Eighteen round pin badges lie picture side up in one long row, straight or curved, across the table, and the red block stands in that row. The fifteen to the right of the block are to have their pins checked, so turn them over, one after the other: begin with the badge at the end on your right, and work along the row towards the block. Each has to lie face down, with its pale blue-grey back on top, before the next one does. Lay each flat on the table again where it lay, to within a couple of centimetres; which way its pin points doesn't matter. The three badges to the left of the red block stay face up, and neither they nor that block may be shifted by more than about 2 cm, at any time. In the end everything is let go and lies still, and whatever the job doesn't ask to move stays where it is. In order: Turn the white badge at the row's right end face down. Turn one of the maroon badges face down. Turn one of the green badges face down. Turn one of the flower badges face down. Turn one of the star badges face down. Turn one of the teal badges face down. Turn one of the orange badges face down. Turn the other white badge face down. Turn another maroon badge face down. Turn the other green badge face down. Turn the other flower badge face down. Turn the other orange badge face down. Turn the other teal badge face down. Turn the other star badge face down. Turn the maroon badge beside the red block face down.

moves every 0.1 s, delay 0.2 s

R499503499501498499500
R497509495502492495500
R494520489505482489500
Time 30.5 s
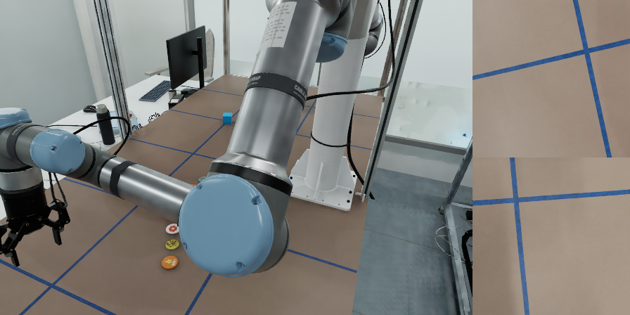C531 R572648766507599508548490587088 L390646380497599483558515580088

R490532482508470483500
R486542473511457476500
R481550465513446470500
R477556455514436466500
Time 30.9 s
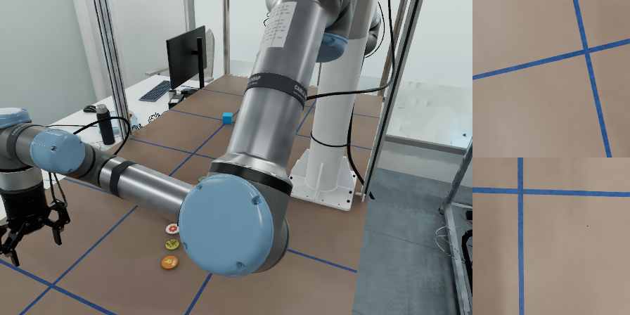C531 R571652764513598513535483592088 L390646380497599483558515580088

R473559446514429462500
R469561437513424461500
R467560428513422460500
R466557420512422461500
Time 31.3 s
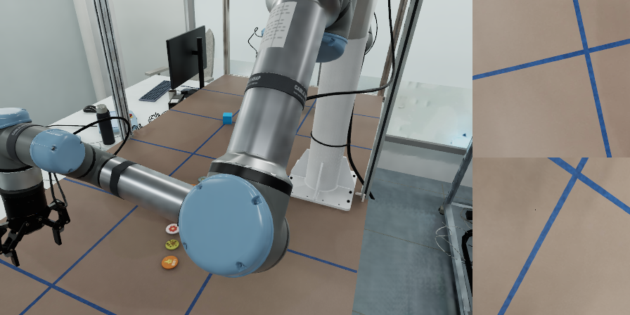C531 R566665755527590534481470593088 L390646380497599483558515580088

R467553414511425463500
R470548412510431466500
R475542415508439470500
R481534425507450476500
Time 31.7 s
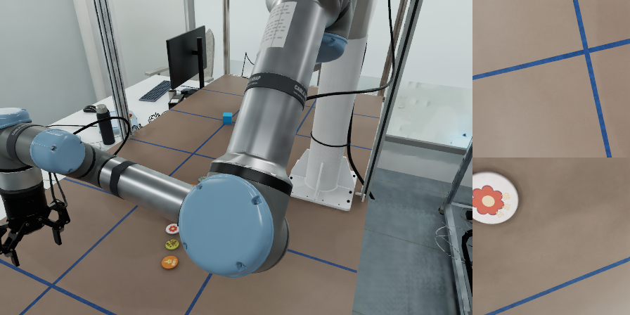C531 R558679737524576561421479557088 L390646380497599483558515580088

R487524442505463483500
R492515461503476489500
R495508477502486494500
R497504487501492497500
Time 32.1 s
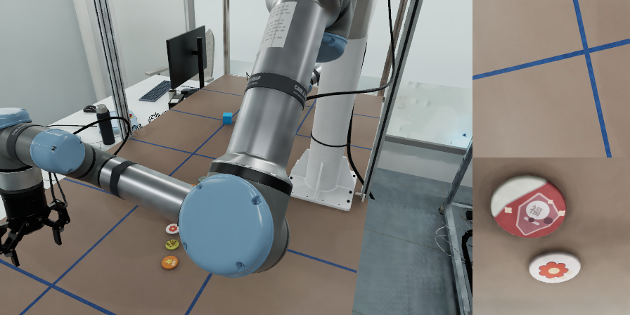C531 R553688720511568572402495520088 L390646380497599483558515580088

R498502493500496499500
R498501496
R499500498
hold
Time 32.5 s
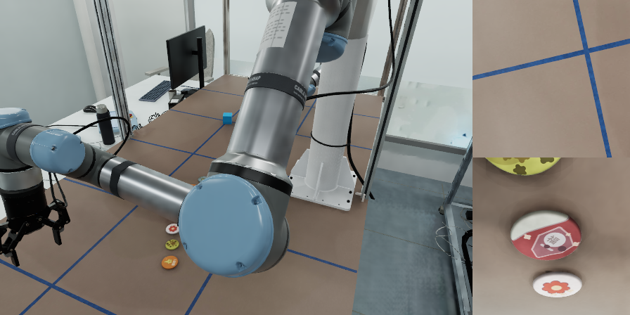C531 R552690715506567574400500508088 L390646380497599483558515580088

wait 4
R502511504
R505529510
R508539514
R507535512
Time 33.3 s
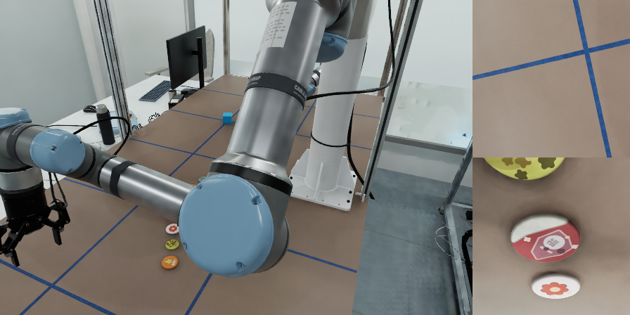C531 R552690714505567574400500507088 L390646380497599483558515580088

R505525508
R503515505
R501508503
R501504501
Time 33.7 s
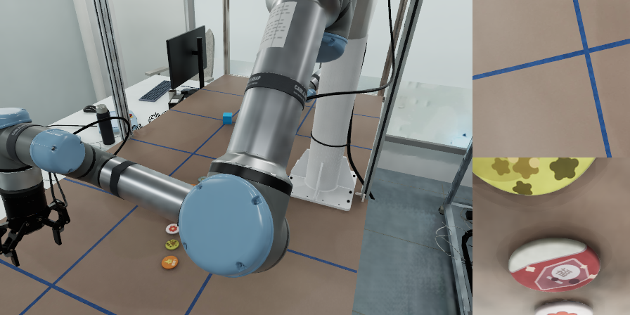C531 R554698717505567574400500507088 L390646380497599483558515580088

R500502501
hold
hold
hold
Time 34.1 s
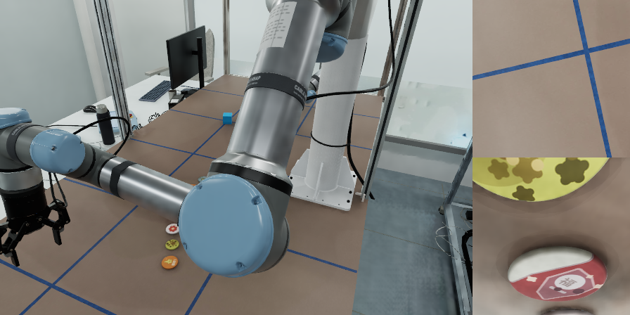C531 R554699718505567574400500507088 L390646380497599483558515580088

R500500500500500500483
R500500500500500500483
R500501500500500500483
hold
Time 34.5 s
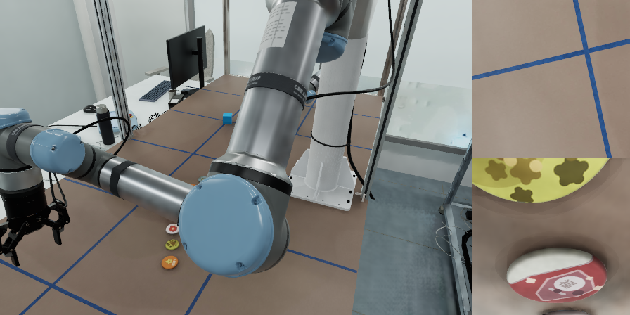C531 R554700718505567574400500507088 L390646380497599483558515580088

R500501500500500500492
R500501499
R500502499
hold
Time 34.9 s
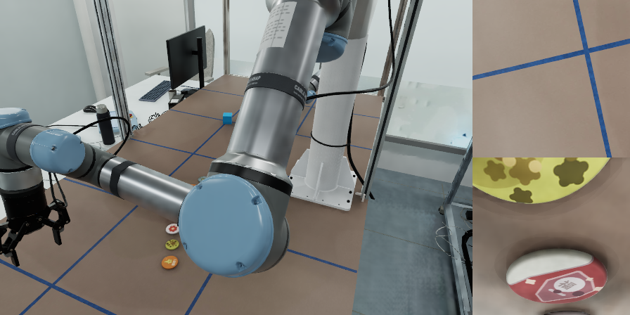C531 R554700718505567574400500507071 L390646380497599483558515580088

hold
R500502500
hold
hold
R500502500
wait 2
R500501500
R500501500
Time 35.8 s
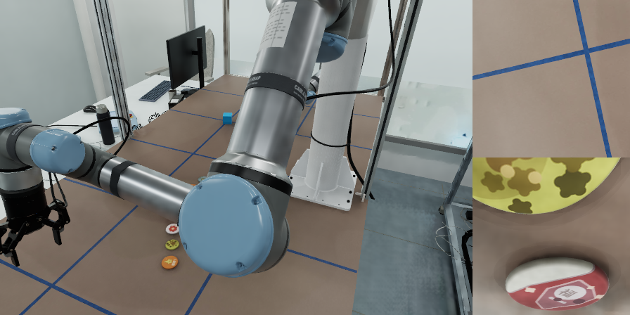C531 R554701718505567574400500507071 L390646380497599483558515580088

R500501500
R500502500
hold
hold
R500502500
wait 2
R500501500
R500501500
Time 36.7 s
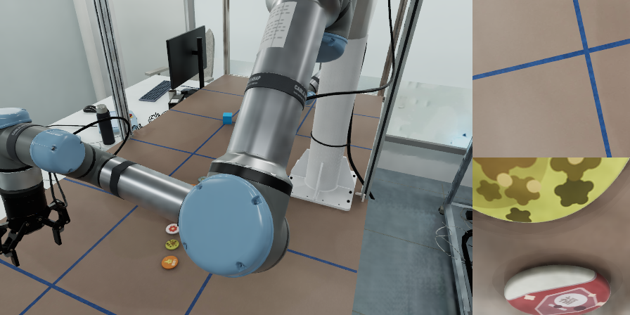C531 R554702718505567574400500507071 L390646380497599483558515580088

R500501500
R500502500
hold
R500500500
hold
R500499500
R501498499
R501497499
R501496499
R501496499
R501497500
R501498500
hold
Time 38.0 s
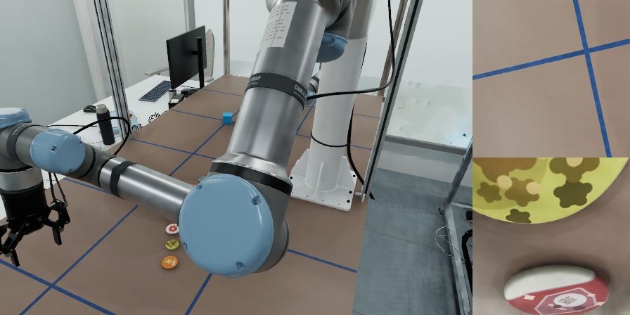C531 R554702718505567574400500507071 L390646380497599483558515580088

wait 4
R499500501
hold
R499500501500500500460
R499500501500500500460
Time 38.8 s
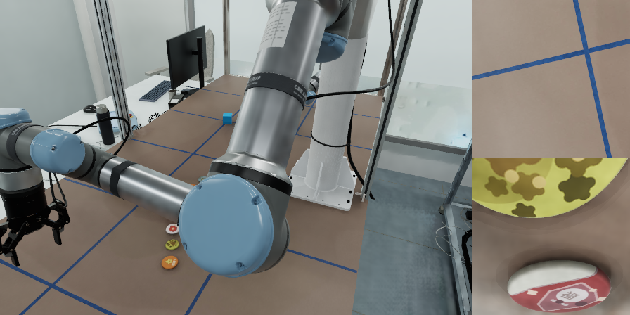C531 R554701718505567574400500507071 L390646380497599483558515580088

R499501501500500500460
hold
R499501500500500500468
R500501500500500500481
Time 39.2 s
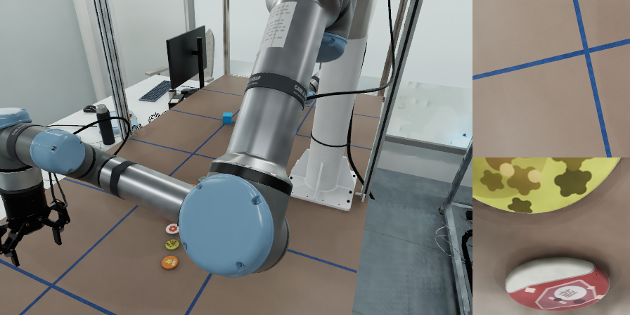C531 R554701718505567574400500507056 L390646380497599483558515580088

R500492501506502501481
R501484503512504503481
R501475507516508509490
R501468508517512515490
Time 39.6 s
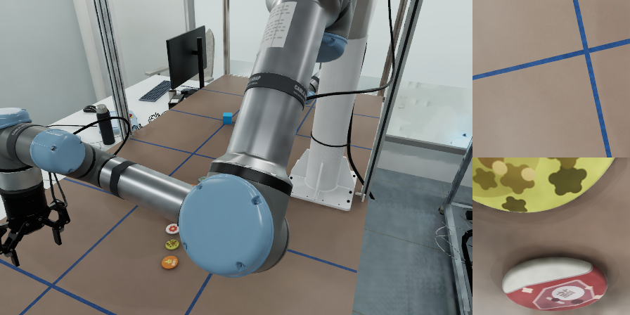C531 R554701718505566575400499508050 L390646380497599483558515580088

R500473507514524533490
R500481504511534550490
R500489502509543565490
R500494500507548574490
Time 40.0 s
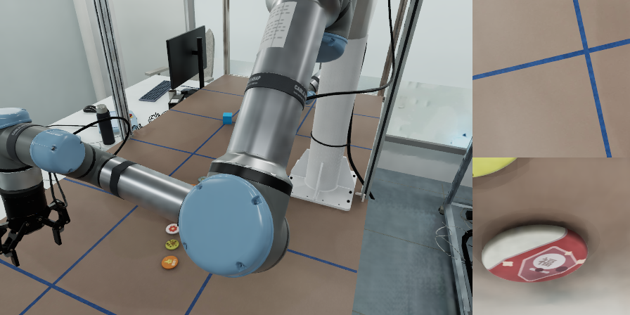C531 R554694721506556582403485518050 L390646380497599483558515580088

R500497499506551579490
R500498499506553582490
R500499499506555585490
R500499499506557588490
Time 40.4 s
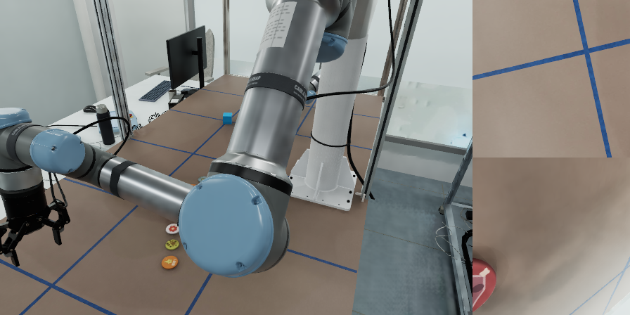C531 R554692721506554584430442542050 L390646380497599483558515580088

R500500499506559591490
R500500499507561594490
R500500499507563597490
R500500499507565601490
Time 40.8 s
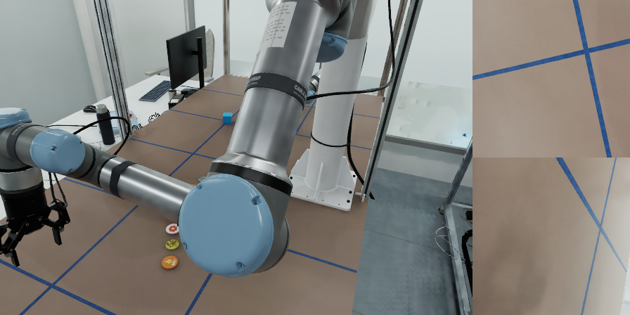C531 R554692721506554584503416554050 L390646380497599483558515580088

R500500499507567604490
R500500499508569607490
R500500499506558590490
R500500499505547572490
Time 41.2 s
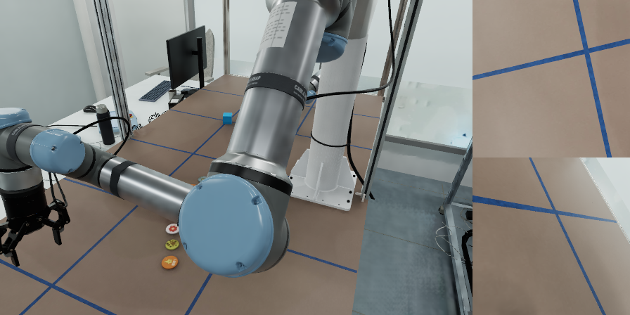C531 R554692721506554584567436537050 L390646380497599483558515580088

R500500499504536555490
R500500499503525538490
R501500499502514522490
R501505498504508513490
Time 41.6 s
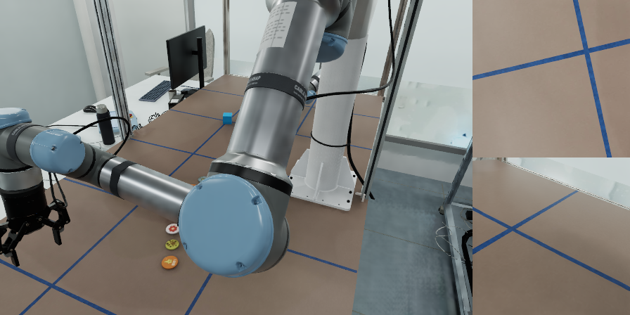C531 R554692721506554584598483504050 L390646380497599483558515580088

R501510498507505508490
R500514497506503505490
R500516496505502503490
R500514495503501502490
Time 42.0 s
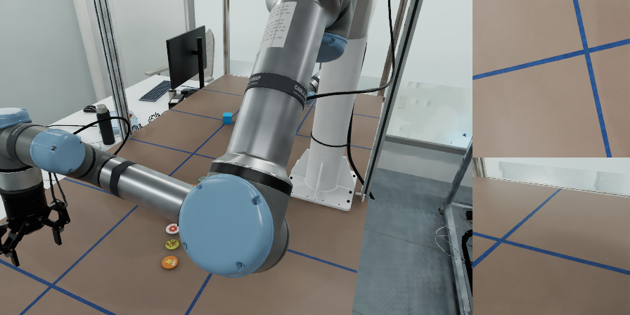C531 R554693721506553585600498494050 L390646380497599483558515580088

R500512494
R500508495501500500521
R500506496501500500521
R500503497500500500521
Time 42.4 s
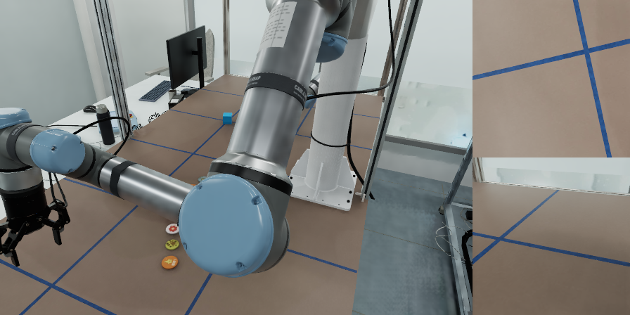C531 R554697720506550586600500493050 L390646380497599483558515580088

R501501498500500500521
R501491498494497496520
R501482498487493491500
R500475498481490487500
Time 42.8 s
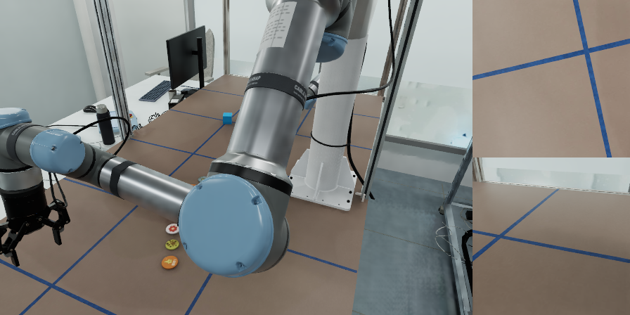C531 R554697719506550586600500493066 L390646380497599483558515580088

R500471498478488485500
R500477498481475469500
R500484498485462455500
R500490498489450442500
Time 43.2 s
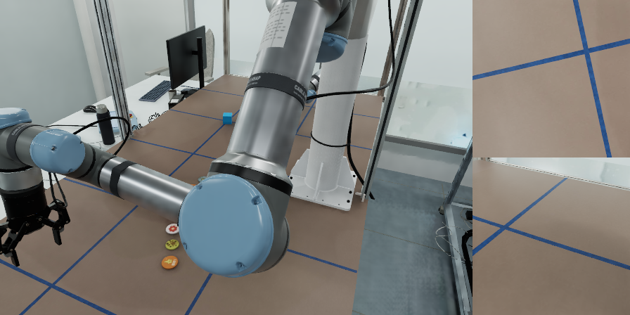C531 R554693719506560580599490500071 L390646380497599483558515580088

R500495499492442434500
R501497499493438430500
R501498500494435427500
R501499500494432424500
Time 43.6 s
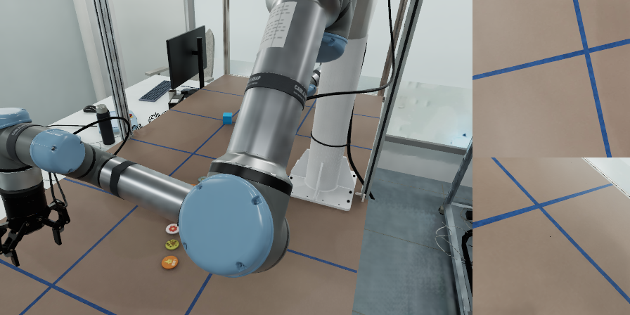C531 R554690719505566575580453536071 L390646380497599483558515580088

R501499500494429422500
R500499500494427419500
R500499500494425416500
R500499499494422414500
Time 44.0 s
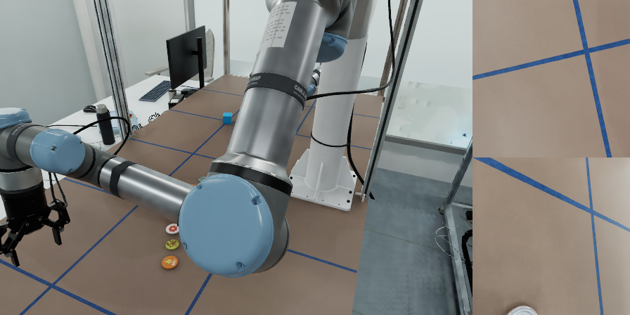C531 R554690719505567574522427564071 L390646380497599483558515580088

R500499499494420411500
R500499499495434426500
R500499499496447442500
R500499499497461457500
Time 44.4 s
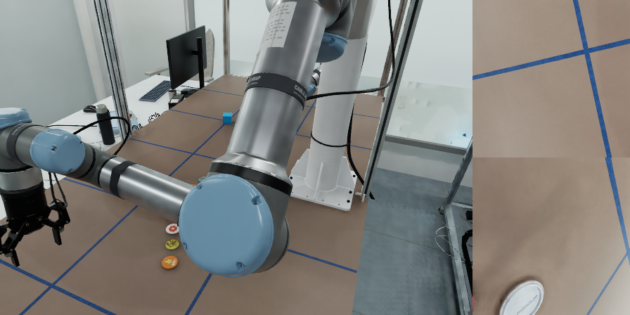C531 R554690719505567574453436561071 L390646380497599483558515580088

R500499499498475472500
R500500499499486484500
R500500499499493492500
R501503487499492491500
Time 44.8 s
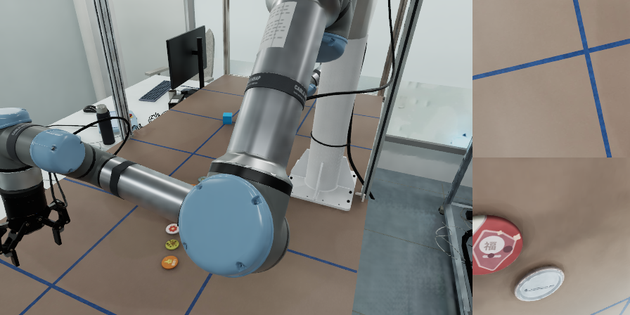C531 R554690719505567574415464538071 L390646380497599483558515580088

R504511461498482480500
R509517436497472469500
R510518429497469466500
R509514443498475473500
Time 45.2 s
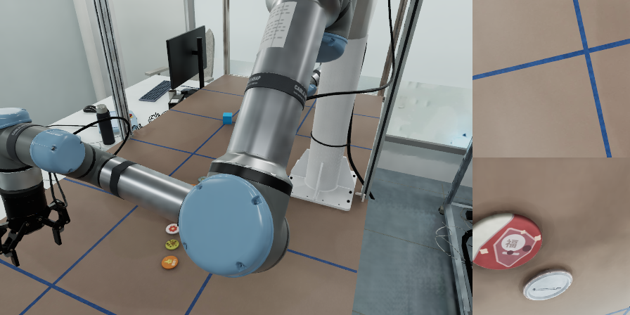C531 R554691716506567574408474530071 L390646380497599483558515580088

R506509462499484482500
R504504479499491491500
R502502489500496496500
R501501494
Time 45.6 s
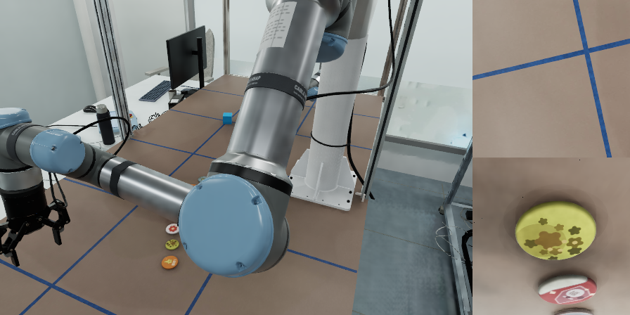C531 R556694702506567574401498510071 L390646380497599483558515580088

R500500497
R500500498
hold
hold
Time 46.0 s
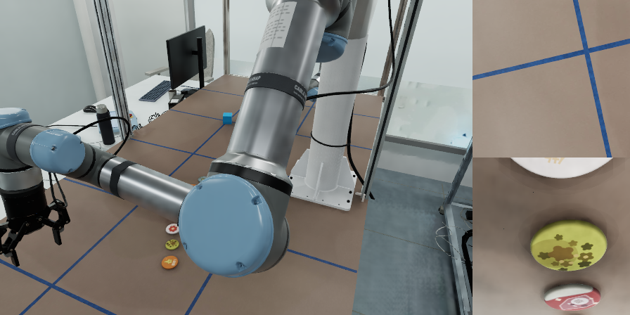C531 R557695700505567574400500507071 L390646380497599483558515580088

hold
hold
hold
R498504500
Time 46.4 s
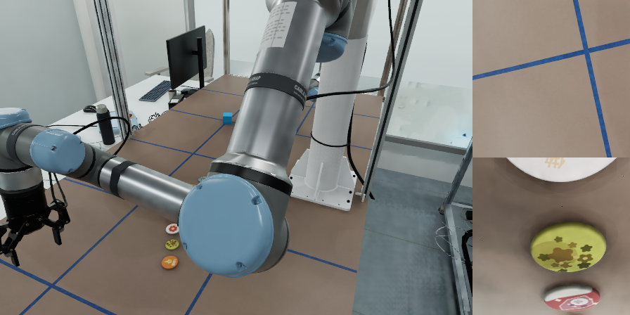C531 R557695700505567574400500507071 L390646380497599483558515580088

R496509500
R495513499
R495516500
R496516500
R497516500
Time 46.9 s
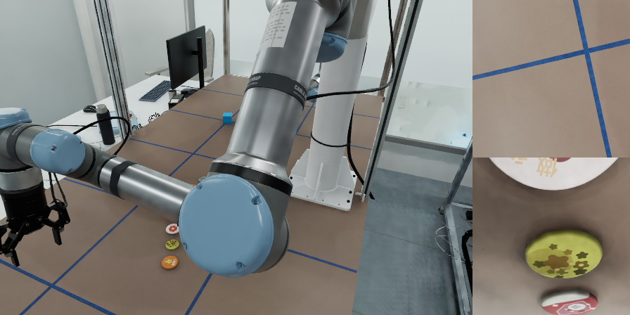C531 R556696699505567574400500507071 L390646380497599483558515580088

R498513500
R499510500
R500507500500500499460
R500505500500500499460
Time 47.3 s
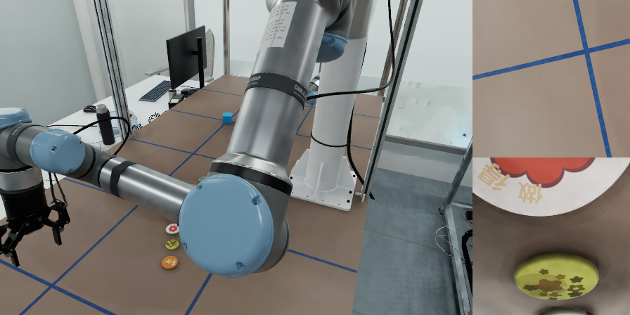C531 R555700699505567574400499507071 L390646380497599483558515580088

R501504500500500499460
R501503500
R501502501500500500468
R501502501500500500480
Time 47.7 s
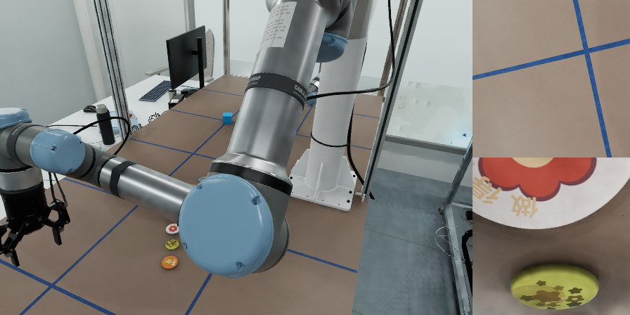C531 R555701699505567574400500507062 L390646380497599483558515580088

R501493502506502502480
R501485504512503503480
R502476508515508509490
R501469510516512514490
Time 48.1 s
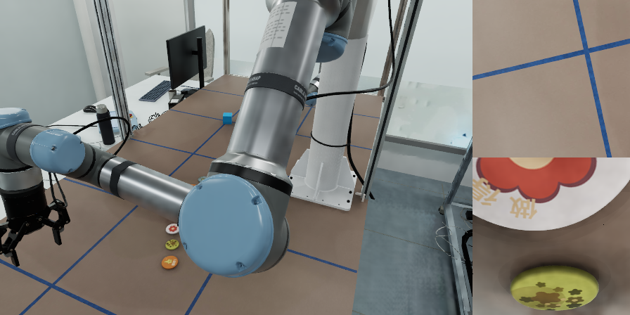C531 R555701699505566575400499508050 L390646380497599483558515580088

R500474508514524533490
R500481506511535550490
R500489503509543564490
R500494501507549574490
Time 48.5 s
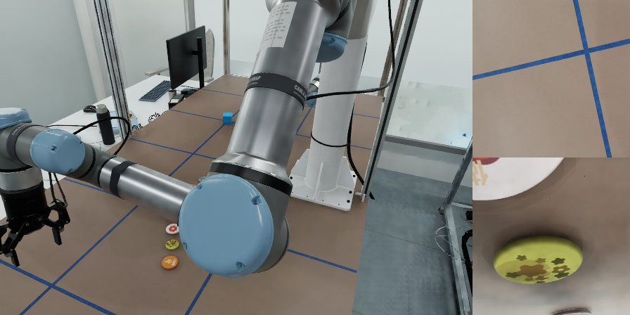C531 R555695702506557582403485518050 L390646380497599483558515580088

R500497500506551579490
R500498500506553582490
R500499500506555585490
R500499500506557588490
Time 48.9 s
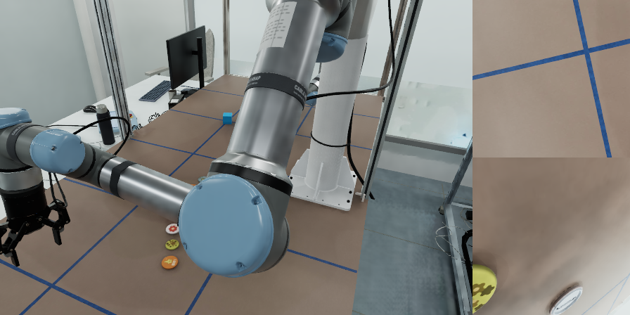C531 R555693702506555584437437546050 L390646380497599483558515580088

R500499500506559591490
R500499500507561594490
R500499500507563597490
R500499500507565599490
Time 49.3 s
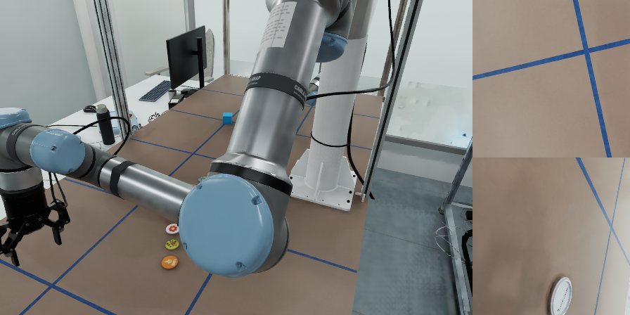C531 R555693702506555584503416554050 L390646380497599483558515580088

R500499500507567602490
R500500500507569605490
R500505499509557590490
R500510498511546575490
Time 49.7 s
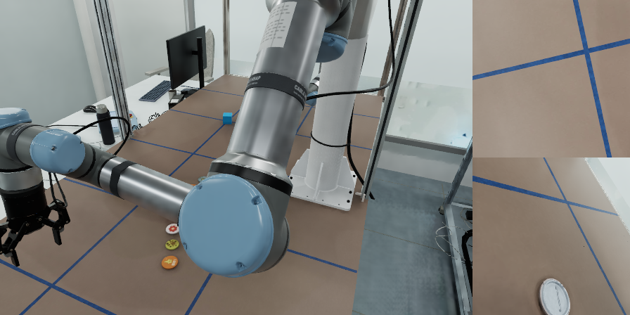C531 R555692702506554584561432540050 L390646380497599483558515580088

R500514498510536558490
R500517498508525541490
R500516497506515525490
R500513496503508513490
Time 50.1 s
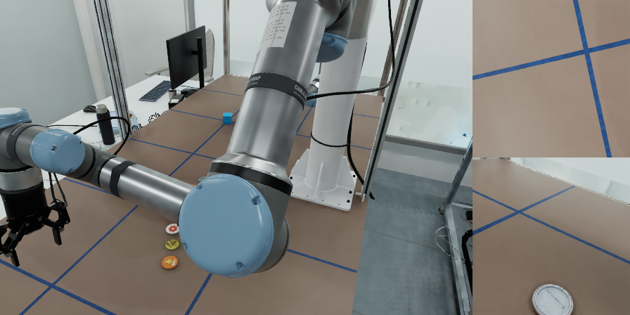C531 R555694702506552585599483503050 L390646380497599483558515580088

R500509496502504506521
R500506496501502503521
R500503498501501501521
R500501499500500500521
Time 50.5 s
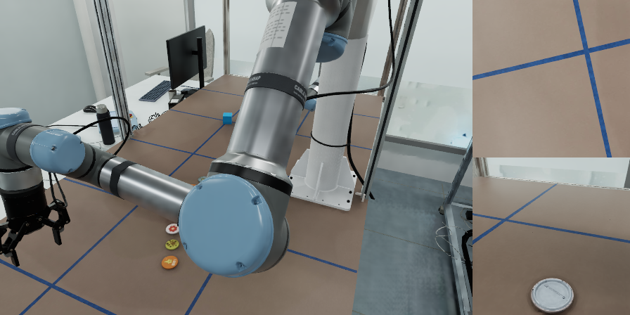C531 R555697701506550586600499493050 L390646380497599483558515580088

R500491499494497496519
R500482499488494491500
R500475499482490487500
R500471500478488485500
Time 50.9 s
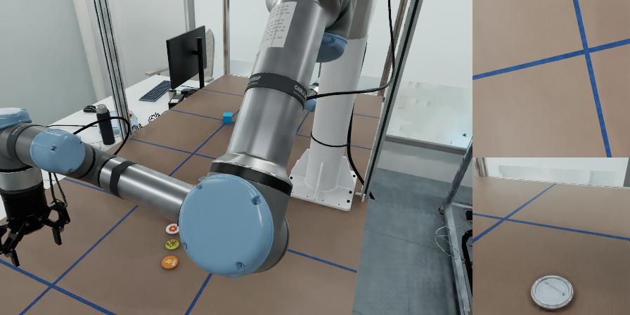C531 R555697700506551586600499494071 L390646380497599483558515580088

R500477500481475469500
R500483500484463455500
R500490500489450442500
R500494500492442434500
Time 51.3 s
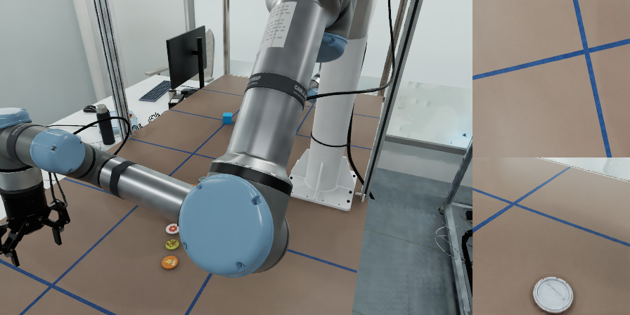C531 R555692700506563577598484506071 L390646380497599483558515580088

R500497500493437430500
R500498500494434427500
R500498501494432424500
R500499501494429421500
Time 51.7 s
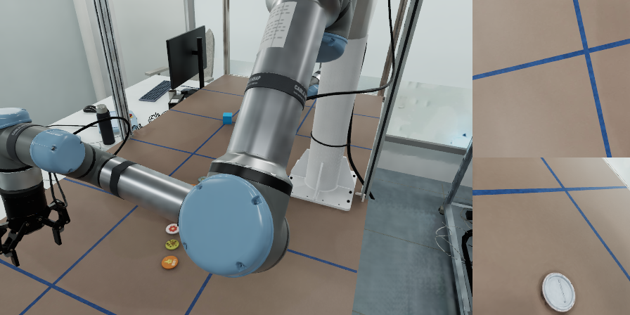C531 R555690700505567574575448541071 L390646380497599483558515580088

R500499501494427418500
R500499501494424416500
R500499501494422413500
R500499501494419410500
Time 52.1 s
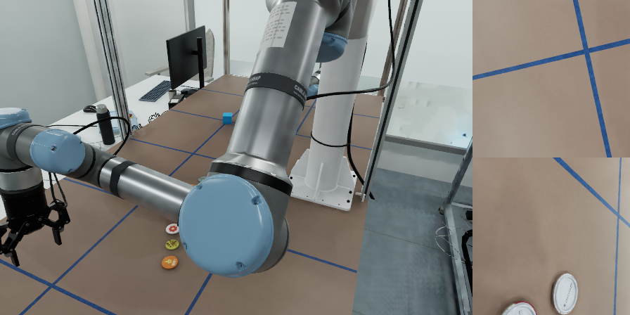C531 R555690700505567574505426567071 L390646380497599483558515580088

R500499500495433426500
R500499500496447441500
R500499500497460456500
R500499500498474471500
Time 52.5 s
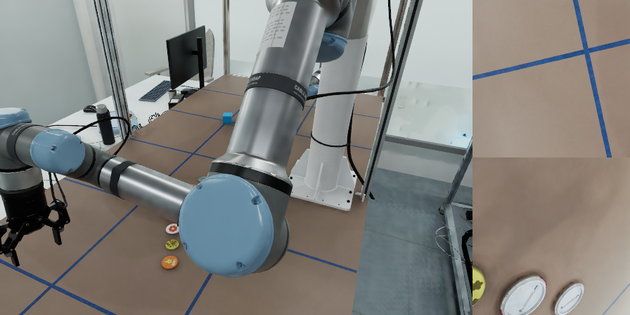C531 R555690700505567574439443555071 L390646380497599483558515580088

R500499500499485484500
R499501495499490489500
R499505481499488486500
R498510463498482480500
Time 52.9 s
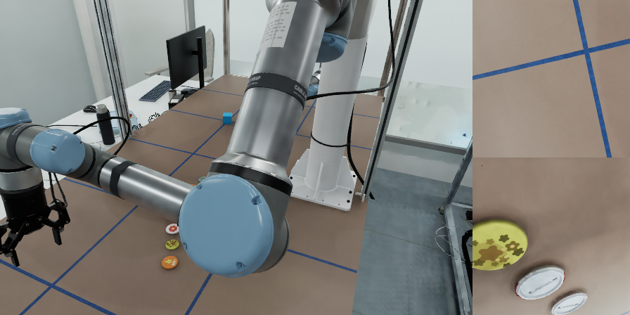C531 R555690700505567574413466536071 L390646380497599483558515580088

R499514447498476473500
R500516440498474470500
R501513447498477474500
R502509462499483481500
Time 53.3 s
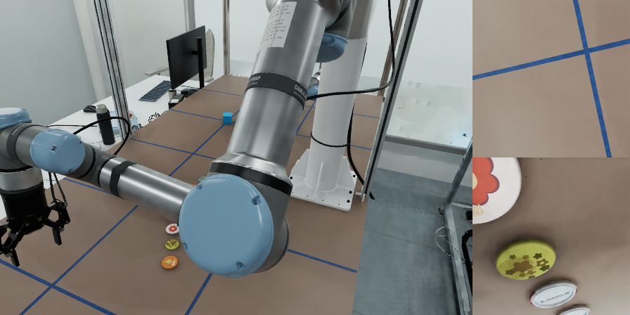C531 R554692693505567574405480524071 L390646380497599483558515580088

R501505476499489488500
R501503488500494494500
R501502494500497497500
R501501498
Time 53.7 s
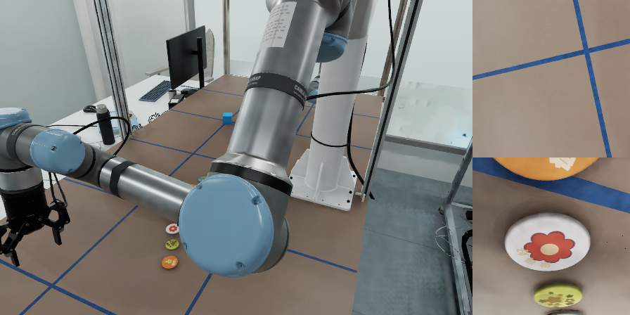C531 R555694682505567574401497510071 L390646380497599483558515580088

hold
hold
hold
hold
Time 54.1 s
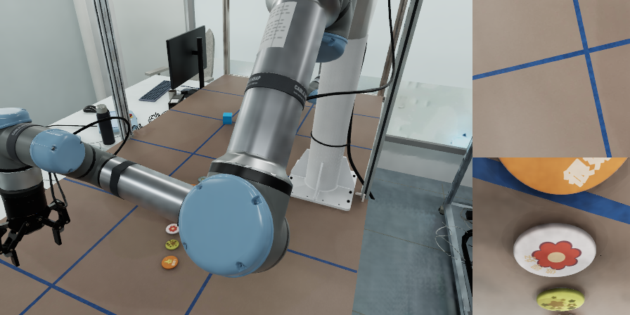C531 R555695681505567574400500507071 L390646380497599483558515580088

R501504501
R502509501
R502513501
R502516501
R502515501
R501514500
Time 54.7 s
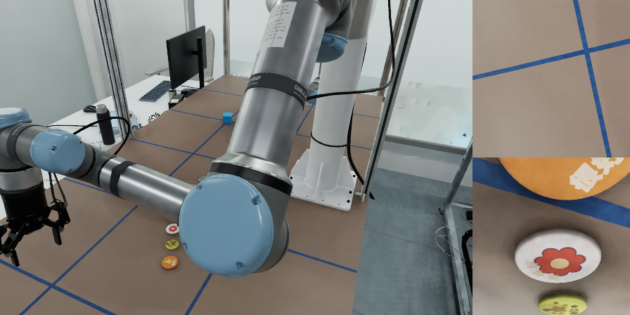C531 R555696681505567574400500507071 L390646380497599483558515580088

R501512500
R500509500
R500507500500500500460
R500505500500500500460
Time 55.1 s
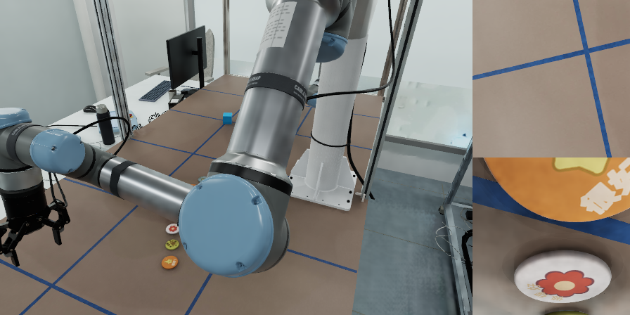C531 R556700681505567574400500507070 L390646380497599483558515580088

R500503500500500500460
R499501499
R499501499500500500469
R499500499500500500483
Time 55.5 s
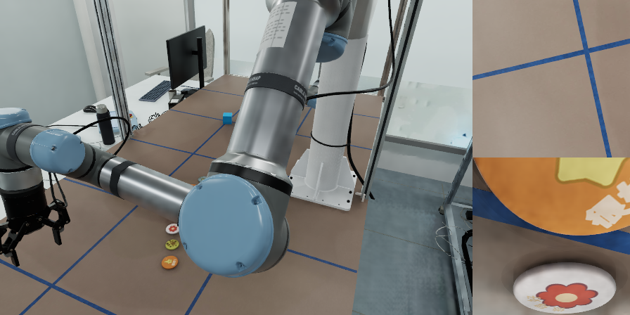C531 R556701682505567574400500507054 L390646380497599483558515580088

R500492501505502502486
R500484503511504504486
R501474507515509510486
R501468510516512515490
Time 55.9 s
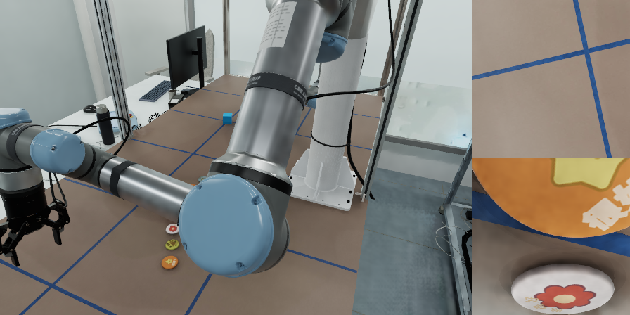C531 R556701682505566575400500507044 L390646380497599483558515580088

R500473508514524533490
R500480505511535550490
R500488503509544565490
R500494501507549574490
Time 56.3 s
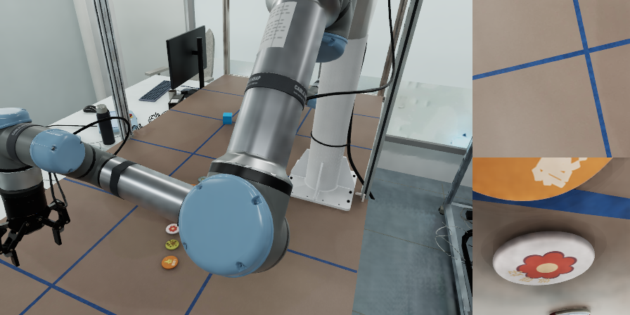C531 R556695684506557582403485518044 L390646380497599483558515580088

R500497500506552579490
R500498499506554583490
R500498499506556586490
R500499499506557589490
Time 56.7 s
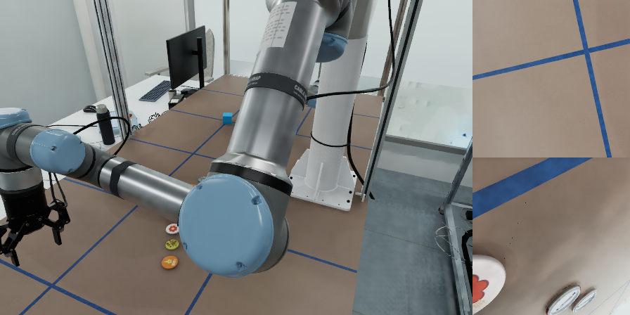C531 R556693684506554584437437545044 L390646380497599483558515580088

R500499500507559592490
R500499500507561595490
R500499500507563598490
R500499500507565601490
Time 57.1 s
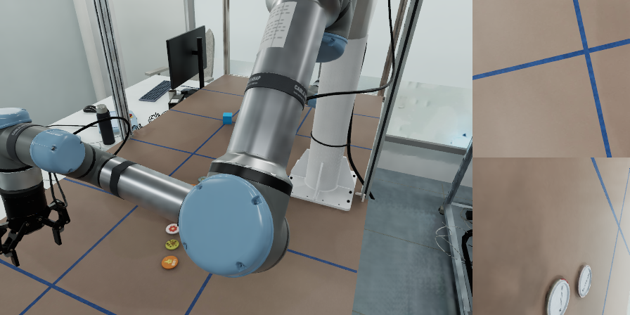C531 R556693684506554584502416554044 L390646380497599483558515580088

R500499500507567604490
R500499500507569607490
R500503499509558592490
R500507499511547576490
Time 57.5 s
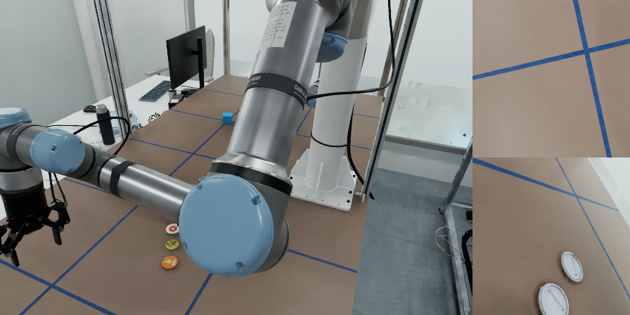C531 R556693684506554584567435537044 L390646380497599483558515580088

R500510498510537559490
R500514497508526542490
R500515497506516526490
R500514497503509514490
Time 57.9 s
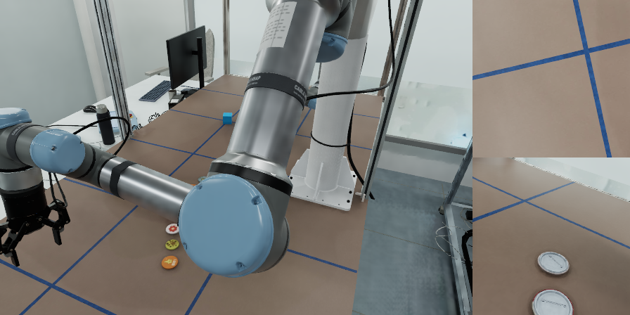C531 R556694684506552585598482504044 L390646380497599483558515580088

R499512496501504507490
R499510495501502503490
R499507495500501502527
R500505496500500501527
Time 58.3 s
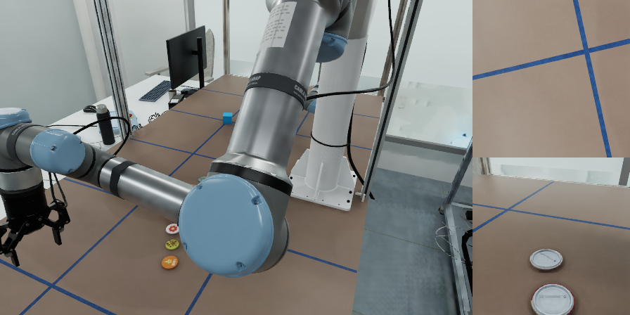C531 R556697683506550586600499493044 L390646380497599483558515580088

R500502497500500501527
R500500498500500500527
R500490499494497496523
R500480499487494491508
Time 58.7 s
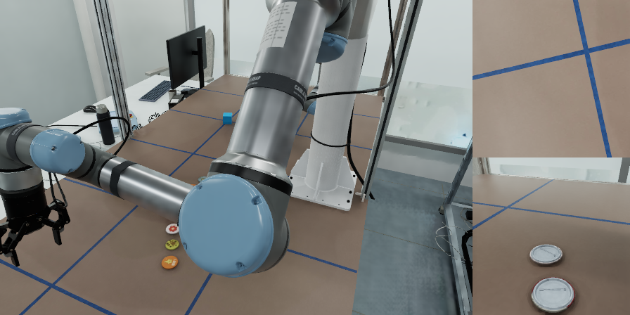C531 R556699682506550586600500493055 L390646380497599483558515580088

R500473499481491487500
R500468499477488485500
R500474499481476470500
R500481499485463455500
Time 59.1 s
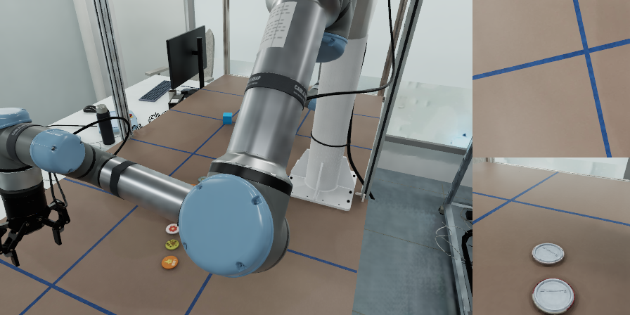C531 R556695682506557582600493497070 L390646380497599483558515580088

R500488500489450442500
R500494500492442434500
R499496500493438430500
R499498500494434427500
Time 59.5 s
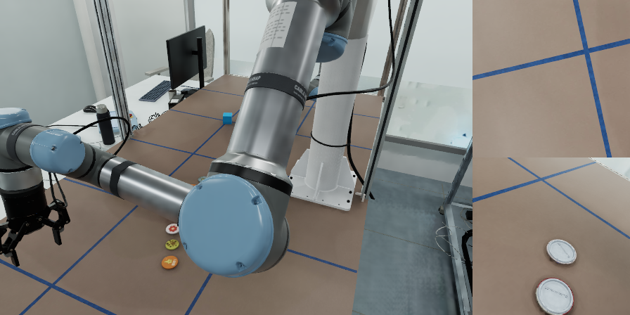C531 R556691682505566575589463526070 L390646380497599483558515580088

R499498500494432424500
R500498501494429421500
R500498501494427419500
R500499501494425416500
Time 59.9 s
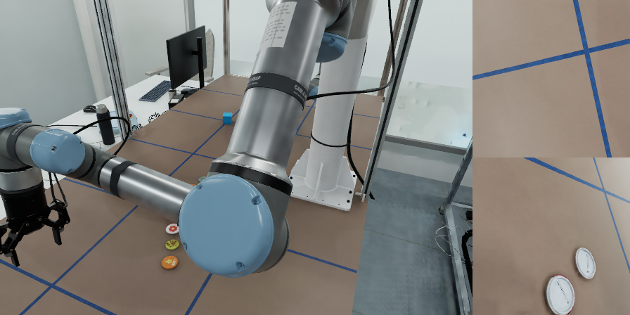C531 R556690681505567574539430560070 L390646380497599483558515580088

R500499501494422414500
R500499500493420411500
R500499500494434426500
R500499500495447441500
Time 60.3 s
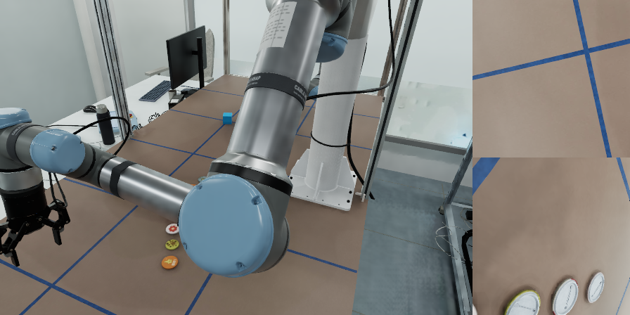C531 R556690682505567574470430565070 L390646380497599483558515580088

R500499500497461456500
R500499500498474471500
R500499500499486484500
R500499500499493493500
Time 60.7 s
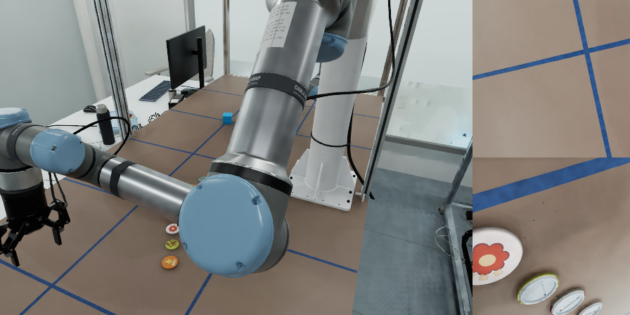C531 R556690682505567574419460542070 L390646380497599483558515580088

R500499500499497497500
R499501495499497496500
R499505483499494490500
R499510466498489482500
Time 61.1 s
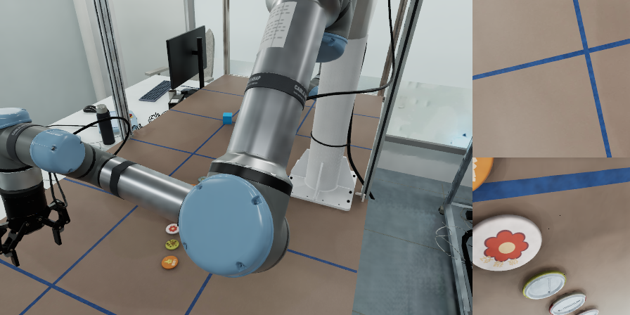C531 R556690681505567574412469534070 L390646380497599483558515580088

R500514450497484475500
R502516444497482472500
R502513449497484475500
R502509463498489482500
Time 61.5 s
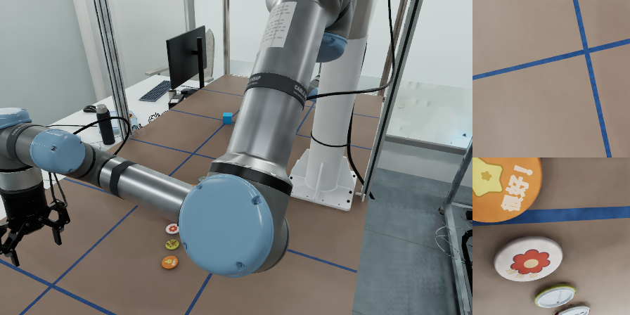C531 R555692675508567574406481527070 L390646380497599483558515580088

R502505477499494489500
R501503488500497494500
R501502494
R501501497
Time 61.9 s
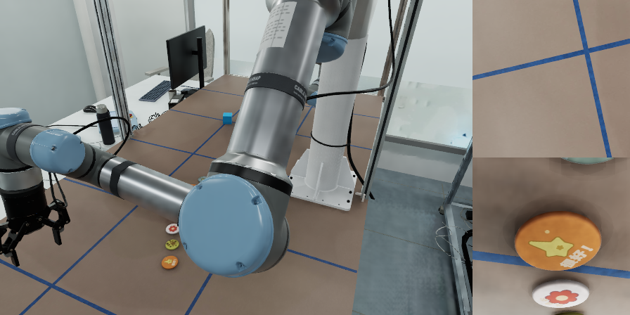C531 R556694665511567573401498517070 L390646380497599483558515580088

hold
hold
hold
hold
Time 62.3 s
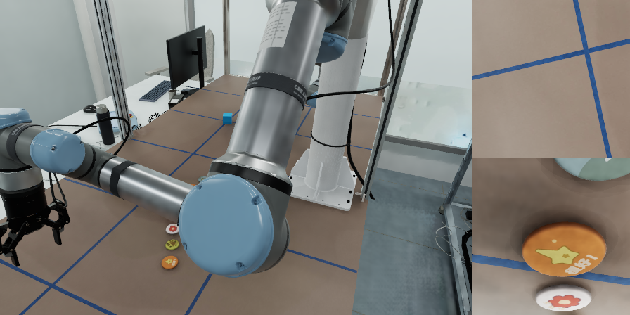C531 R556695664512567574401501515070 L390646380497599483558515580088

hold
R500505500
R500509500
R500513500
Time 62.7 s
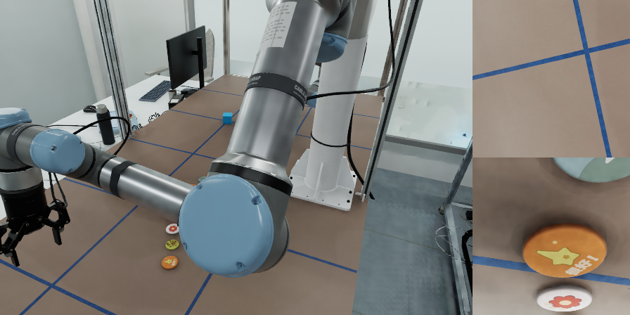C531 R556695664512567574401500516070 L390646380497599483558515580088

R500516500
R500515500
R500514500
R500511500
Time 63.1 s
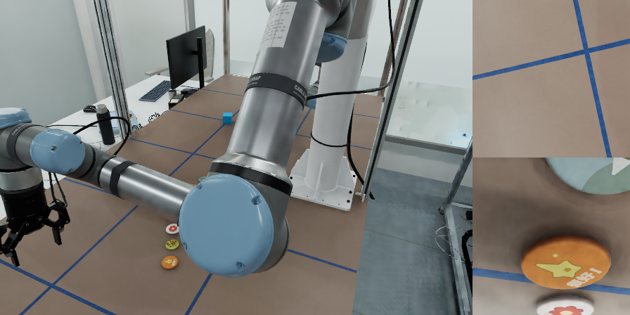C531 R556698664512567574401500516070 L390646380497599483558515580088

R500509500
R500507500499500500460
R499505499499500500460
R499503499499500500460
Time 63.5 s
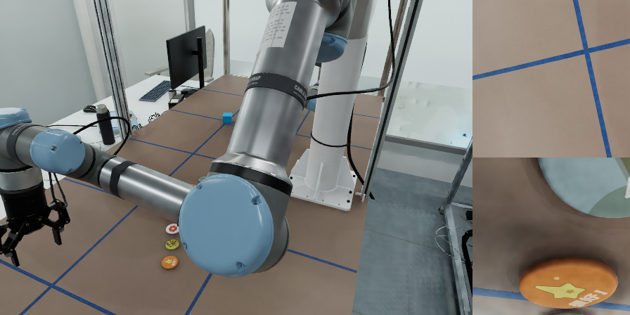C531 R556700664512567574401500516070 L390646380497599483558515580088

hold
R499501500500500500469
R500500500500500500480
R500492502506502501480
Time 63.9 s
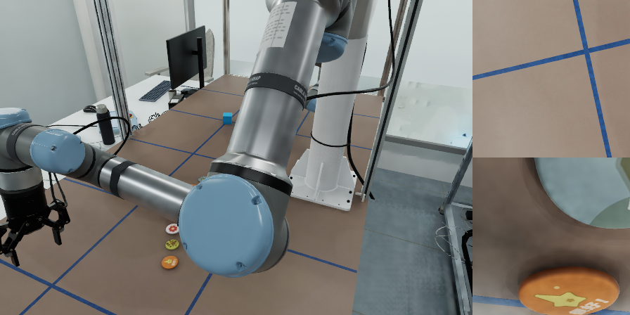C531 R556701664512567573401500516050 L390646380497599483558515580088

R500483504512503503480
R501474508516508508490
R501468510518511513490
R501474509517524531490
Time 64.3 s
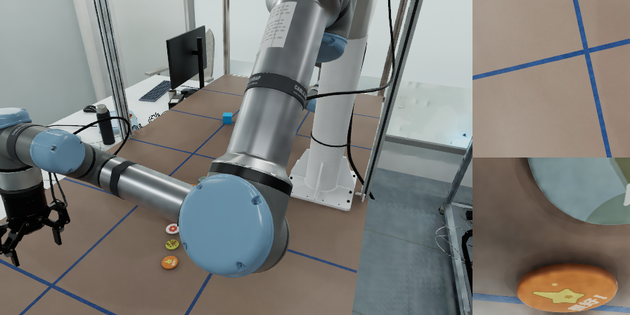C531 R556701664512565575401499517050 L390646380497599483558515580088

R500481506516535548490
R500488503514543564490
R499493501514549573490
R499496500513551578490
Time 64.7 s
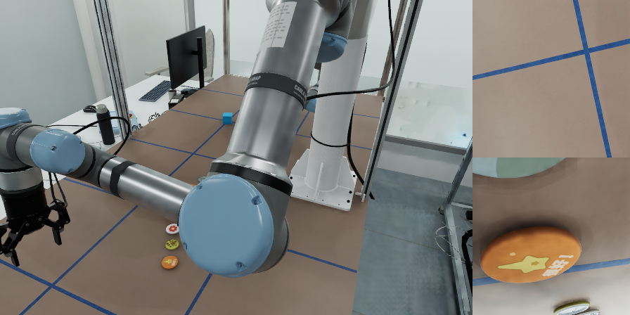C531 R557694666514555582409474533050 L390646380497599483558515580088

R499498500513553582490
R499499499514555585490
R500499499514557587490
R500499500514559590490
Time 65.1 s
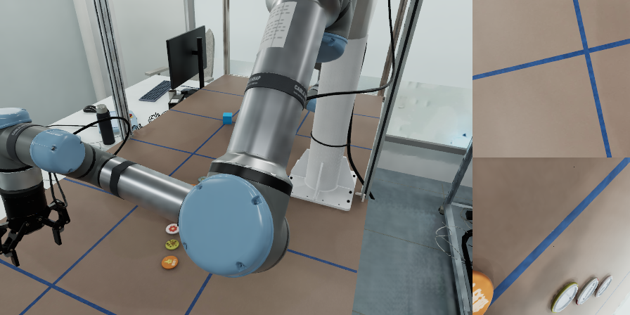C531 R557693666514554583456428554050 L390646380497599483558515580088

R500499500515561593490
R500499500515563596490
R500499500516565599490
R500499500516567602490
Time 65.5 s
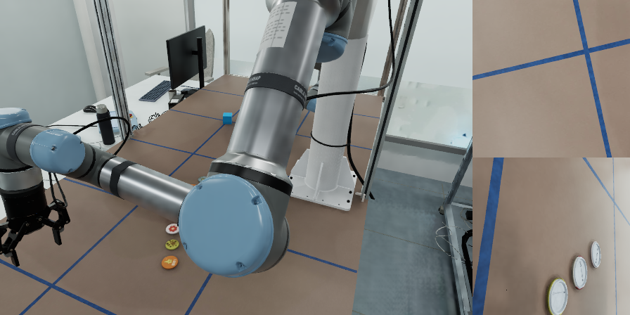C531 R557693666514554583525417550050 L390646380497599483558515580088

R500499500517569605490
R499504499517557589490
R499509498518546574490
R499513497515535557490
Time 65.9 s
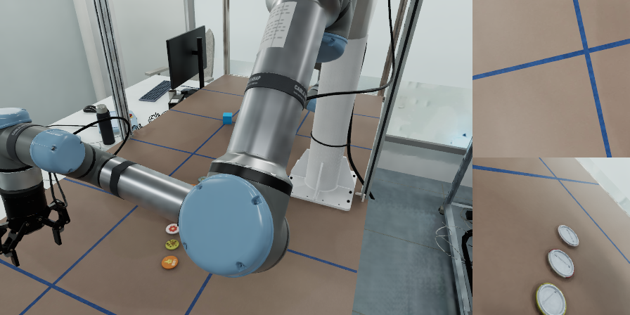C531 R557693666514555583582447522050 L390646380497599483558515580088

R499517497512525540490
R499515496508515524490
R499512495504508513490
R499508496502503506521
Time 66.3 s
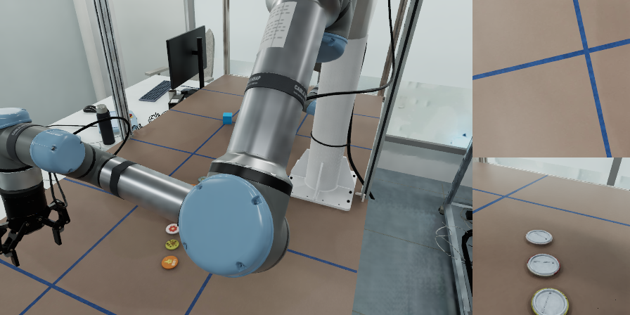C531 R557695666514551585599492489050 L390646380497599483558515580088

R499505496501501503521
R499502497501500501521
R499501498500500500521
R499491499493497496520
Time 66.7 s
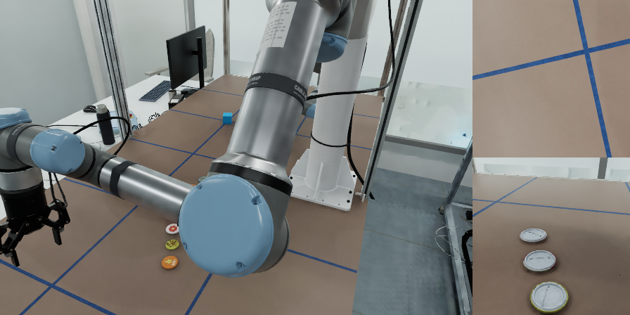C531 R557698665514550585599500484050 L390646380497599483558515580088

R499482499487494492500
R499475499480490489500
R499471499476488488500
R499476500478475471500
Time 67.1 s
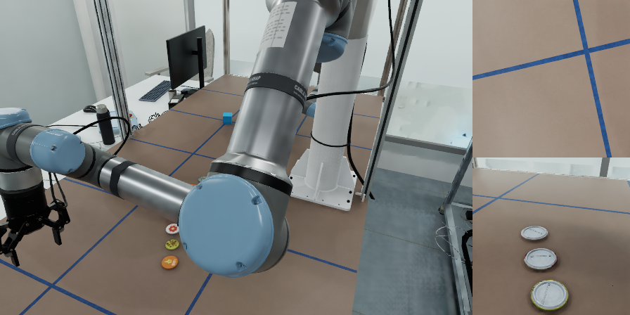C531 R556697664514553583599496486070 L390646380497599483558515580088

R499483500481463456500
R500489500484450443500
R500494500486442435500
R500497500487437431500
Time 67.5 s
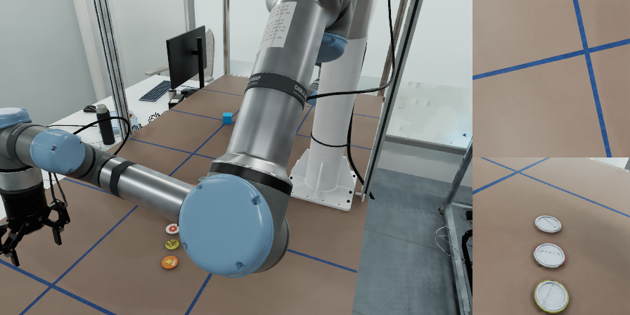C531 R556691664512565575596474507071 L390646380497599483558515580088

R500498500487434428500
R499498500487432425500
R499498501487429423500
R499498501487427420500
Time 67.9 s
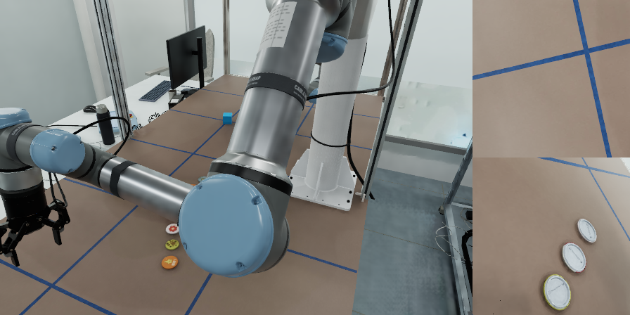C531 R556690664512567573559436549071 L390646380497599483558515580088

R499499501487424417500
R499499501486422415500
R499499501486419412500
R499499500488433427500
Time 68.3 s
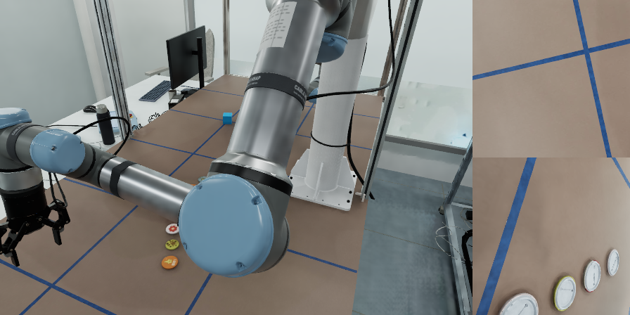C531 R556690664512567573493427568071 L390646380497599483558515580088

R500499500491447442500
R500499500493460457500
R500499500495474471500
R500499500497485484500
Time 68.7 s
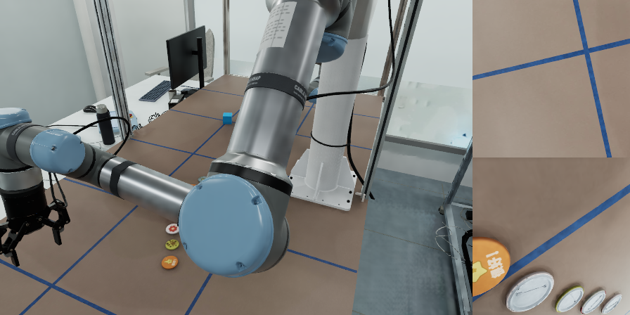C531 R556690664512567573431452555071 L390646380497599483558515580088

R500499500499493492500
R499501495499495494500
R497505483498493489500
R495511466496488481500
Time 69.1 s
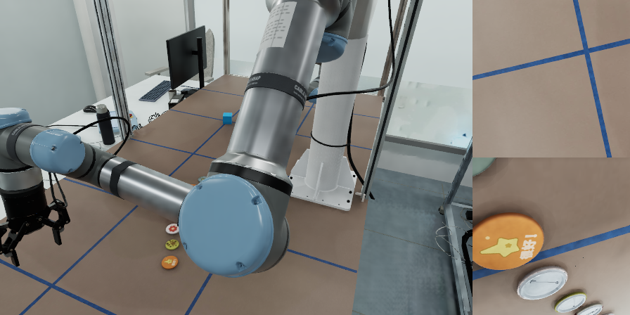C531 R556690664512567573415468543071 L390646380497599483558515580088

R495515451495484474500
R495516444494482472500
R496513450495484475500
R497509463496488482500
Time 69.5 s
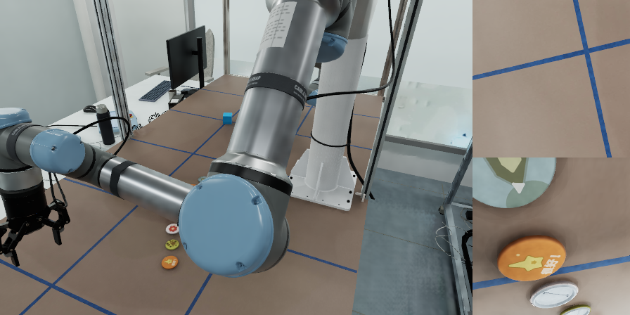C531 R555692657514567573408481535071 L390646380497599483558515580088

R499505477498493489500
R499502488499496494500
R500501494
R500500497
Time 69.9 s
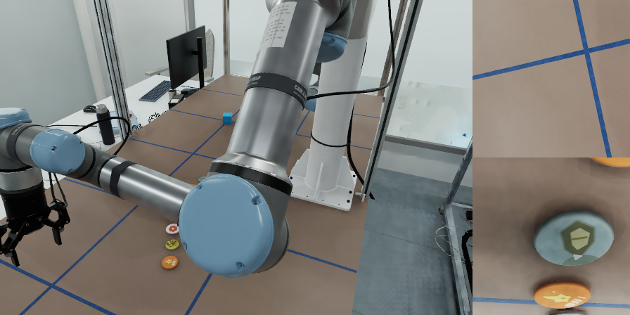C531 R555695648518567572403498526071 L390646380497599483558515580088

hold
hold
hold
hold
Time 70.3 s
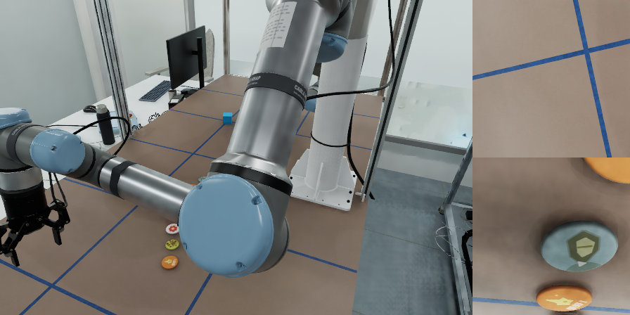C531 R554695646518567572403500524071 L390646380497599483558515580088

hold
R500505501
R500510500
R500514500
R500516500
R500516500
R500514500
R500512500
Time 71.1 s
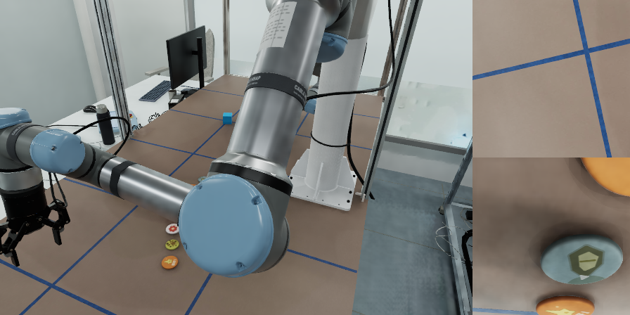C531 R555698646518567572403500524071 L390646380497599483558515580088

R500509500
R500507500500500500460
R500505500500500500460
R500503500500500500460
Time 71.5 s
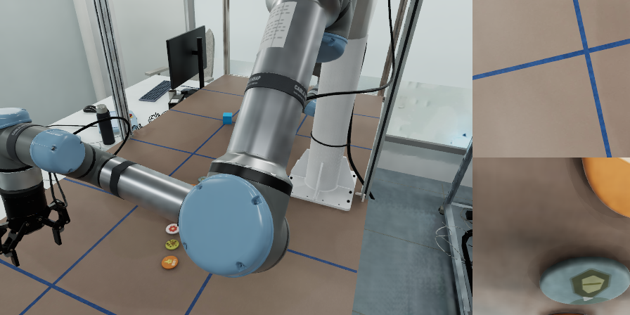C531 R555701647518567572403500524071 L390646380497599483558515580088

hold
R500501499500500500468
R500500499500500500480
R500492501506502501480
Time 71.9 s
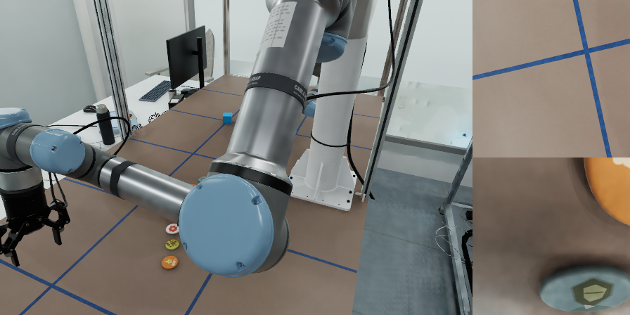C531 R555701647518567572403500524050 L390646380497599483558515580088

R500484503512504502480
R501474507516508507490
R502468510519512512490
R502473509519524530490
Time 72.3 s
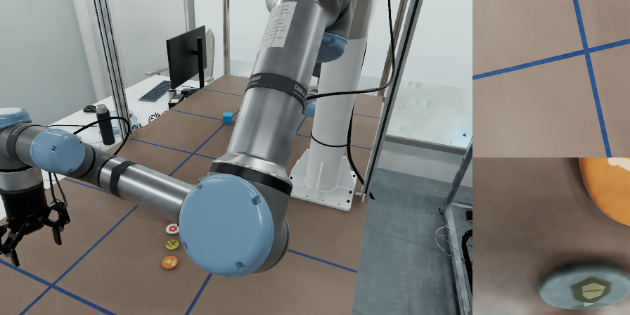C531 R555700647519564575403499526050 L390646380497599483558515580088

R501481506520535547490
R500488503520543562490
R500493501520549572490
R499496500520551577490
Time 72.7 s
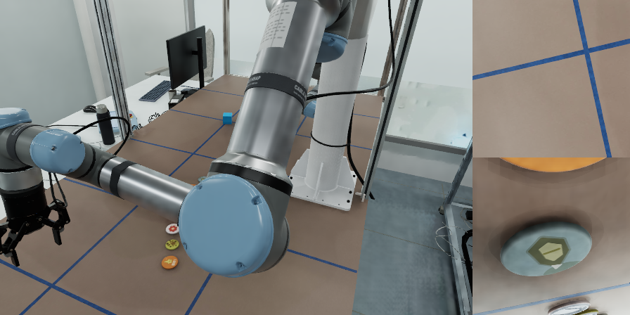C531 R555694649521555581413473541050 L390646380497599483558515580088

R499498500520553580490
R499498500521555583490
R499499500521557586490
R500499500522559589490
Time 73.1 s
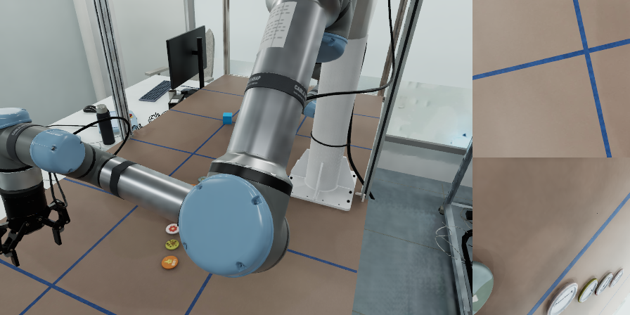C531 R555693649521554581461428558050 L390646380497599483558515580088

R500499500523561591490
R500499500523563594490
R500499500524565597490
R500499500525566600490
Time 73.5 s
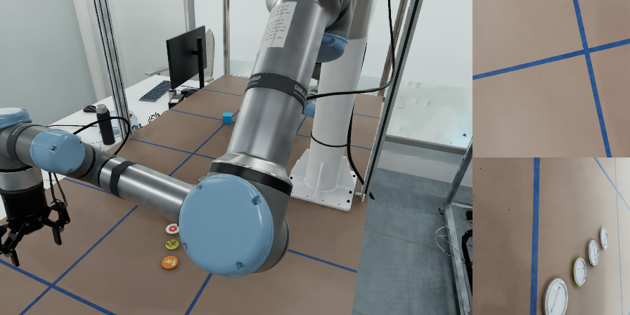C531 R555693649521554581530417548050 L390646380497599483558515580088

R499499500526568603490
R499503499525557588490
R499508498524546572490
R499513498520535555490
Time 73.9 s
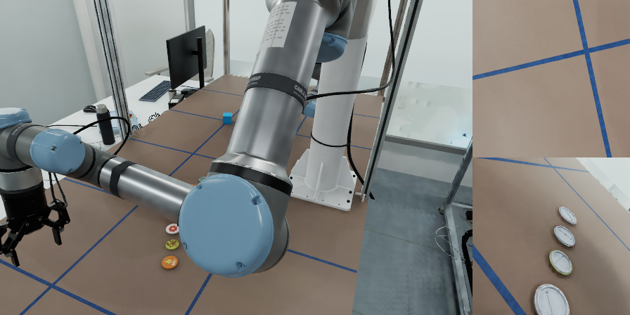C531 R555693649521554581583447514050 L390646380497599483558515580088

R499516497515525539490
R498514497510515523490
R498512496505508512490
R498508496502503506521
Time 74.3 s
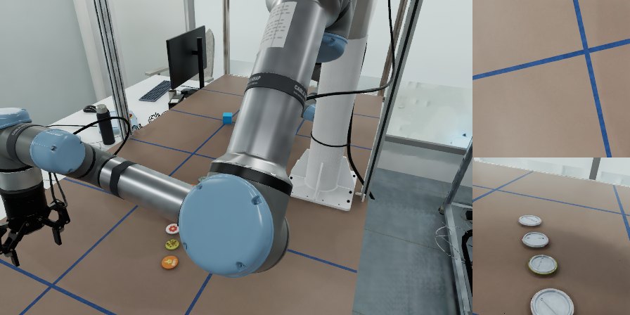C531 R555695649521551583598492480050 L390646380497599483558515580088

R499505496501501503521
R499502497501500501521
R499500498500500501521
R499491499493497497519
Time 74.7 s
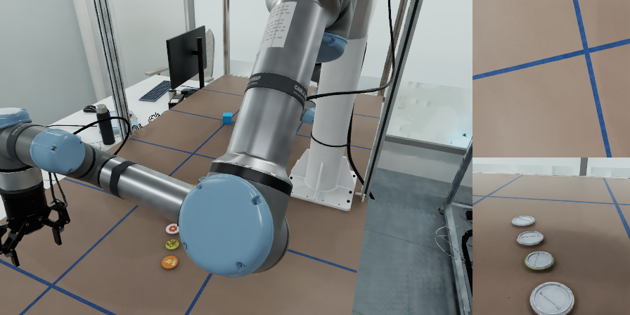C531 R555698648521550584597500476051 L390646380497599483558515580088

R499482500486494494500
R499475499479490491500
R499471500475488489500
R499476500476475473500
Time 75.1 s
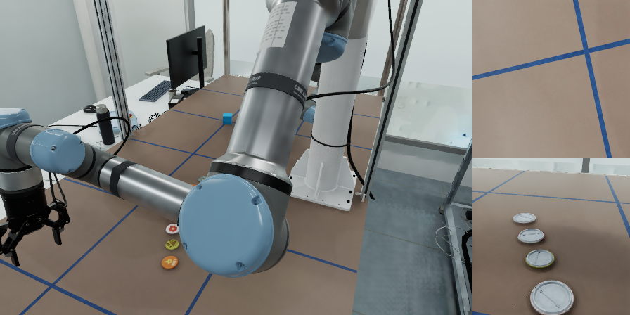C531 R555697647521554582597497478071 L390646380497599483558515580088

R499483500477463458500
R499489500479450445500
R499494500481442437500
R499497501481437432500
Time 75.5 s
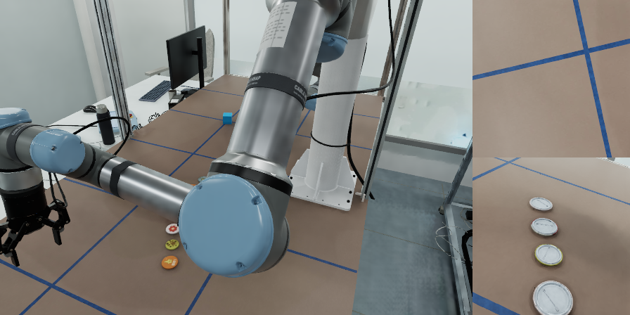C531 R555691647519565574597474498071 L390646380497599483558515580088

R499498501482434429500
R499498501481432427500
R499498501481429424500
R500498501480427421500
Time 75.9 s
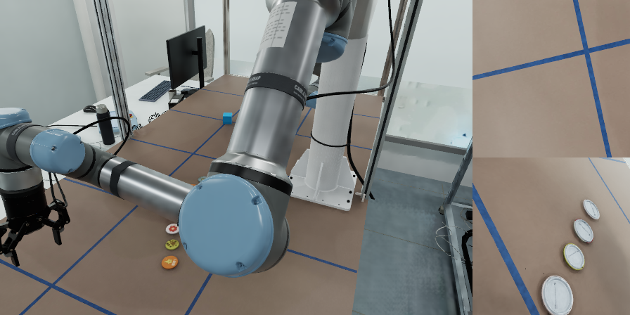C531 R555690647518567572563436544071 L390646380497599483558515580088

R500498501479425419500
R500499501479422416500
R499499501478420414500
R499499501482433428500
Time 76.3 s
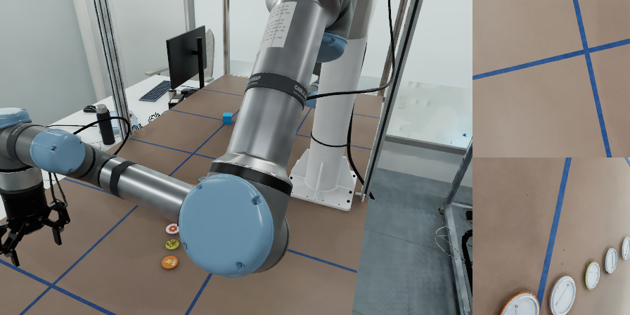C531 R555690647518567572499427568071 L390646380497599483558515580088

R499499501486447443500
R499499501489461458500
R499499501493474472500
R499499501496486485500
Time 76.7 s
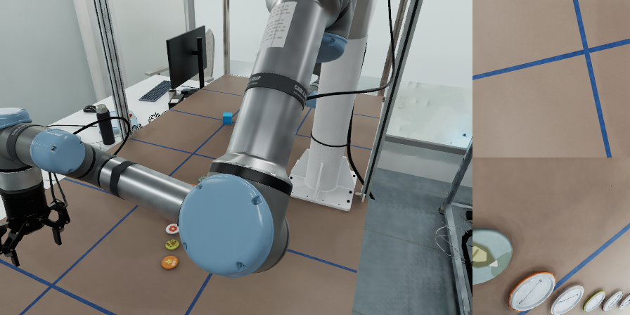C531 R555690647518567572436452560071 L390646380497599483558515580088

R499499501498493492500
R499499501499497497500
hold
hold
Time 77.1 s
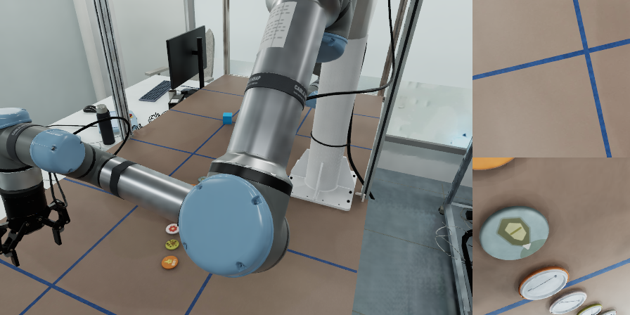C531 R555690647518567572420468550071 L390646380497599483558515580088

R498501495499498497500
R494506482498494491500
R489511464495489483500
R484515449493484476500
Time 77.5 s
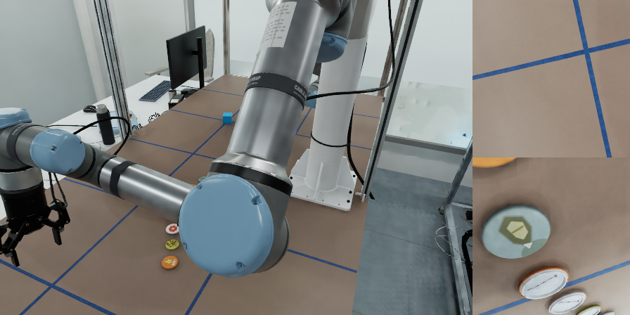C531 R555690647518567572418470549071 L390646380497599483558515580088

R483515442492482473500
R485513447493484475500
R490509461495489482500
R494505476497493489500
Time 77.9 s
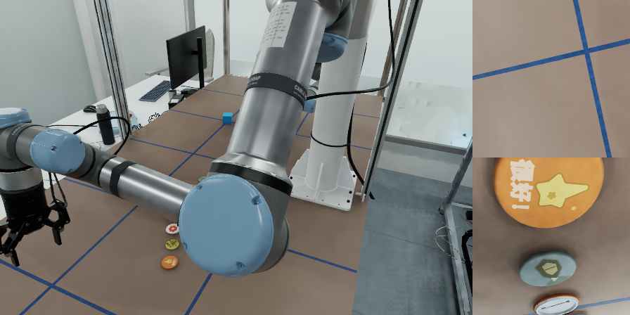C531 R551693637522567571409487540071 L390646380497599483558515580088

R498503487498497494500
R500502493
R501501496
R501501498
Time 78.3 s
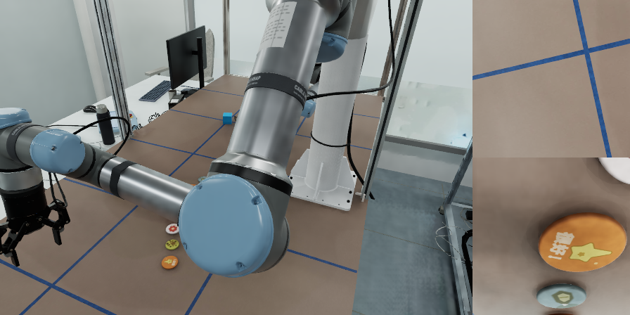C531 R549695630524567570406500533071 L390646380497599483558515580088

hold
hold
hold
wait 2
R500504500
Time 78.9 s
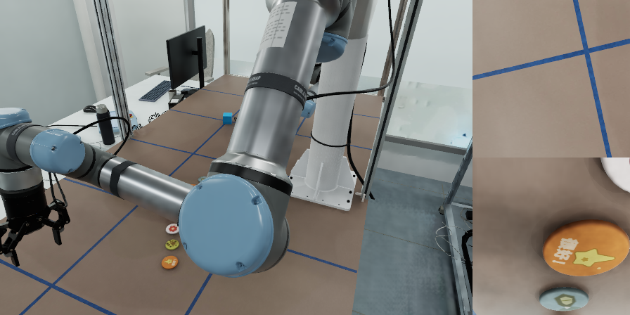C531 R549695629525567570406501533071 L390646380497599483558515580088

R500509499
R500513499
R500515499
R500515499
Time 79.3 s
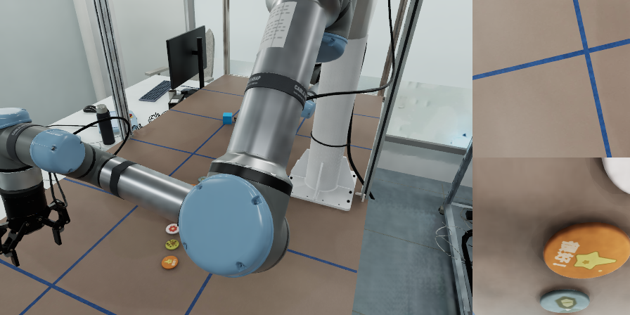C531 R549696629525567570406500533071 L390646380497599483558515580088

R499514499
R499511499
R499509499
R499506499500499500460
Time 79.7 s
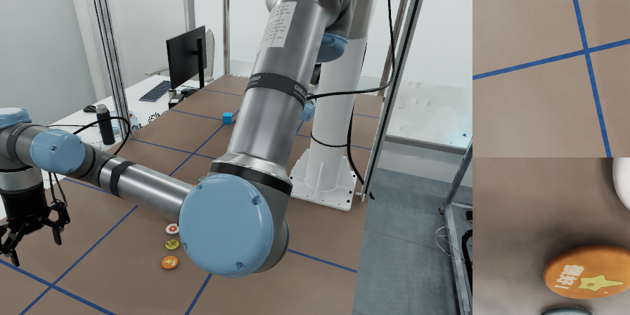C531 R549699629525567570406500533071 L390646380497599483558515580088

R500504500500499500460
R500503500500499500460
hold
R499501500500500500469
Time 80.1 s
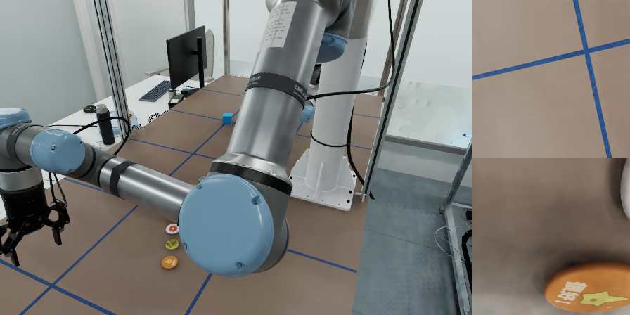C531 R549701628525567570406500533066 L390646380497599483558515580088

R499501501500500500483
R500492502506502501486
R501484504512504501486
R502474508517508506486
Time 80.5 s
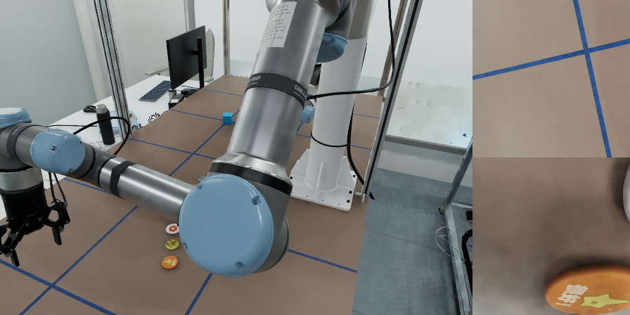C531 R549701628525567570406500533044 L390646380497599483558515580088

R503468509520512510490
R502473508522524528490
R501481506524535545490
R501489503525544560490
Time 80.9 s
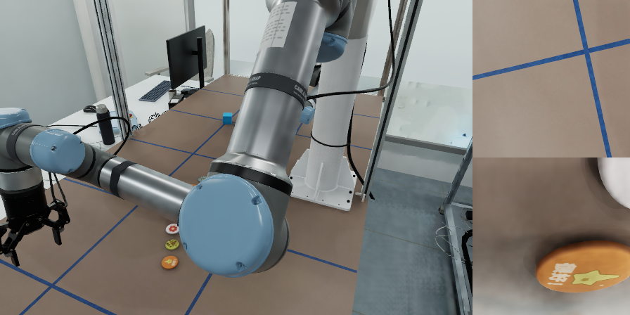C531 R550696630527559576408492538044 L390646380497599483558515580088

R500494502526549569490
R500497501527552574490
R499498500527554577490
R499499500528555580490
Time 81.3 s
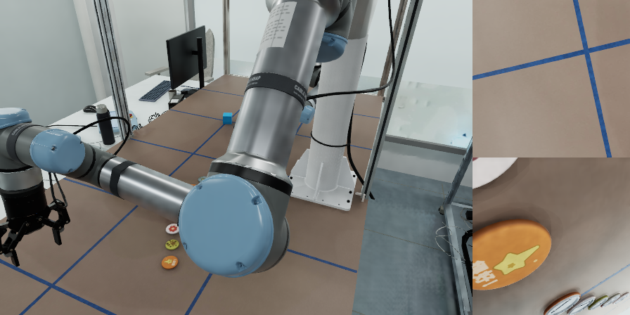C531 R550693631527555579437448558044 L390646380497599483558515580088

R499499500529557583490
R499499500530559586490
R499499500531561589490
R499499500532563592490
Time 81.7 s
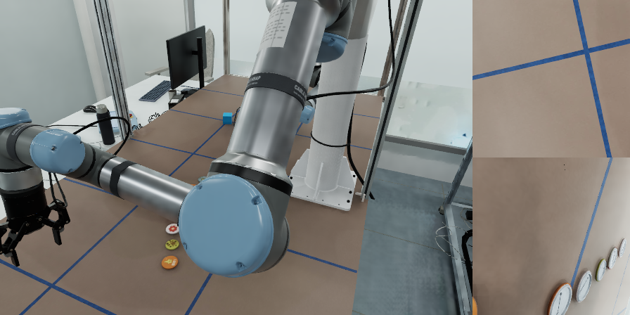C531 R550693631528554579500418557044 L390646380497599483558515580088

R499500500533565594490
R500500500534566597490
R500500500535568600490
R499504499532557585490
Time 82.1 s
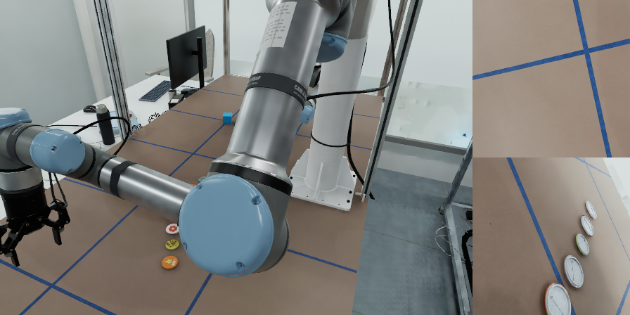C531 R550693631528554579563428528044 L390646380497599483558515580088

R499507498530546570490
R499511497524535553490
R498514496518525537490
R498514496511515522490
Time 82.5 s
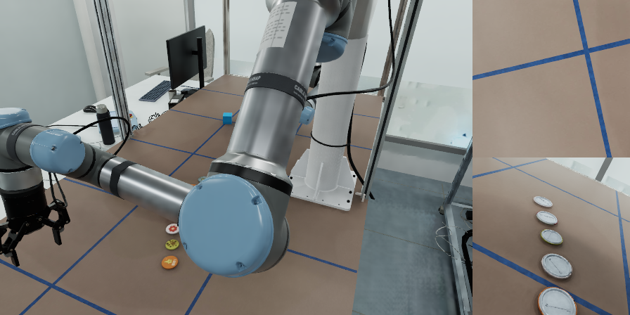C531 R550693631528553580595472485044 L390646380497599483558515580088

R498514497506508512490
R498512496503503506490
R498510495501501502490
R498507496501500501526
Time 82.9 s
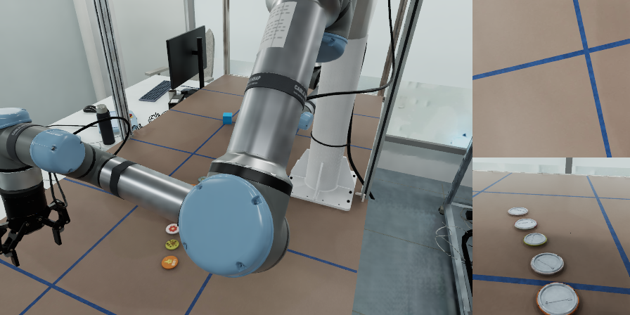C531 R550697630529550582595498468044 L390646380497599483558515580088

R498504496500500500526
R498502497500500500526
R499500498500500500526
R499490498493497498522
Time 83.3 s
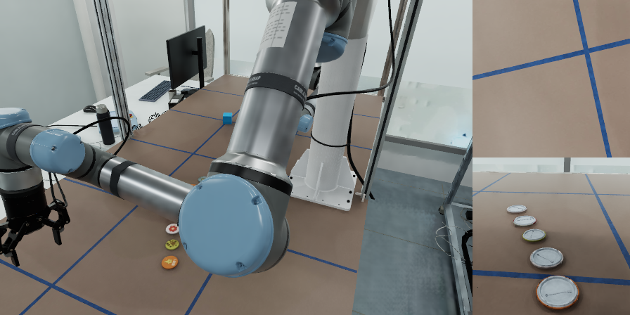C531 R550699629528550582595500467046 L390646380497599483558515580088

R499480499485494495507
R499473498479490493500
R499469500474488492500
R499475500473476475500
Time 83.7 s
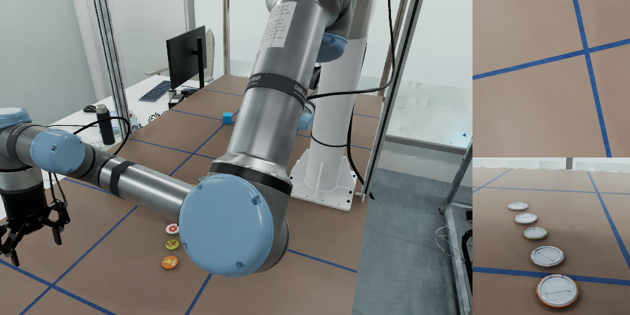C531 R550698629528552581595498469070 L390646380497599483558515580088

R499482500473463460500
R499489500474451447500
R499494501475442438500
R499496501476437434500
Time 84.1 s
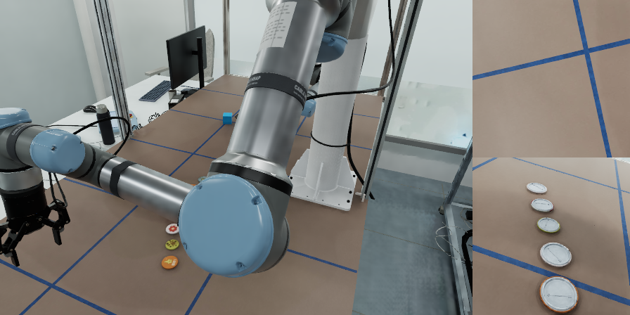C531 R549692628525565572597480484070 L390646380497599483558515580088

R499498501475434431500
R499498501475432429500
R499499501474429426500
R499499501473427423500
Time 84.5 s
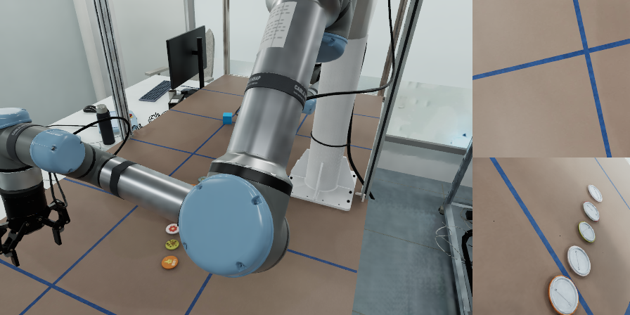C531 R549690628524567570567436538070 L390646380497599483558515580088

R499499501472425421500
R499499501472422418500
R499499501471420416500
R500499501476434430500
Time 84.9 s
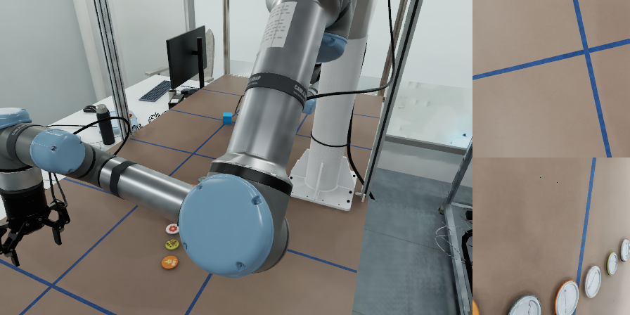C531 R549690628524567570505427568070 L390646380497599483558515580088

R500499501481447444500
R500499501485461459500
R499499501490474473500
R499499501494486485500
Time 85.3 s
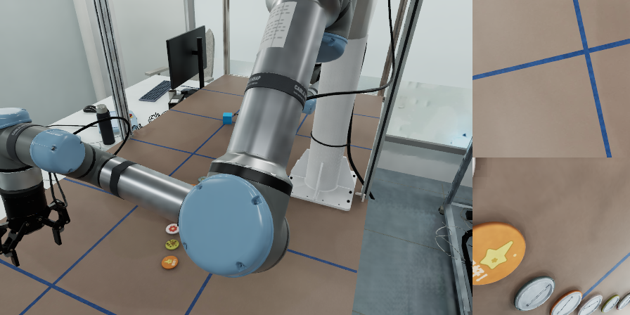C531 R549690628524567570442452565070 L390646380497599483558515580088

R499499501497493493500
R499499501499497497500
hold
hold
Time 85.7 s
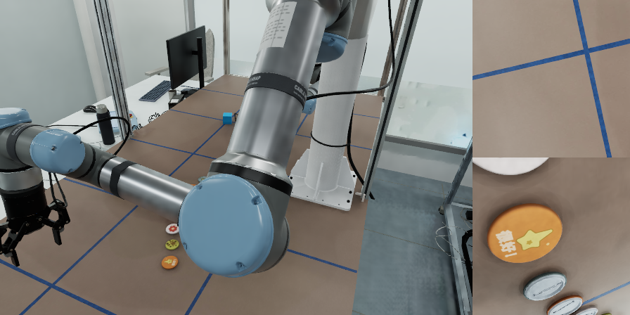C531 R549690628524567570424468557070 L390646380497599483558515580088

hold
hold
R498501497499499498500
R493504488498494493500
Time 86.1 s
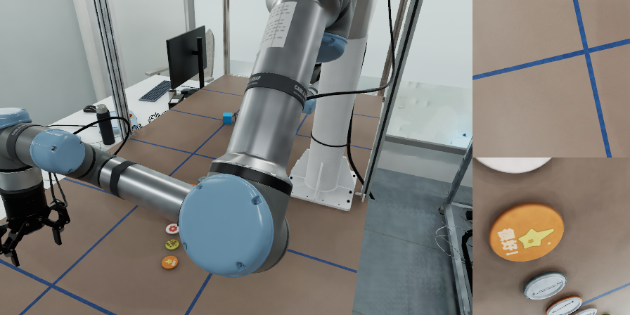C531 R549690629524567570423469556070 L390646380497599483558515580088

R487509476495487486500
R481513464493481480500
R478515455492477476500
R478515453491476475500
R482512460493480479500
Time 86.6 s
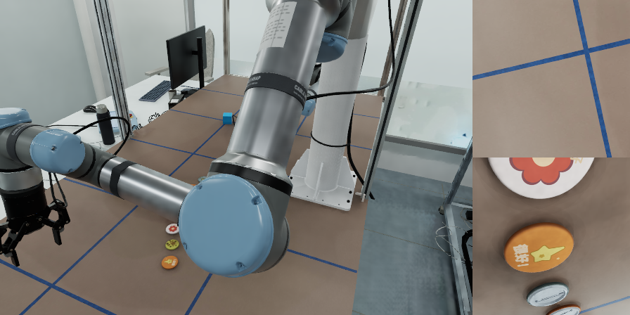C531 R547691626524567570418476552070 L390646380497599483558515580088

R488509472495486485500
R493506482497492491500
R497504490498496495500
R500503494499498498500
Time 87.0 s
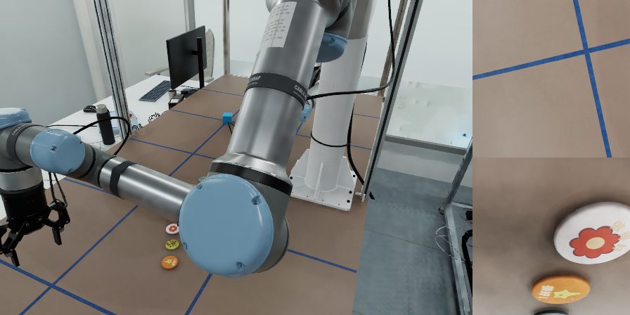C531 R541694615524567570407497535070 L390646380497599483558515580088

R501502496
R501502497
R501501498
hold
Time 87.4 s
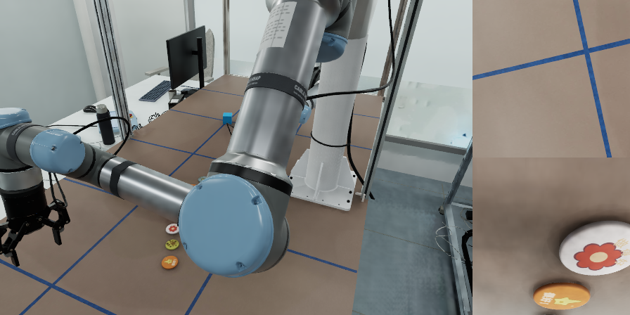C531 R541695614524567570406500533070 L390646380497599483558515580088

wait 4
R500504500
R500509499
R500513499
R500516499
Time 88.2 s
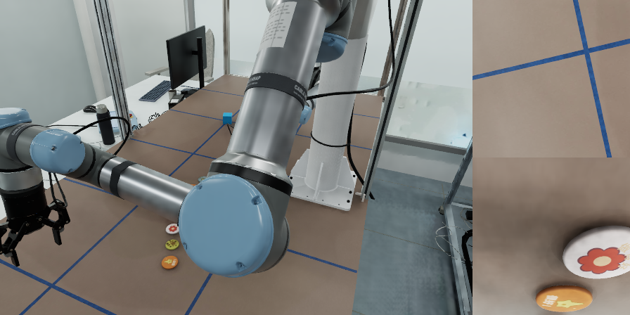C531 R541695613524567570406500533070 L390646380497599483558515580088

R500515499
R500514499
R500512499
R500509499
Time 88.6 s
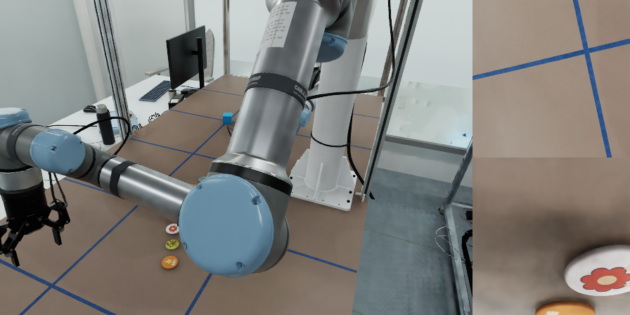C531 R541699613524567570406500533070 L390646380497599483558515580088

R500507500500500500460
R500504500500500500460
R500503500500500500460
hold
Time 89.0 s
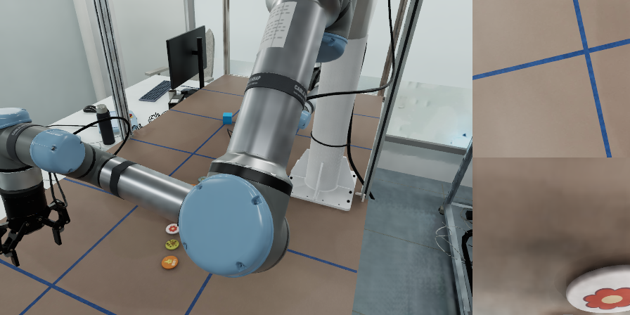C531 R541701613524567570406500533070 L390646380497599483558515580088

R500501500500500500469
R500501500500500500479
R500492502506502500479
R501484503512504500479
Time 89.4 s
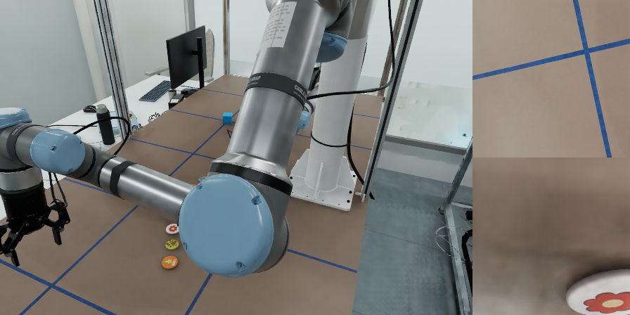C531 R541701613524567570406500533051 L390646380497599483558515580088

R502475507517508505490
R503468509520512510490
R503473508522524528490
R502481506524535545490
R501488504525544559490
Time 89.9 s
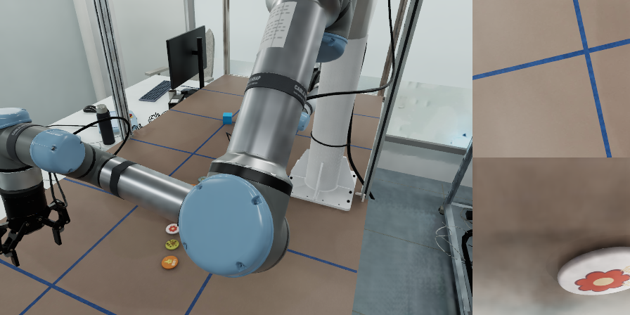C531 R542697614527559576408492538051 L390646380497599483558515580088

R501494502526549569490
R500497501527552574490
R500498501527554577490
R500499500528555580490
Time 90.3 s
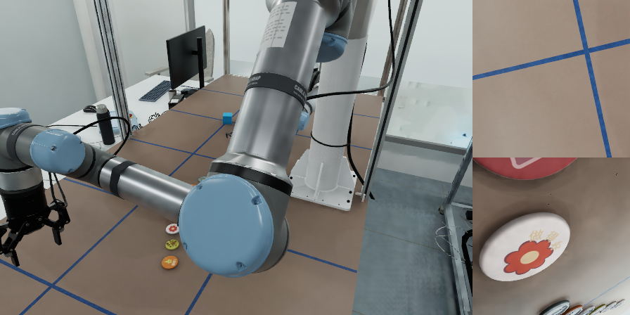C531 R542693615528555579437448558051 L390646380497599483558515580088

R500499500529557583490
R500499500530559586490
R500499500531561589490
R500499500532563592490
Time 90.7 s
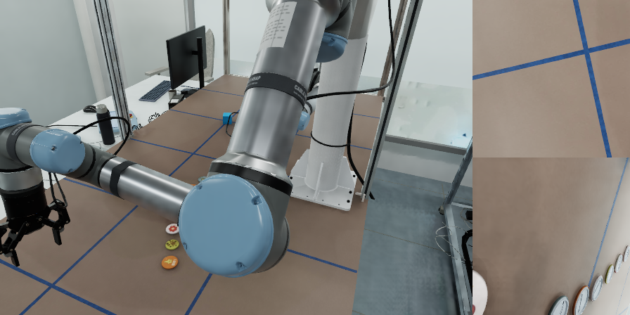C531 R542693615528555579500418557051 L390646380497599483558515580088

R500499500533565594490
R499499500534567597490
R499499500535569600490
R499504499532557585490
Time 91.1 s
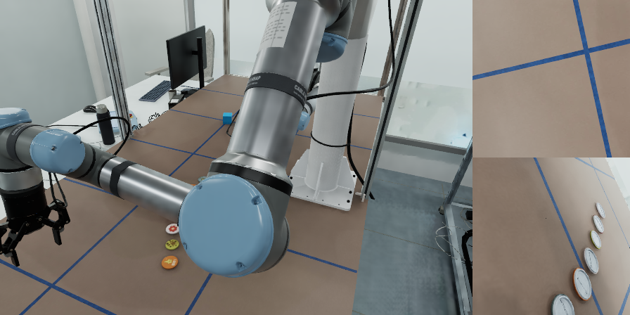C531 R542693615528554579556424532051 L390646380497599483558515580088

R499509499530546569490
R499513498525535553490
R499516497518525537490
R499514496512515522490
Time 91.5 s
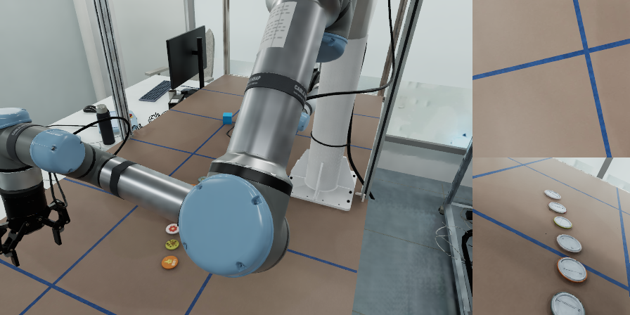C531 R542694615528553580595472485051 L390646380497599483558515580088

R498512496506507512490
R498508496503503505520
R498505497501501502520
R499502498501501501520
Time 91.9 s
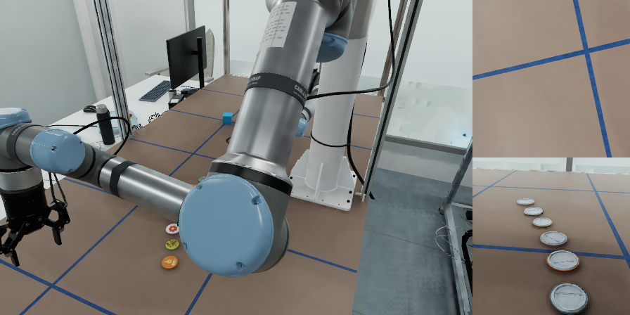C531 R542697614528550582595498468051 L390646380497599483558515580088

R499500498500500501520
R500491499493497498518
R500482499485494495500
R500475499479490493500
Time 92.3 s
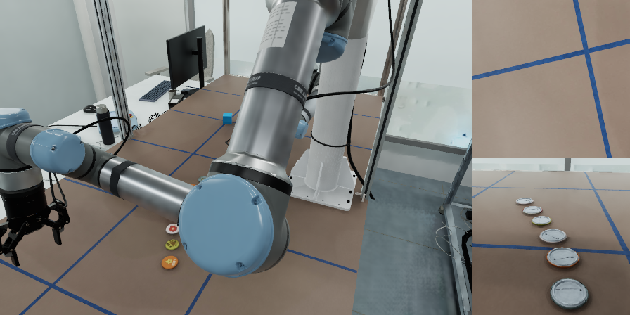C531 R541698614528550582595500467069 L390646380497599483558515580088

R499471500474488491500
R499477500473476475500
R499483501474463460500
R500490501475451447500
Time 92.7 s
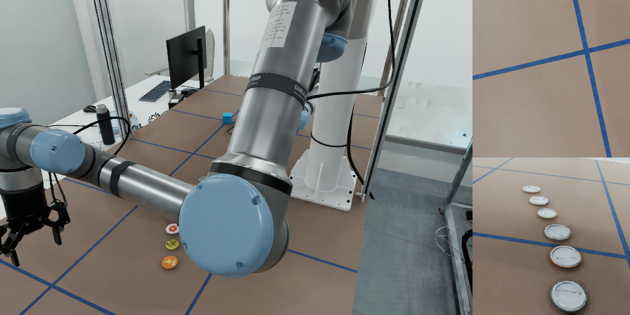C531 R541693613526560575596490475070 L390646380497599483558515580088

R500494501475442438500
R500497501475437434500
R499498501475435431500
R499499501475432429500
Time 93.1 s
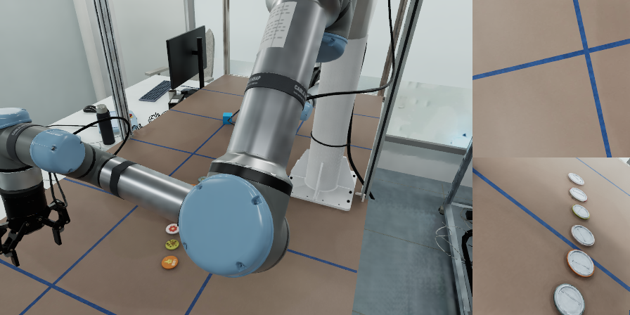C531 R541690613524566571587453514070 L390646380497599483558515580088

R499499502474430426500
R499499502473427423500
R500499502473425421500
R500499502472422418500
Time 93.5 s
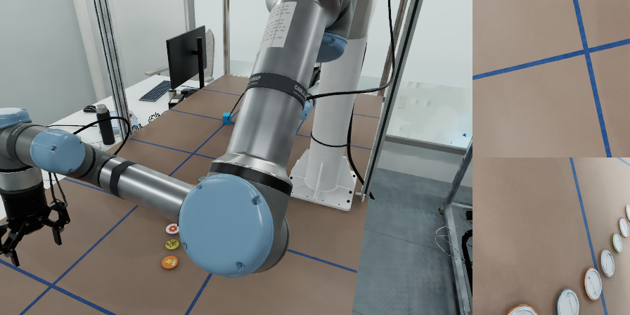C531 R541690613524567570546428552070 L390646380497599483558515580088

R500499502471420416500
R500499502476433430500
R500499502481447444500
R500499501486461459500
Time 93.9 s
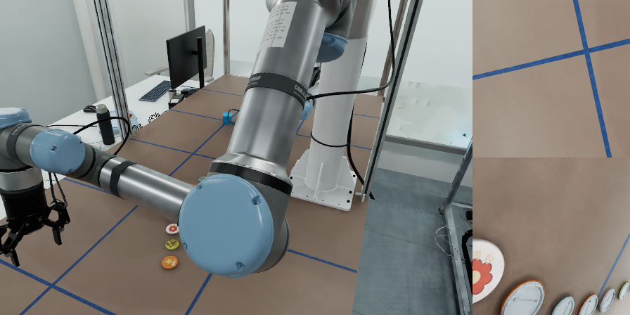C531 R541690613524567570471436571070 L390646380497599483558515580088

R500499501490474473500
R500499501495486485500
R500499501497493492500
R500499501499497496500
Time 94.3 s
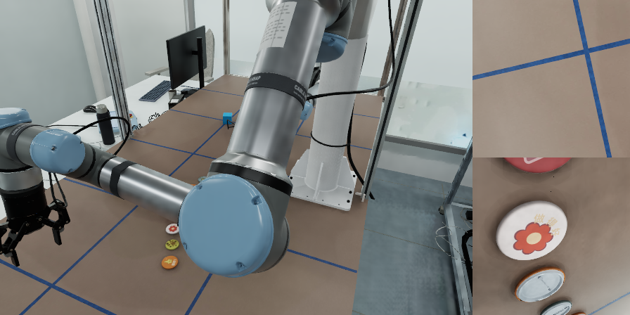C531 R541690613524567570428464559070 L390646380497599483558515580088

hold
hold
hold
hold
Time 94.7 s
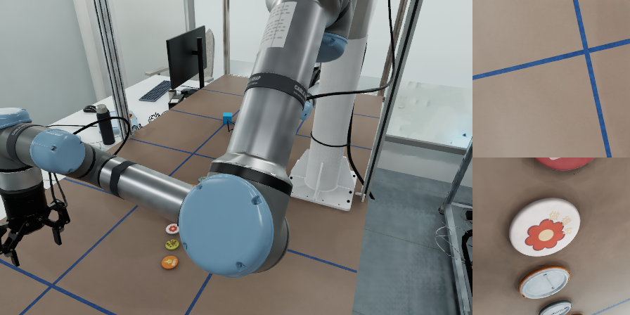C531 R541690613524567570423469556070 L390646380497599483558515580088

hold
R497501497499499499500
R491505489497494494500
R483510477495487487500
R475514466493481480500
R470515459492477476500
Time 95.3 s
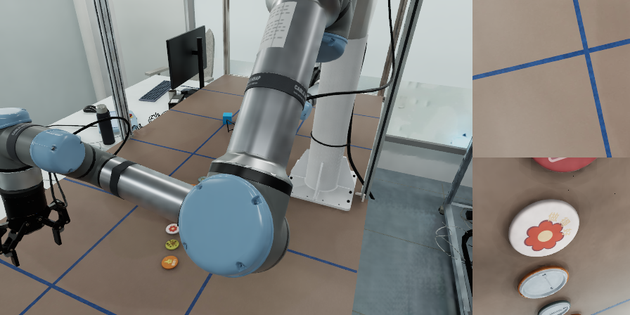C531 R541690612525567570422471555070 L390646380497599483558515580088

R470514459491476475500
R475511465493480479500
R482508476495486486500
R489505485497491491500
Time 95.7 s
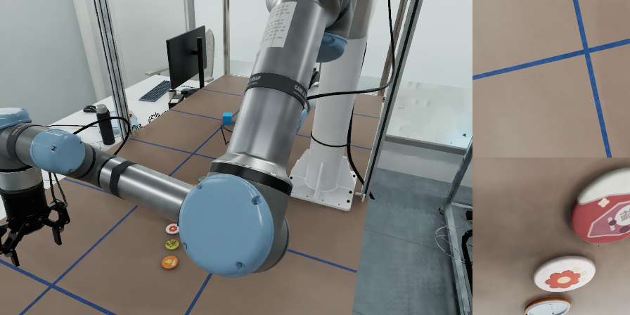C531 R534694604525567570410489542070 L390646380497599483558515580088

R494503492498495496500
R497501496499498498500
R499501498
hold
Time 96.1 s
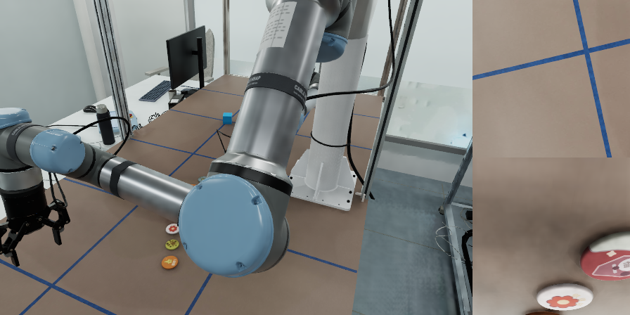C531 R531695599525567570406499533070 L390646380497599483558515580088

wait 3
R500504500
R500509500
R500513500
R500515500
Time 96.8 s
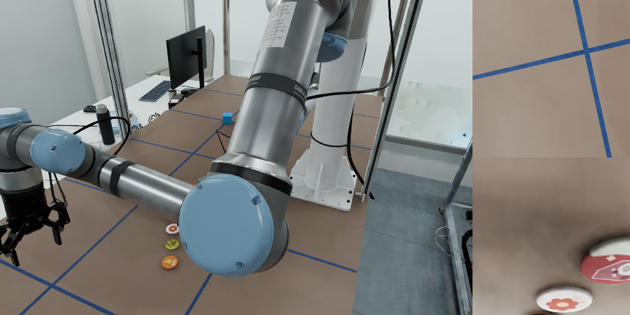C531 R530695599525567570406500533070 L390646380497599483558515580088

R500515499
R501514499
R501512499
R501509499
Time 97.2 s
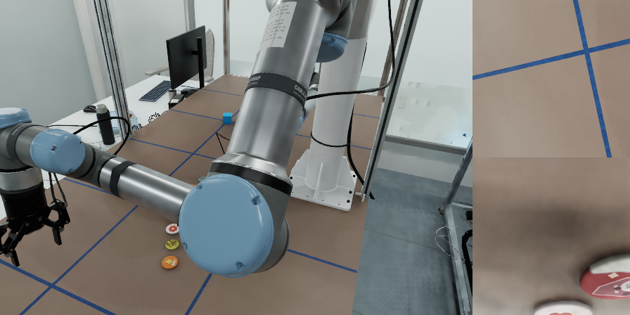C531 R530699599525567570406500533070 L390646380497599483558515580088

R501507499500500500460
R501505499500500500460
R501503499500500500460
R501502499
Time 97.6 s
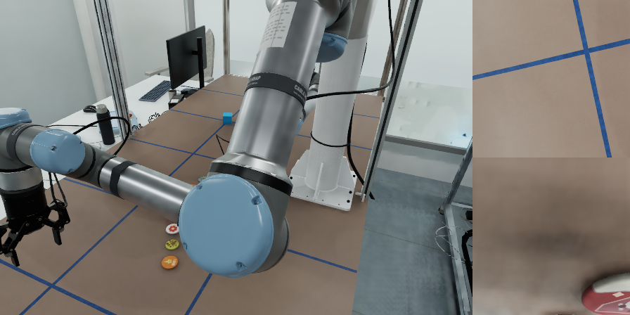C531 R530701599525567570406500533070 L390646380497599483558515580088

R501501499500500500469
R501501499500500500480
R502492501506501500480
R502484503512503500480
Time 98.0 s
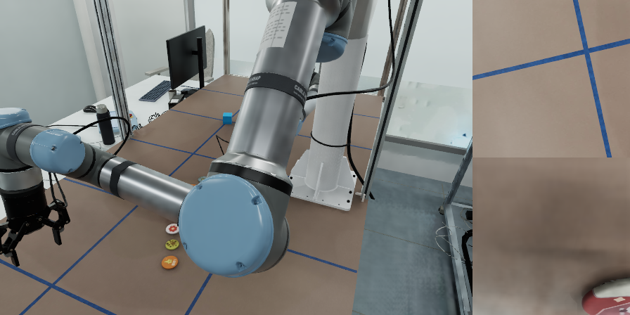C531 R530701599525567570406500533050 L390646380497599483558515580088

R503475507517508505490
R503468510520512510490
R503473508522524528490
R502481506524535545490
R502488503525544560490
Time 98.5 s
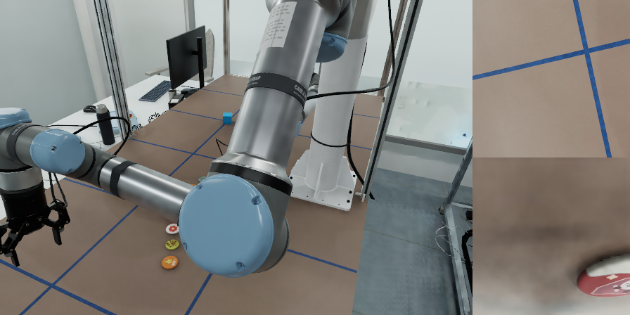C531 R531698600526560575407495537050 L390646380497599483558515580088

R501494502526549569490
R501497501527552574490
R500498500528553578490
R500498500528555581490
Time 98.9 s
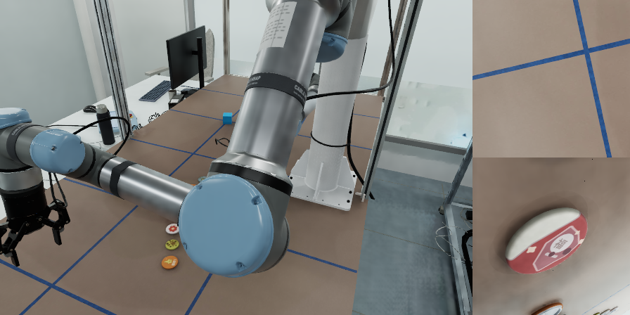C531 R531693601528555579437448558050 L390646380497599483558515580088

R499499500529557584490
R499499500530559586490
R500499500531561589490
R500499500532563592490
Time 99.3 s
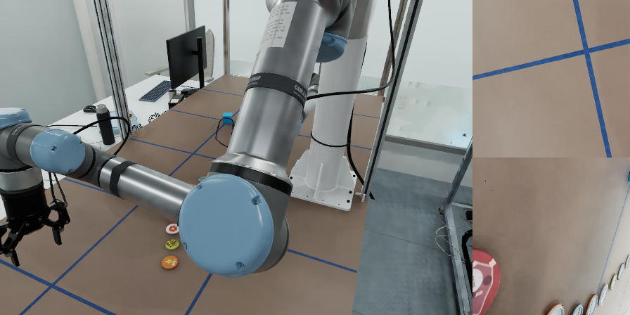C531 R531693601528554579500418557050 L390646380497599483558515580088

R500499500533565595490
R500499500534567598490
R500499500535569600490
R499504499533557585490
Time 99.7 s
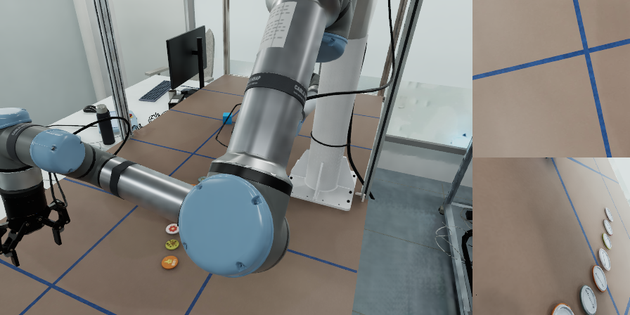C531 R531693601528554579563427528050 L390646380497599483558515580088

R499509498530546570490
R499513498525536554490
R499516497519525538490
R499515496512515523490
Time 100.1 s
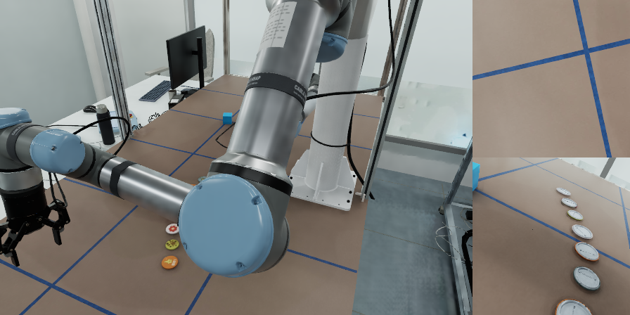C531 R531694601528553580595472486050 L390646380497599483558515580088

R498512495506508512490
R498508496503503505521
R498505497501501502521
R499502498501500501521
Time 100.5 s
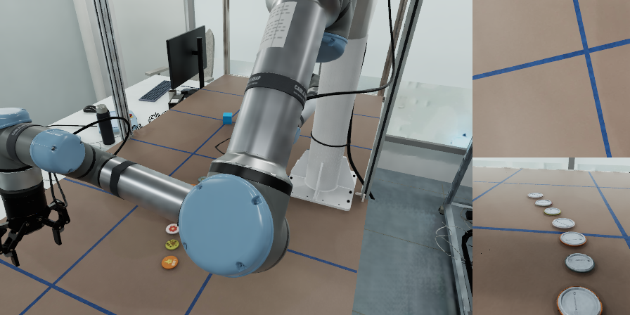C531 R531697600528550582595498468050 L390646380497599483558515580088

R499501499500500501521
R500491499493497498520
R500482499486494495500
R500475499479490493500
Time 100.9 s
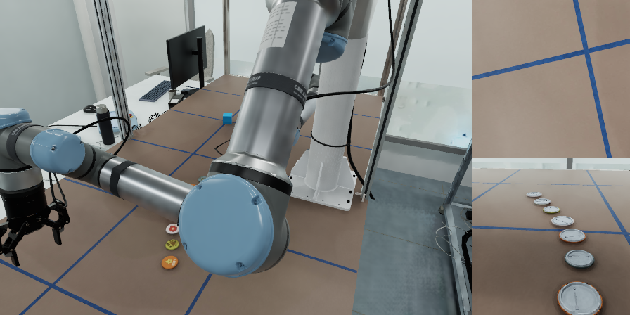C531 R531698600528550582595500467068 L390646380497599483558515580088

R499471500475488491500
R499477501473476475500
R500484501473463460500
R500490502474451447500
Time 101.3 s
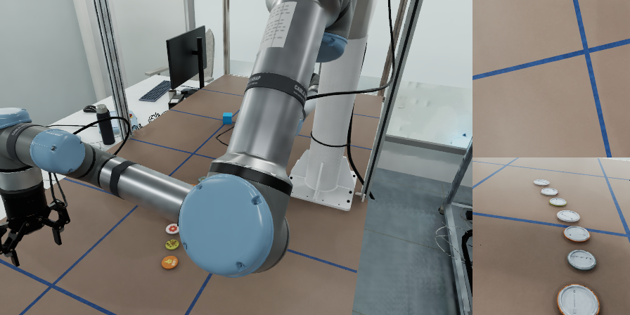C531 R531693599526560576596490475071 L390646380497599483558515580088

R500495502475442438500
R500497502476437434500
R500498502476434431500
R500499502475432429500
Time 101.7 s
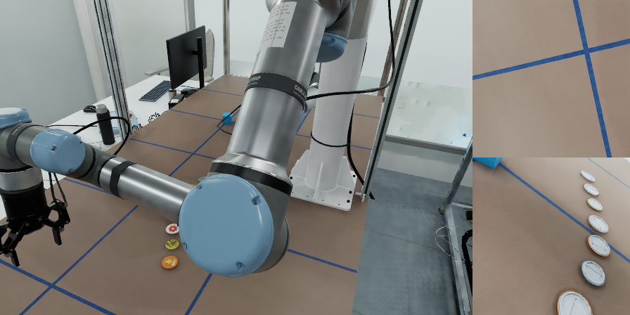C531 R531691599525567570587453514071 L390646380497599483558515580088

R499499501474430426500
R499499501473427423500
R500499501473425421500
R500499501472422418500
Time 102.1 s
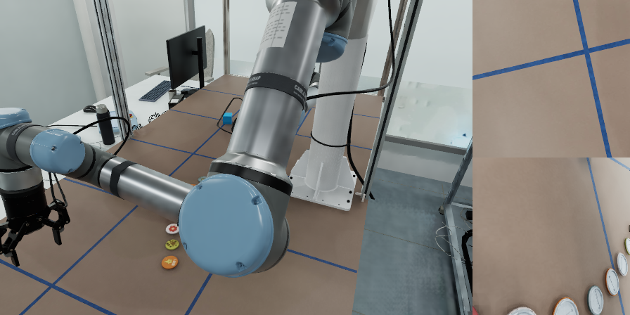C531 R531690599524567570538427557071 L390646380497599483558515580088

R499499502471420416500
R499499502476434430500
R499499502481447445500
R499499502486461459500
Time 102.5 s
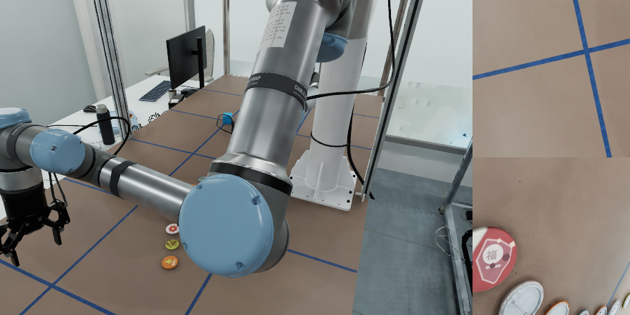C531 R531690599524567570470436571071 L390646380497599483558515580088

R499499501491474473500
R500499501495486485500
R500499501497493493500
R500499501499497497500
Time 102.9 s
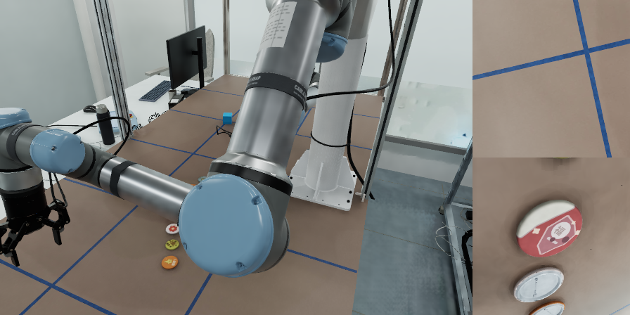C531 R531690599524567570427464559071 L390646380497599483558515580088

hold
hold
hold
hold
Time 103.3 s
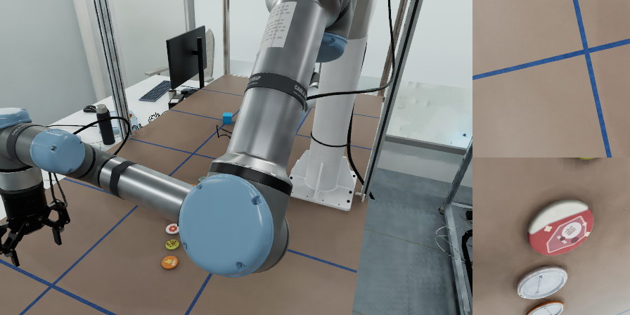C531 R531690599524567570423469556071 L390646380497599483558515580088

hold
R497502498499499498500
R489505490498494493500
R480510479495487486500
R471513469493481480500
R466515462491477476500
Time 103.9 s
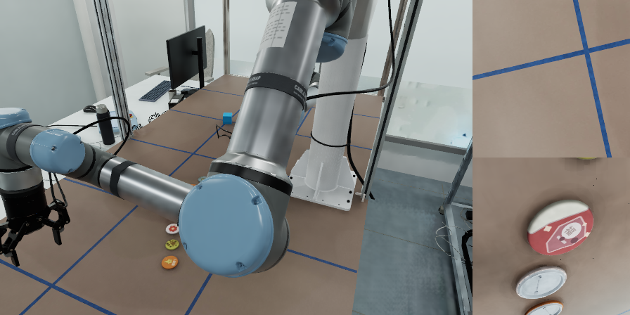C531 R530690599524567570422471555071 L390646380497599483558515580088

R465514462491477475500
R471511468493480479500
R480507478495486485500
R488504486497492491500
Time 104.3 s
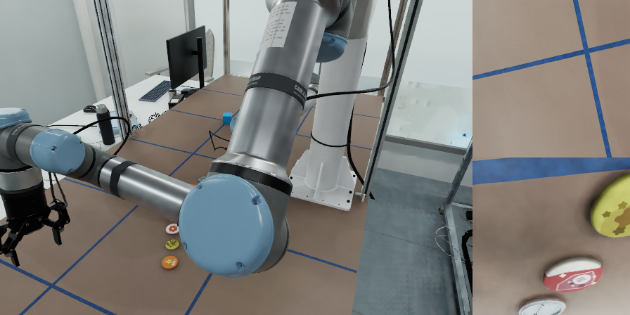C531 R523694591524567570410489542071 L390646380497599483558515580088

R493502492498496495500
R496501495499498498500
R498501497
R499500498
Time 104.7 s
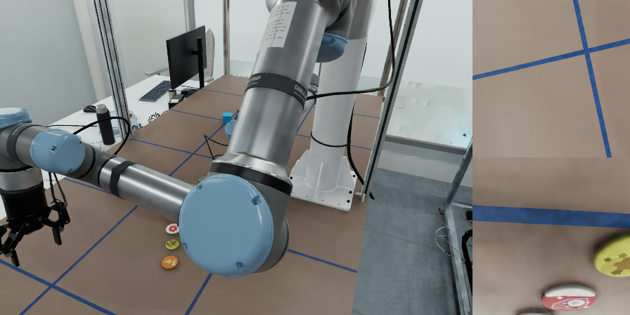C531 R519695587524567570406499534071 L390646380497599483558515580088

hold
hold
hold
hold
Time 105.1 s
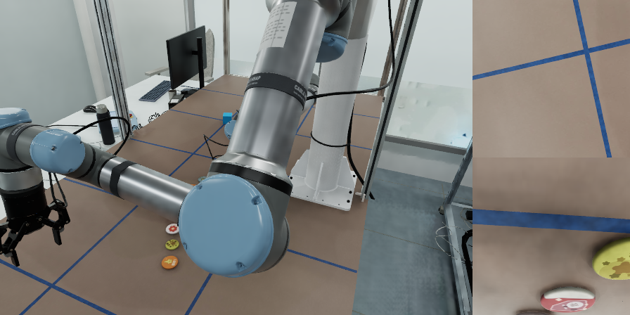C531 R518695586524567570406500533071 L390646380497599483558515580088

R500505501
R499509502
R499513503
R499516503
R499516503
R499515502
R500512502
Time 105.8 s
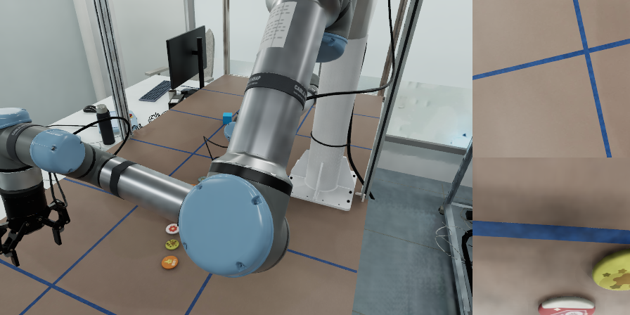C531 R518698587524567570406500533071 L390646380497599483558515580088

R500509501
R500506500500500500460
R500505500500500500460
R501503499500500500460
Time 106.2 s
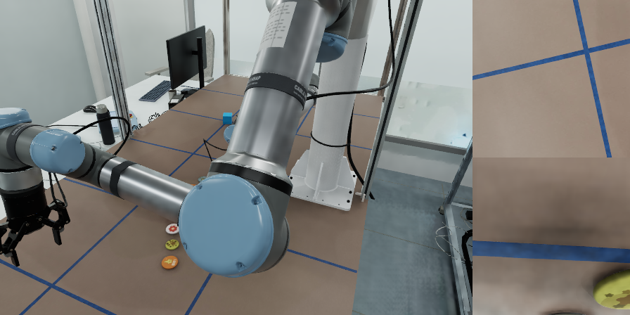C531 R518701587524567570406500533071 L390646380497599483558515580088

R501502499
R501501499500500500468
R501501500500500500480
R502492501506502500480
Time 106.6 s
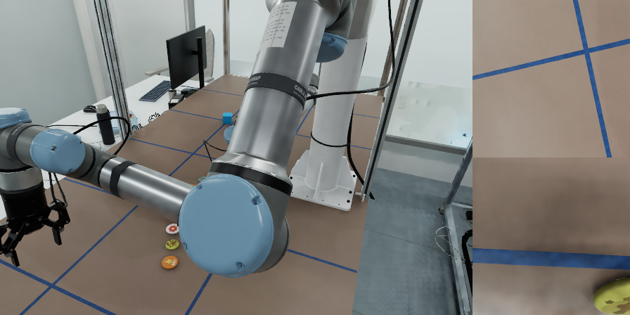C531 R518701587524567570406500533050 L390646380497599483558515580088

R502484503512503500480
R503475507517508505490
R503468510520512510490
R503474509522524528490
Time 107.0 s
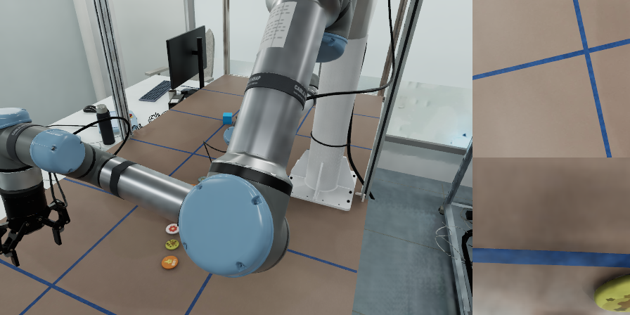C531 R518700587525564572406498534050 L390646380497599483558515580088

R502481506524535545490
R501489504525544559490
R501494502526549569490
R500497501527552574490
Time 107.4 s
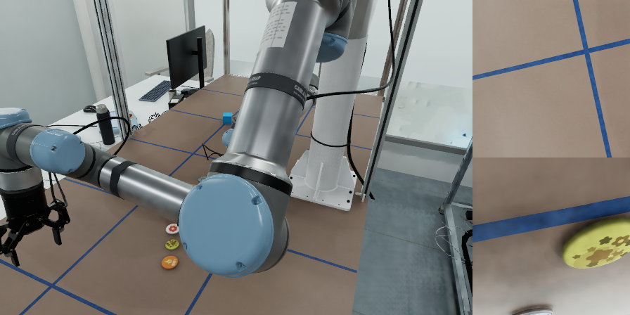C531 R519694589527556578413480545050 L390646380497599483558515580088

R500498501527554577490
R500499500528556580490
R500499500529557583490
R500499500530559586490
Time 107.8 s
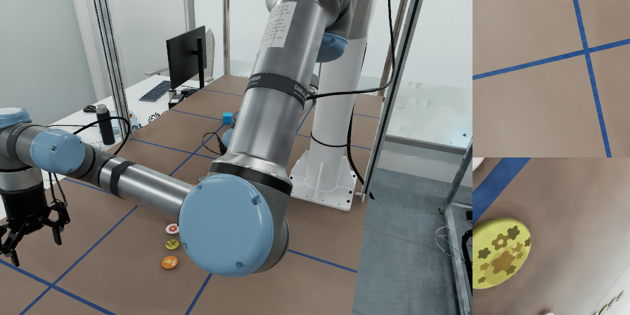C531 R519693590528555579467428561050 L390646380497599483558515580088

R500499500531561589490
R500499500532563592490
R500499500533565594490
R500500500534567597490
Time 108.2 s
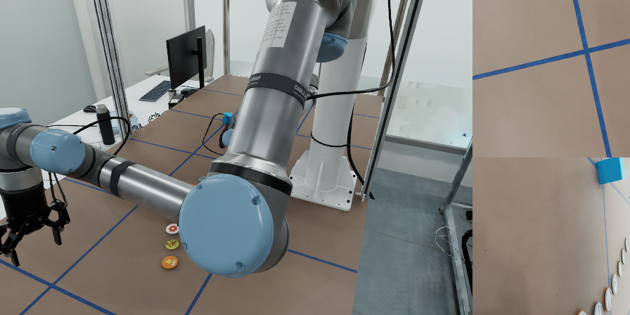C531 R519693590528555579534417545050 L390646380497599483558515580088

R500500500535569600490
R500505500533557585490
R499509499530546570490
R499513498525536553490
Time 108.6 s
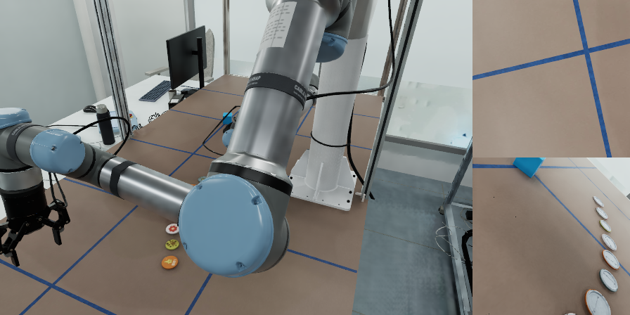C531 R519693590528555579584447507050 L390646380497599483558515580088

R499516498519525537490
R499515496512515523490
R499512496506508512490
R499508496503503506521
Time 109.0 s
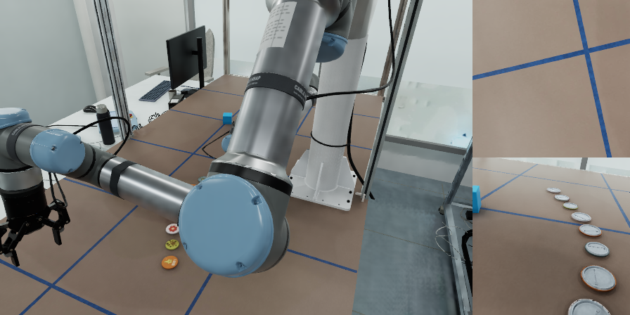C531 R519696589528551581596491472050 L390646380497599483558515580088

R499505496501501503521
R499503498501500501521
R499501498500500500521
R499491499493497497519
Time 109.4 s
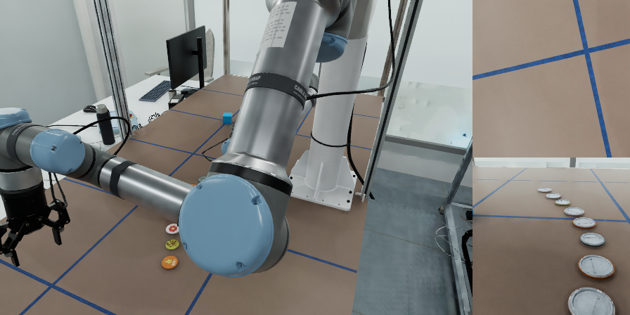C531 R518698588528550582595500467051 L390646380497599483558515580088

R499482499486494495500
R499475499479491493500
R499471501475488492500
R500477502473476475500
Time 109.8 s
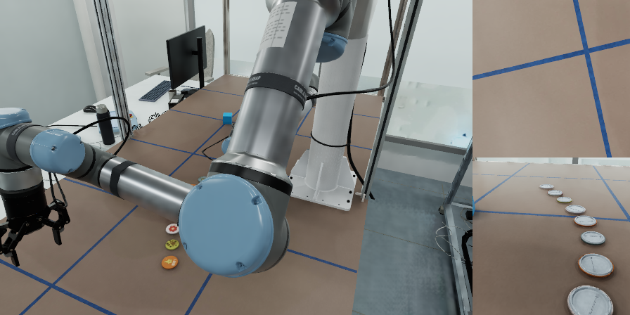C531 R518697587527553580595497470071 L390646380497599483558515580088

R500483502474463460500
R500490502474451446500
R500495502475442438500
R500497502475438434500
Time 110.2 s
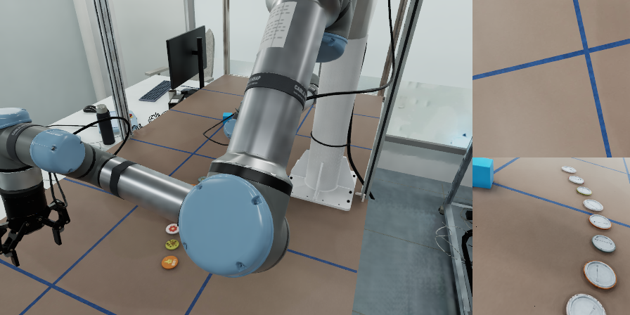C531 R518691587525565572596474490071 L390646380497599483558515580088

R500499502475435431500
R500499503475432429500
R500499503474429426500
R500500503473427424500
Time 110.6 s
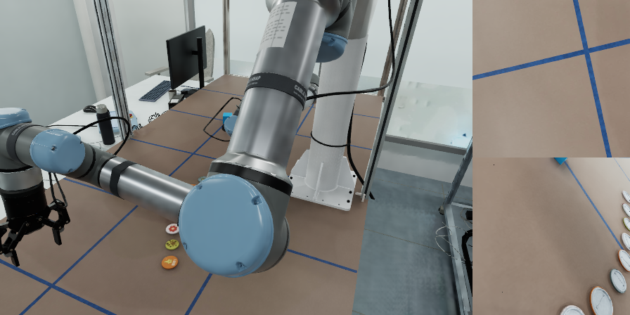C531 R518690587525567570567436538071 L390646380497599483558515580088

R500500502473425421500
R500500502472422419500
R500500502471420416500
R500500502476434430500
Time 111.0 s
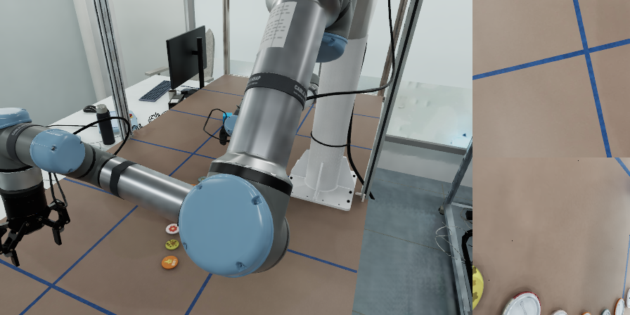C531 R518690587524567570504427568071 L390646380497599483558515580088

R500500502481447445500
R500500502486461459500
R500500502491475473500
R500499502495486485500
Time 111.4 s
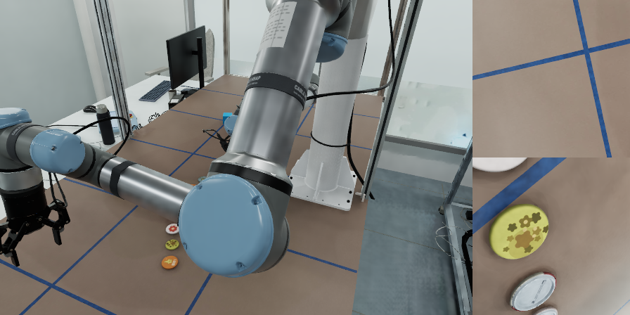C531 R518690587524567570441452565071 L390646380497599483558515580088

R500499502497493493500
R500499502499497496500
R500499502
R500500502
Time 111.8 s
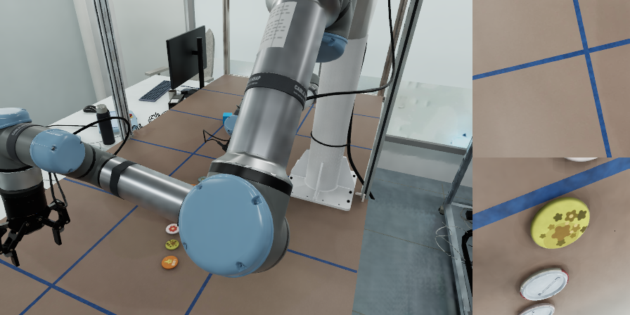C531 R518690587524567570424468557071 L390646380497599483558515580088

hold
hold
R498501499500499500500
R492503494499494496500
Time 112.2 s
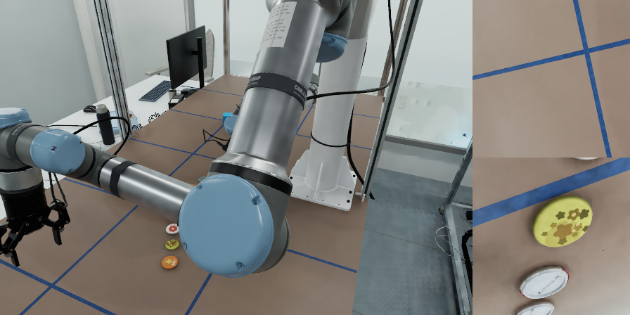C531 R518690587524567570423469556071 L390646380497599483558515580088

R485507487497487492500
R476509479495479487500
R469511471494472482500
R467512467494468479500
R466511466495467479500
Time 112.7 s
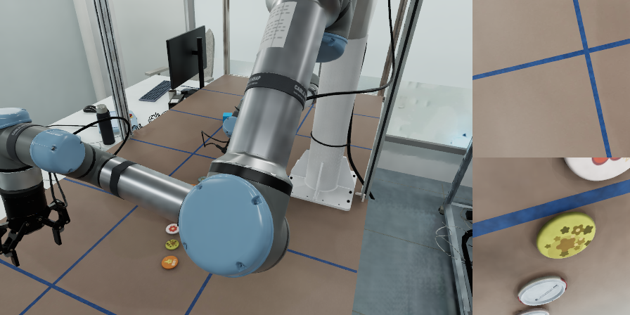C531 R515691586522567571417475549071 L390646380497599483558515580088

R470510468496470480500
R477507474497477485500
R485505481498484490500
R491503488499491494500
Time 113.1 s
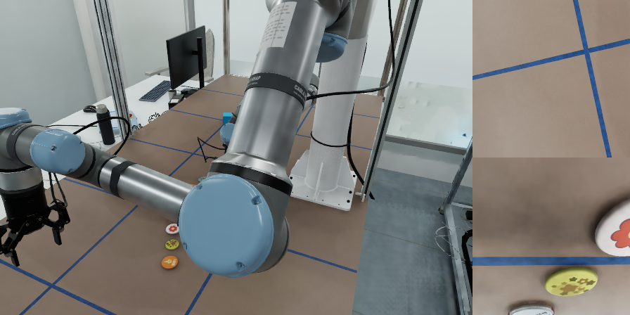C531 R507694579515567573404493526071 L390646380497599483558515580088

R495501492499495497500
R498500495
R499500496
R500500496
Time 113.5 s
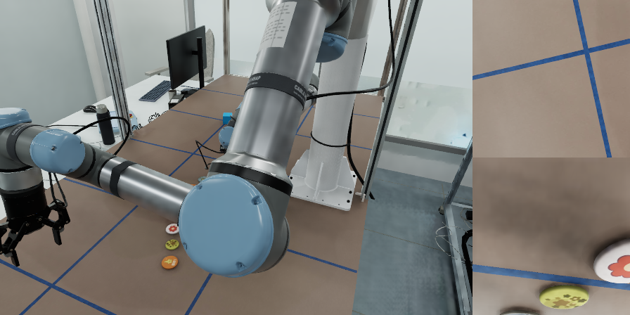C531 R504695576512567574401500517071 L390646380497599483558515580088

R500500497
R500500497
hold
hold
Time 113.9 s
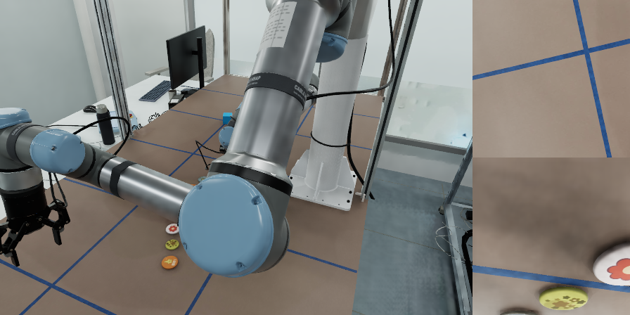C531 R504695575512567573401500516071 L390646380497599483558515580088

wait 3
R500505501
R501509501
R501513501
R501515500
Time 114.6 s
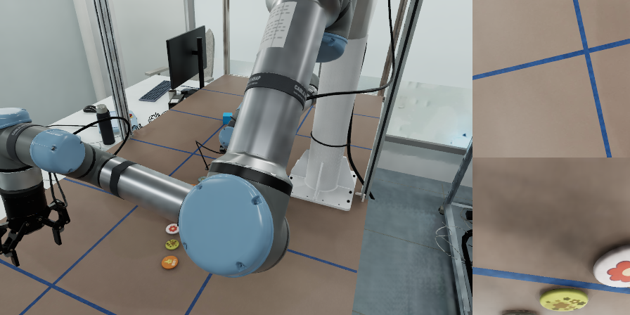C531 R504695575512567573401500516071 L390646380497599483558515580088

R500515500
R500514500
R500512500
R500509500
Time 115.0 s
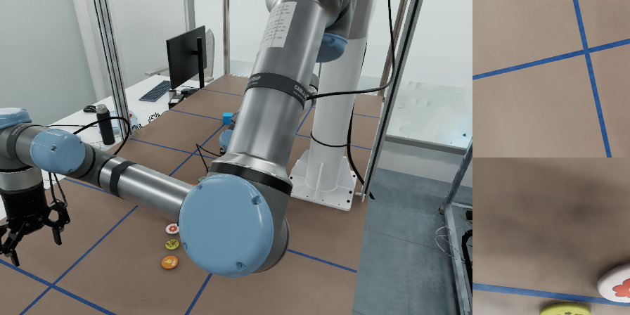C531 R504699575512567573401500516071 L390646380497599483558515580088

R500507500500500500460
R500504500500500500460
R500503500500500500460
hold
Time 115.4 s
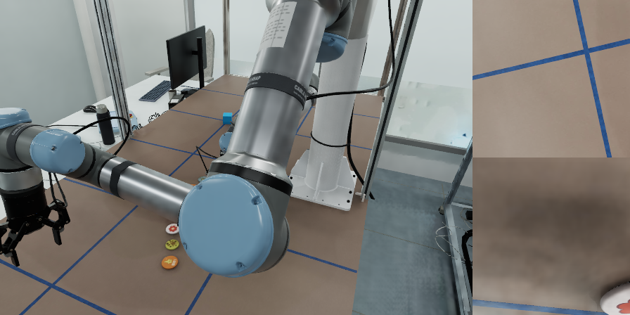C531 R504701575512567573401500516071 L390646380497599483558515580088

R500501500500500500469
R500500500500500500483
R501492502506502501486
R501484503512503502486
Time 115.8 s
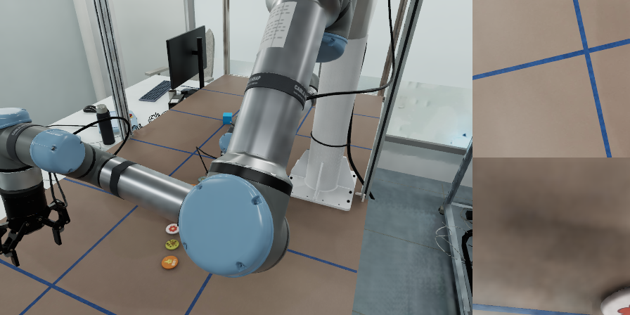C531 R504702575512567573401500516044 L390646380497599483558515580088

R502474507516508508486
R502468510518512513490
R501473508517524531490
R501481506515535548490
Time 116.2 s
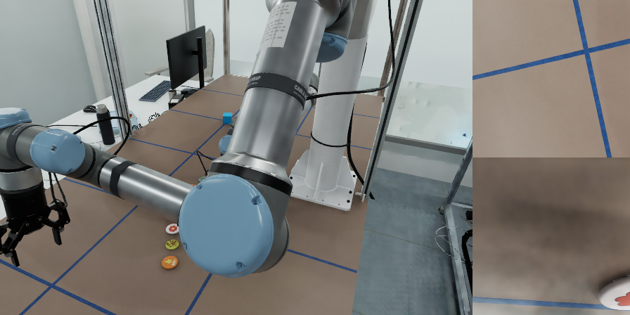C531 R504699576513561578402496519044 L390646380497599483558515580088

R500489504514544563490
R500494502514549573490
R500497501513552578490
R500498500514554581490
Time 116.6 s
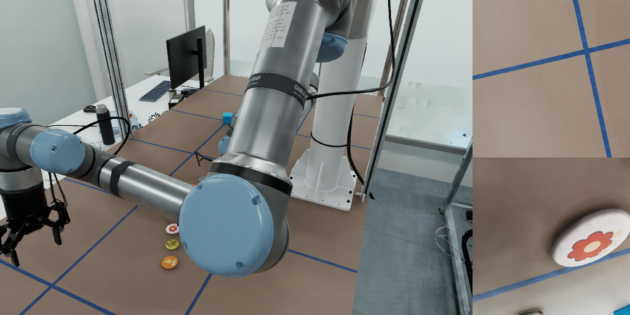C531 R505693577513555582417461540044 L390646380497599483558515580088

R500499500514556584490
R500499500514557587490
R500499500515559590490
R500499500515561593490
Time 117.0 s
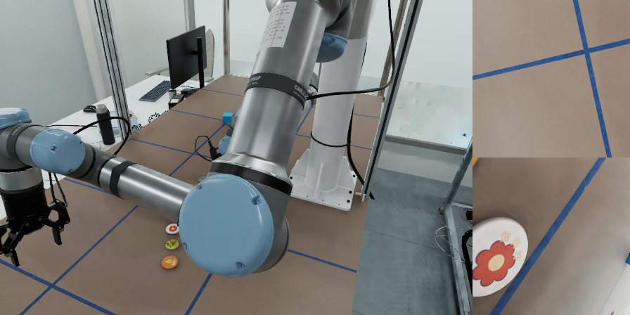C531 R505693577514555583473422556044 L390646380497599483558515580088

R500499500516563596490
R500499500516565599490
R500499500516567602490
R500500500517569605490
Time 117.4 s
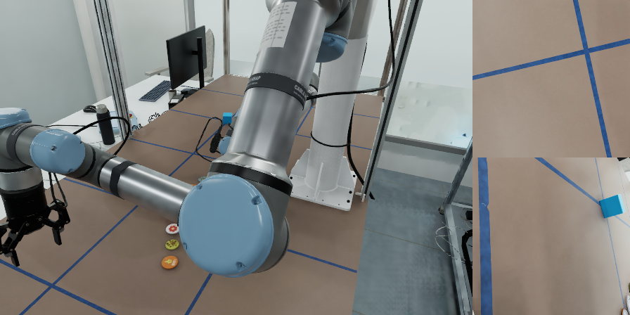C531 R505693577514554583542421545044 L390646380497599483558515580088

R500504499517557590490
R500507499518546574490
R500511498515536557490
R499514497512525540490
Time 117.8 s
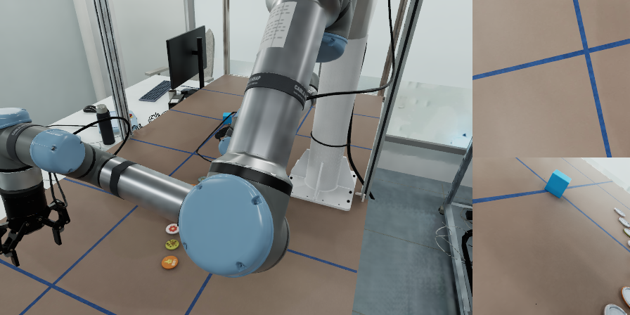C531 R505693577513554583590459512044 L390646380497599483558515580088

R499515497507515524490
R499514497504508513490
R499512496502504506490
R499509495501502503490
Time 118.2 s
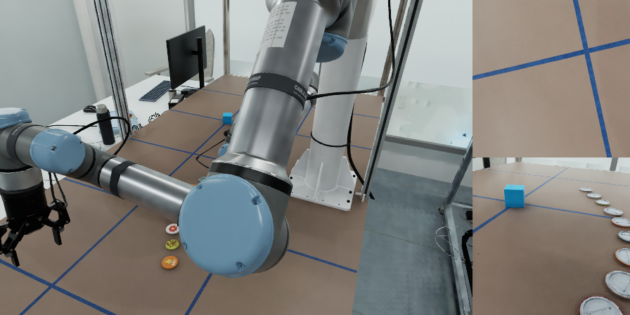C531 R504696577514550585599496486044 L390646380497599483558515580088

R500507495500501501527
R500504496500500501527
R500502497500500500527
R500500498500500500527
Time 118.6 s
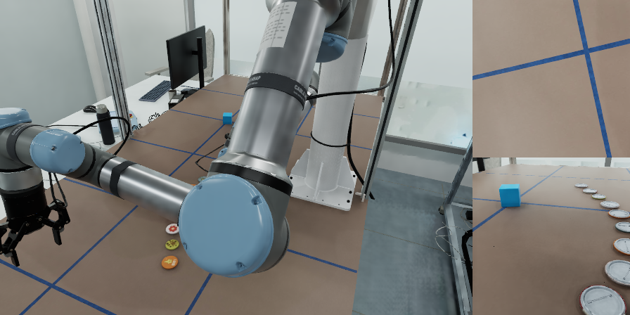C531 R504699576514550586599500484044 L390646380497599483558515580088

R500489499494500501523
R500478499487500502508
R500460499481500503500
R500446502477500504500
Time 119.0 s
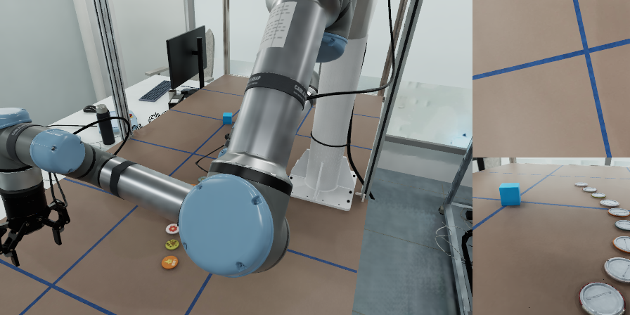C531 R504698575514551585599500484070 L390646380497599483558515580088

R500433502474500504500
R501426502473500504500
R501441503479500503500
R501458503486500502500
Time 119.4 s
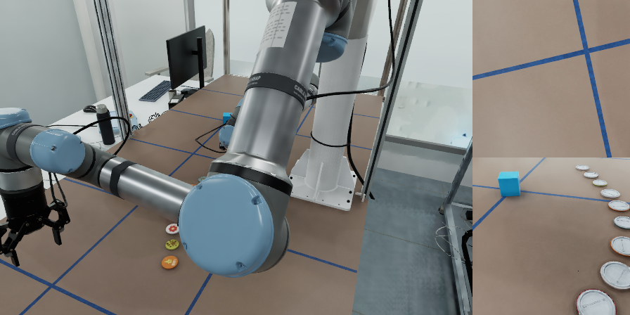C531 R504687574512566574599500484070 L390646380497599483558515580088

R501476504492500501500
R501487503496500501500
R500494503
R500497503
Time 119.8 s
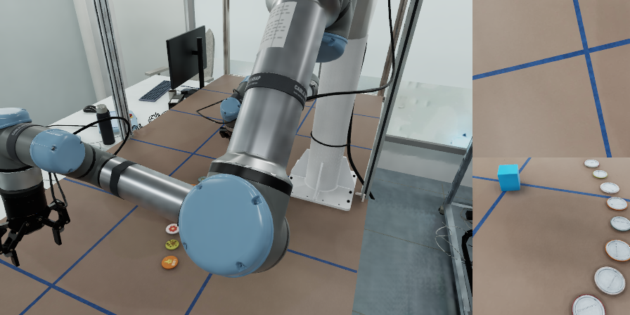C531 R504676574510576564599500484070 L390646380497599483558515580088

R500499503
R500500502
hold
hold
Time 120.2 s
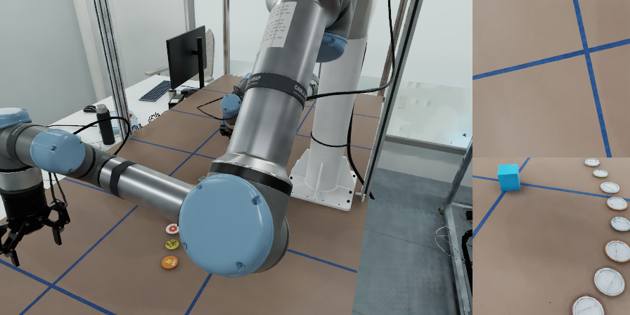C531 R504674575510577563599500484070 L390646380497599483558515580088

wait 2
R498502506500501500500
R492506526501504500500
R485511557500509501500
R478516596500515503500
R473518637500521504500
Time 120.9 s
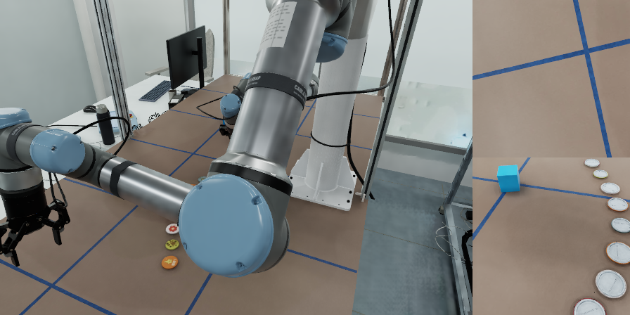C531 R503675577511577563599500483070 L390646380497599483558515580088

R478513616500518504500
R479510645499522505500
R486506610499517504500
R490502644498522506500
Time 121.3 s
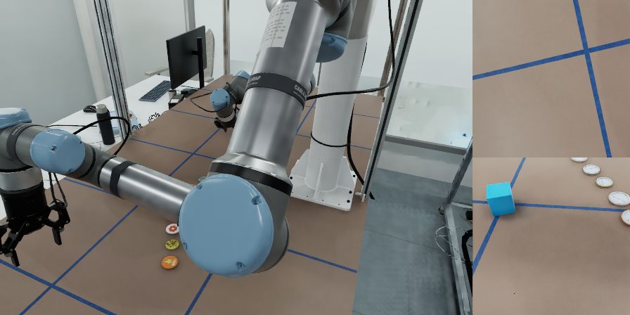C531 R498679603518577561595503469070 L390646380497599483558515580088

R494500612498517505500
R502494651497523507500
R504494617498518506500
R515487655496525509500
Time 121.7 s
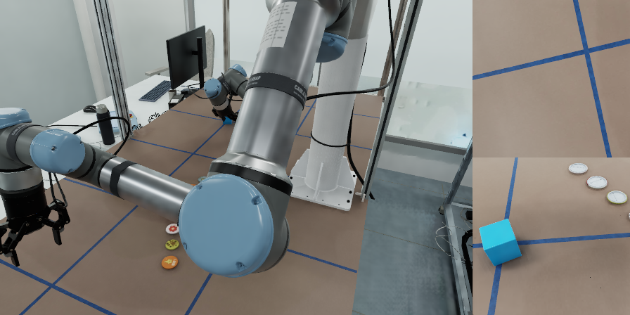C531 R495680634524578557588506454070 L390646380497599483558515580088

R514488620497519507500
R530479654495526510500
R526482618496520508500
R545472648494526511500
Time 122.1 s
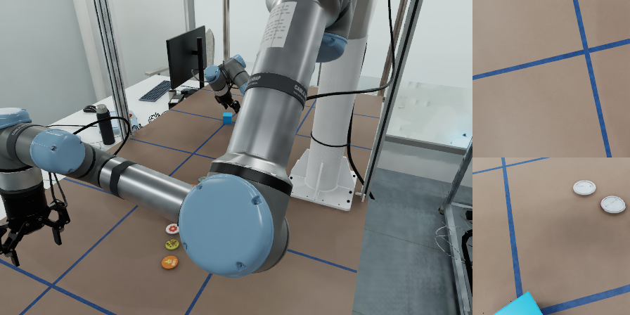C531 R497678668530581550578510438070 L390646380497599483558515580088

R537477612496520509500
R559468637494525513500
R548474603495519510500
R570466621493524514500
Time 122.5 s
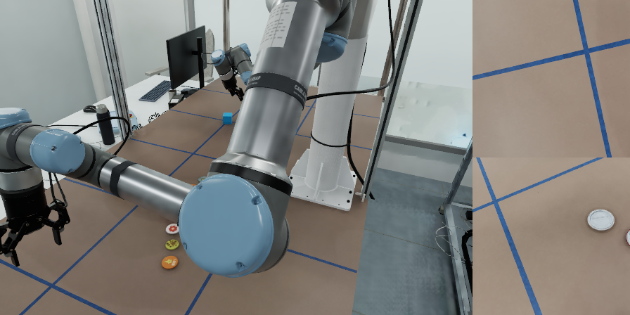C531 R506673700532585541564513424070 L390646380497599483558515580088

R556473590495518511500
R577465603493523514500
R561473575495517511500
R580467583493521514500
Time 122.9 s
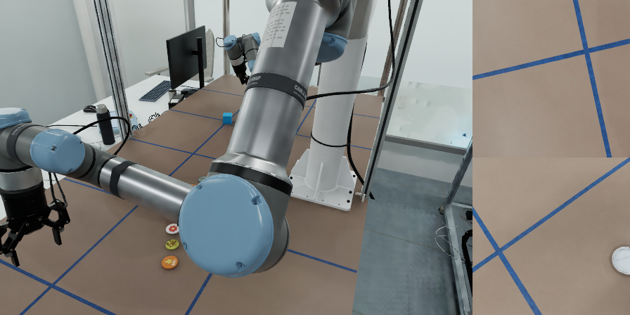C531 R520666728530590531547514413070 L390646380497599483558515580088

R595464583492524517500
R579470565493519514500
R587469560493520516500
R587471549493519517500
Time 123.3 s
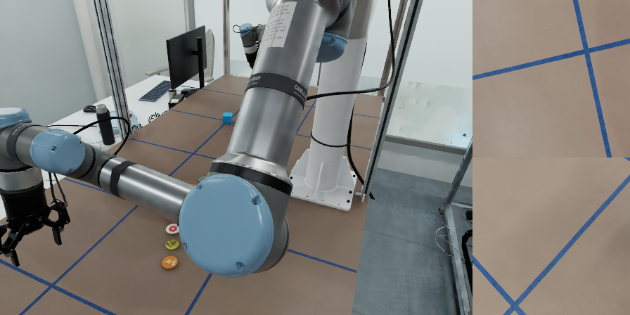C531 R539659749525595521530514406070 L390646380497599483558515580088

R586472541493519517500
R577476532494516515500
R559482521495513512500
R538488512497508508500
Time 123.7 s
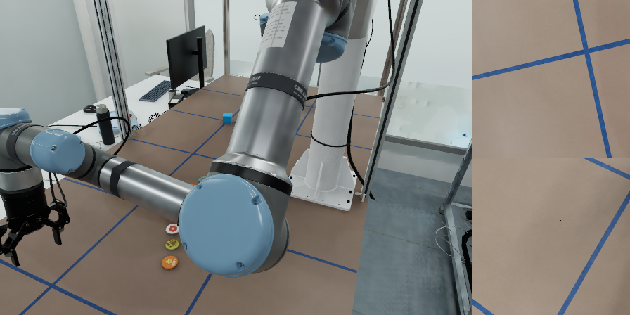C531 R560652762514598513512511401070 L390646380497599483558515580088

R522493506498505505500
R511496502499502503500
R504497500
R501498500
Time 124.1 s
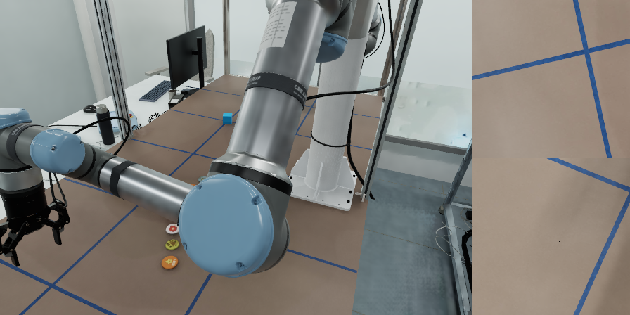C531 R571648766508599508503508400070 L390646380497599483558515580088

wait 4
L498502504499501500500
L492508517496505498500
L484518538491510496500
L477530565486517494500
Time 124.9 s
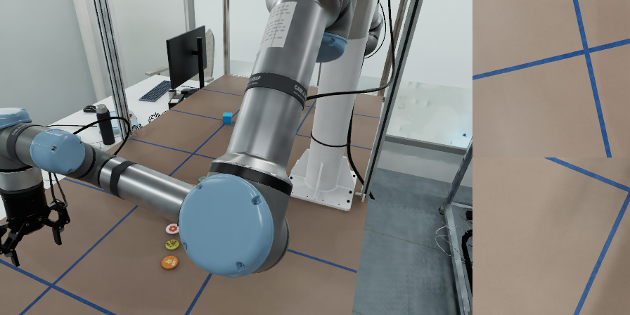C531 R572648766506599508502508400070 L390646380497599483558515580088

L473543596480524492500
L477555630476531491500
L484546610480526492500
L497555636478531491500
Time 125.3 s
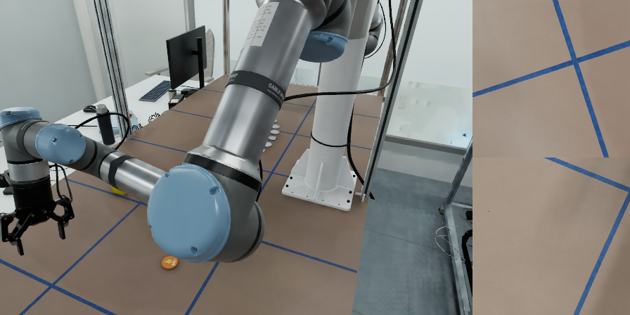C531 R572648766506599508502508400070 L384652394498596473569521570088

L502541603483523493500
L518551635480530492500
L518539605485523494500
L539550642481531493500
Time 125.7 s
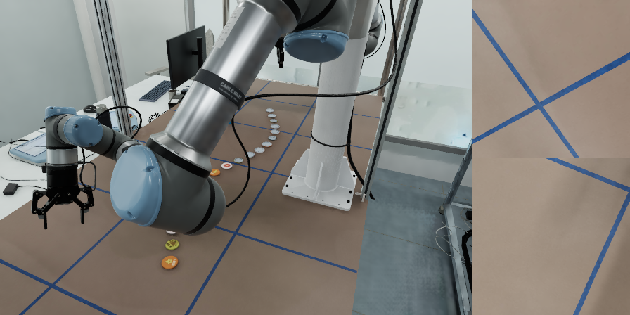C531 R572648766506599508502508400070 L382664423497590457584526547088

L534539612486524494500
L561548648482533493500
L552537616486525494500
L542527586490519496500
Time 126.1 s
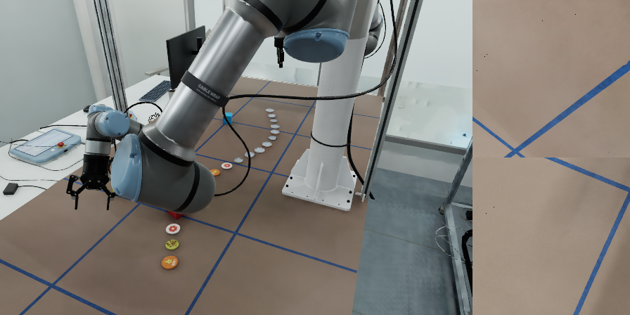C531 R572648766506599508502508400070 L387674449491584447593526526088

L570532615487526494500
L557524589490520495500
L596530630486530493500
L580523604489524495500
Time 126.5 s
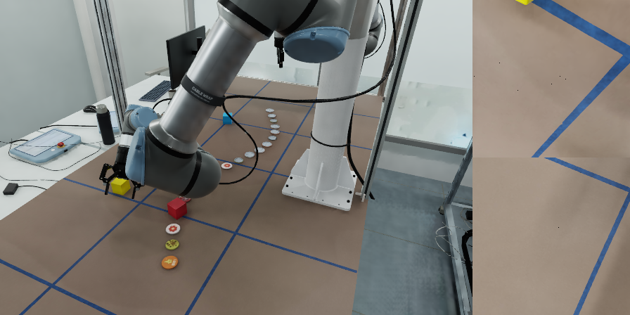C531 R572648766506599508502508400070 L399682476484579441597523504088

L563517578492519496500
L593517600490525495500
L574512577492520496500
L614511607490528494500
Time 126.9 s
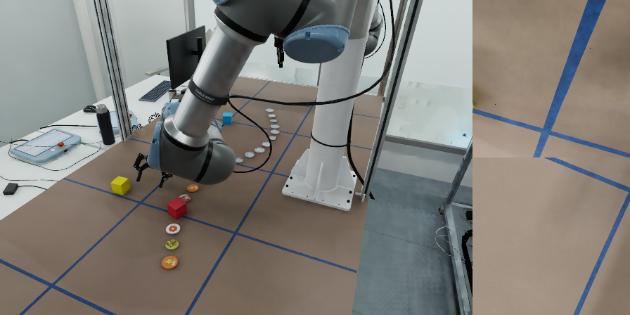C531 R572648766506599508502508400070 L419689505474573437596517480088

L592507584492522496500
L622504600491527495500
L595501575493521496500
L615496583492525495500
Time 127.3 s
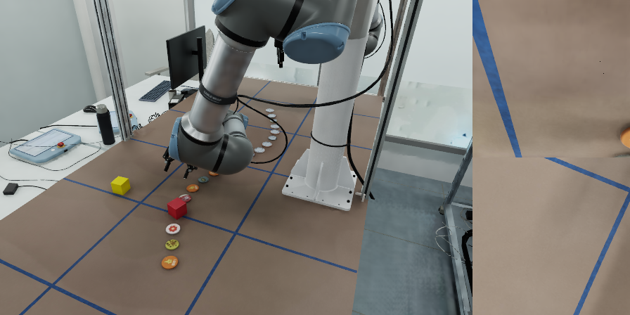C531 R572648766506599508502508400070 L441692527464570438591511460088

L588495561494519496500
L599491564494520496500
L596489559495519496500
L583489549496516497500
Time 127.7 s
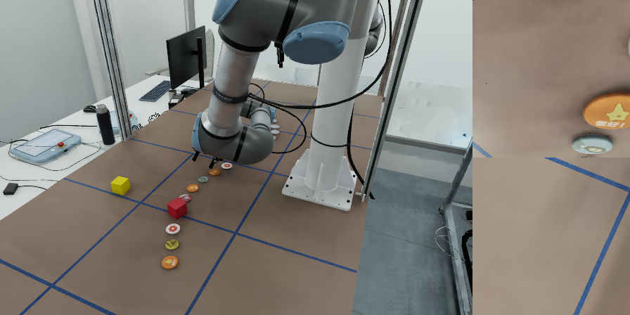C531 R572648766506599508502508400070 L463692544456568441583506445088

L560491535497512497500
L538494521498508498500
L521497511499504499500
L511498506
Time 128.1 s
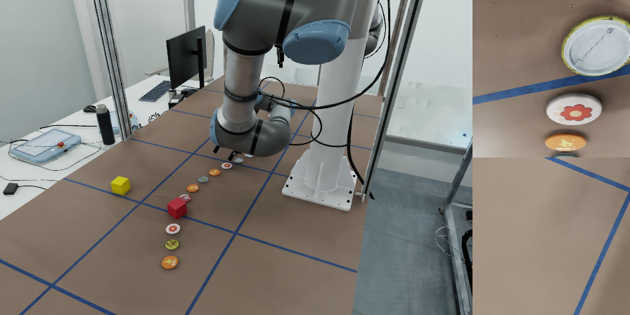C531 R572648766506599508502508400070 L485690557449567446574501432088

L505499503
L503499502
L502499501
hold
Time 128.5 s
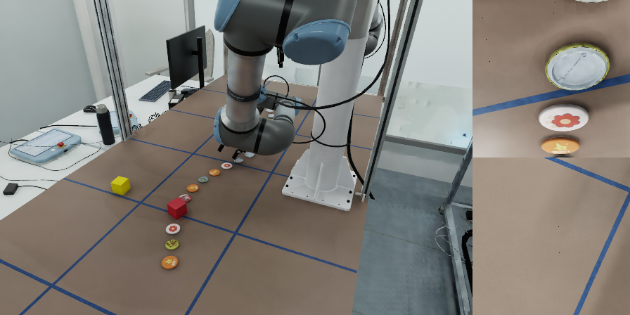C531 R572648766506599508502508400070 L489689559448567446572500431088

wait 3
L500512500
L501535499
L501546498
L501541498
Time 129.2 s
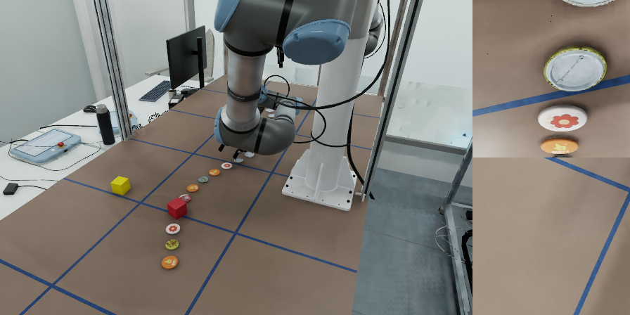C531 R572648766506599508502508400070 L490690559448567446572500430088

L501529498
L500517499
L500509500
L500504500
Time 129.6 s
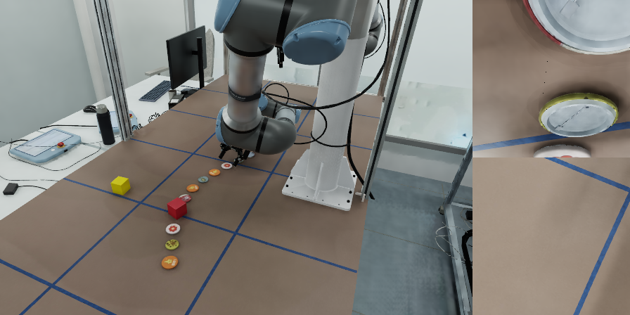C531 R572648766506599508502508400070 L490699559448567446572500431088

L500502500
hold
hold
L500500500500500500483
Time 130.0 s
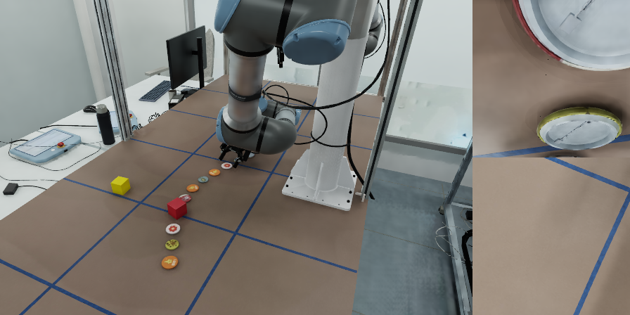C531 R572648766506599508502508400070 L490701559448567446572500431088

L500500500500500500483
L500501500500500500483
hold
L500501500500500500493
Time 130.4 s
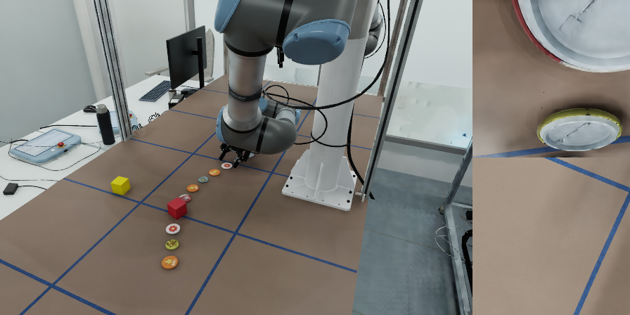C531 R572648766506599508502508400070 L490701559448567446572500430082

L500501500
L500502500
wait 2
L500502500
hold
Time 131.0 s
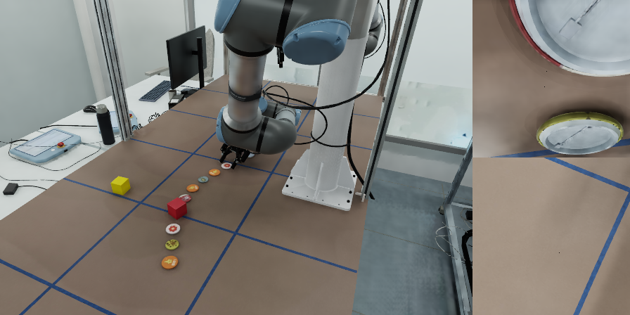C531 R572648766506599508502508400070 L490701559448567446572500430070

hold
L500501500
L500501500
L500501500
L500502500
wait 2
L500502500
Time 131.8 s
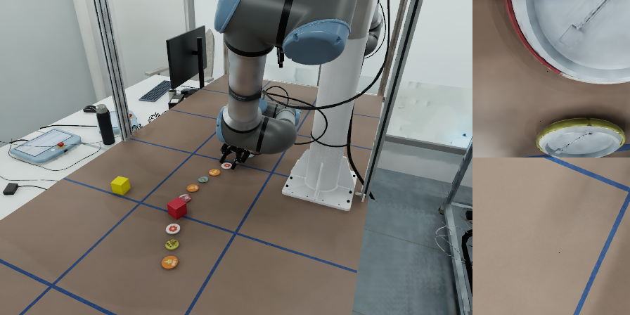C531 R572648766506599508502508400070 L490702559448567446572500430070

hold
hold
L500501500
L500500500
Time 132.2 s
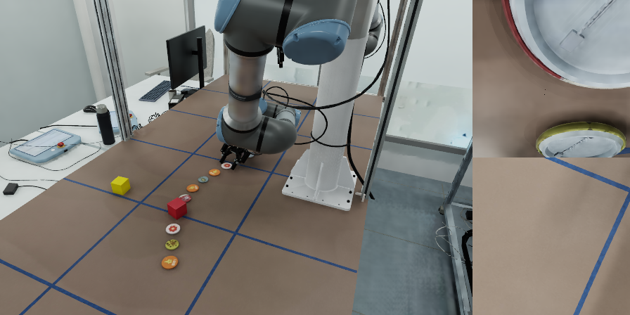C531 R572648766506599508502508400070 L490703559448567446572500430070

hold
L500499500
L500498499
L500497499
L500497499
L500498498
L499499498
L499500497
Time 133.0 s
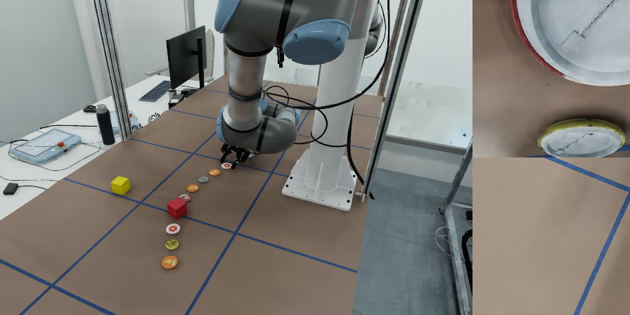C531 R572648766506599508502508400070 L490702559448567447572500430070

L499501497
L499501498
hold
hold
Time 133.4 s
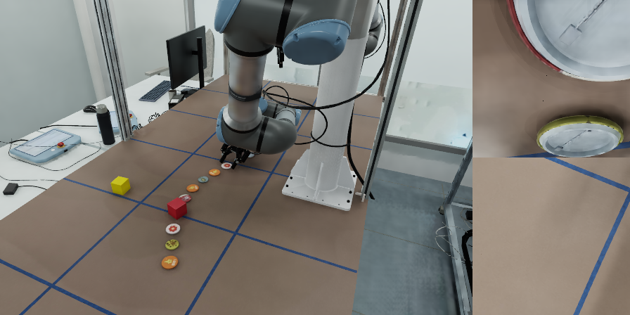C531 R572648766506599508502508400070 L490702559448567447572500430070

L500500500
L500499501
L500499501500500500460
L500499501500500500460
L500499501500500500460
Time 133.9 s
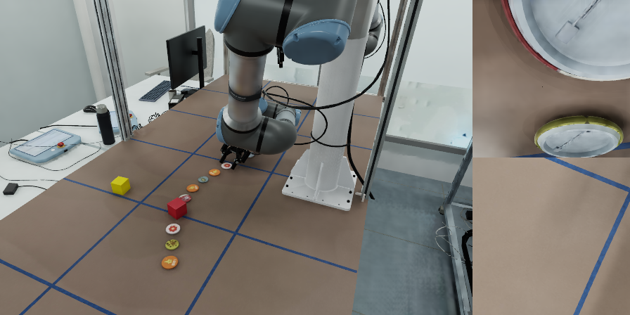C531 R572648766506599508502508400070 L490702558448567446572500430070

hold
L500499501500500500472
L500499501500500500480
L499491500498498506480
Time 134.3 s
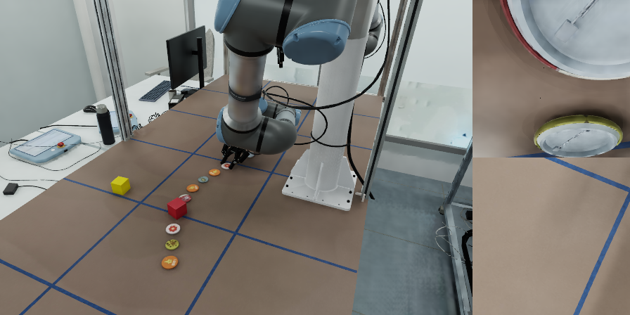C531 R572648766506599508502508400070 L490702558448567446572500430050

L497483499495497511480
L495474496497492518490
L494468494500489522490
L496474494515476532490
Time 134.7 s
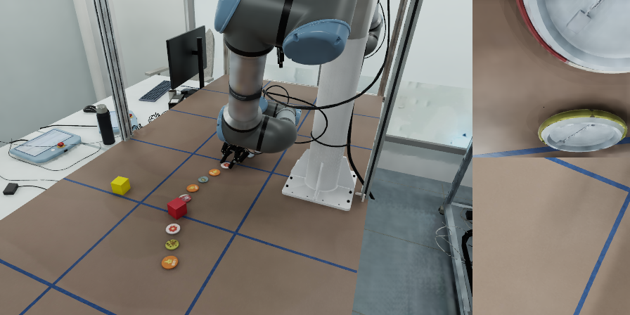C531 R572648766506599508502508400070 L489700558447564445573502432050

L497481496529465541490
L499489498542456549490
L501495499550451555490
L501498500554449558490
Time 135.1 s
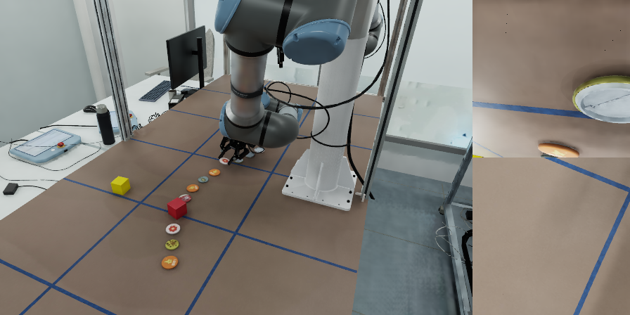C531 R572648766506599508502508400070 L488694557442556440579520442050

L501499500557447560490
L502500501559445562490
L502500501562443564490
L502500501564441566490
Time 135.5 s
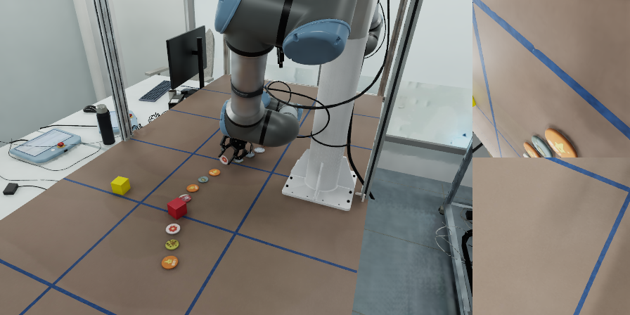C531 R572648766506599508502508400070 L487693557442554439570572497050

L502500501566439568490
L502500501568437570490
L502500501570435572490
L501500501572433574490
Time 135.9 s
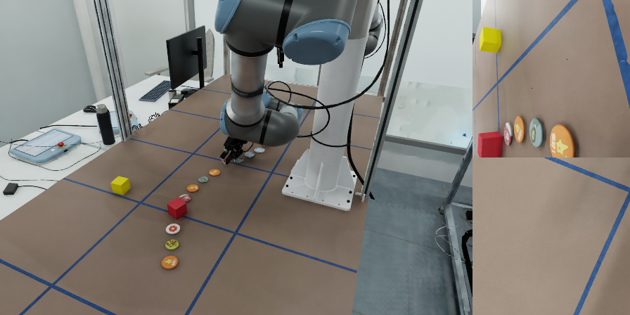C531 R572648766506599508502508400070 L487693556442554439532584544050

L501500501574431577490
L501500501562442564490
L500500501550453552490
L500500501539464540490
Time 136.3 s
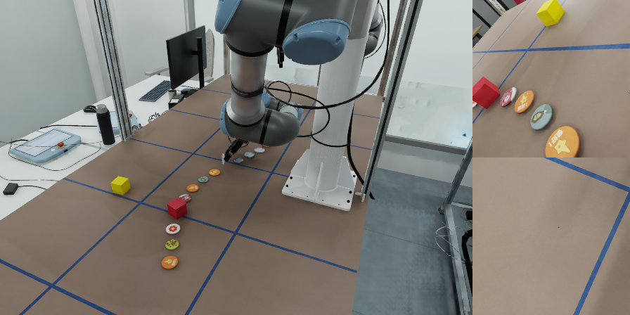C531 R572648766506599508502508400070 L488693556442554439469554578050

L500499501527476527490
L500499501516486516490
L500504501507492511490
L500510501501495510490
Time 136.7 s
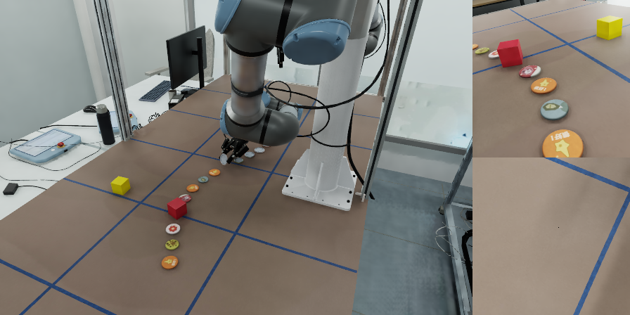C531 R572648766506599508502508400070 L488693556442554439434513574050

L501514501499497508490
L503516503499498506490
L505514503499500503490
L505512504
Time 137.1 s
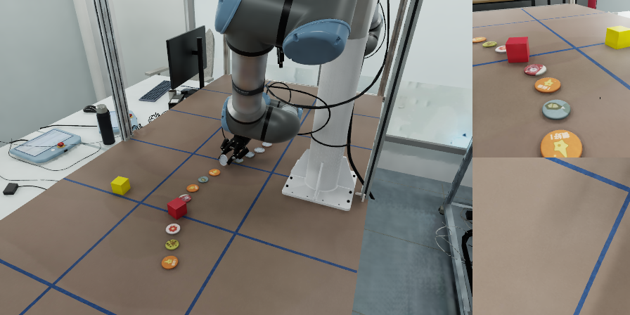C531 R572648766506599508502508400070 L488695557441551438428502570050

L505509504500500501521
L505506504500500500521
L504503503501500500521
L503501502501500500521
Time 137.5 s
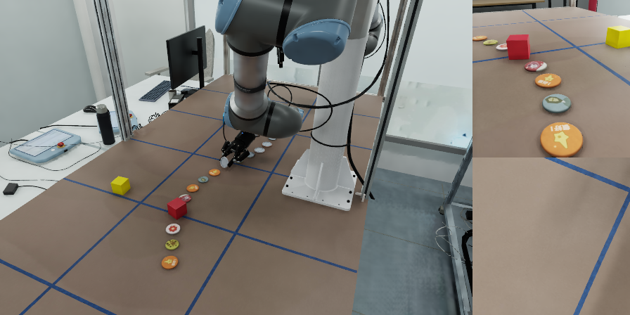C531 R572648766506599508502508400070 L488697557440549437428501569050

L503491502501503492517
L503482502502506485500
L502477500503510478500
L499473498504512474500
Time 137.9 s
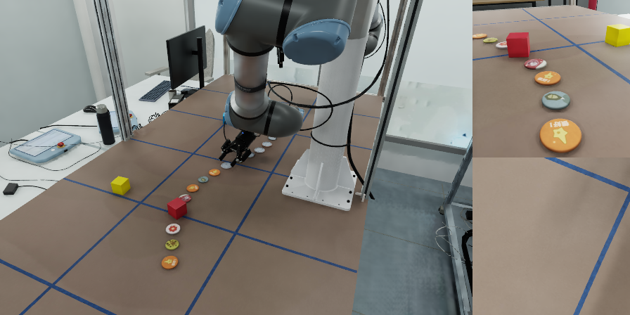C531 R572648766506599508502508400070 L489697558440551438429501570071

L498478498490525465500
L499484497476538458500
L498491497464550453500
L498495497456558450500
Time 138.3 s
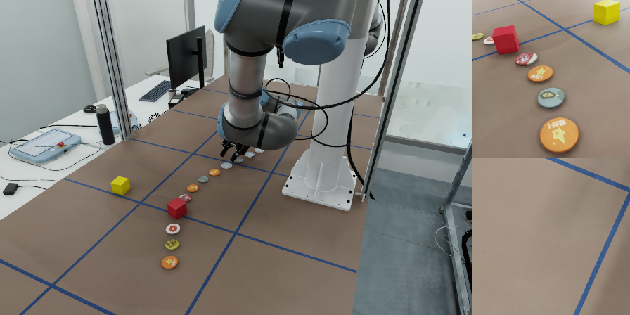C531 R572648766506599508502508400070 L490692559446563444439516578070

L498498497452563449500
L498499498449566447500
L498500498447568446500
L498501498445571444500
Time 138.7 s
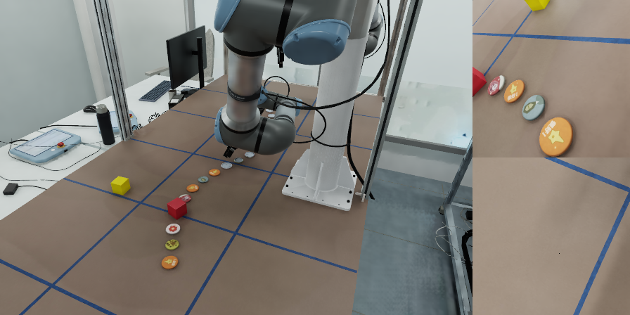C531 R572648766506599508502508400070 L490690559448567447481552583070

L498501498443573442500
L499501498442575440500
L499501498440578438500
L499501498438580436500
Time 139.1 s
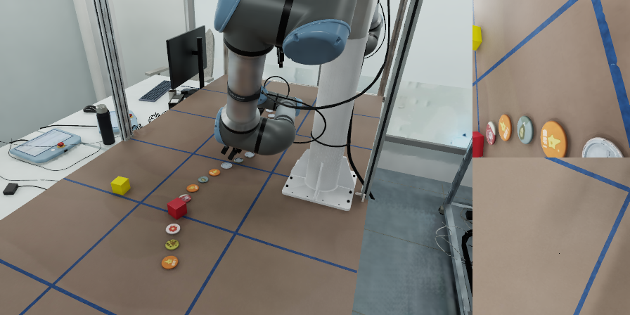C531 R572648766506599508502508400070 L490690559448567447547574548070

L499501498449566447500
L500501498459553458500
L500501498470539469500
L499501498480526480500
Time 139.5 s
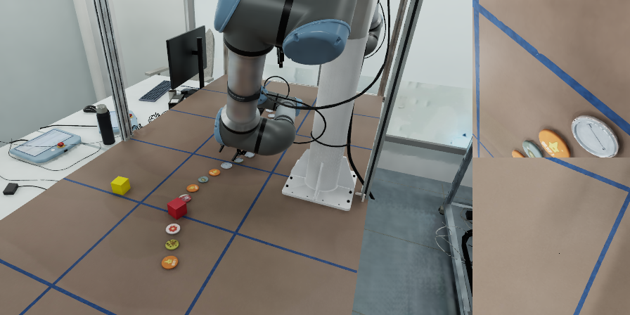C531 R572648766506599508502508400070 L490690559448567447582556491070

L499501498489514489500
L499501498494507495500
L499501498497503498500
L499501498
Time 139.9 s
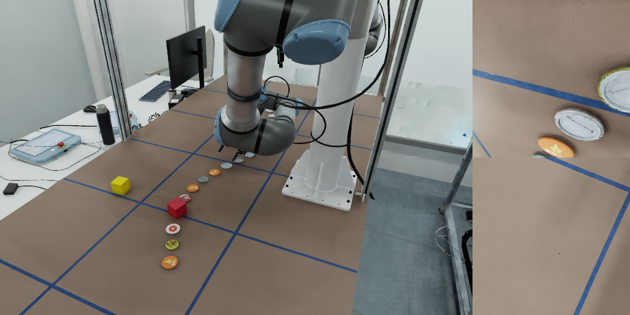C531 R572648766506599508502508400070 L490690559448567447585533459070

L500501498
L500501498
hold
hold
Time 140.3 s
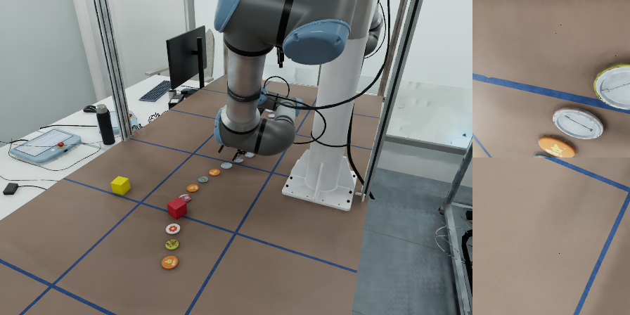C531 R572648766506599508502508400070 L489690559448567447585531457070

hold
L498501497499502498500
L490504491495507494500
L480508482490513489500
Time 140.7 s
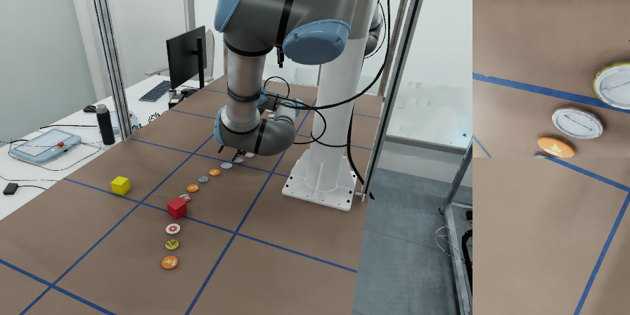C531 R572648766506599508502508400070 L489690558448566446585531457070

L470511473486519484500
L462512467483523482500
L462512466483523481500
L468509471485520484500
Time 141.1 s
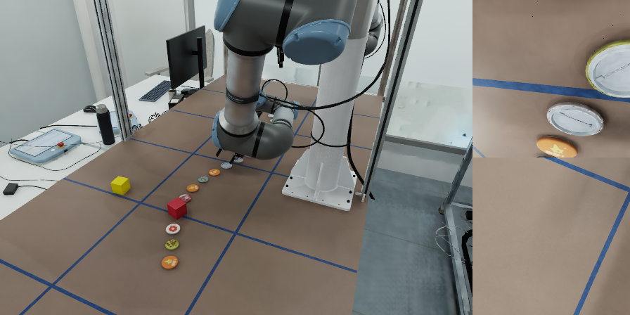C531 R572648766506599508502508400070 L486692554448566446582521447070

L477506480490514489500
L486503489494509493500
L492501495497504496500
L495499498499502498500
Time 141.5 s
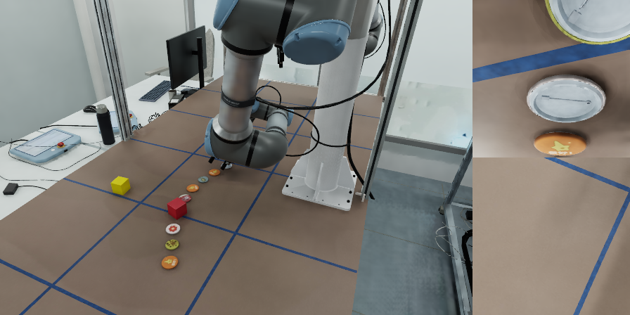C531 R572648766506599508502508400070 L478695547448567446574503432070

L497499500
L498498501
L498498501
L499499501
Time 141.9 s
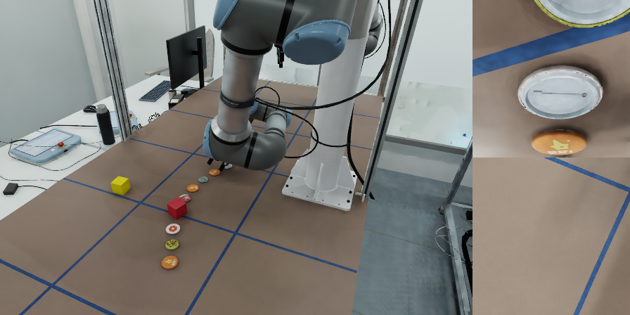C531 R572648766506599508502508400070 L477695545448567446572500430070

hold
hold
hold
hold
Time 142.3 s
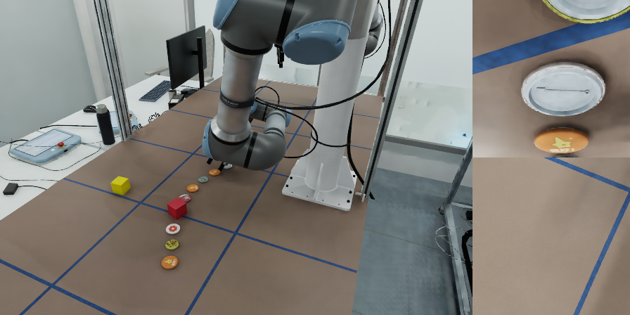C531 R572648766506599508502508400070 L477695546448567447572500430070

L500505500
L500509500
L500514500
L500516500
L501516501
L502514501
L503511502
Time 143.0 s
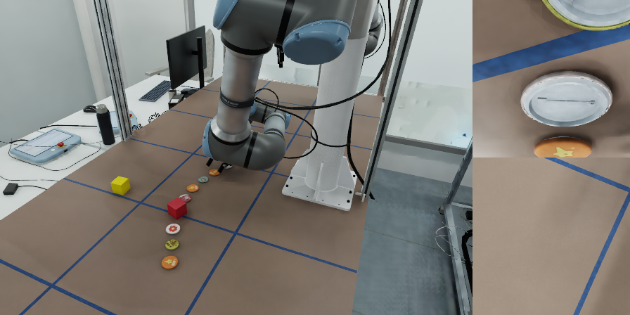C531 R572648766506599508502508400070 L476698545448567446572500431070

L503509502
L503506502500500500460
L503505502500500500460
L503503502500500500460
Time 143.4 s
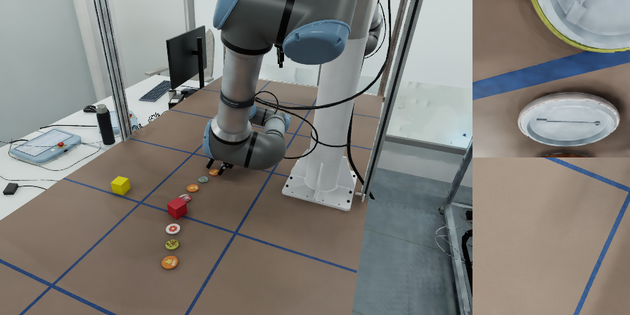C531 R572648766506599508502508400070 L476701545448567446572500431070

L503502502
L503501501500501500471
L503501501500501500479
L501492500497499505479
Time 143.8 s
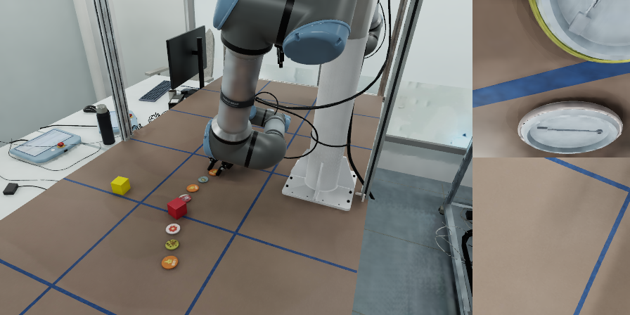C531 R572648766506599508502508400070 L476701545448567446572500431050

L500484498495497511479
L497475495497492517490
L494468494500488522490
L495473495515476532490
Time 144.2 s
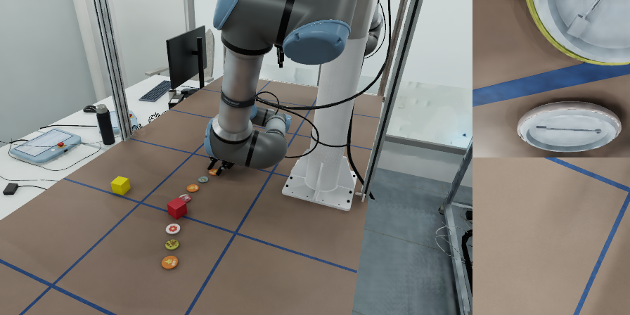C531 R572648766506599508502508400070 L476700545447564445573502431050

L497481496529465541490
L499488498542456549490
L500494499550451555490
L501497500554448557490
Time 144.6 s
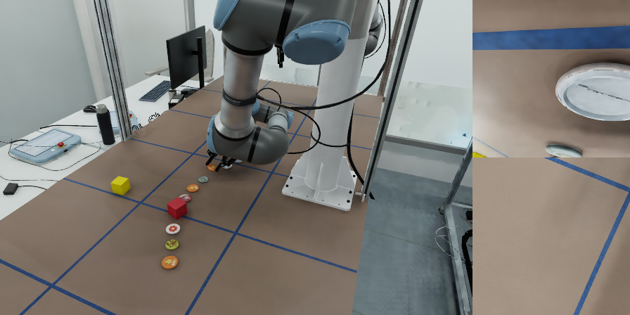C531 R572648766506599508502508400070 L475694544442556441579520442050

L501498501556446560490
L501499501559445562490
L501499501561443564490
L501499501563441566490
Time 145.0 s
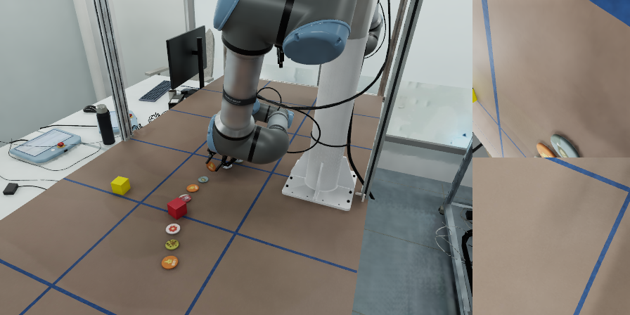C531 R572648766506599508502508400070 L474693544442555440570572498050

L501499501565439568490
L501499501567437570490
L501500501569435572490
L501500501571433574490
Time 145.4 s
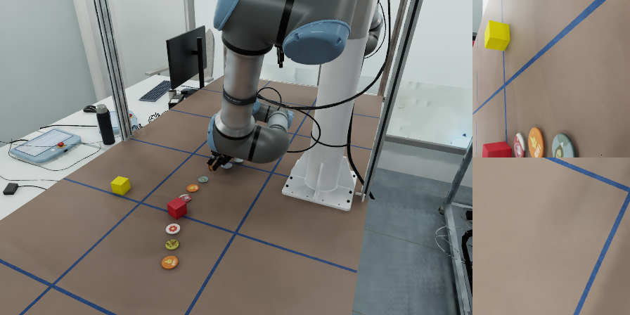C531 R572648766506599508502508400070 L474693544442554440525583550050

L501499500574432576490
L501504501561443567490
L501509502548454558490
L502513502536465546490
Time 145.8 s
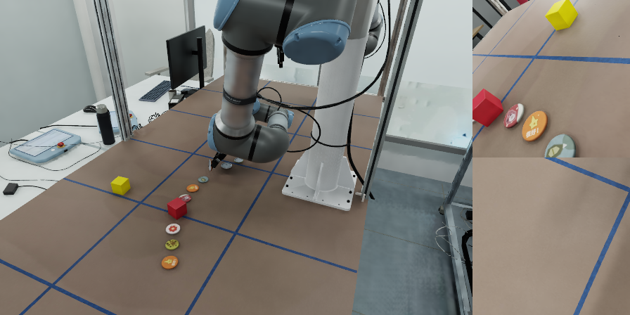C531 R572648766506599508502508400070 L475693544442554439468553578050

L503516503525476533490
L505515504515486520490
L505512504508493511490
L504508504504497505520
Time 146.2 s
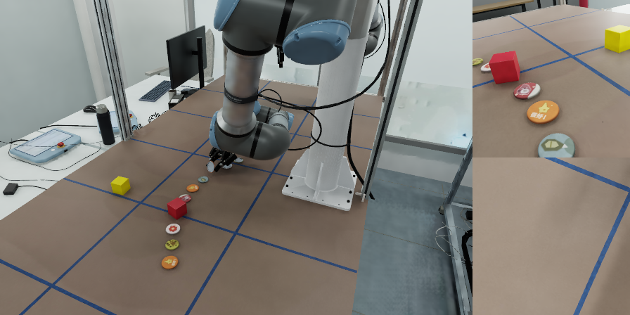C531 R572648766506599508502508400070 L475695544440551438432509573050

L504505504502498502520
L503502503501499501520
L503500503500500500520
L503491502501503492517
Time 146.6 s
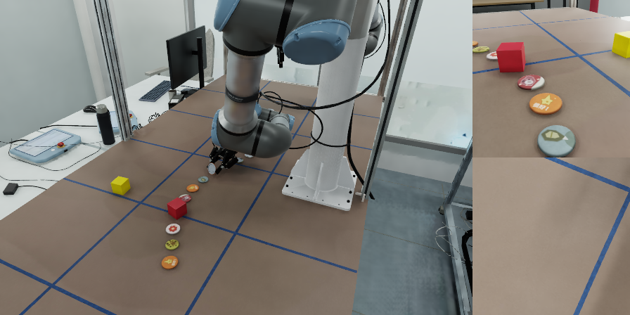C531 R572648766506599508502508400070 L475698544440550438428500570052

L502482502502506485500
L502475501503510478500
L499472499503512474500
L499477499490525465500
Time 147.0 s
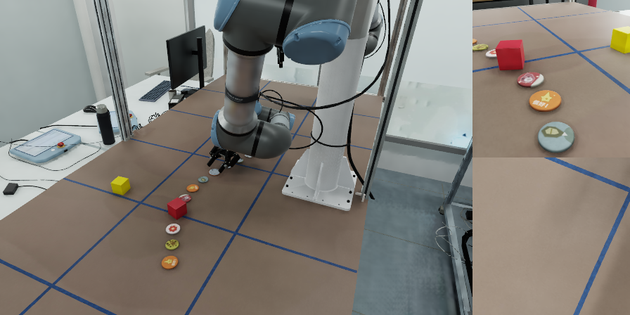C531 R572648766506599508502508400070 L476696545441554439430503571070

L499484499476538458500
L499491499464550453500
L499495499456558450500
L499498499452563449500
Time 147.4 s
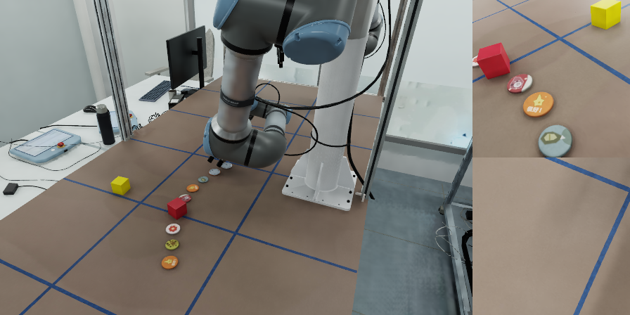C531 R572648766506599508502508400070 L476691545447565446448526581070

L499499499449566447500
L499499499447568445500
L499500499445571444500
L499500499443573442500
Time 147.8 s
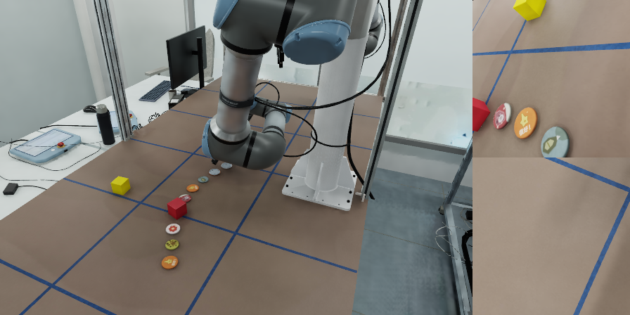C531 R572648766506599508502508400070 L476690545448567447504564577070

L500500499442575440500
L500500499440578438500
L500500499438580436500
L500500499448567447500
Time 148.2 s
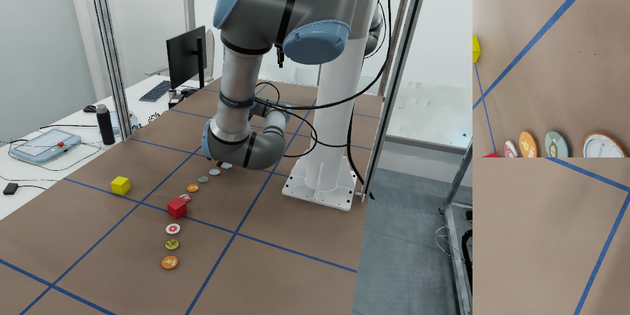C531 R572648766506599508502508400070 L476690546448567447559573535070

L500500499459553458500
L500500499469539469500
L500500499480526479500
L500500498489514489500
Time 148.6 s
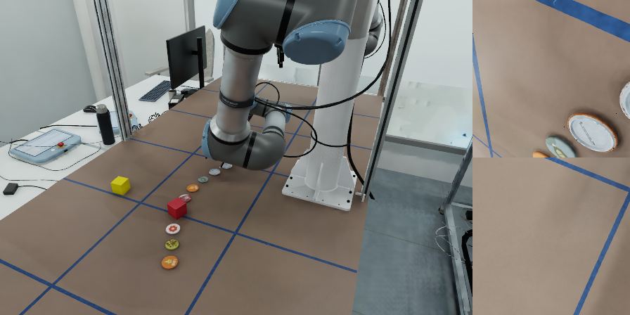C531 R572648766506599508502508400070 L476690546448567447584552484070

L500500499494507494500
L500500499497503497500
hold
hold
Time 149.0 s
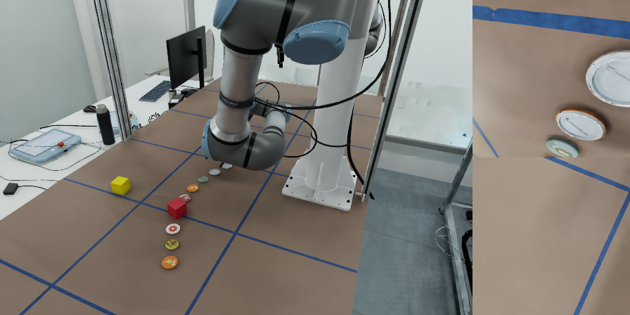C531 R572648766506599508502508400070 L476690546448567447585532458070

L497501496498501499500
L491504489495504495500
L483508480491509490500
L475512469486513485500
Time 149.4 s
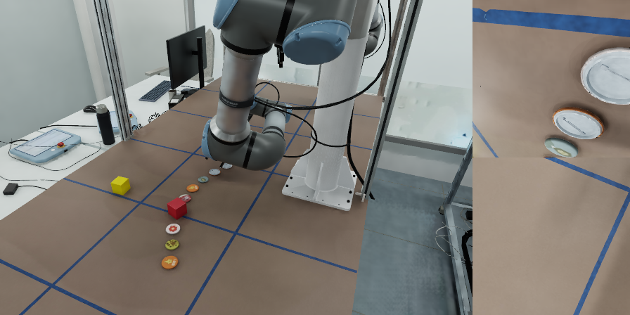C531 R572648766506599508502508400070 L476690545449567446585530456070

L470514464484516482500
L470514463484516481500
L474511469487513484500
L482508479491509489500
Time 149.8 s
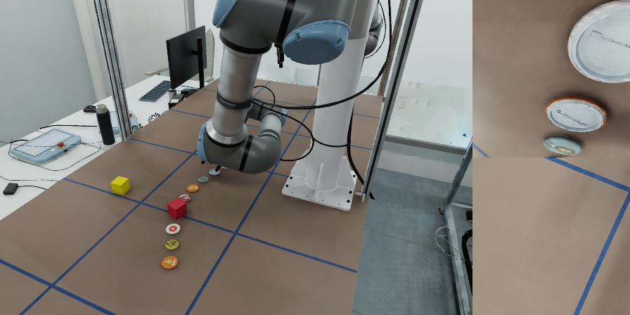C531 R572648766506599508502508400070 L471693539451567444582515446070

L489505487495505493500
L494502494498503497500
L497501497
hold
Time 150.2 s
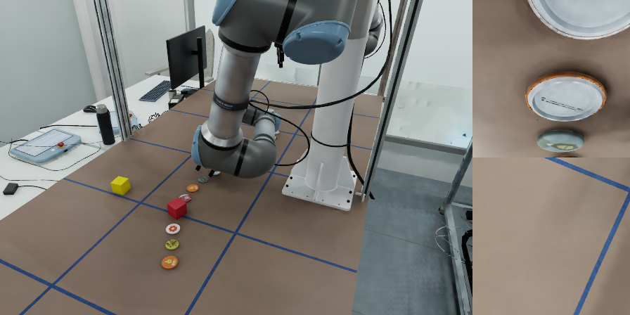C531 R572648766506599508502508400070 L466695533453567442578501437070

hold
hold
hold
hold
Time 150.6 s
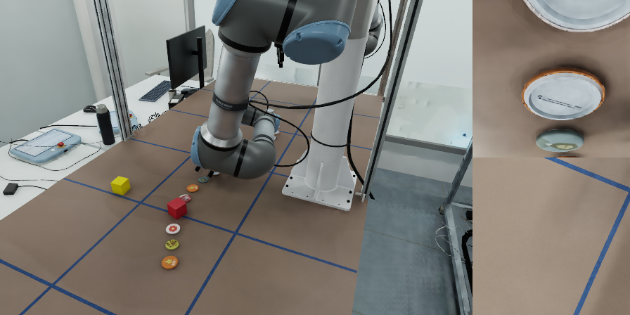C531 R572648766506599508502508400070 L466695532453567442577500437070

L500504501
L500509502
L501513502
L501516501
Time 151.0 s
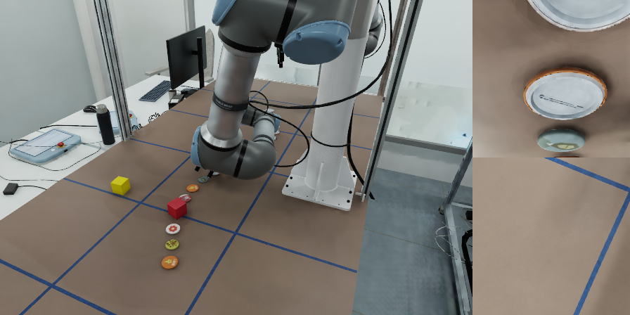C531 R572648766506599508502508400070 L466695532453567443577500437070

L502515502
L503514503
L503512502
L503509502
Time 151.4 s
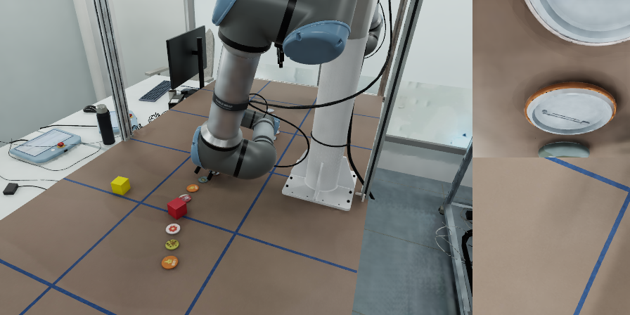C531 R572648766506599508502508400070 L465698532453567443578501437070

L503507502499500499460
L503505502499500499460
L503503502499500499460
L503502502
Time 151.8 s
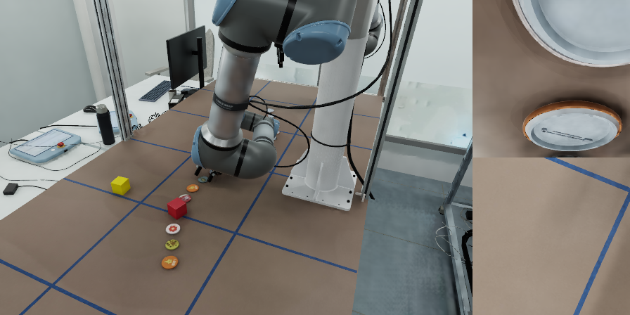C531 R572648766506599508502508400070 L465701532453567442578501437070

L503501502500500499471
L503501502500500500485
L502492500497498505485
L500484498494497510485
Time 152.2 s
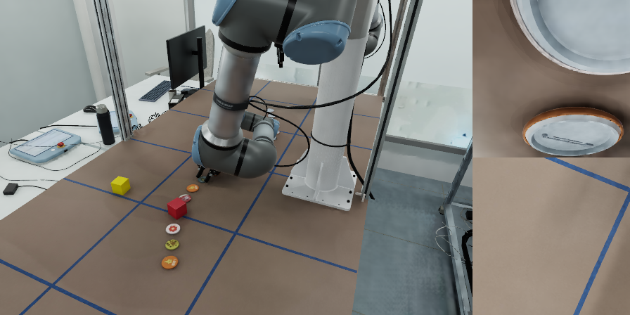C531 R572648766506599508502508400070 L465701532453567442578500437044

L498475495495492517490
L496468493498489522490
L497474494512476533490
L498481496526465544490
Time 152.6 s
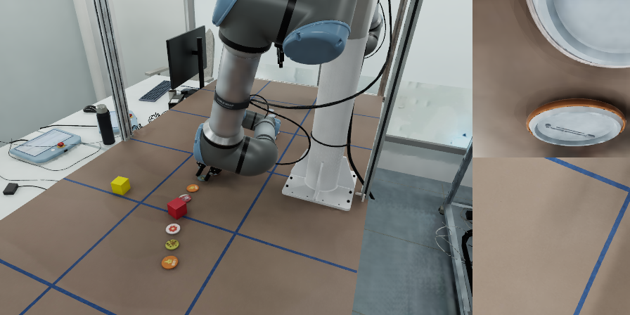C531 R572648766506599508502508400070 L465698532450561439580504440044

L499489498537456553490
L500495499545451559490
L501498500549448562490
L502499500551447564490
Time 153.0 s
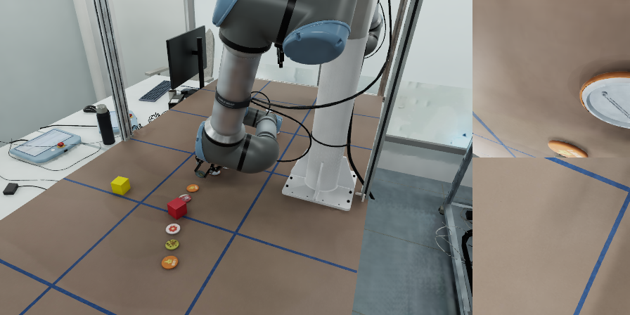C531 R572648766506599508502508400070 L464693531447555435585533459044

L502499500553445566490
L502499501555443568490
L502500501557441571490
L502500501559439573490
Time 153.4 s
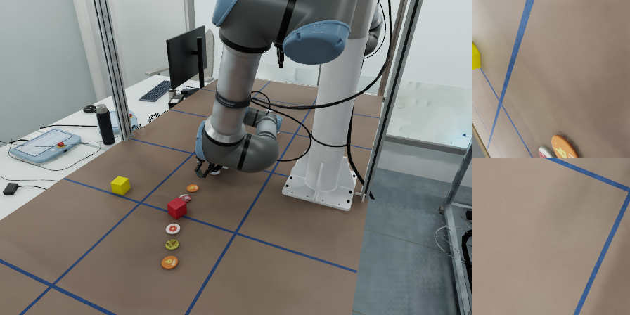C531 R572648766506599508502508400070 L464693530447554435559579517044

L502500501561437575490
L501500501563435577490
L501500501565434580490
L501500501566432582490
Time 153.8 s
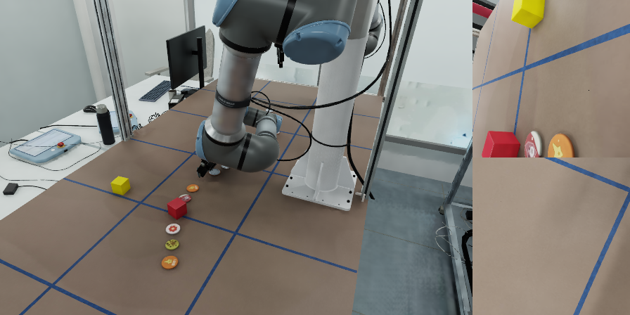C531 R572648766506599508502508400070 L464693530447554435505579561044

L501503501555443572490
L502507502543454562490
L502510503532465548490
L503513503521476535490
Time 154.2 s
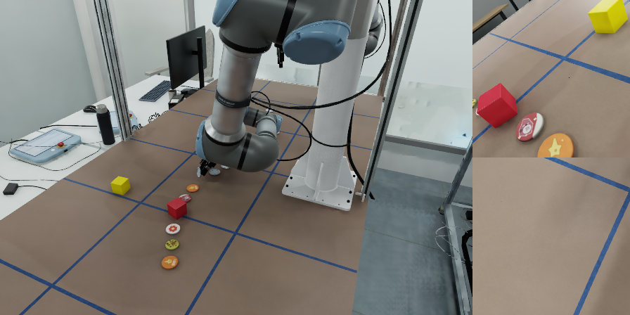C531 R572648766506599508502508400070 L464693530447554435448541575044

L504515503513485521490
L504515504507493511490
L504512504503497505490
L505510505
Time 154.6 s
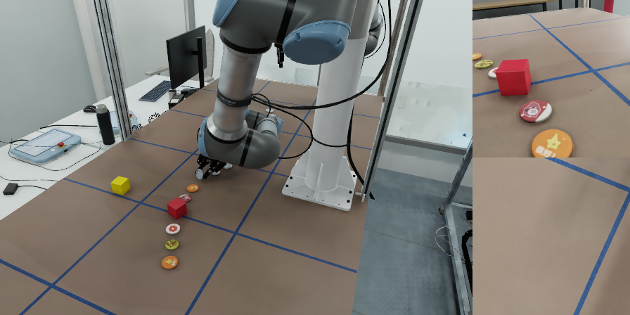C531 R572648766506599508502508400070 L464696531446550433424504565044

L505507504500499501526
L504505504500500500526
L504502503500500500526
L503501502500500500526
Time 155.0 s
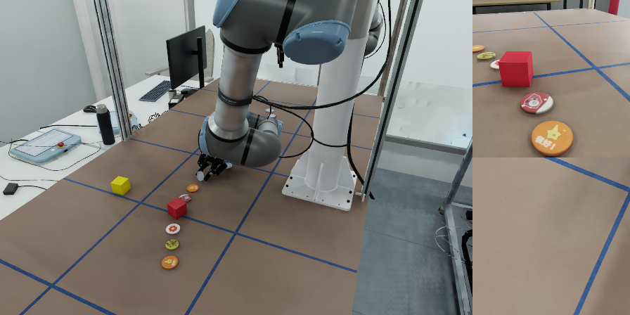C531 R572648766506599508502508400070 L465698532445550433422500563044

L503490502502503492520
L503481502503506485500
L502473502505510478500
L500469499506512474500
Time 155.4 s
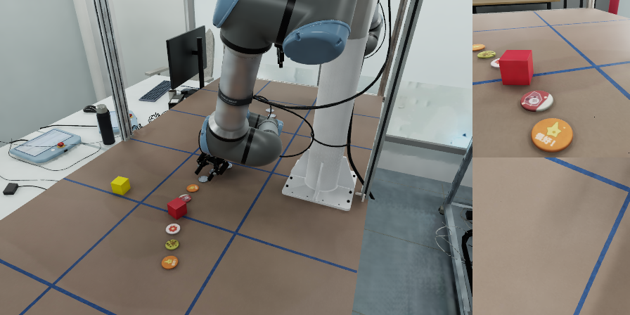C531 R572648766506599508502508400070 L465698532446551433423501564070

L499475499493525464500
L499483499480537457500
L499490498468550450500
L499495498461558447500
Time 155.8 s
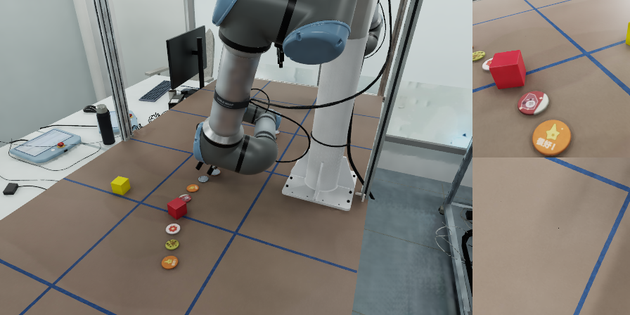C531 R572648766506599508502508400070 L466692533451562439429512570070

L499497498457563444500
L499499499454566443500
L499499499452568441500
L499500499450571439500
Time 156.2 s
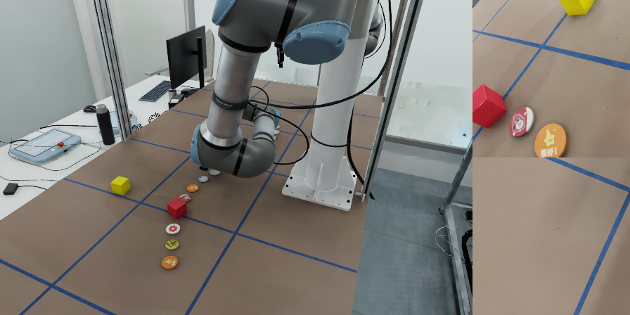C531 R572648766506599508502508400070 L466690533453567442481557580070

L499500499449573437500
L499500499447576435500
L499500499445578433500
L499500498444580431500
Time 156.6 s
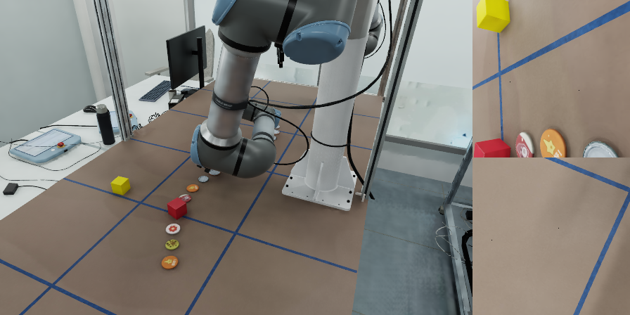C531 R572648766506599508502508400070 L466690533453567442542574552070

L499500498453567443500
L499500498463553454500
L499500498472539466500
L500500498482526478500
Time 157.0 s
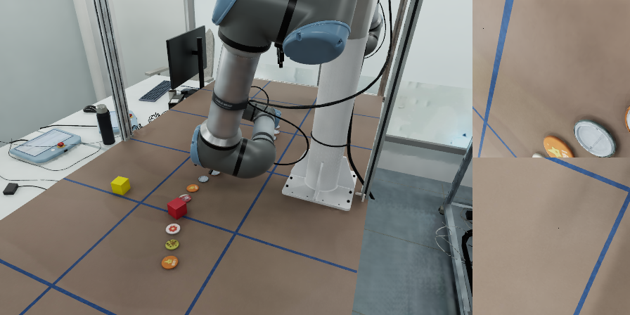C531 R572648766506599508502508400070 L466690533453567442583556498070

L499500498490514488500
L499500498495507494500
L499500499497503497500
hold
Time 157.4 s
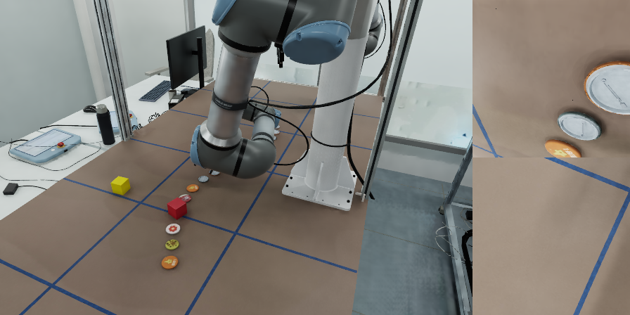C531 R572648766506599508502508400070 L466690533453567442588533467070

hold
L497501496498501499500
L491504488496504495500
L484508477492509489500
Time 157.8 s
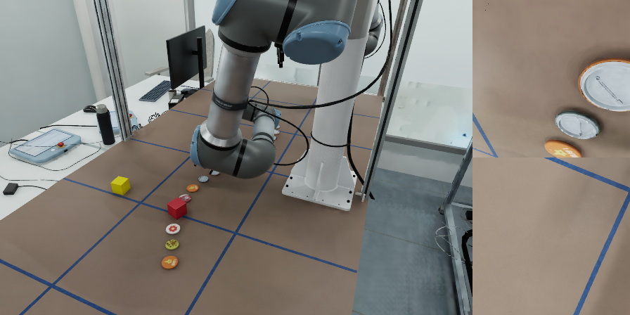C531 R572648766506599508502508400070 L466690533453567442588531464070

L477512464488513484500
L473514458485516480500
L473514456485516479500
L478511463488514482500
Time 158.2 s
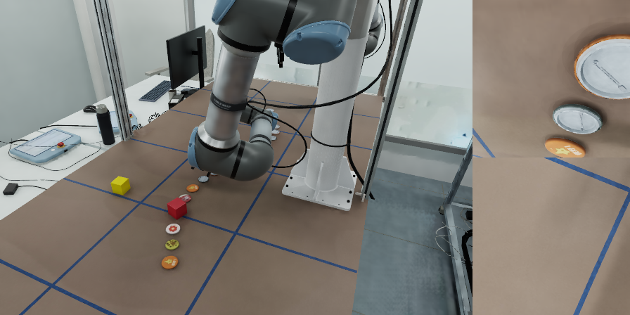C531 R572648766506599508502508400070 L462692528455567441588521457070

L485508474492509488500
L491504485496505493500
L495502492498503497500
L498501497
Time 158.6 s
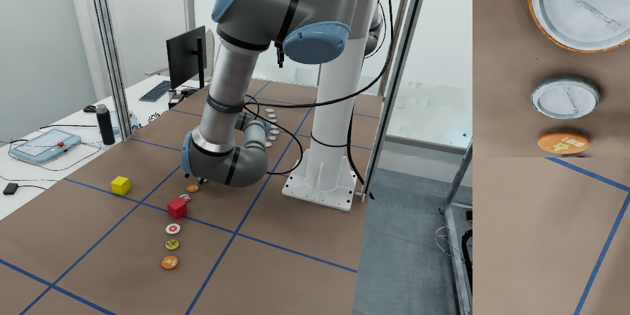C531 R572648766506599508502508400070 L457695519458567439584502445070

hold
hold
hold
hold
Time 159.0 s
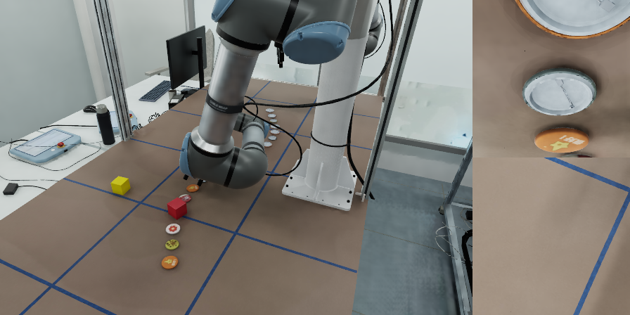C531 R572648766506599508502508400070 L456695517458567438583500443070

L500505500
L501510500
L501514499
L501517499
L502517499
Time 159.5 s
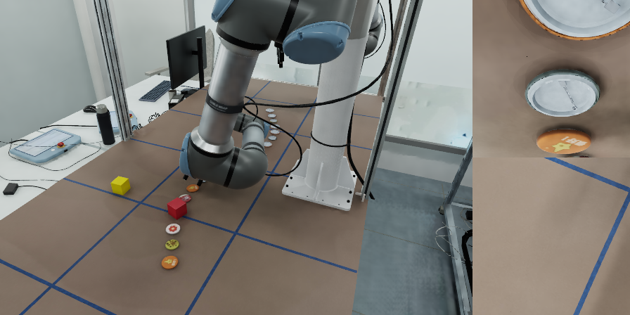C531 R572648766506599508502508400070 L456696517458567439583500444070

L501515499
L502512500
L502510500
L502507501500500499460
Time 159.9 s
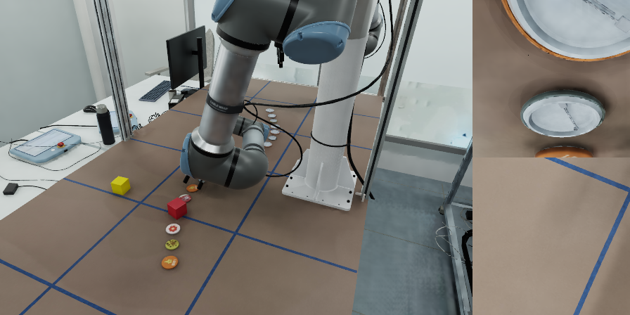C531 R572648766506599508502508400070 L456699517458567439583501444070

L502505501500500499460
L502503502500500499460
L502502502
L502501502500500500471
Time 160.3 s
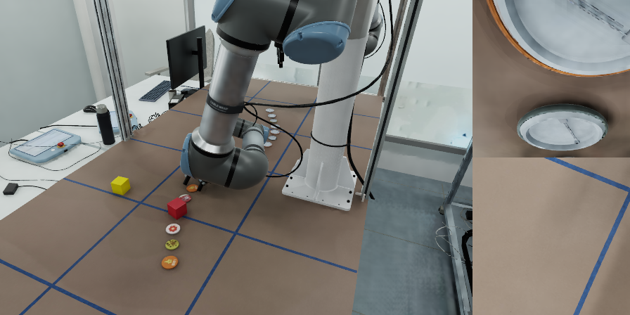C531 R572648766506599508502508400070 L456701517458567439583500444064

L502501501500500500480
L500492499496498505480
L499484498493496510480
L497475494494492517490
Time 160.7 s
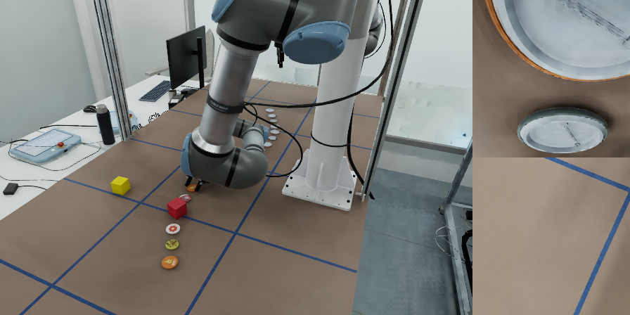C531 R572648766506599508502508400070 L456702517458567439583500444050

L495468492496488522490
L496473493509475534490
L497481495522465546490
L499489497533456556490
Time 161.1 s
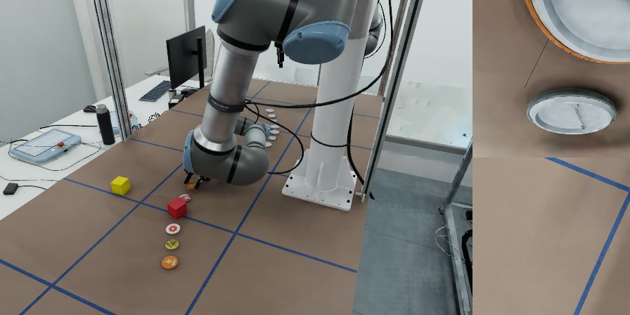C531 R572648766506599508502508400070 L455697516454559433586508449050

L499494499540451562490
L500497499543448566490
L500498500545446568490
L500499500547444571490
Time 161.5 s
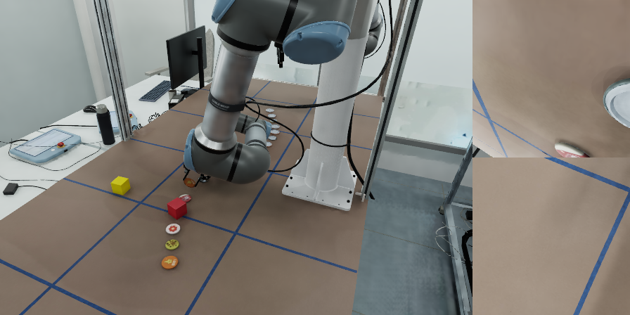C531 R572648766506599508502508400070 L454693515453555431584552484050

L500499500549442573490
L500499500551441576490
L500499500553439578490
L500499500554437581490
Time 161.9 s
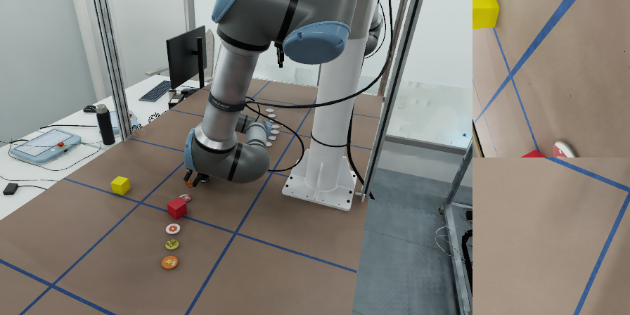C531 R572648766506599508502508400070 L455693515453555431546582534050

L500499500556435583490
L499499500557433585490
L499499500559431588490
L500503501549442577490
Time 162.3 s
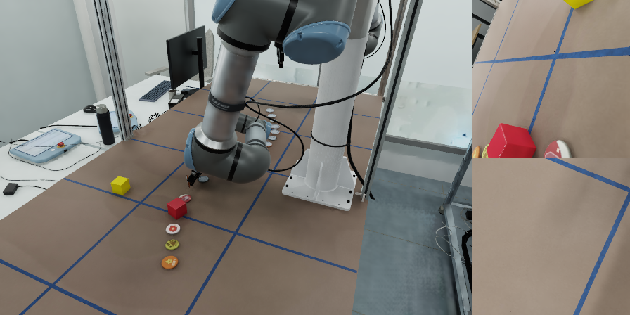C531 R572648766506599508502508400070 L455693515453555431493576565050

L500508501538453566490
L500512502528464552490
L501515502519475537490
L503515503511485523490
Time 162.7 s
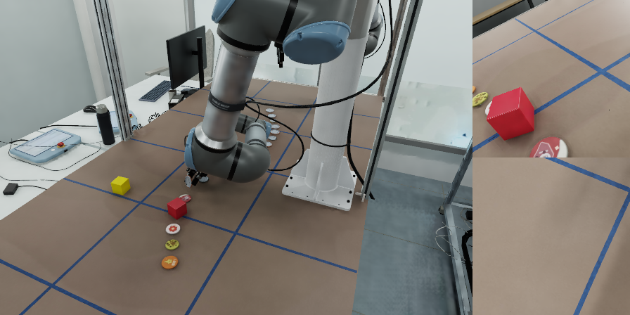C531 R572648766506599508502508400070 L455694515453553430432528568050

L503512504506492512490
L503508504502496506521
L503505504501498503521
L502502503500499501521
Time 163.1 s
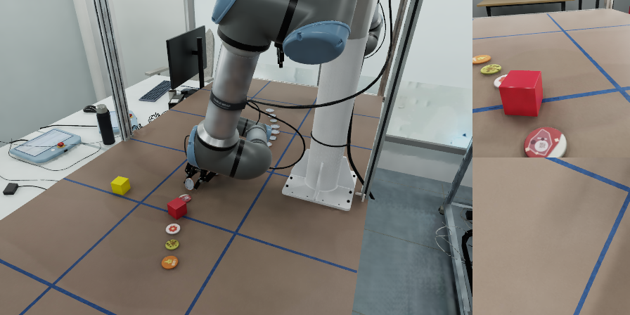C531 R572648766506599508502508400070 L455697515452550428418502557050

L502500502500500501521
L501491502502503493517
L501482501505507486500
L501476501507510479500
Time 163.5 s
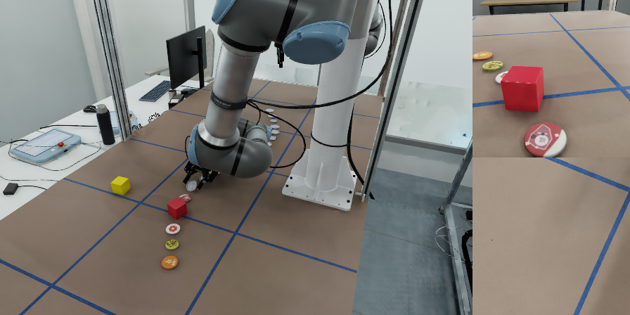C531 R572648766506599508502508400070 L455698516452550428417500556070

L499472499508512475500
L499477499496525464500
L499484499484537455500
L498490499473550448500
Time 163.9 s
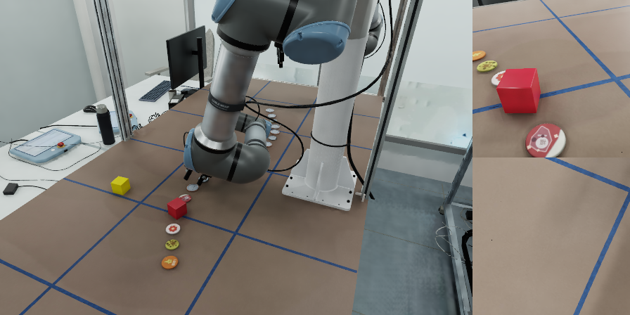C531 R572648766506599508502508400070 L456693517455560434422510562070

L498494498466558443500
L498497498462562441500
L498498498459565439500
L498499498457568437500
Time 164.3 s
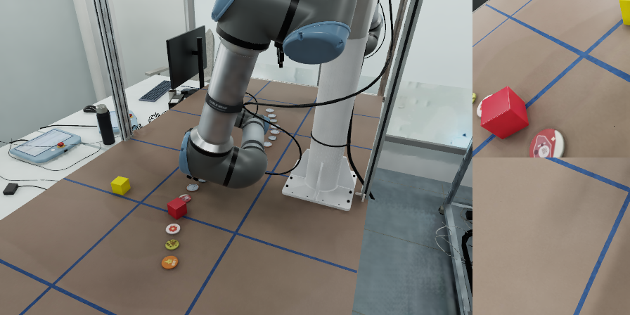C531 R572648766506599508502508400070 L456691517458567438460547578070

L498499498456571435500
L498499498454573433500
L498499498453575431500
L498499498451578429500
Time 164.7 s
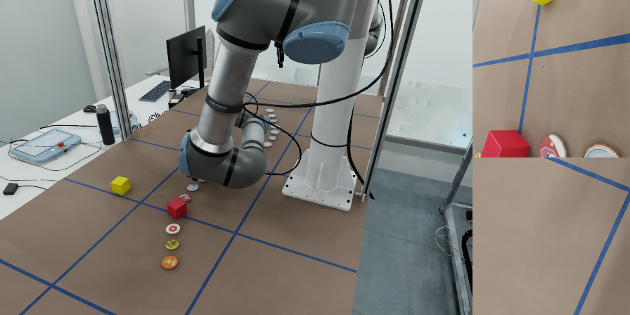C531 R572648766506599508502508400070 L456690517458567438523573564070

L498499498450580426500
L499499498458567439500
L499499498467553452500
L499499498475539464500
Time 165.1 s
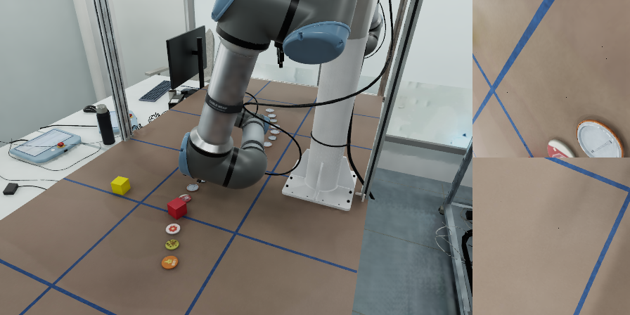C531 R572648766506599508502508400070 L456690517458567438575564519070

L499500498484526476500
L499500498491514487500
L499500498496507494500
L499500498498503497500
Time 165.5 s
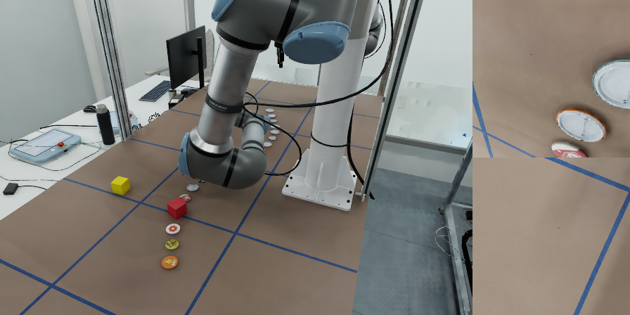C531 R572648766506599508502508400070 L456690517458567439590537479070

hold
hold
hold
L498501496499501499500
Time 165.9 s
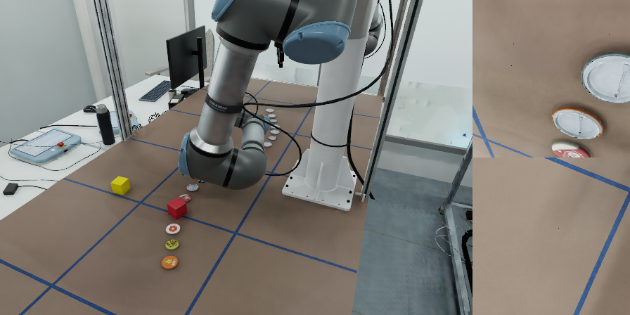C531 R572648766506599508502508400070 L456690517458567439591531472070

L494504488496506495500
L490508476492512489500
L485512465488519483500
L483513458486523479500
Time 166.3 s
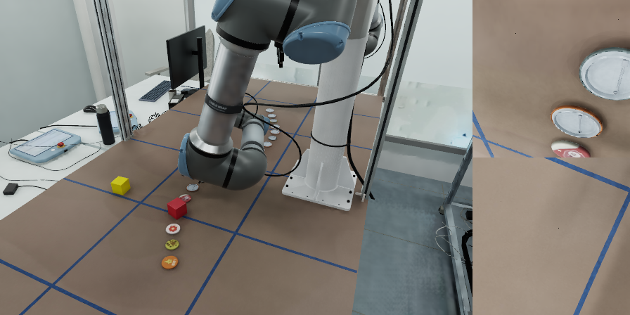C531 R572648766506599508502508400070 L456691515458567438591529470070

L483513457486523479500
L486510463488520482500
L490507474492514488500
L494504485495508492500
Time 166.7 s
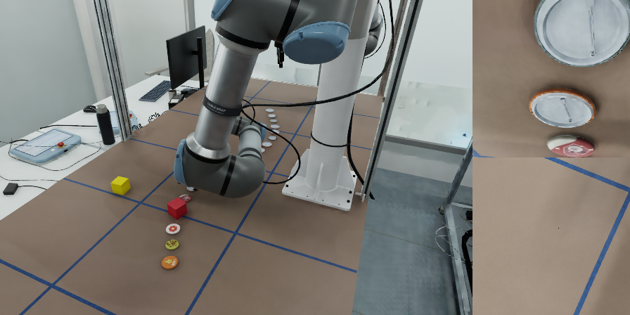C531 R572648766506599508502508400070 L452694506458567438587510452070

L497502492497504496500
L498501497
hold
hold
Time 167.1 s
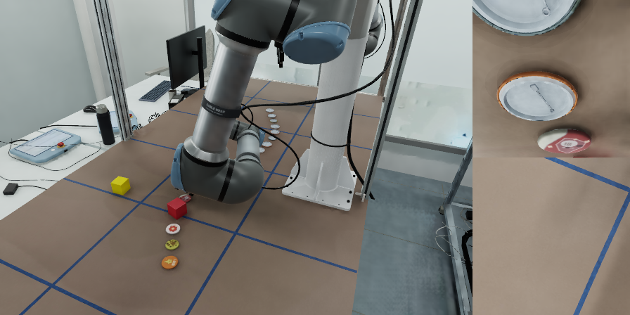C531 R572648766506599508502508400070 L450695501458567438583500444070

hold
L501505500
L502509500
L502513501
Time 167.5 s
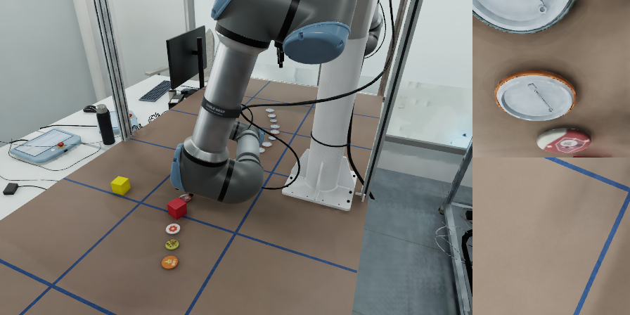C531 R572648766506599508502508400070 L450695501458567438583499444070

L503515501
L504515502
L504514502
L503512502
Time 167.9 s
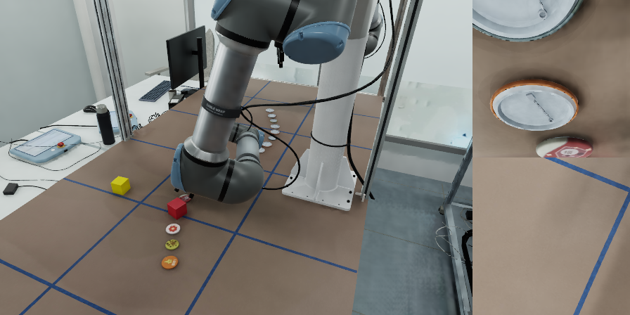C531 R572648766506599508502508400070 L450698500458566438583499444070

L503509502
L503507502501500500460
L503505502501500500460
L503503502501500500460
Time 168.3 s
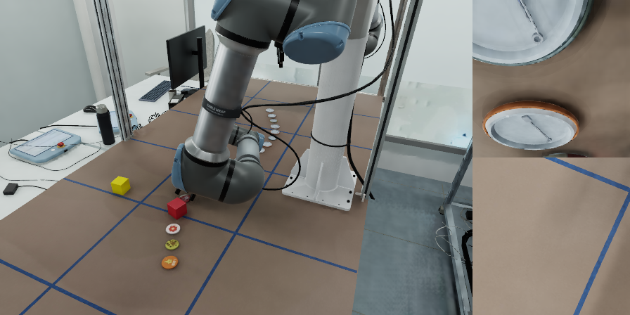C531 R572648766506599508502508400070 L450701500459566438583499444070

L503502502
L502502501500500500471
L502501501500500500480
L502491501496499505480
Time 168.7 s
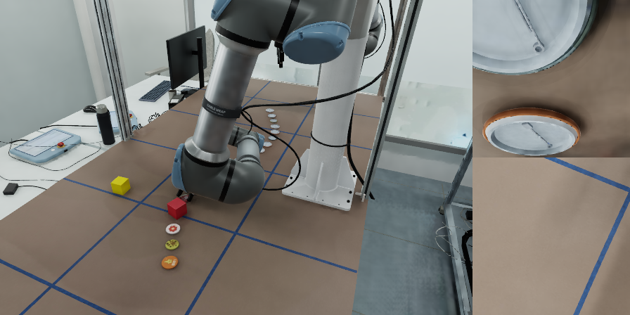C531 R572648766506599508502508400070 L450701501458567438583500444050

L502481501493497510480
L503470502494492517490
L502461503496488522490
L502467503509476534490
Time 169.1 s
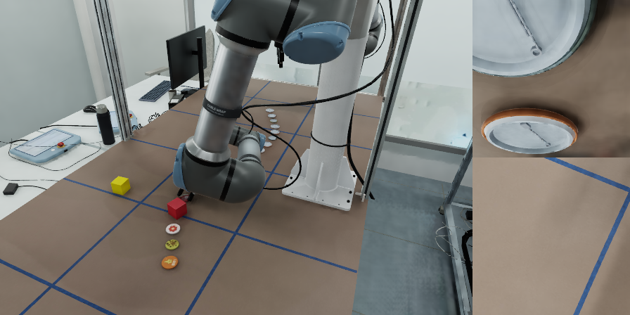C531 R572648766506599508502508400070 L450700501457564436584501445050

L501476502522465546490
L501486502533457556490
L500492501540451563490
L501496502544448566490
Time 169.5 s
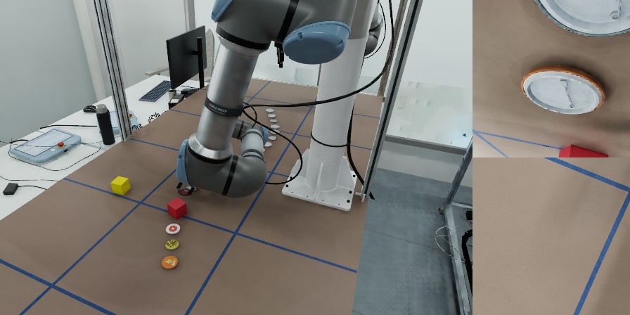C531 R572648766506599508502508400070 L451692501454555431588526462050

L501497502546446569490
L501498501548444571490
L500499501549443573490
L500499501551441576490
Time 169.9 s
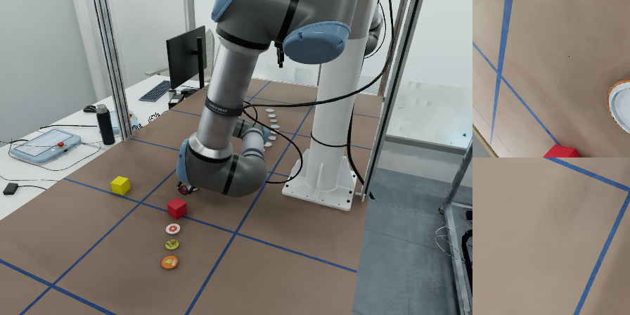C531 R572648766506599508502508400070 L451691501453555431569572510050

L500499501553439578490
L500499501554437580490
L500499501556435583490
L500499501558433585490
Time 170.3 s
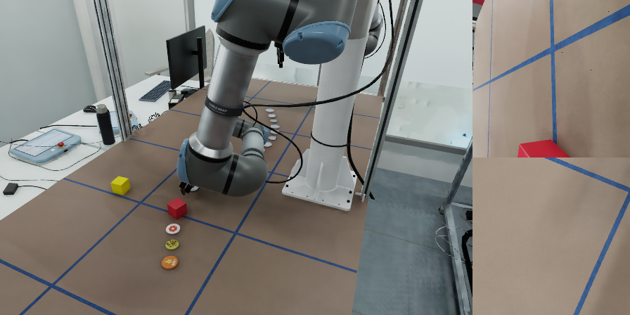C531 R572648766506599508502508400070 L451691501453554431516583554050

L499499501559431588490
L498503500548443577490
L497508498537453566490
L497512497528464551490
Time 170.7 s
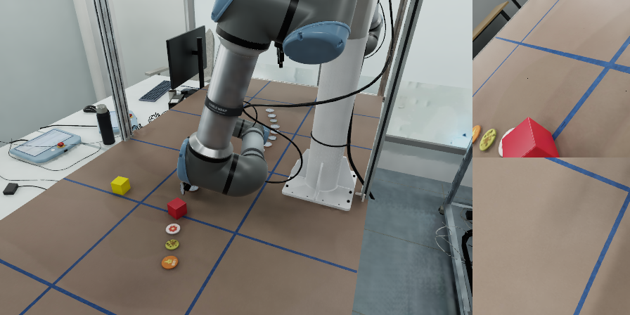C531 R572648766506599508502508400070 L451691501453554431455553572050

L496516497518475537490
L498517497511485523490
L498517497506493512490
L499514499503497506490
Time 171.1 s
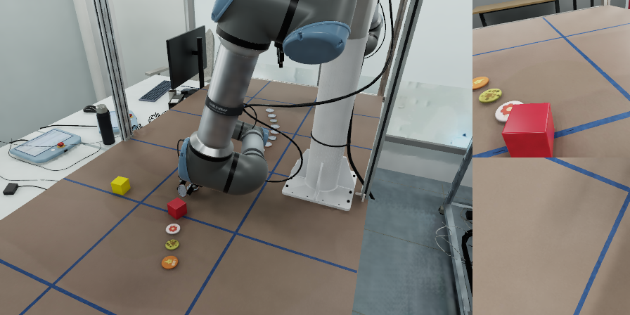C531 R572648766506599508502508400070 L450694500452551428420509560050

L500511500501499503490
L500508501500500501521
L500505502500500500521
L500502502500500500521
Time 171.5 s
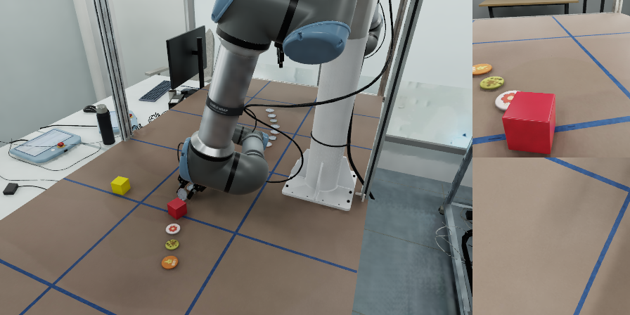C531 R572648766506599508502508400070 L450697500452550428417500556050

L500500502500500500521
L502488504506500496518
L504477506511500493500
L506459510516500489500
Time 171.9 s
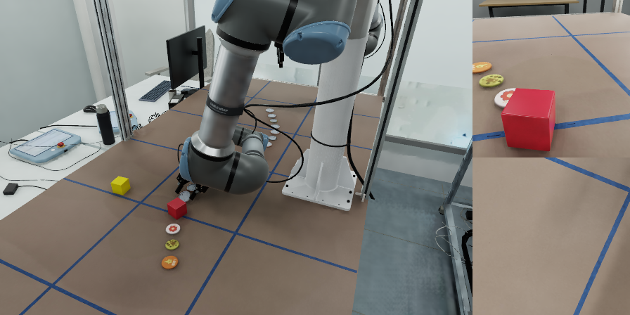C531 R572648766506599508502508400070 L450698500452550428417500556070

L507445512520500487500
L509433514522500486500
L510425516523500485500
L508440511517500488500
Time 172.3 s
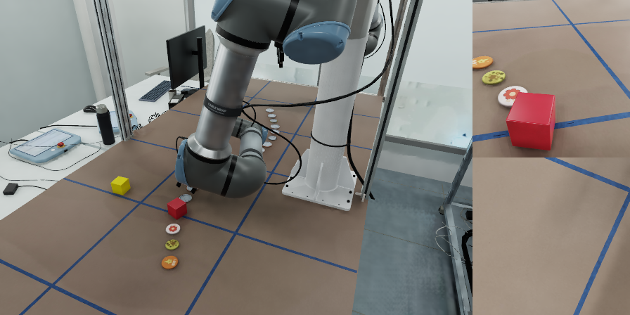C531 R572648766506599508502508400070 L452690502456562435417500556071

L505458507512500492500
L503475503507500496500
L501487501503500498500
L499493499
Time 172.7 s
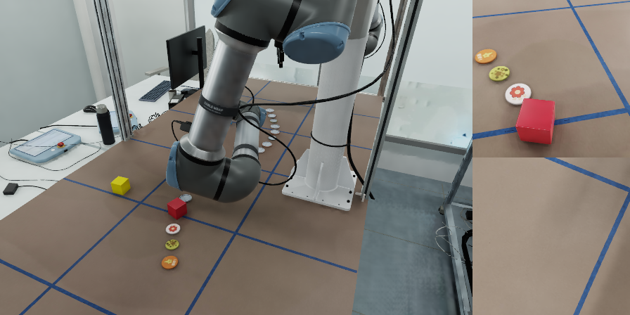C531 R572648766506599508502508400070 L454676506463575445417500556071

L499496499
L499498499
hold
hold
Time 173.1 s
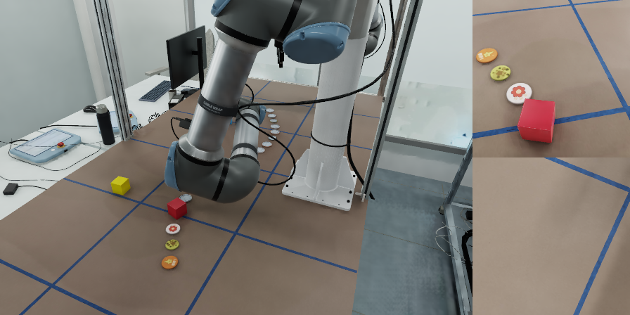C531 R572648766506599508502508400070 L454674506464577447417500556071

hold
L493501495500499500500
L476501482501494501500
L450499461503488501500
L422496435505481502500
L396491406508473502500
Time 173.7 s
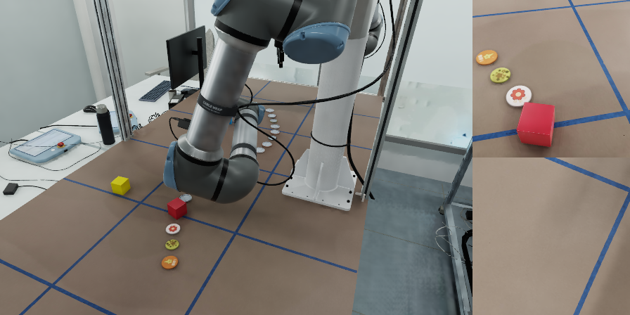C531 R572648766506599508502508400070 L452673504465577446416500555071

L413491419507477502500
L402485397510473502500
L429488421508480502500
L418480395511474502500
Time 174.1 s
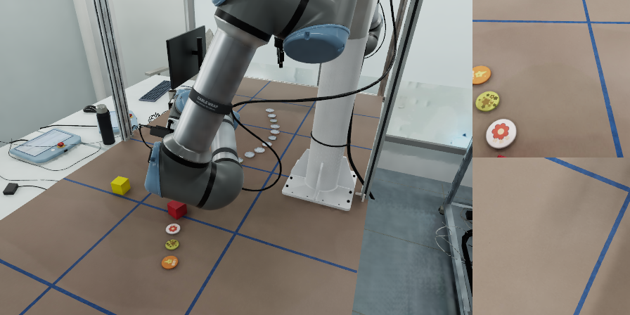C531 R572648766506599508502508400070 L431672486474579445408496538071

L439484419509480502500
L428476389512474502500
L447481414510480502500
L440472385514474503500
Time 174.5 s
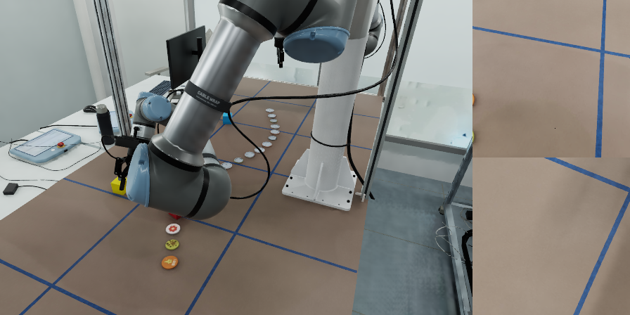C531 R572648766506599508502508400070 L413668464483583447402492519071

L456478411511480502500
L454470385516475504500
L459464366520472505500
L469470389517477504500
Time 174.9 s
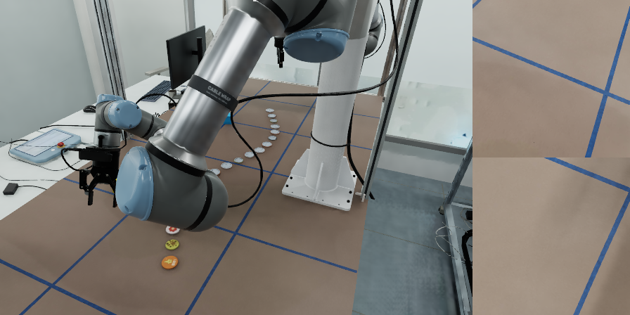C531 R572648766506599508502508400070 L400663443490587452401490501071

L476467380519475505500
L486468382520475505500
L494469384521476506500
L500472396519478505500
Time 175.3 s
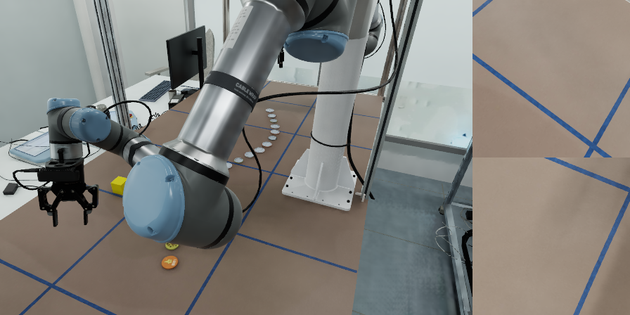C531 R572648766506599508502508400070 L390654411497594465404488476071

L504479421515484505500
L505487448510489503500
L504493470506494502500
L502497485503497501500
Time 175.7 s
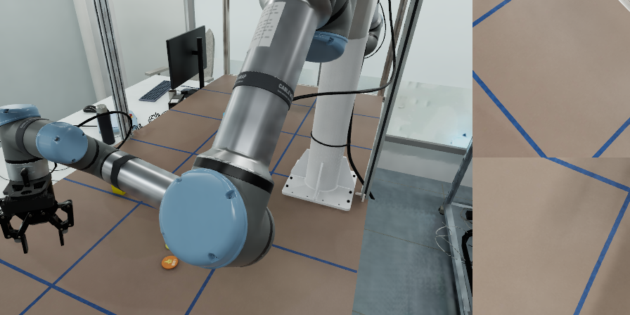C531 R572648766506599508502508400070 L389647386497598479410489457071

L501499493
L500500497
hold
hold
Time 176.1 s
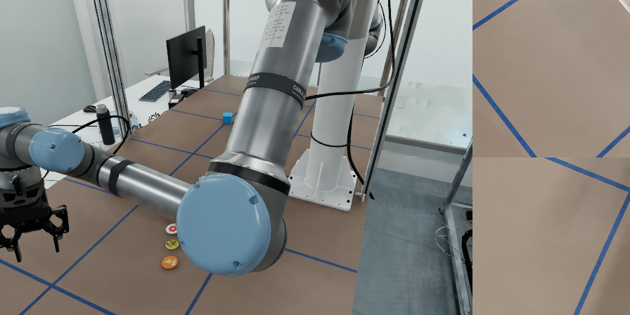C531 R572648766506599508502508400070 L390646381497598483412489454071

hold
hold
hold
hold
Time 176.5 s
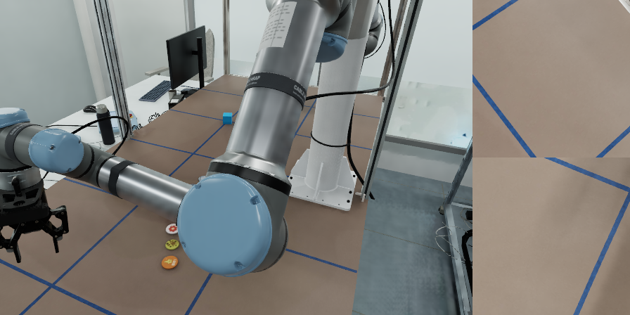C531 R572648766506599508502508400070 L390646380497599483412489453071

hold
hold
hold
hold
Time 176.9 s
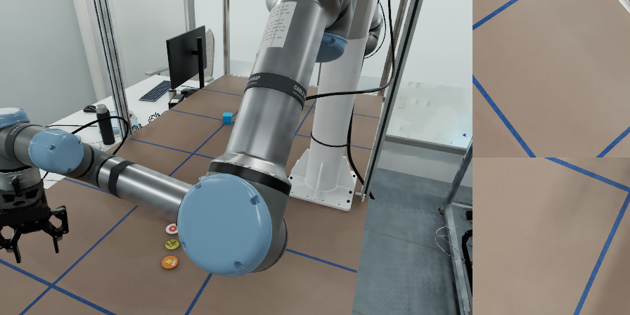C531 R572648766506599508502508400070 L390646380497599483412489453071

hold
hold
hold
hold
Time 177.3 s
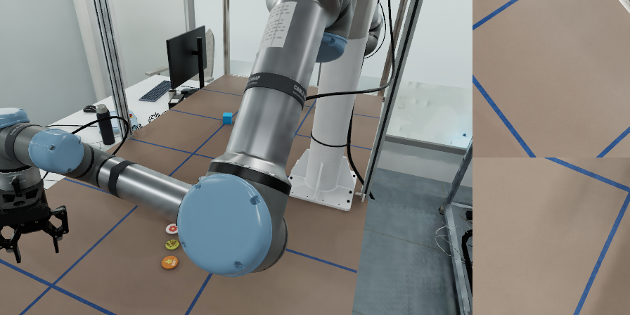C531 R572648766506599508502508400070 L390646380497599483412489453071

done
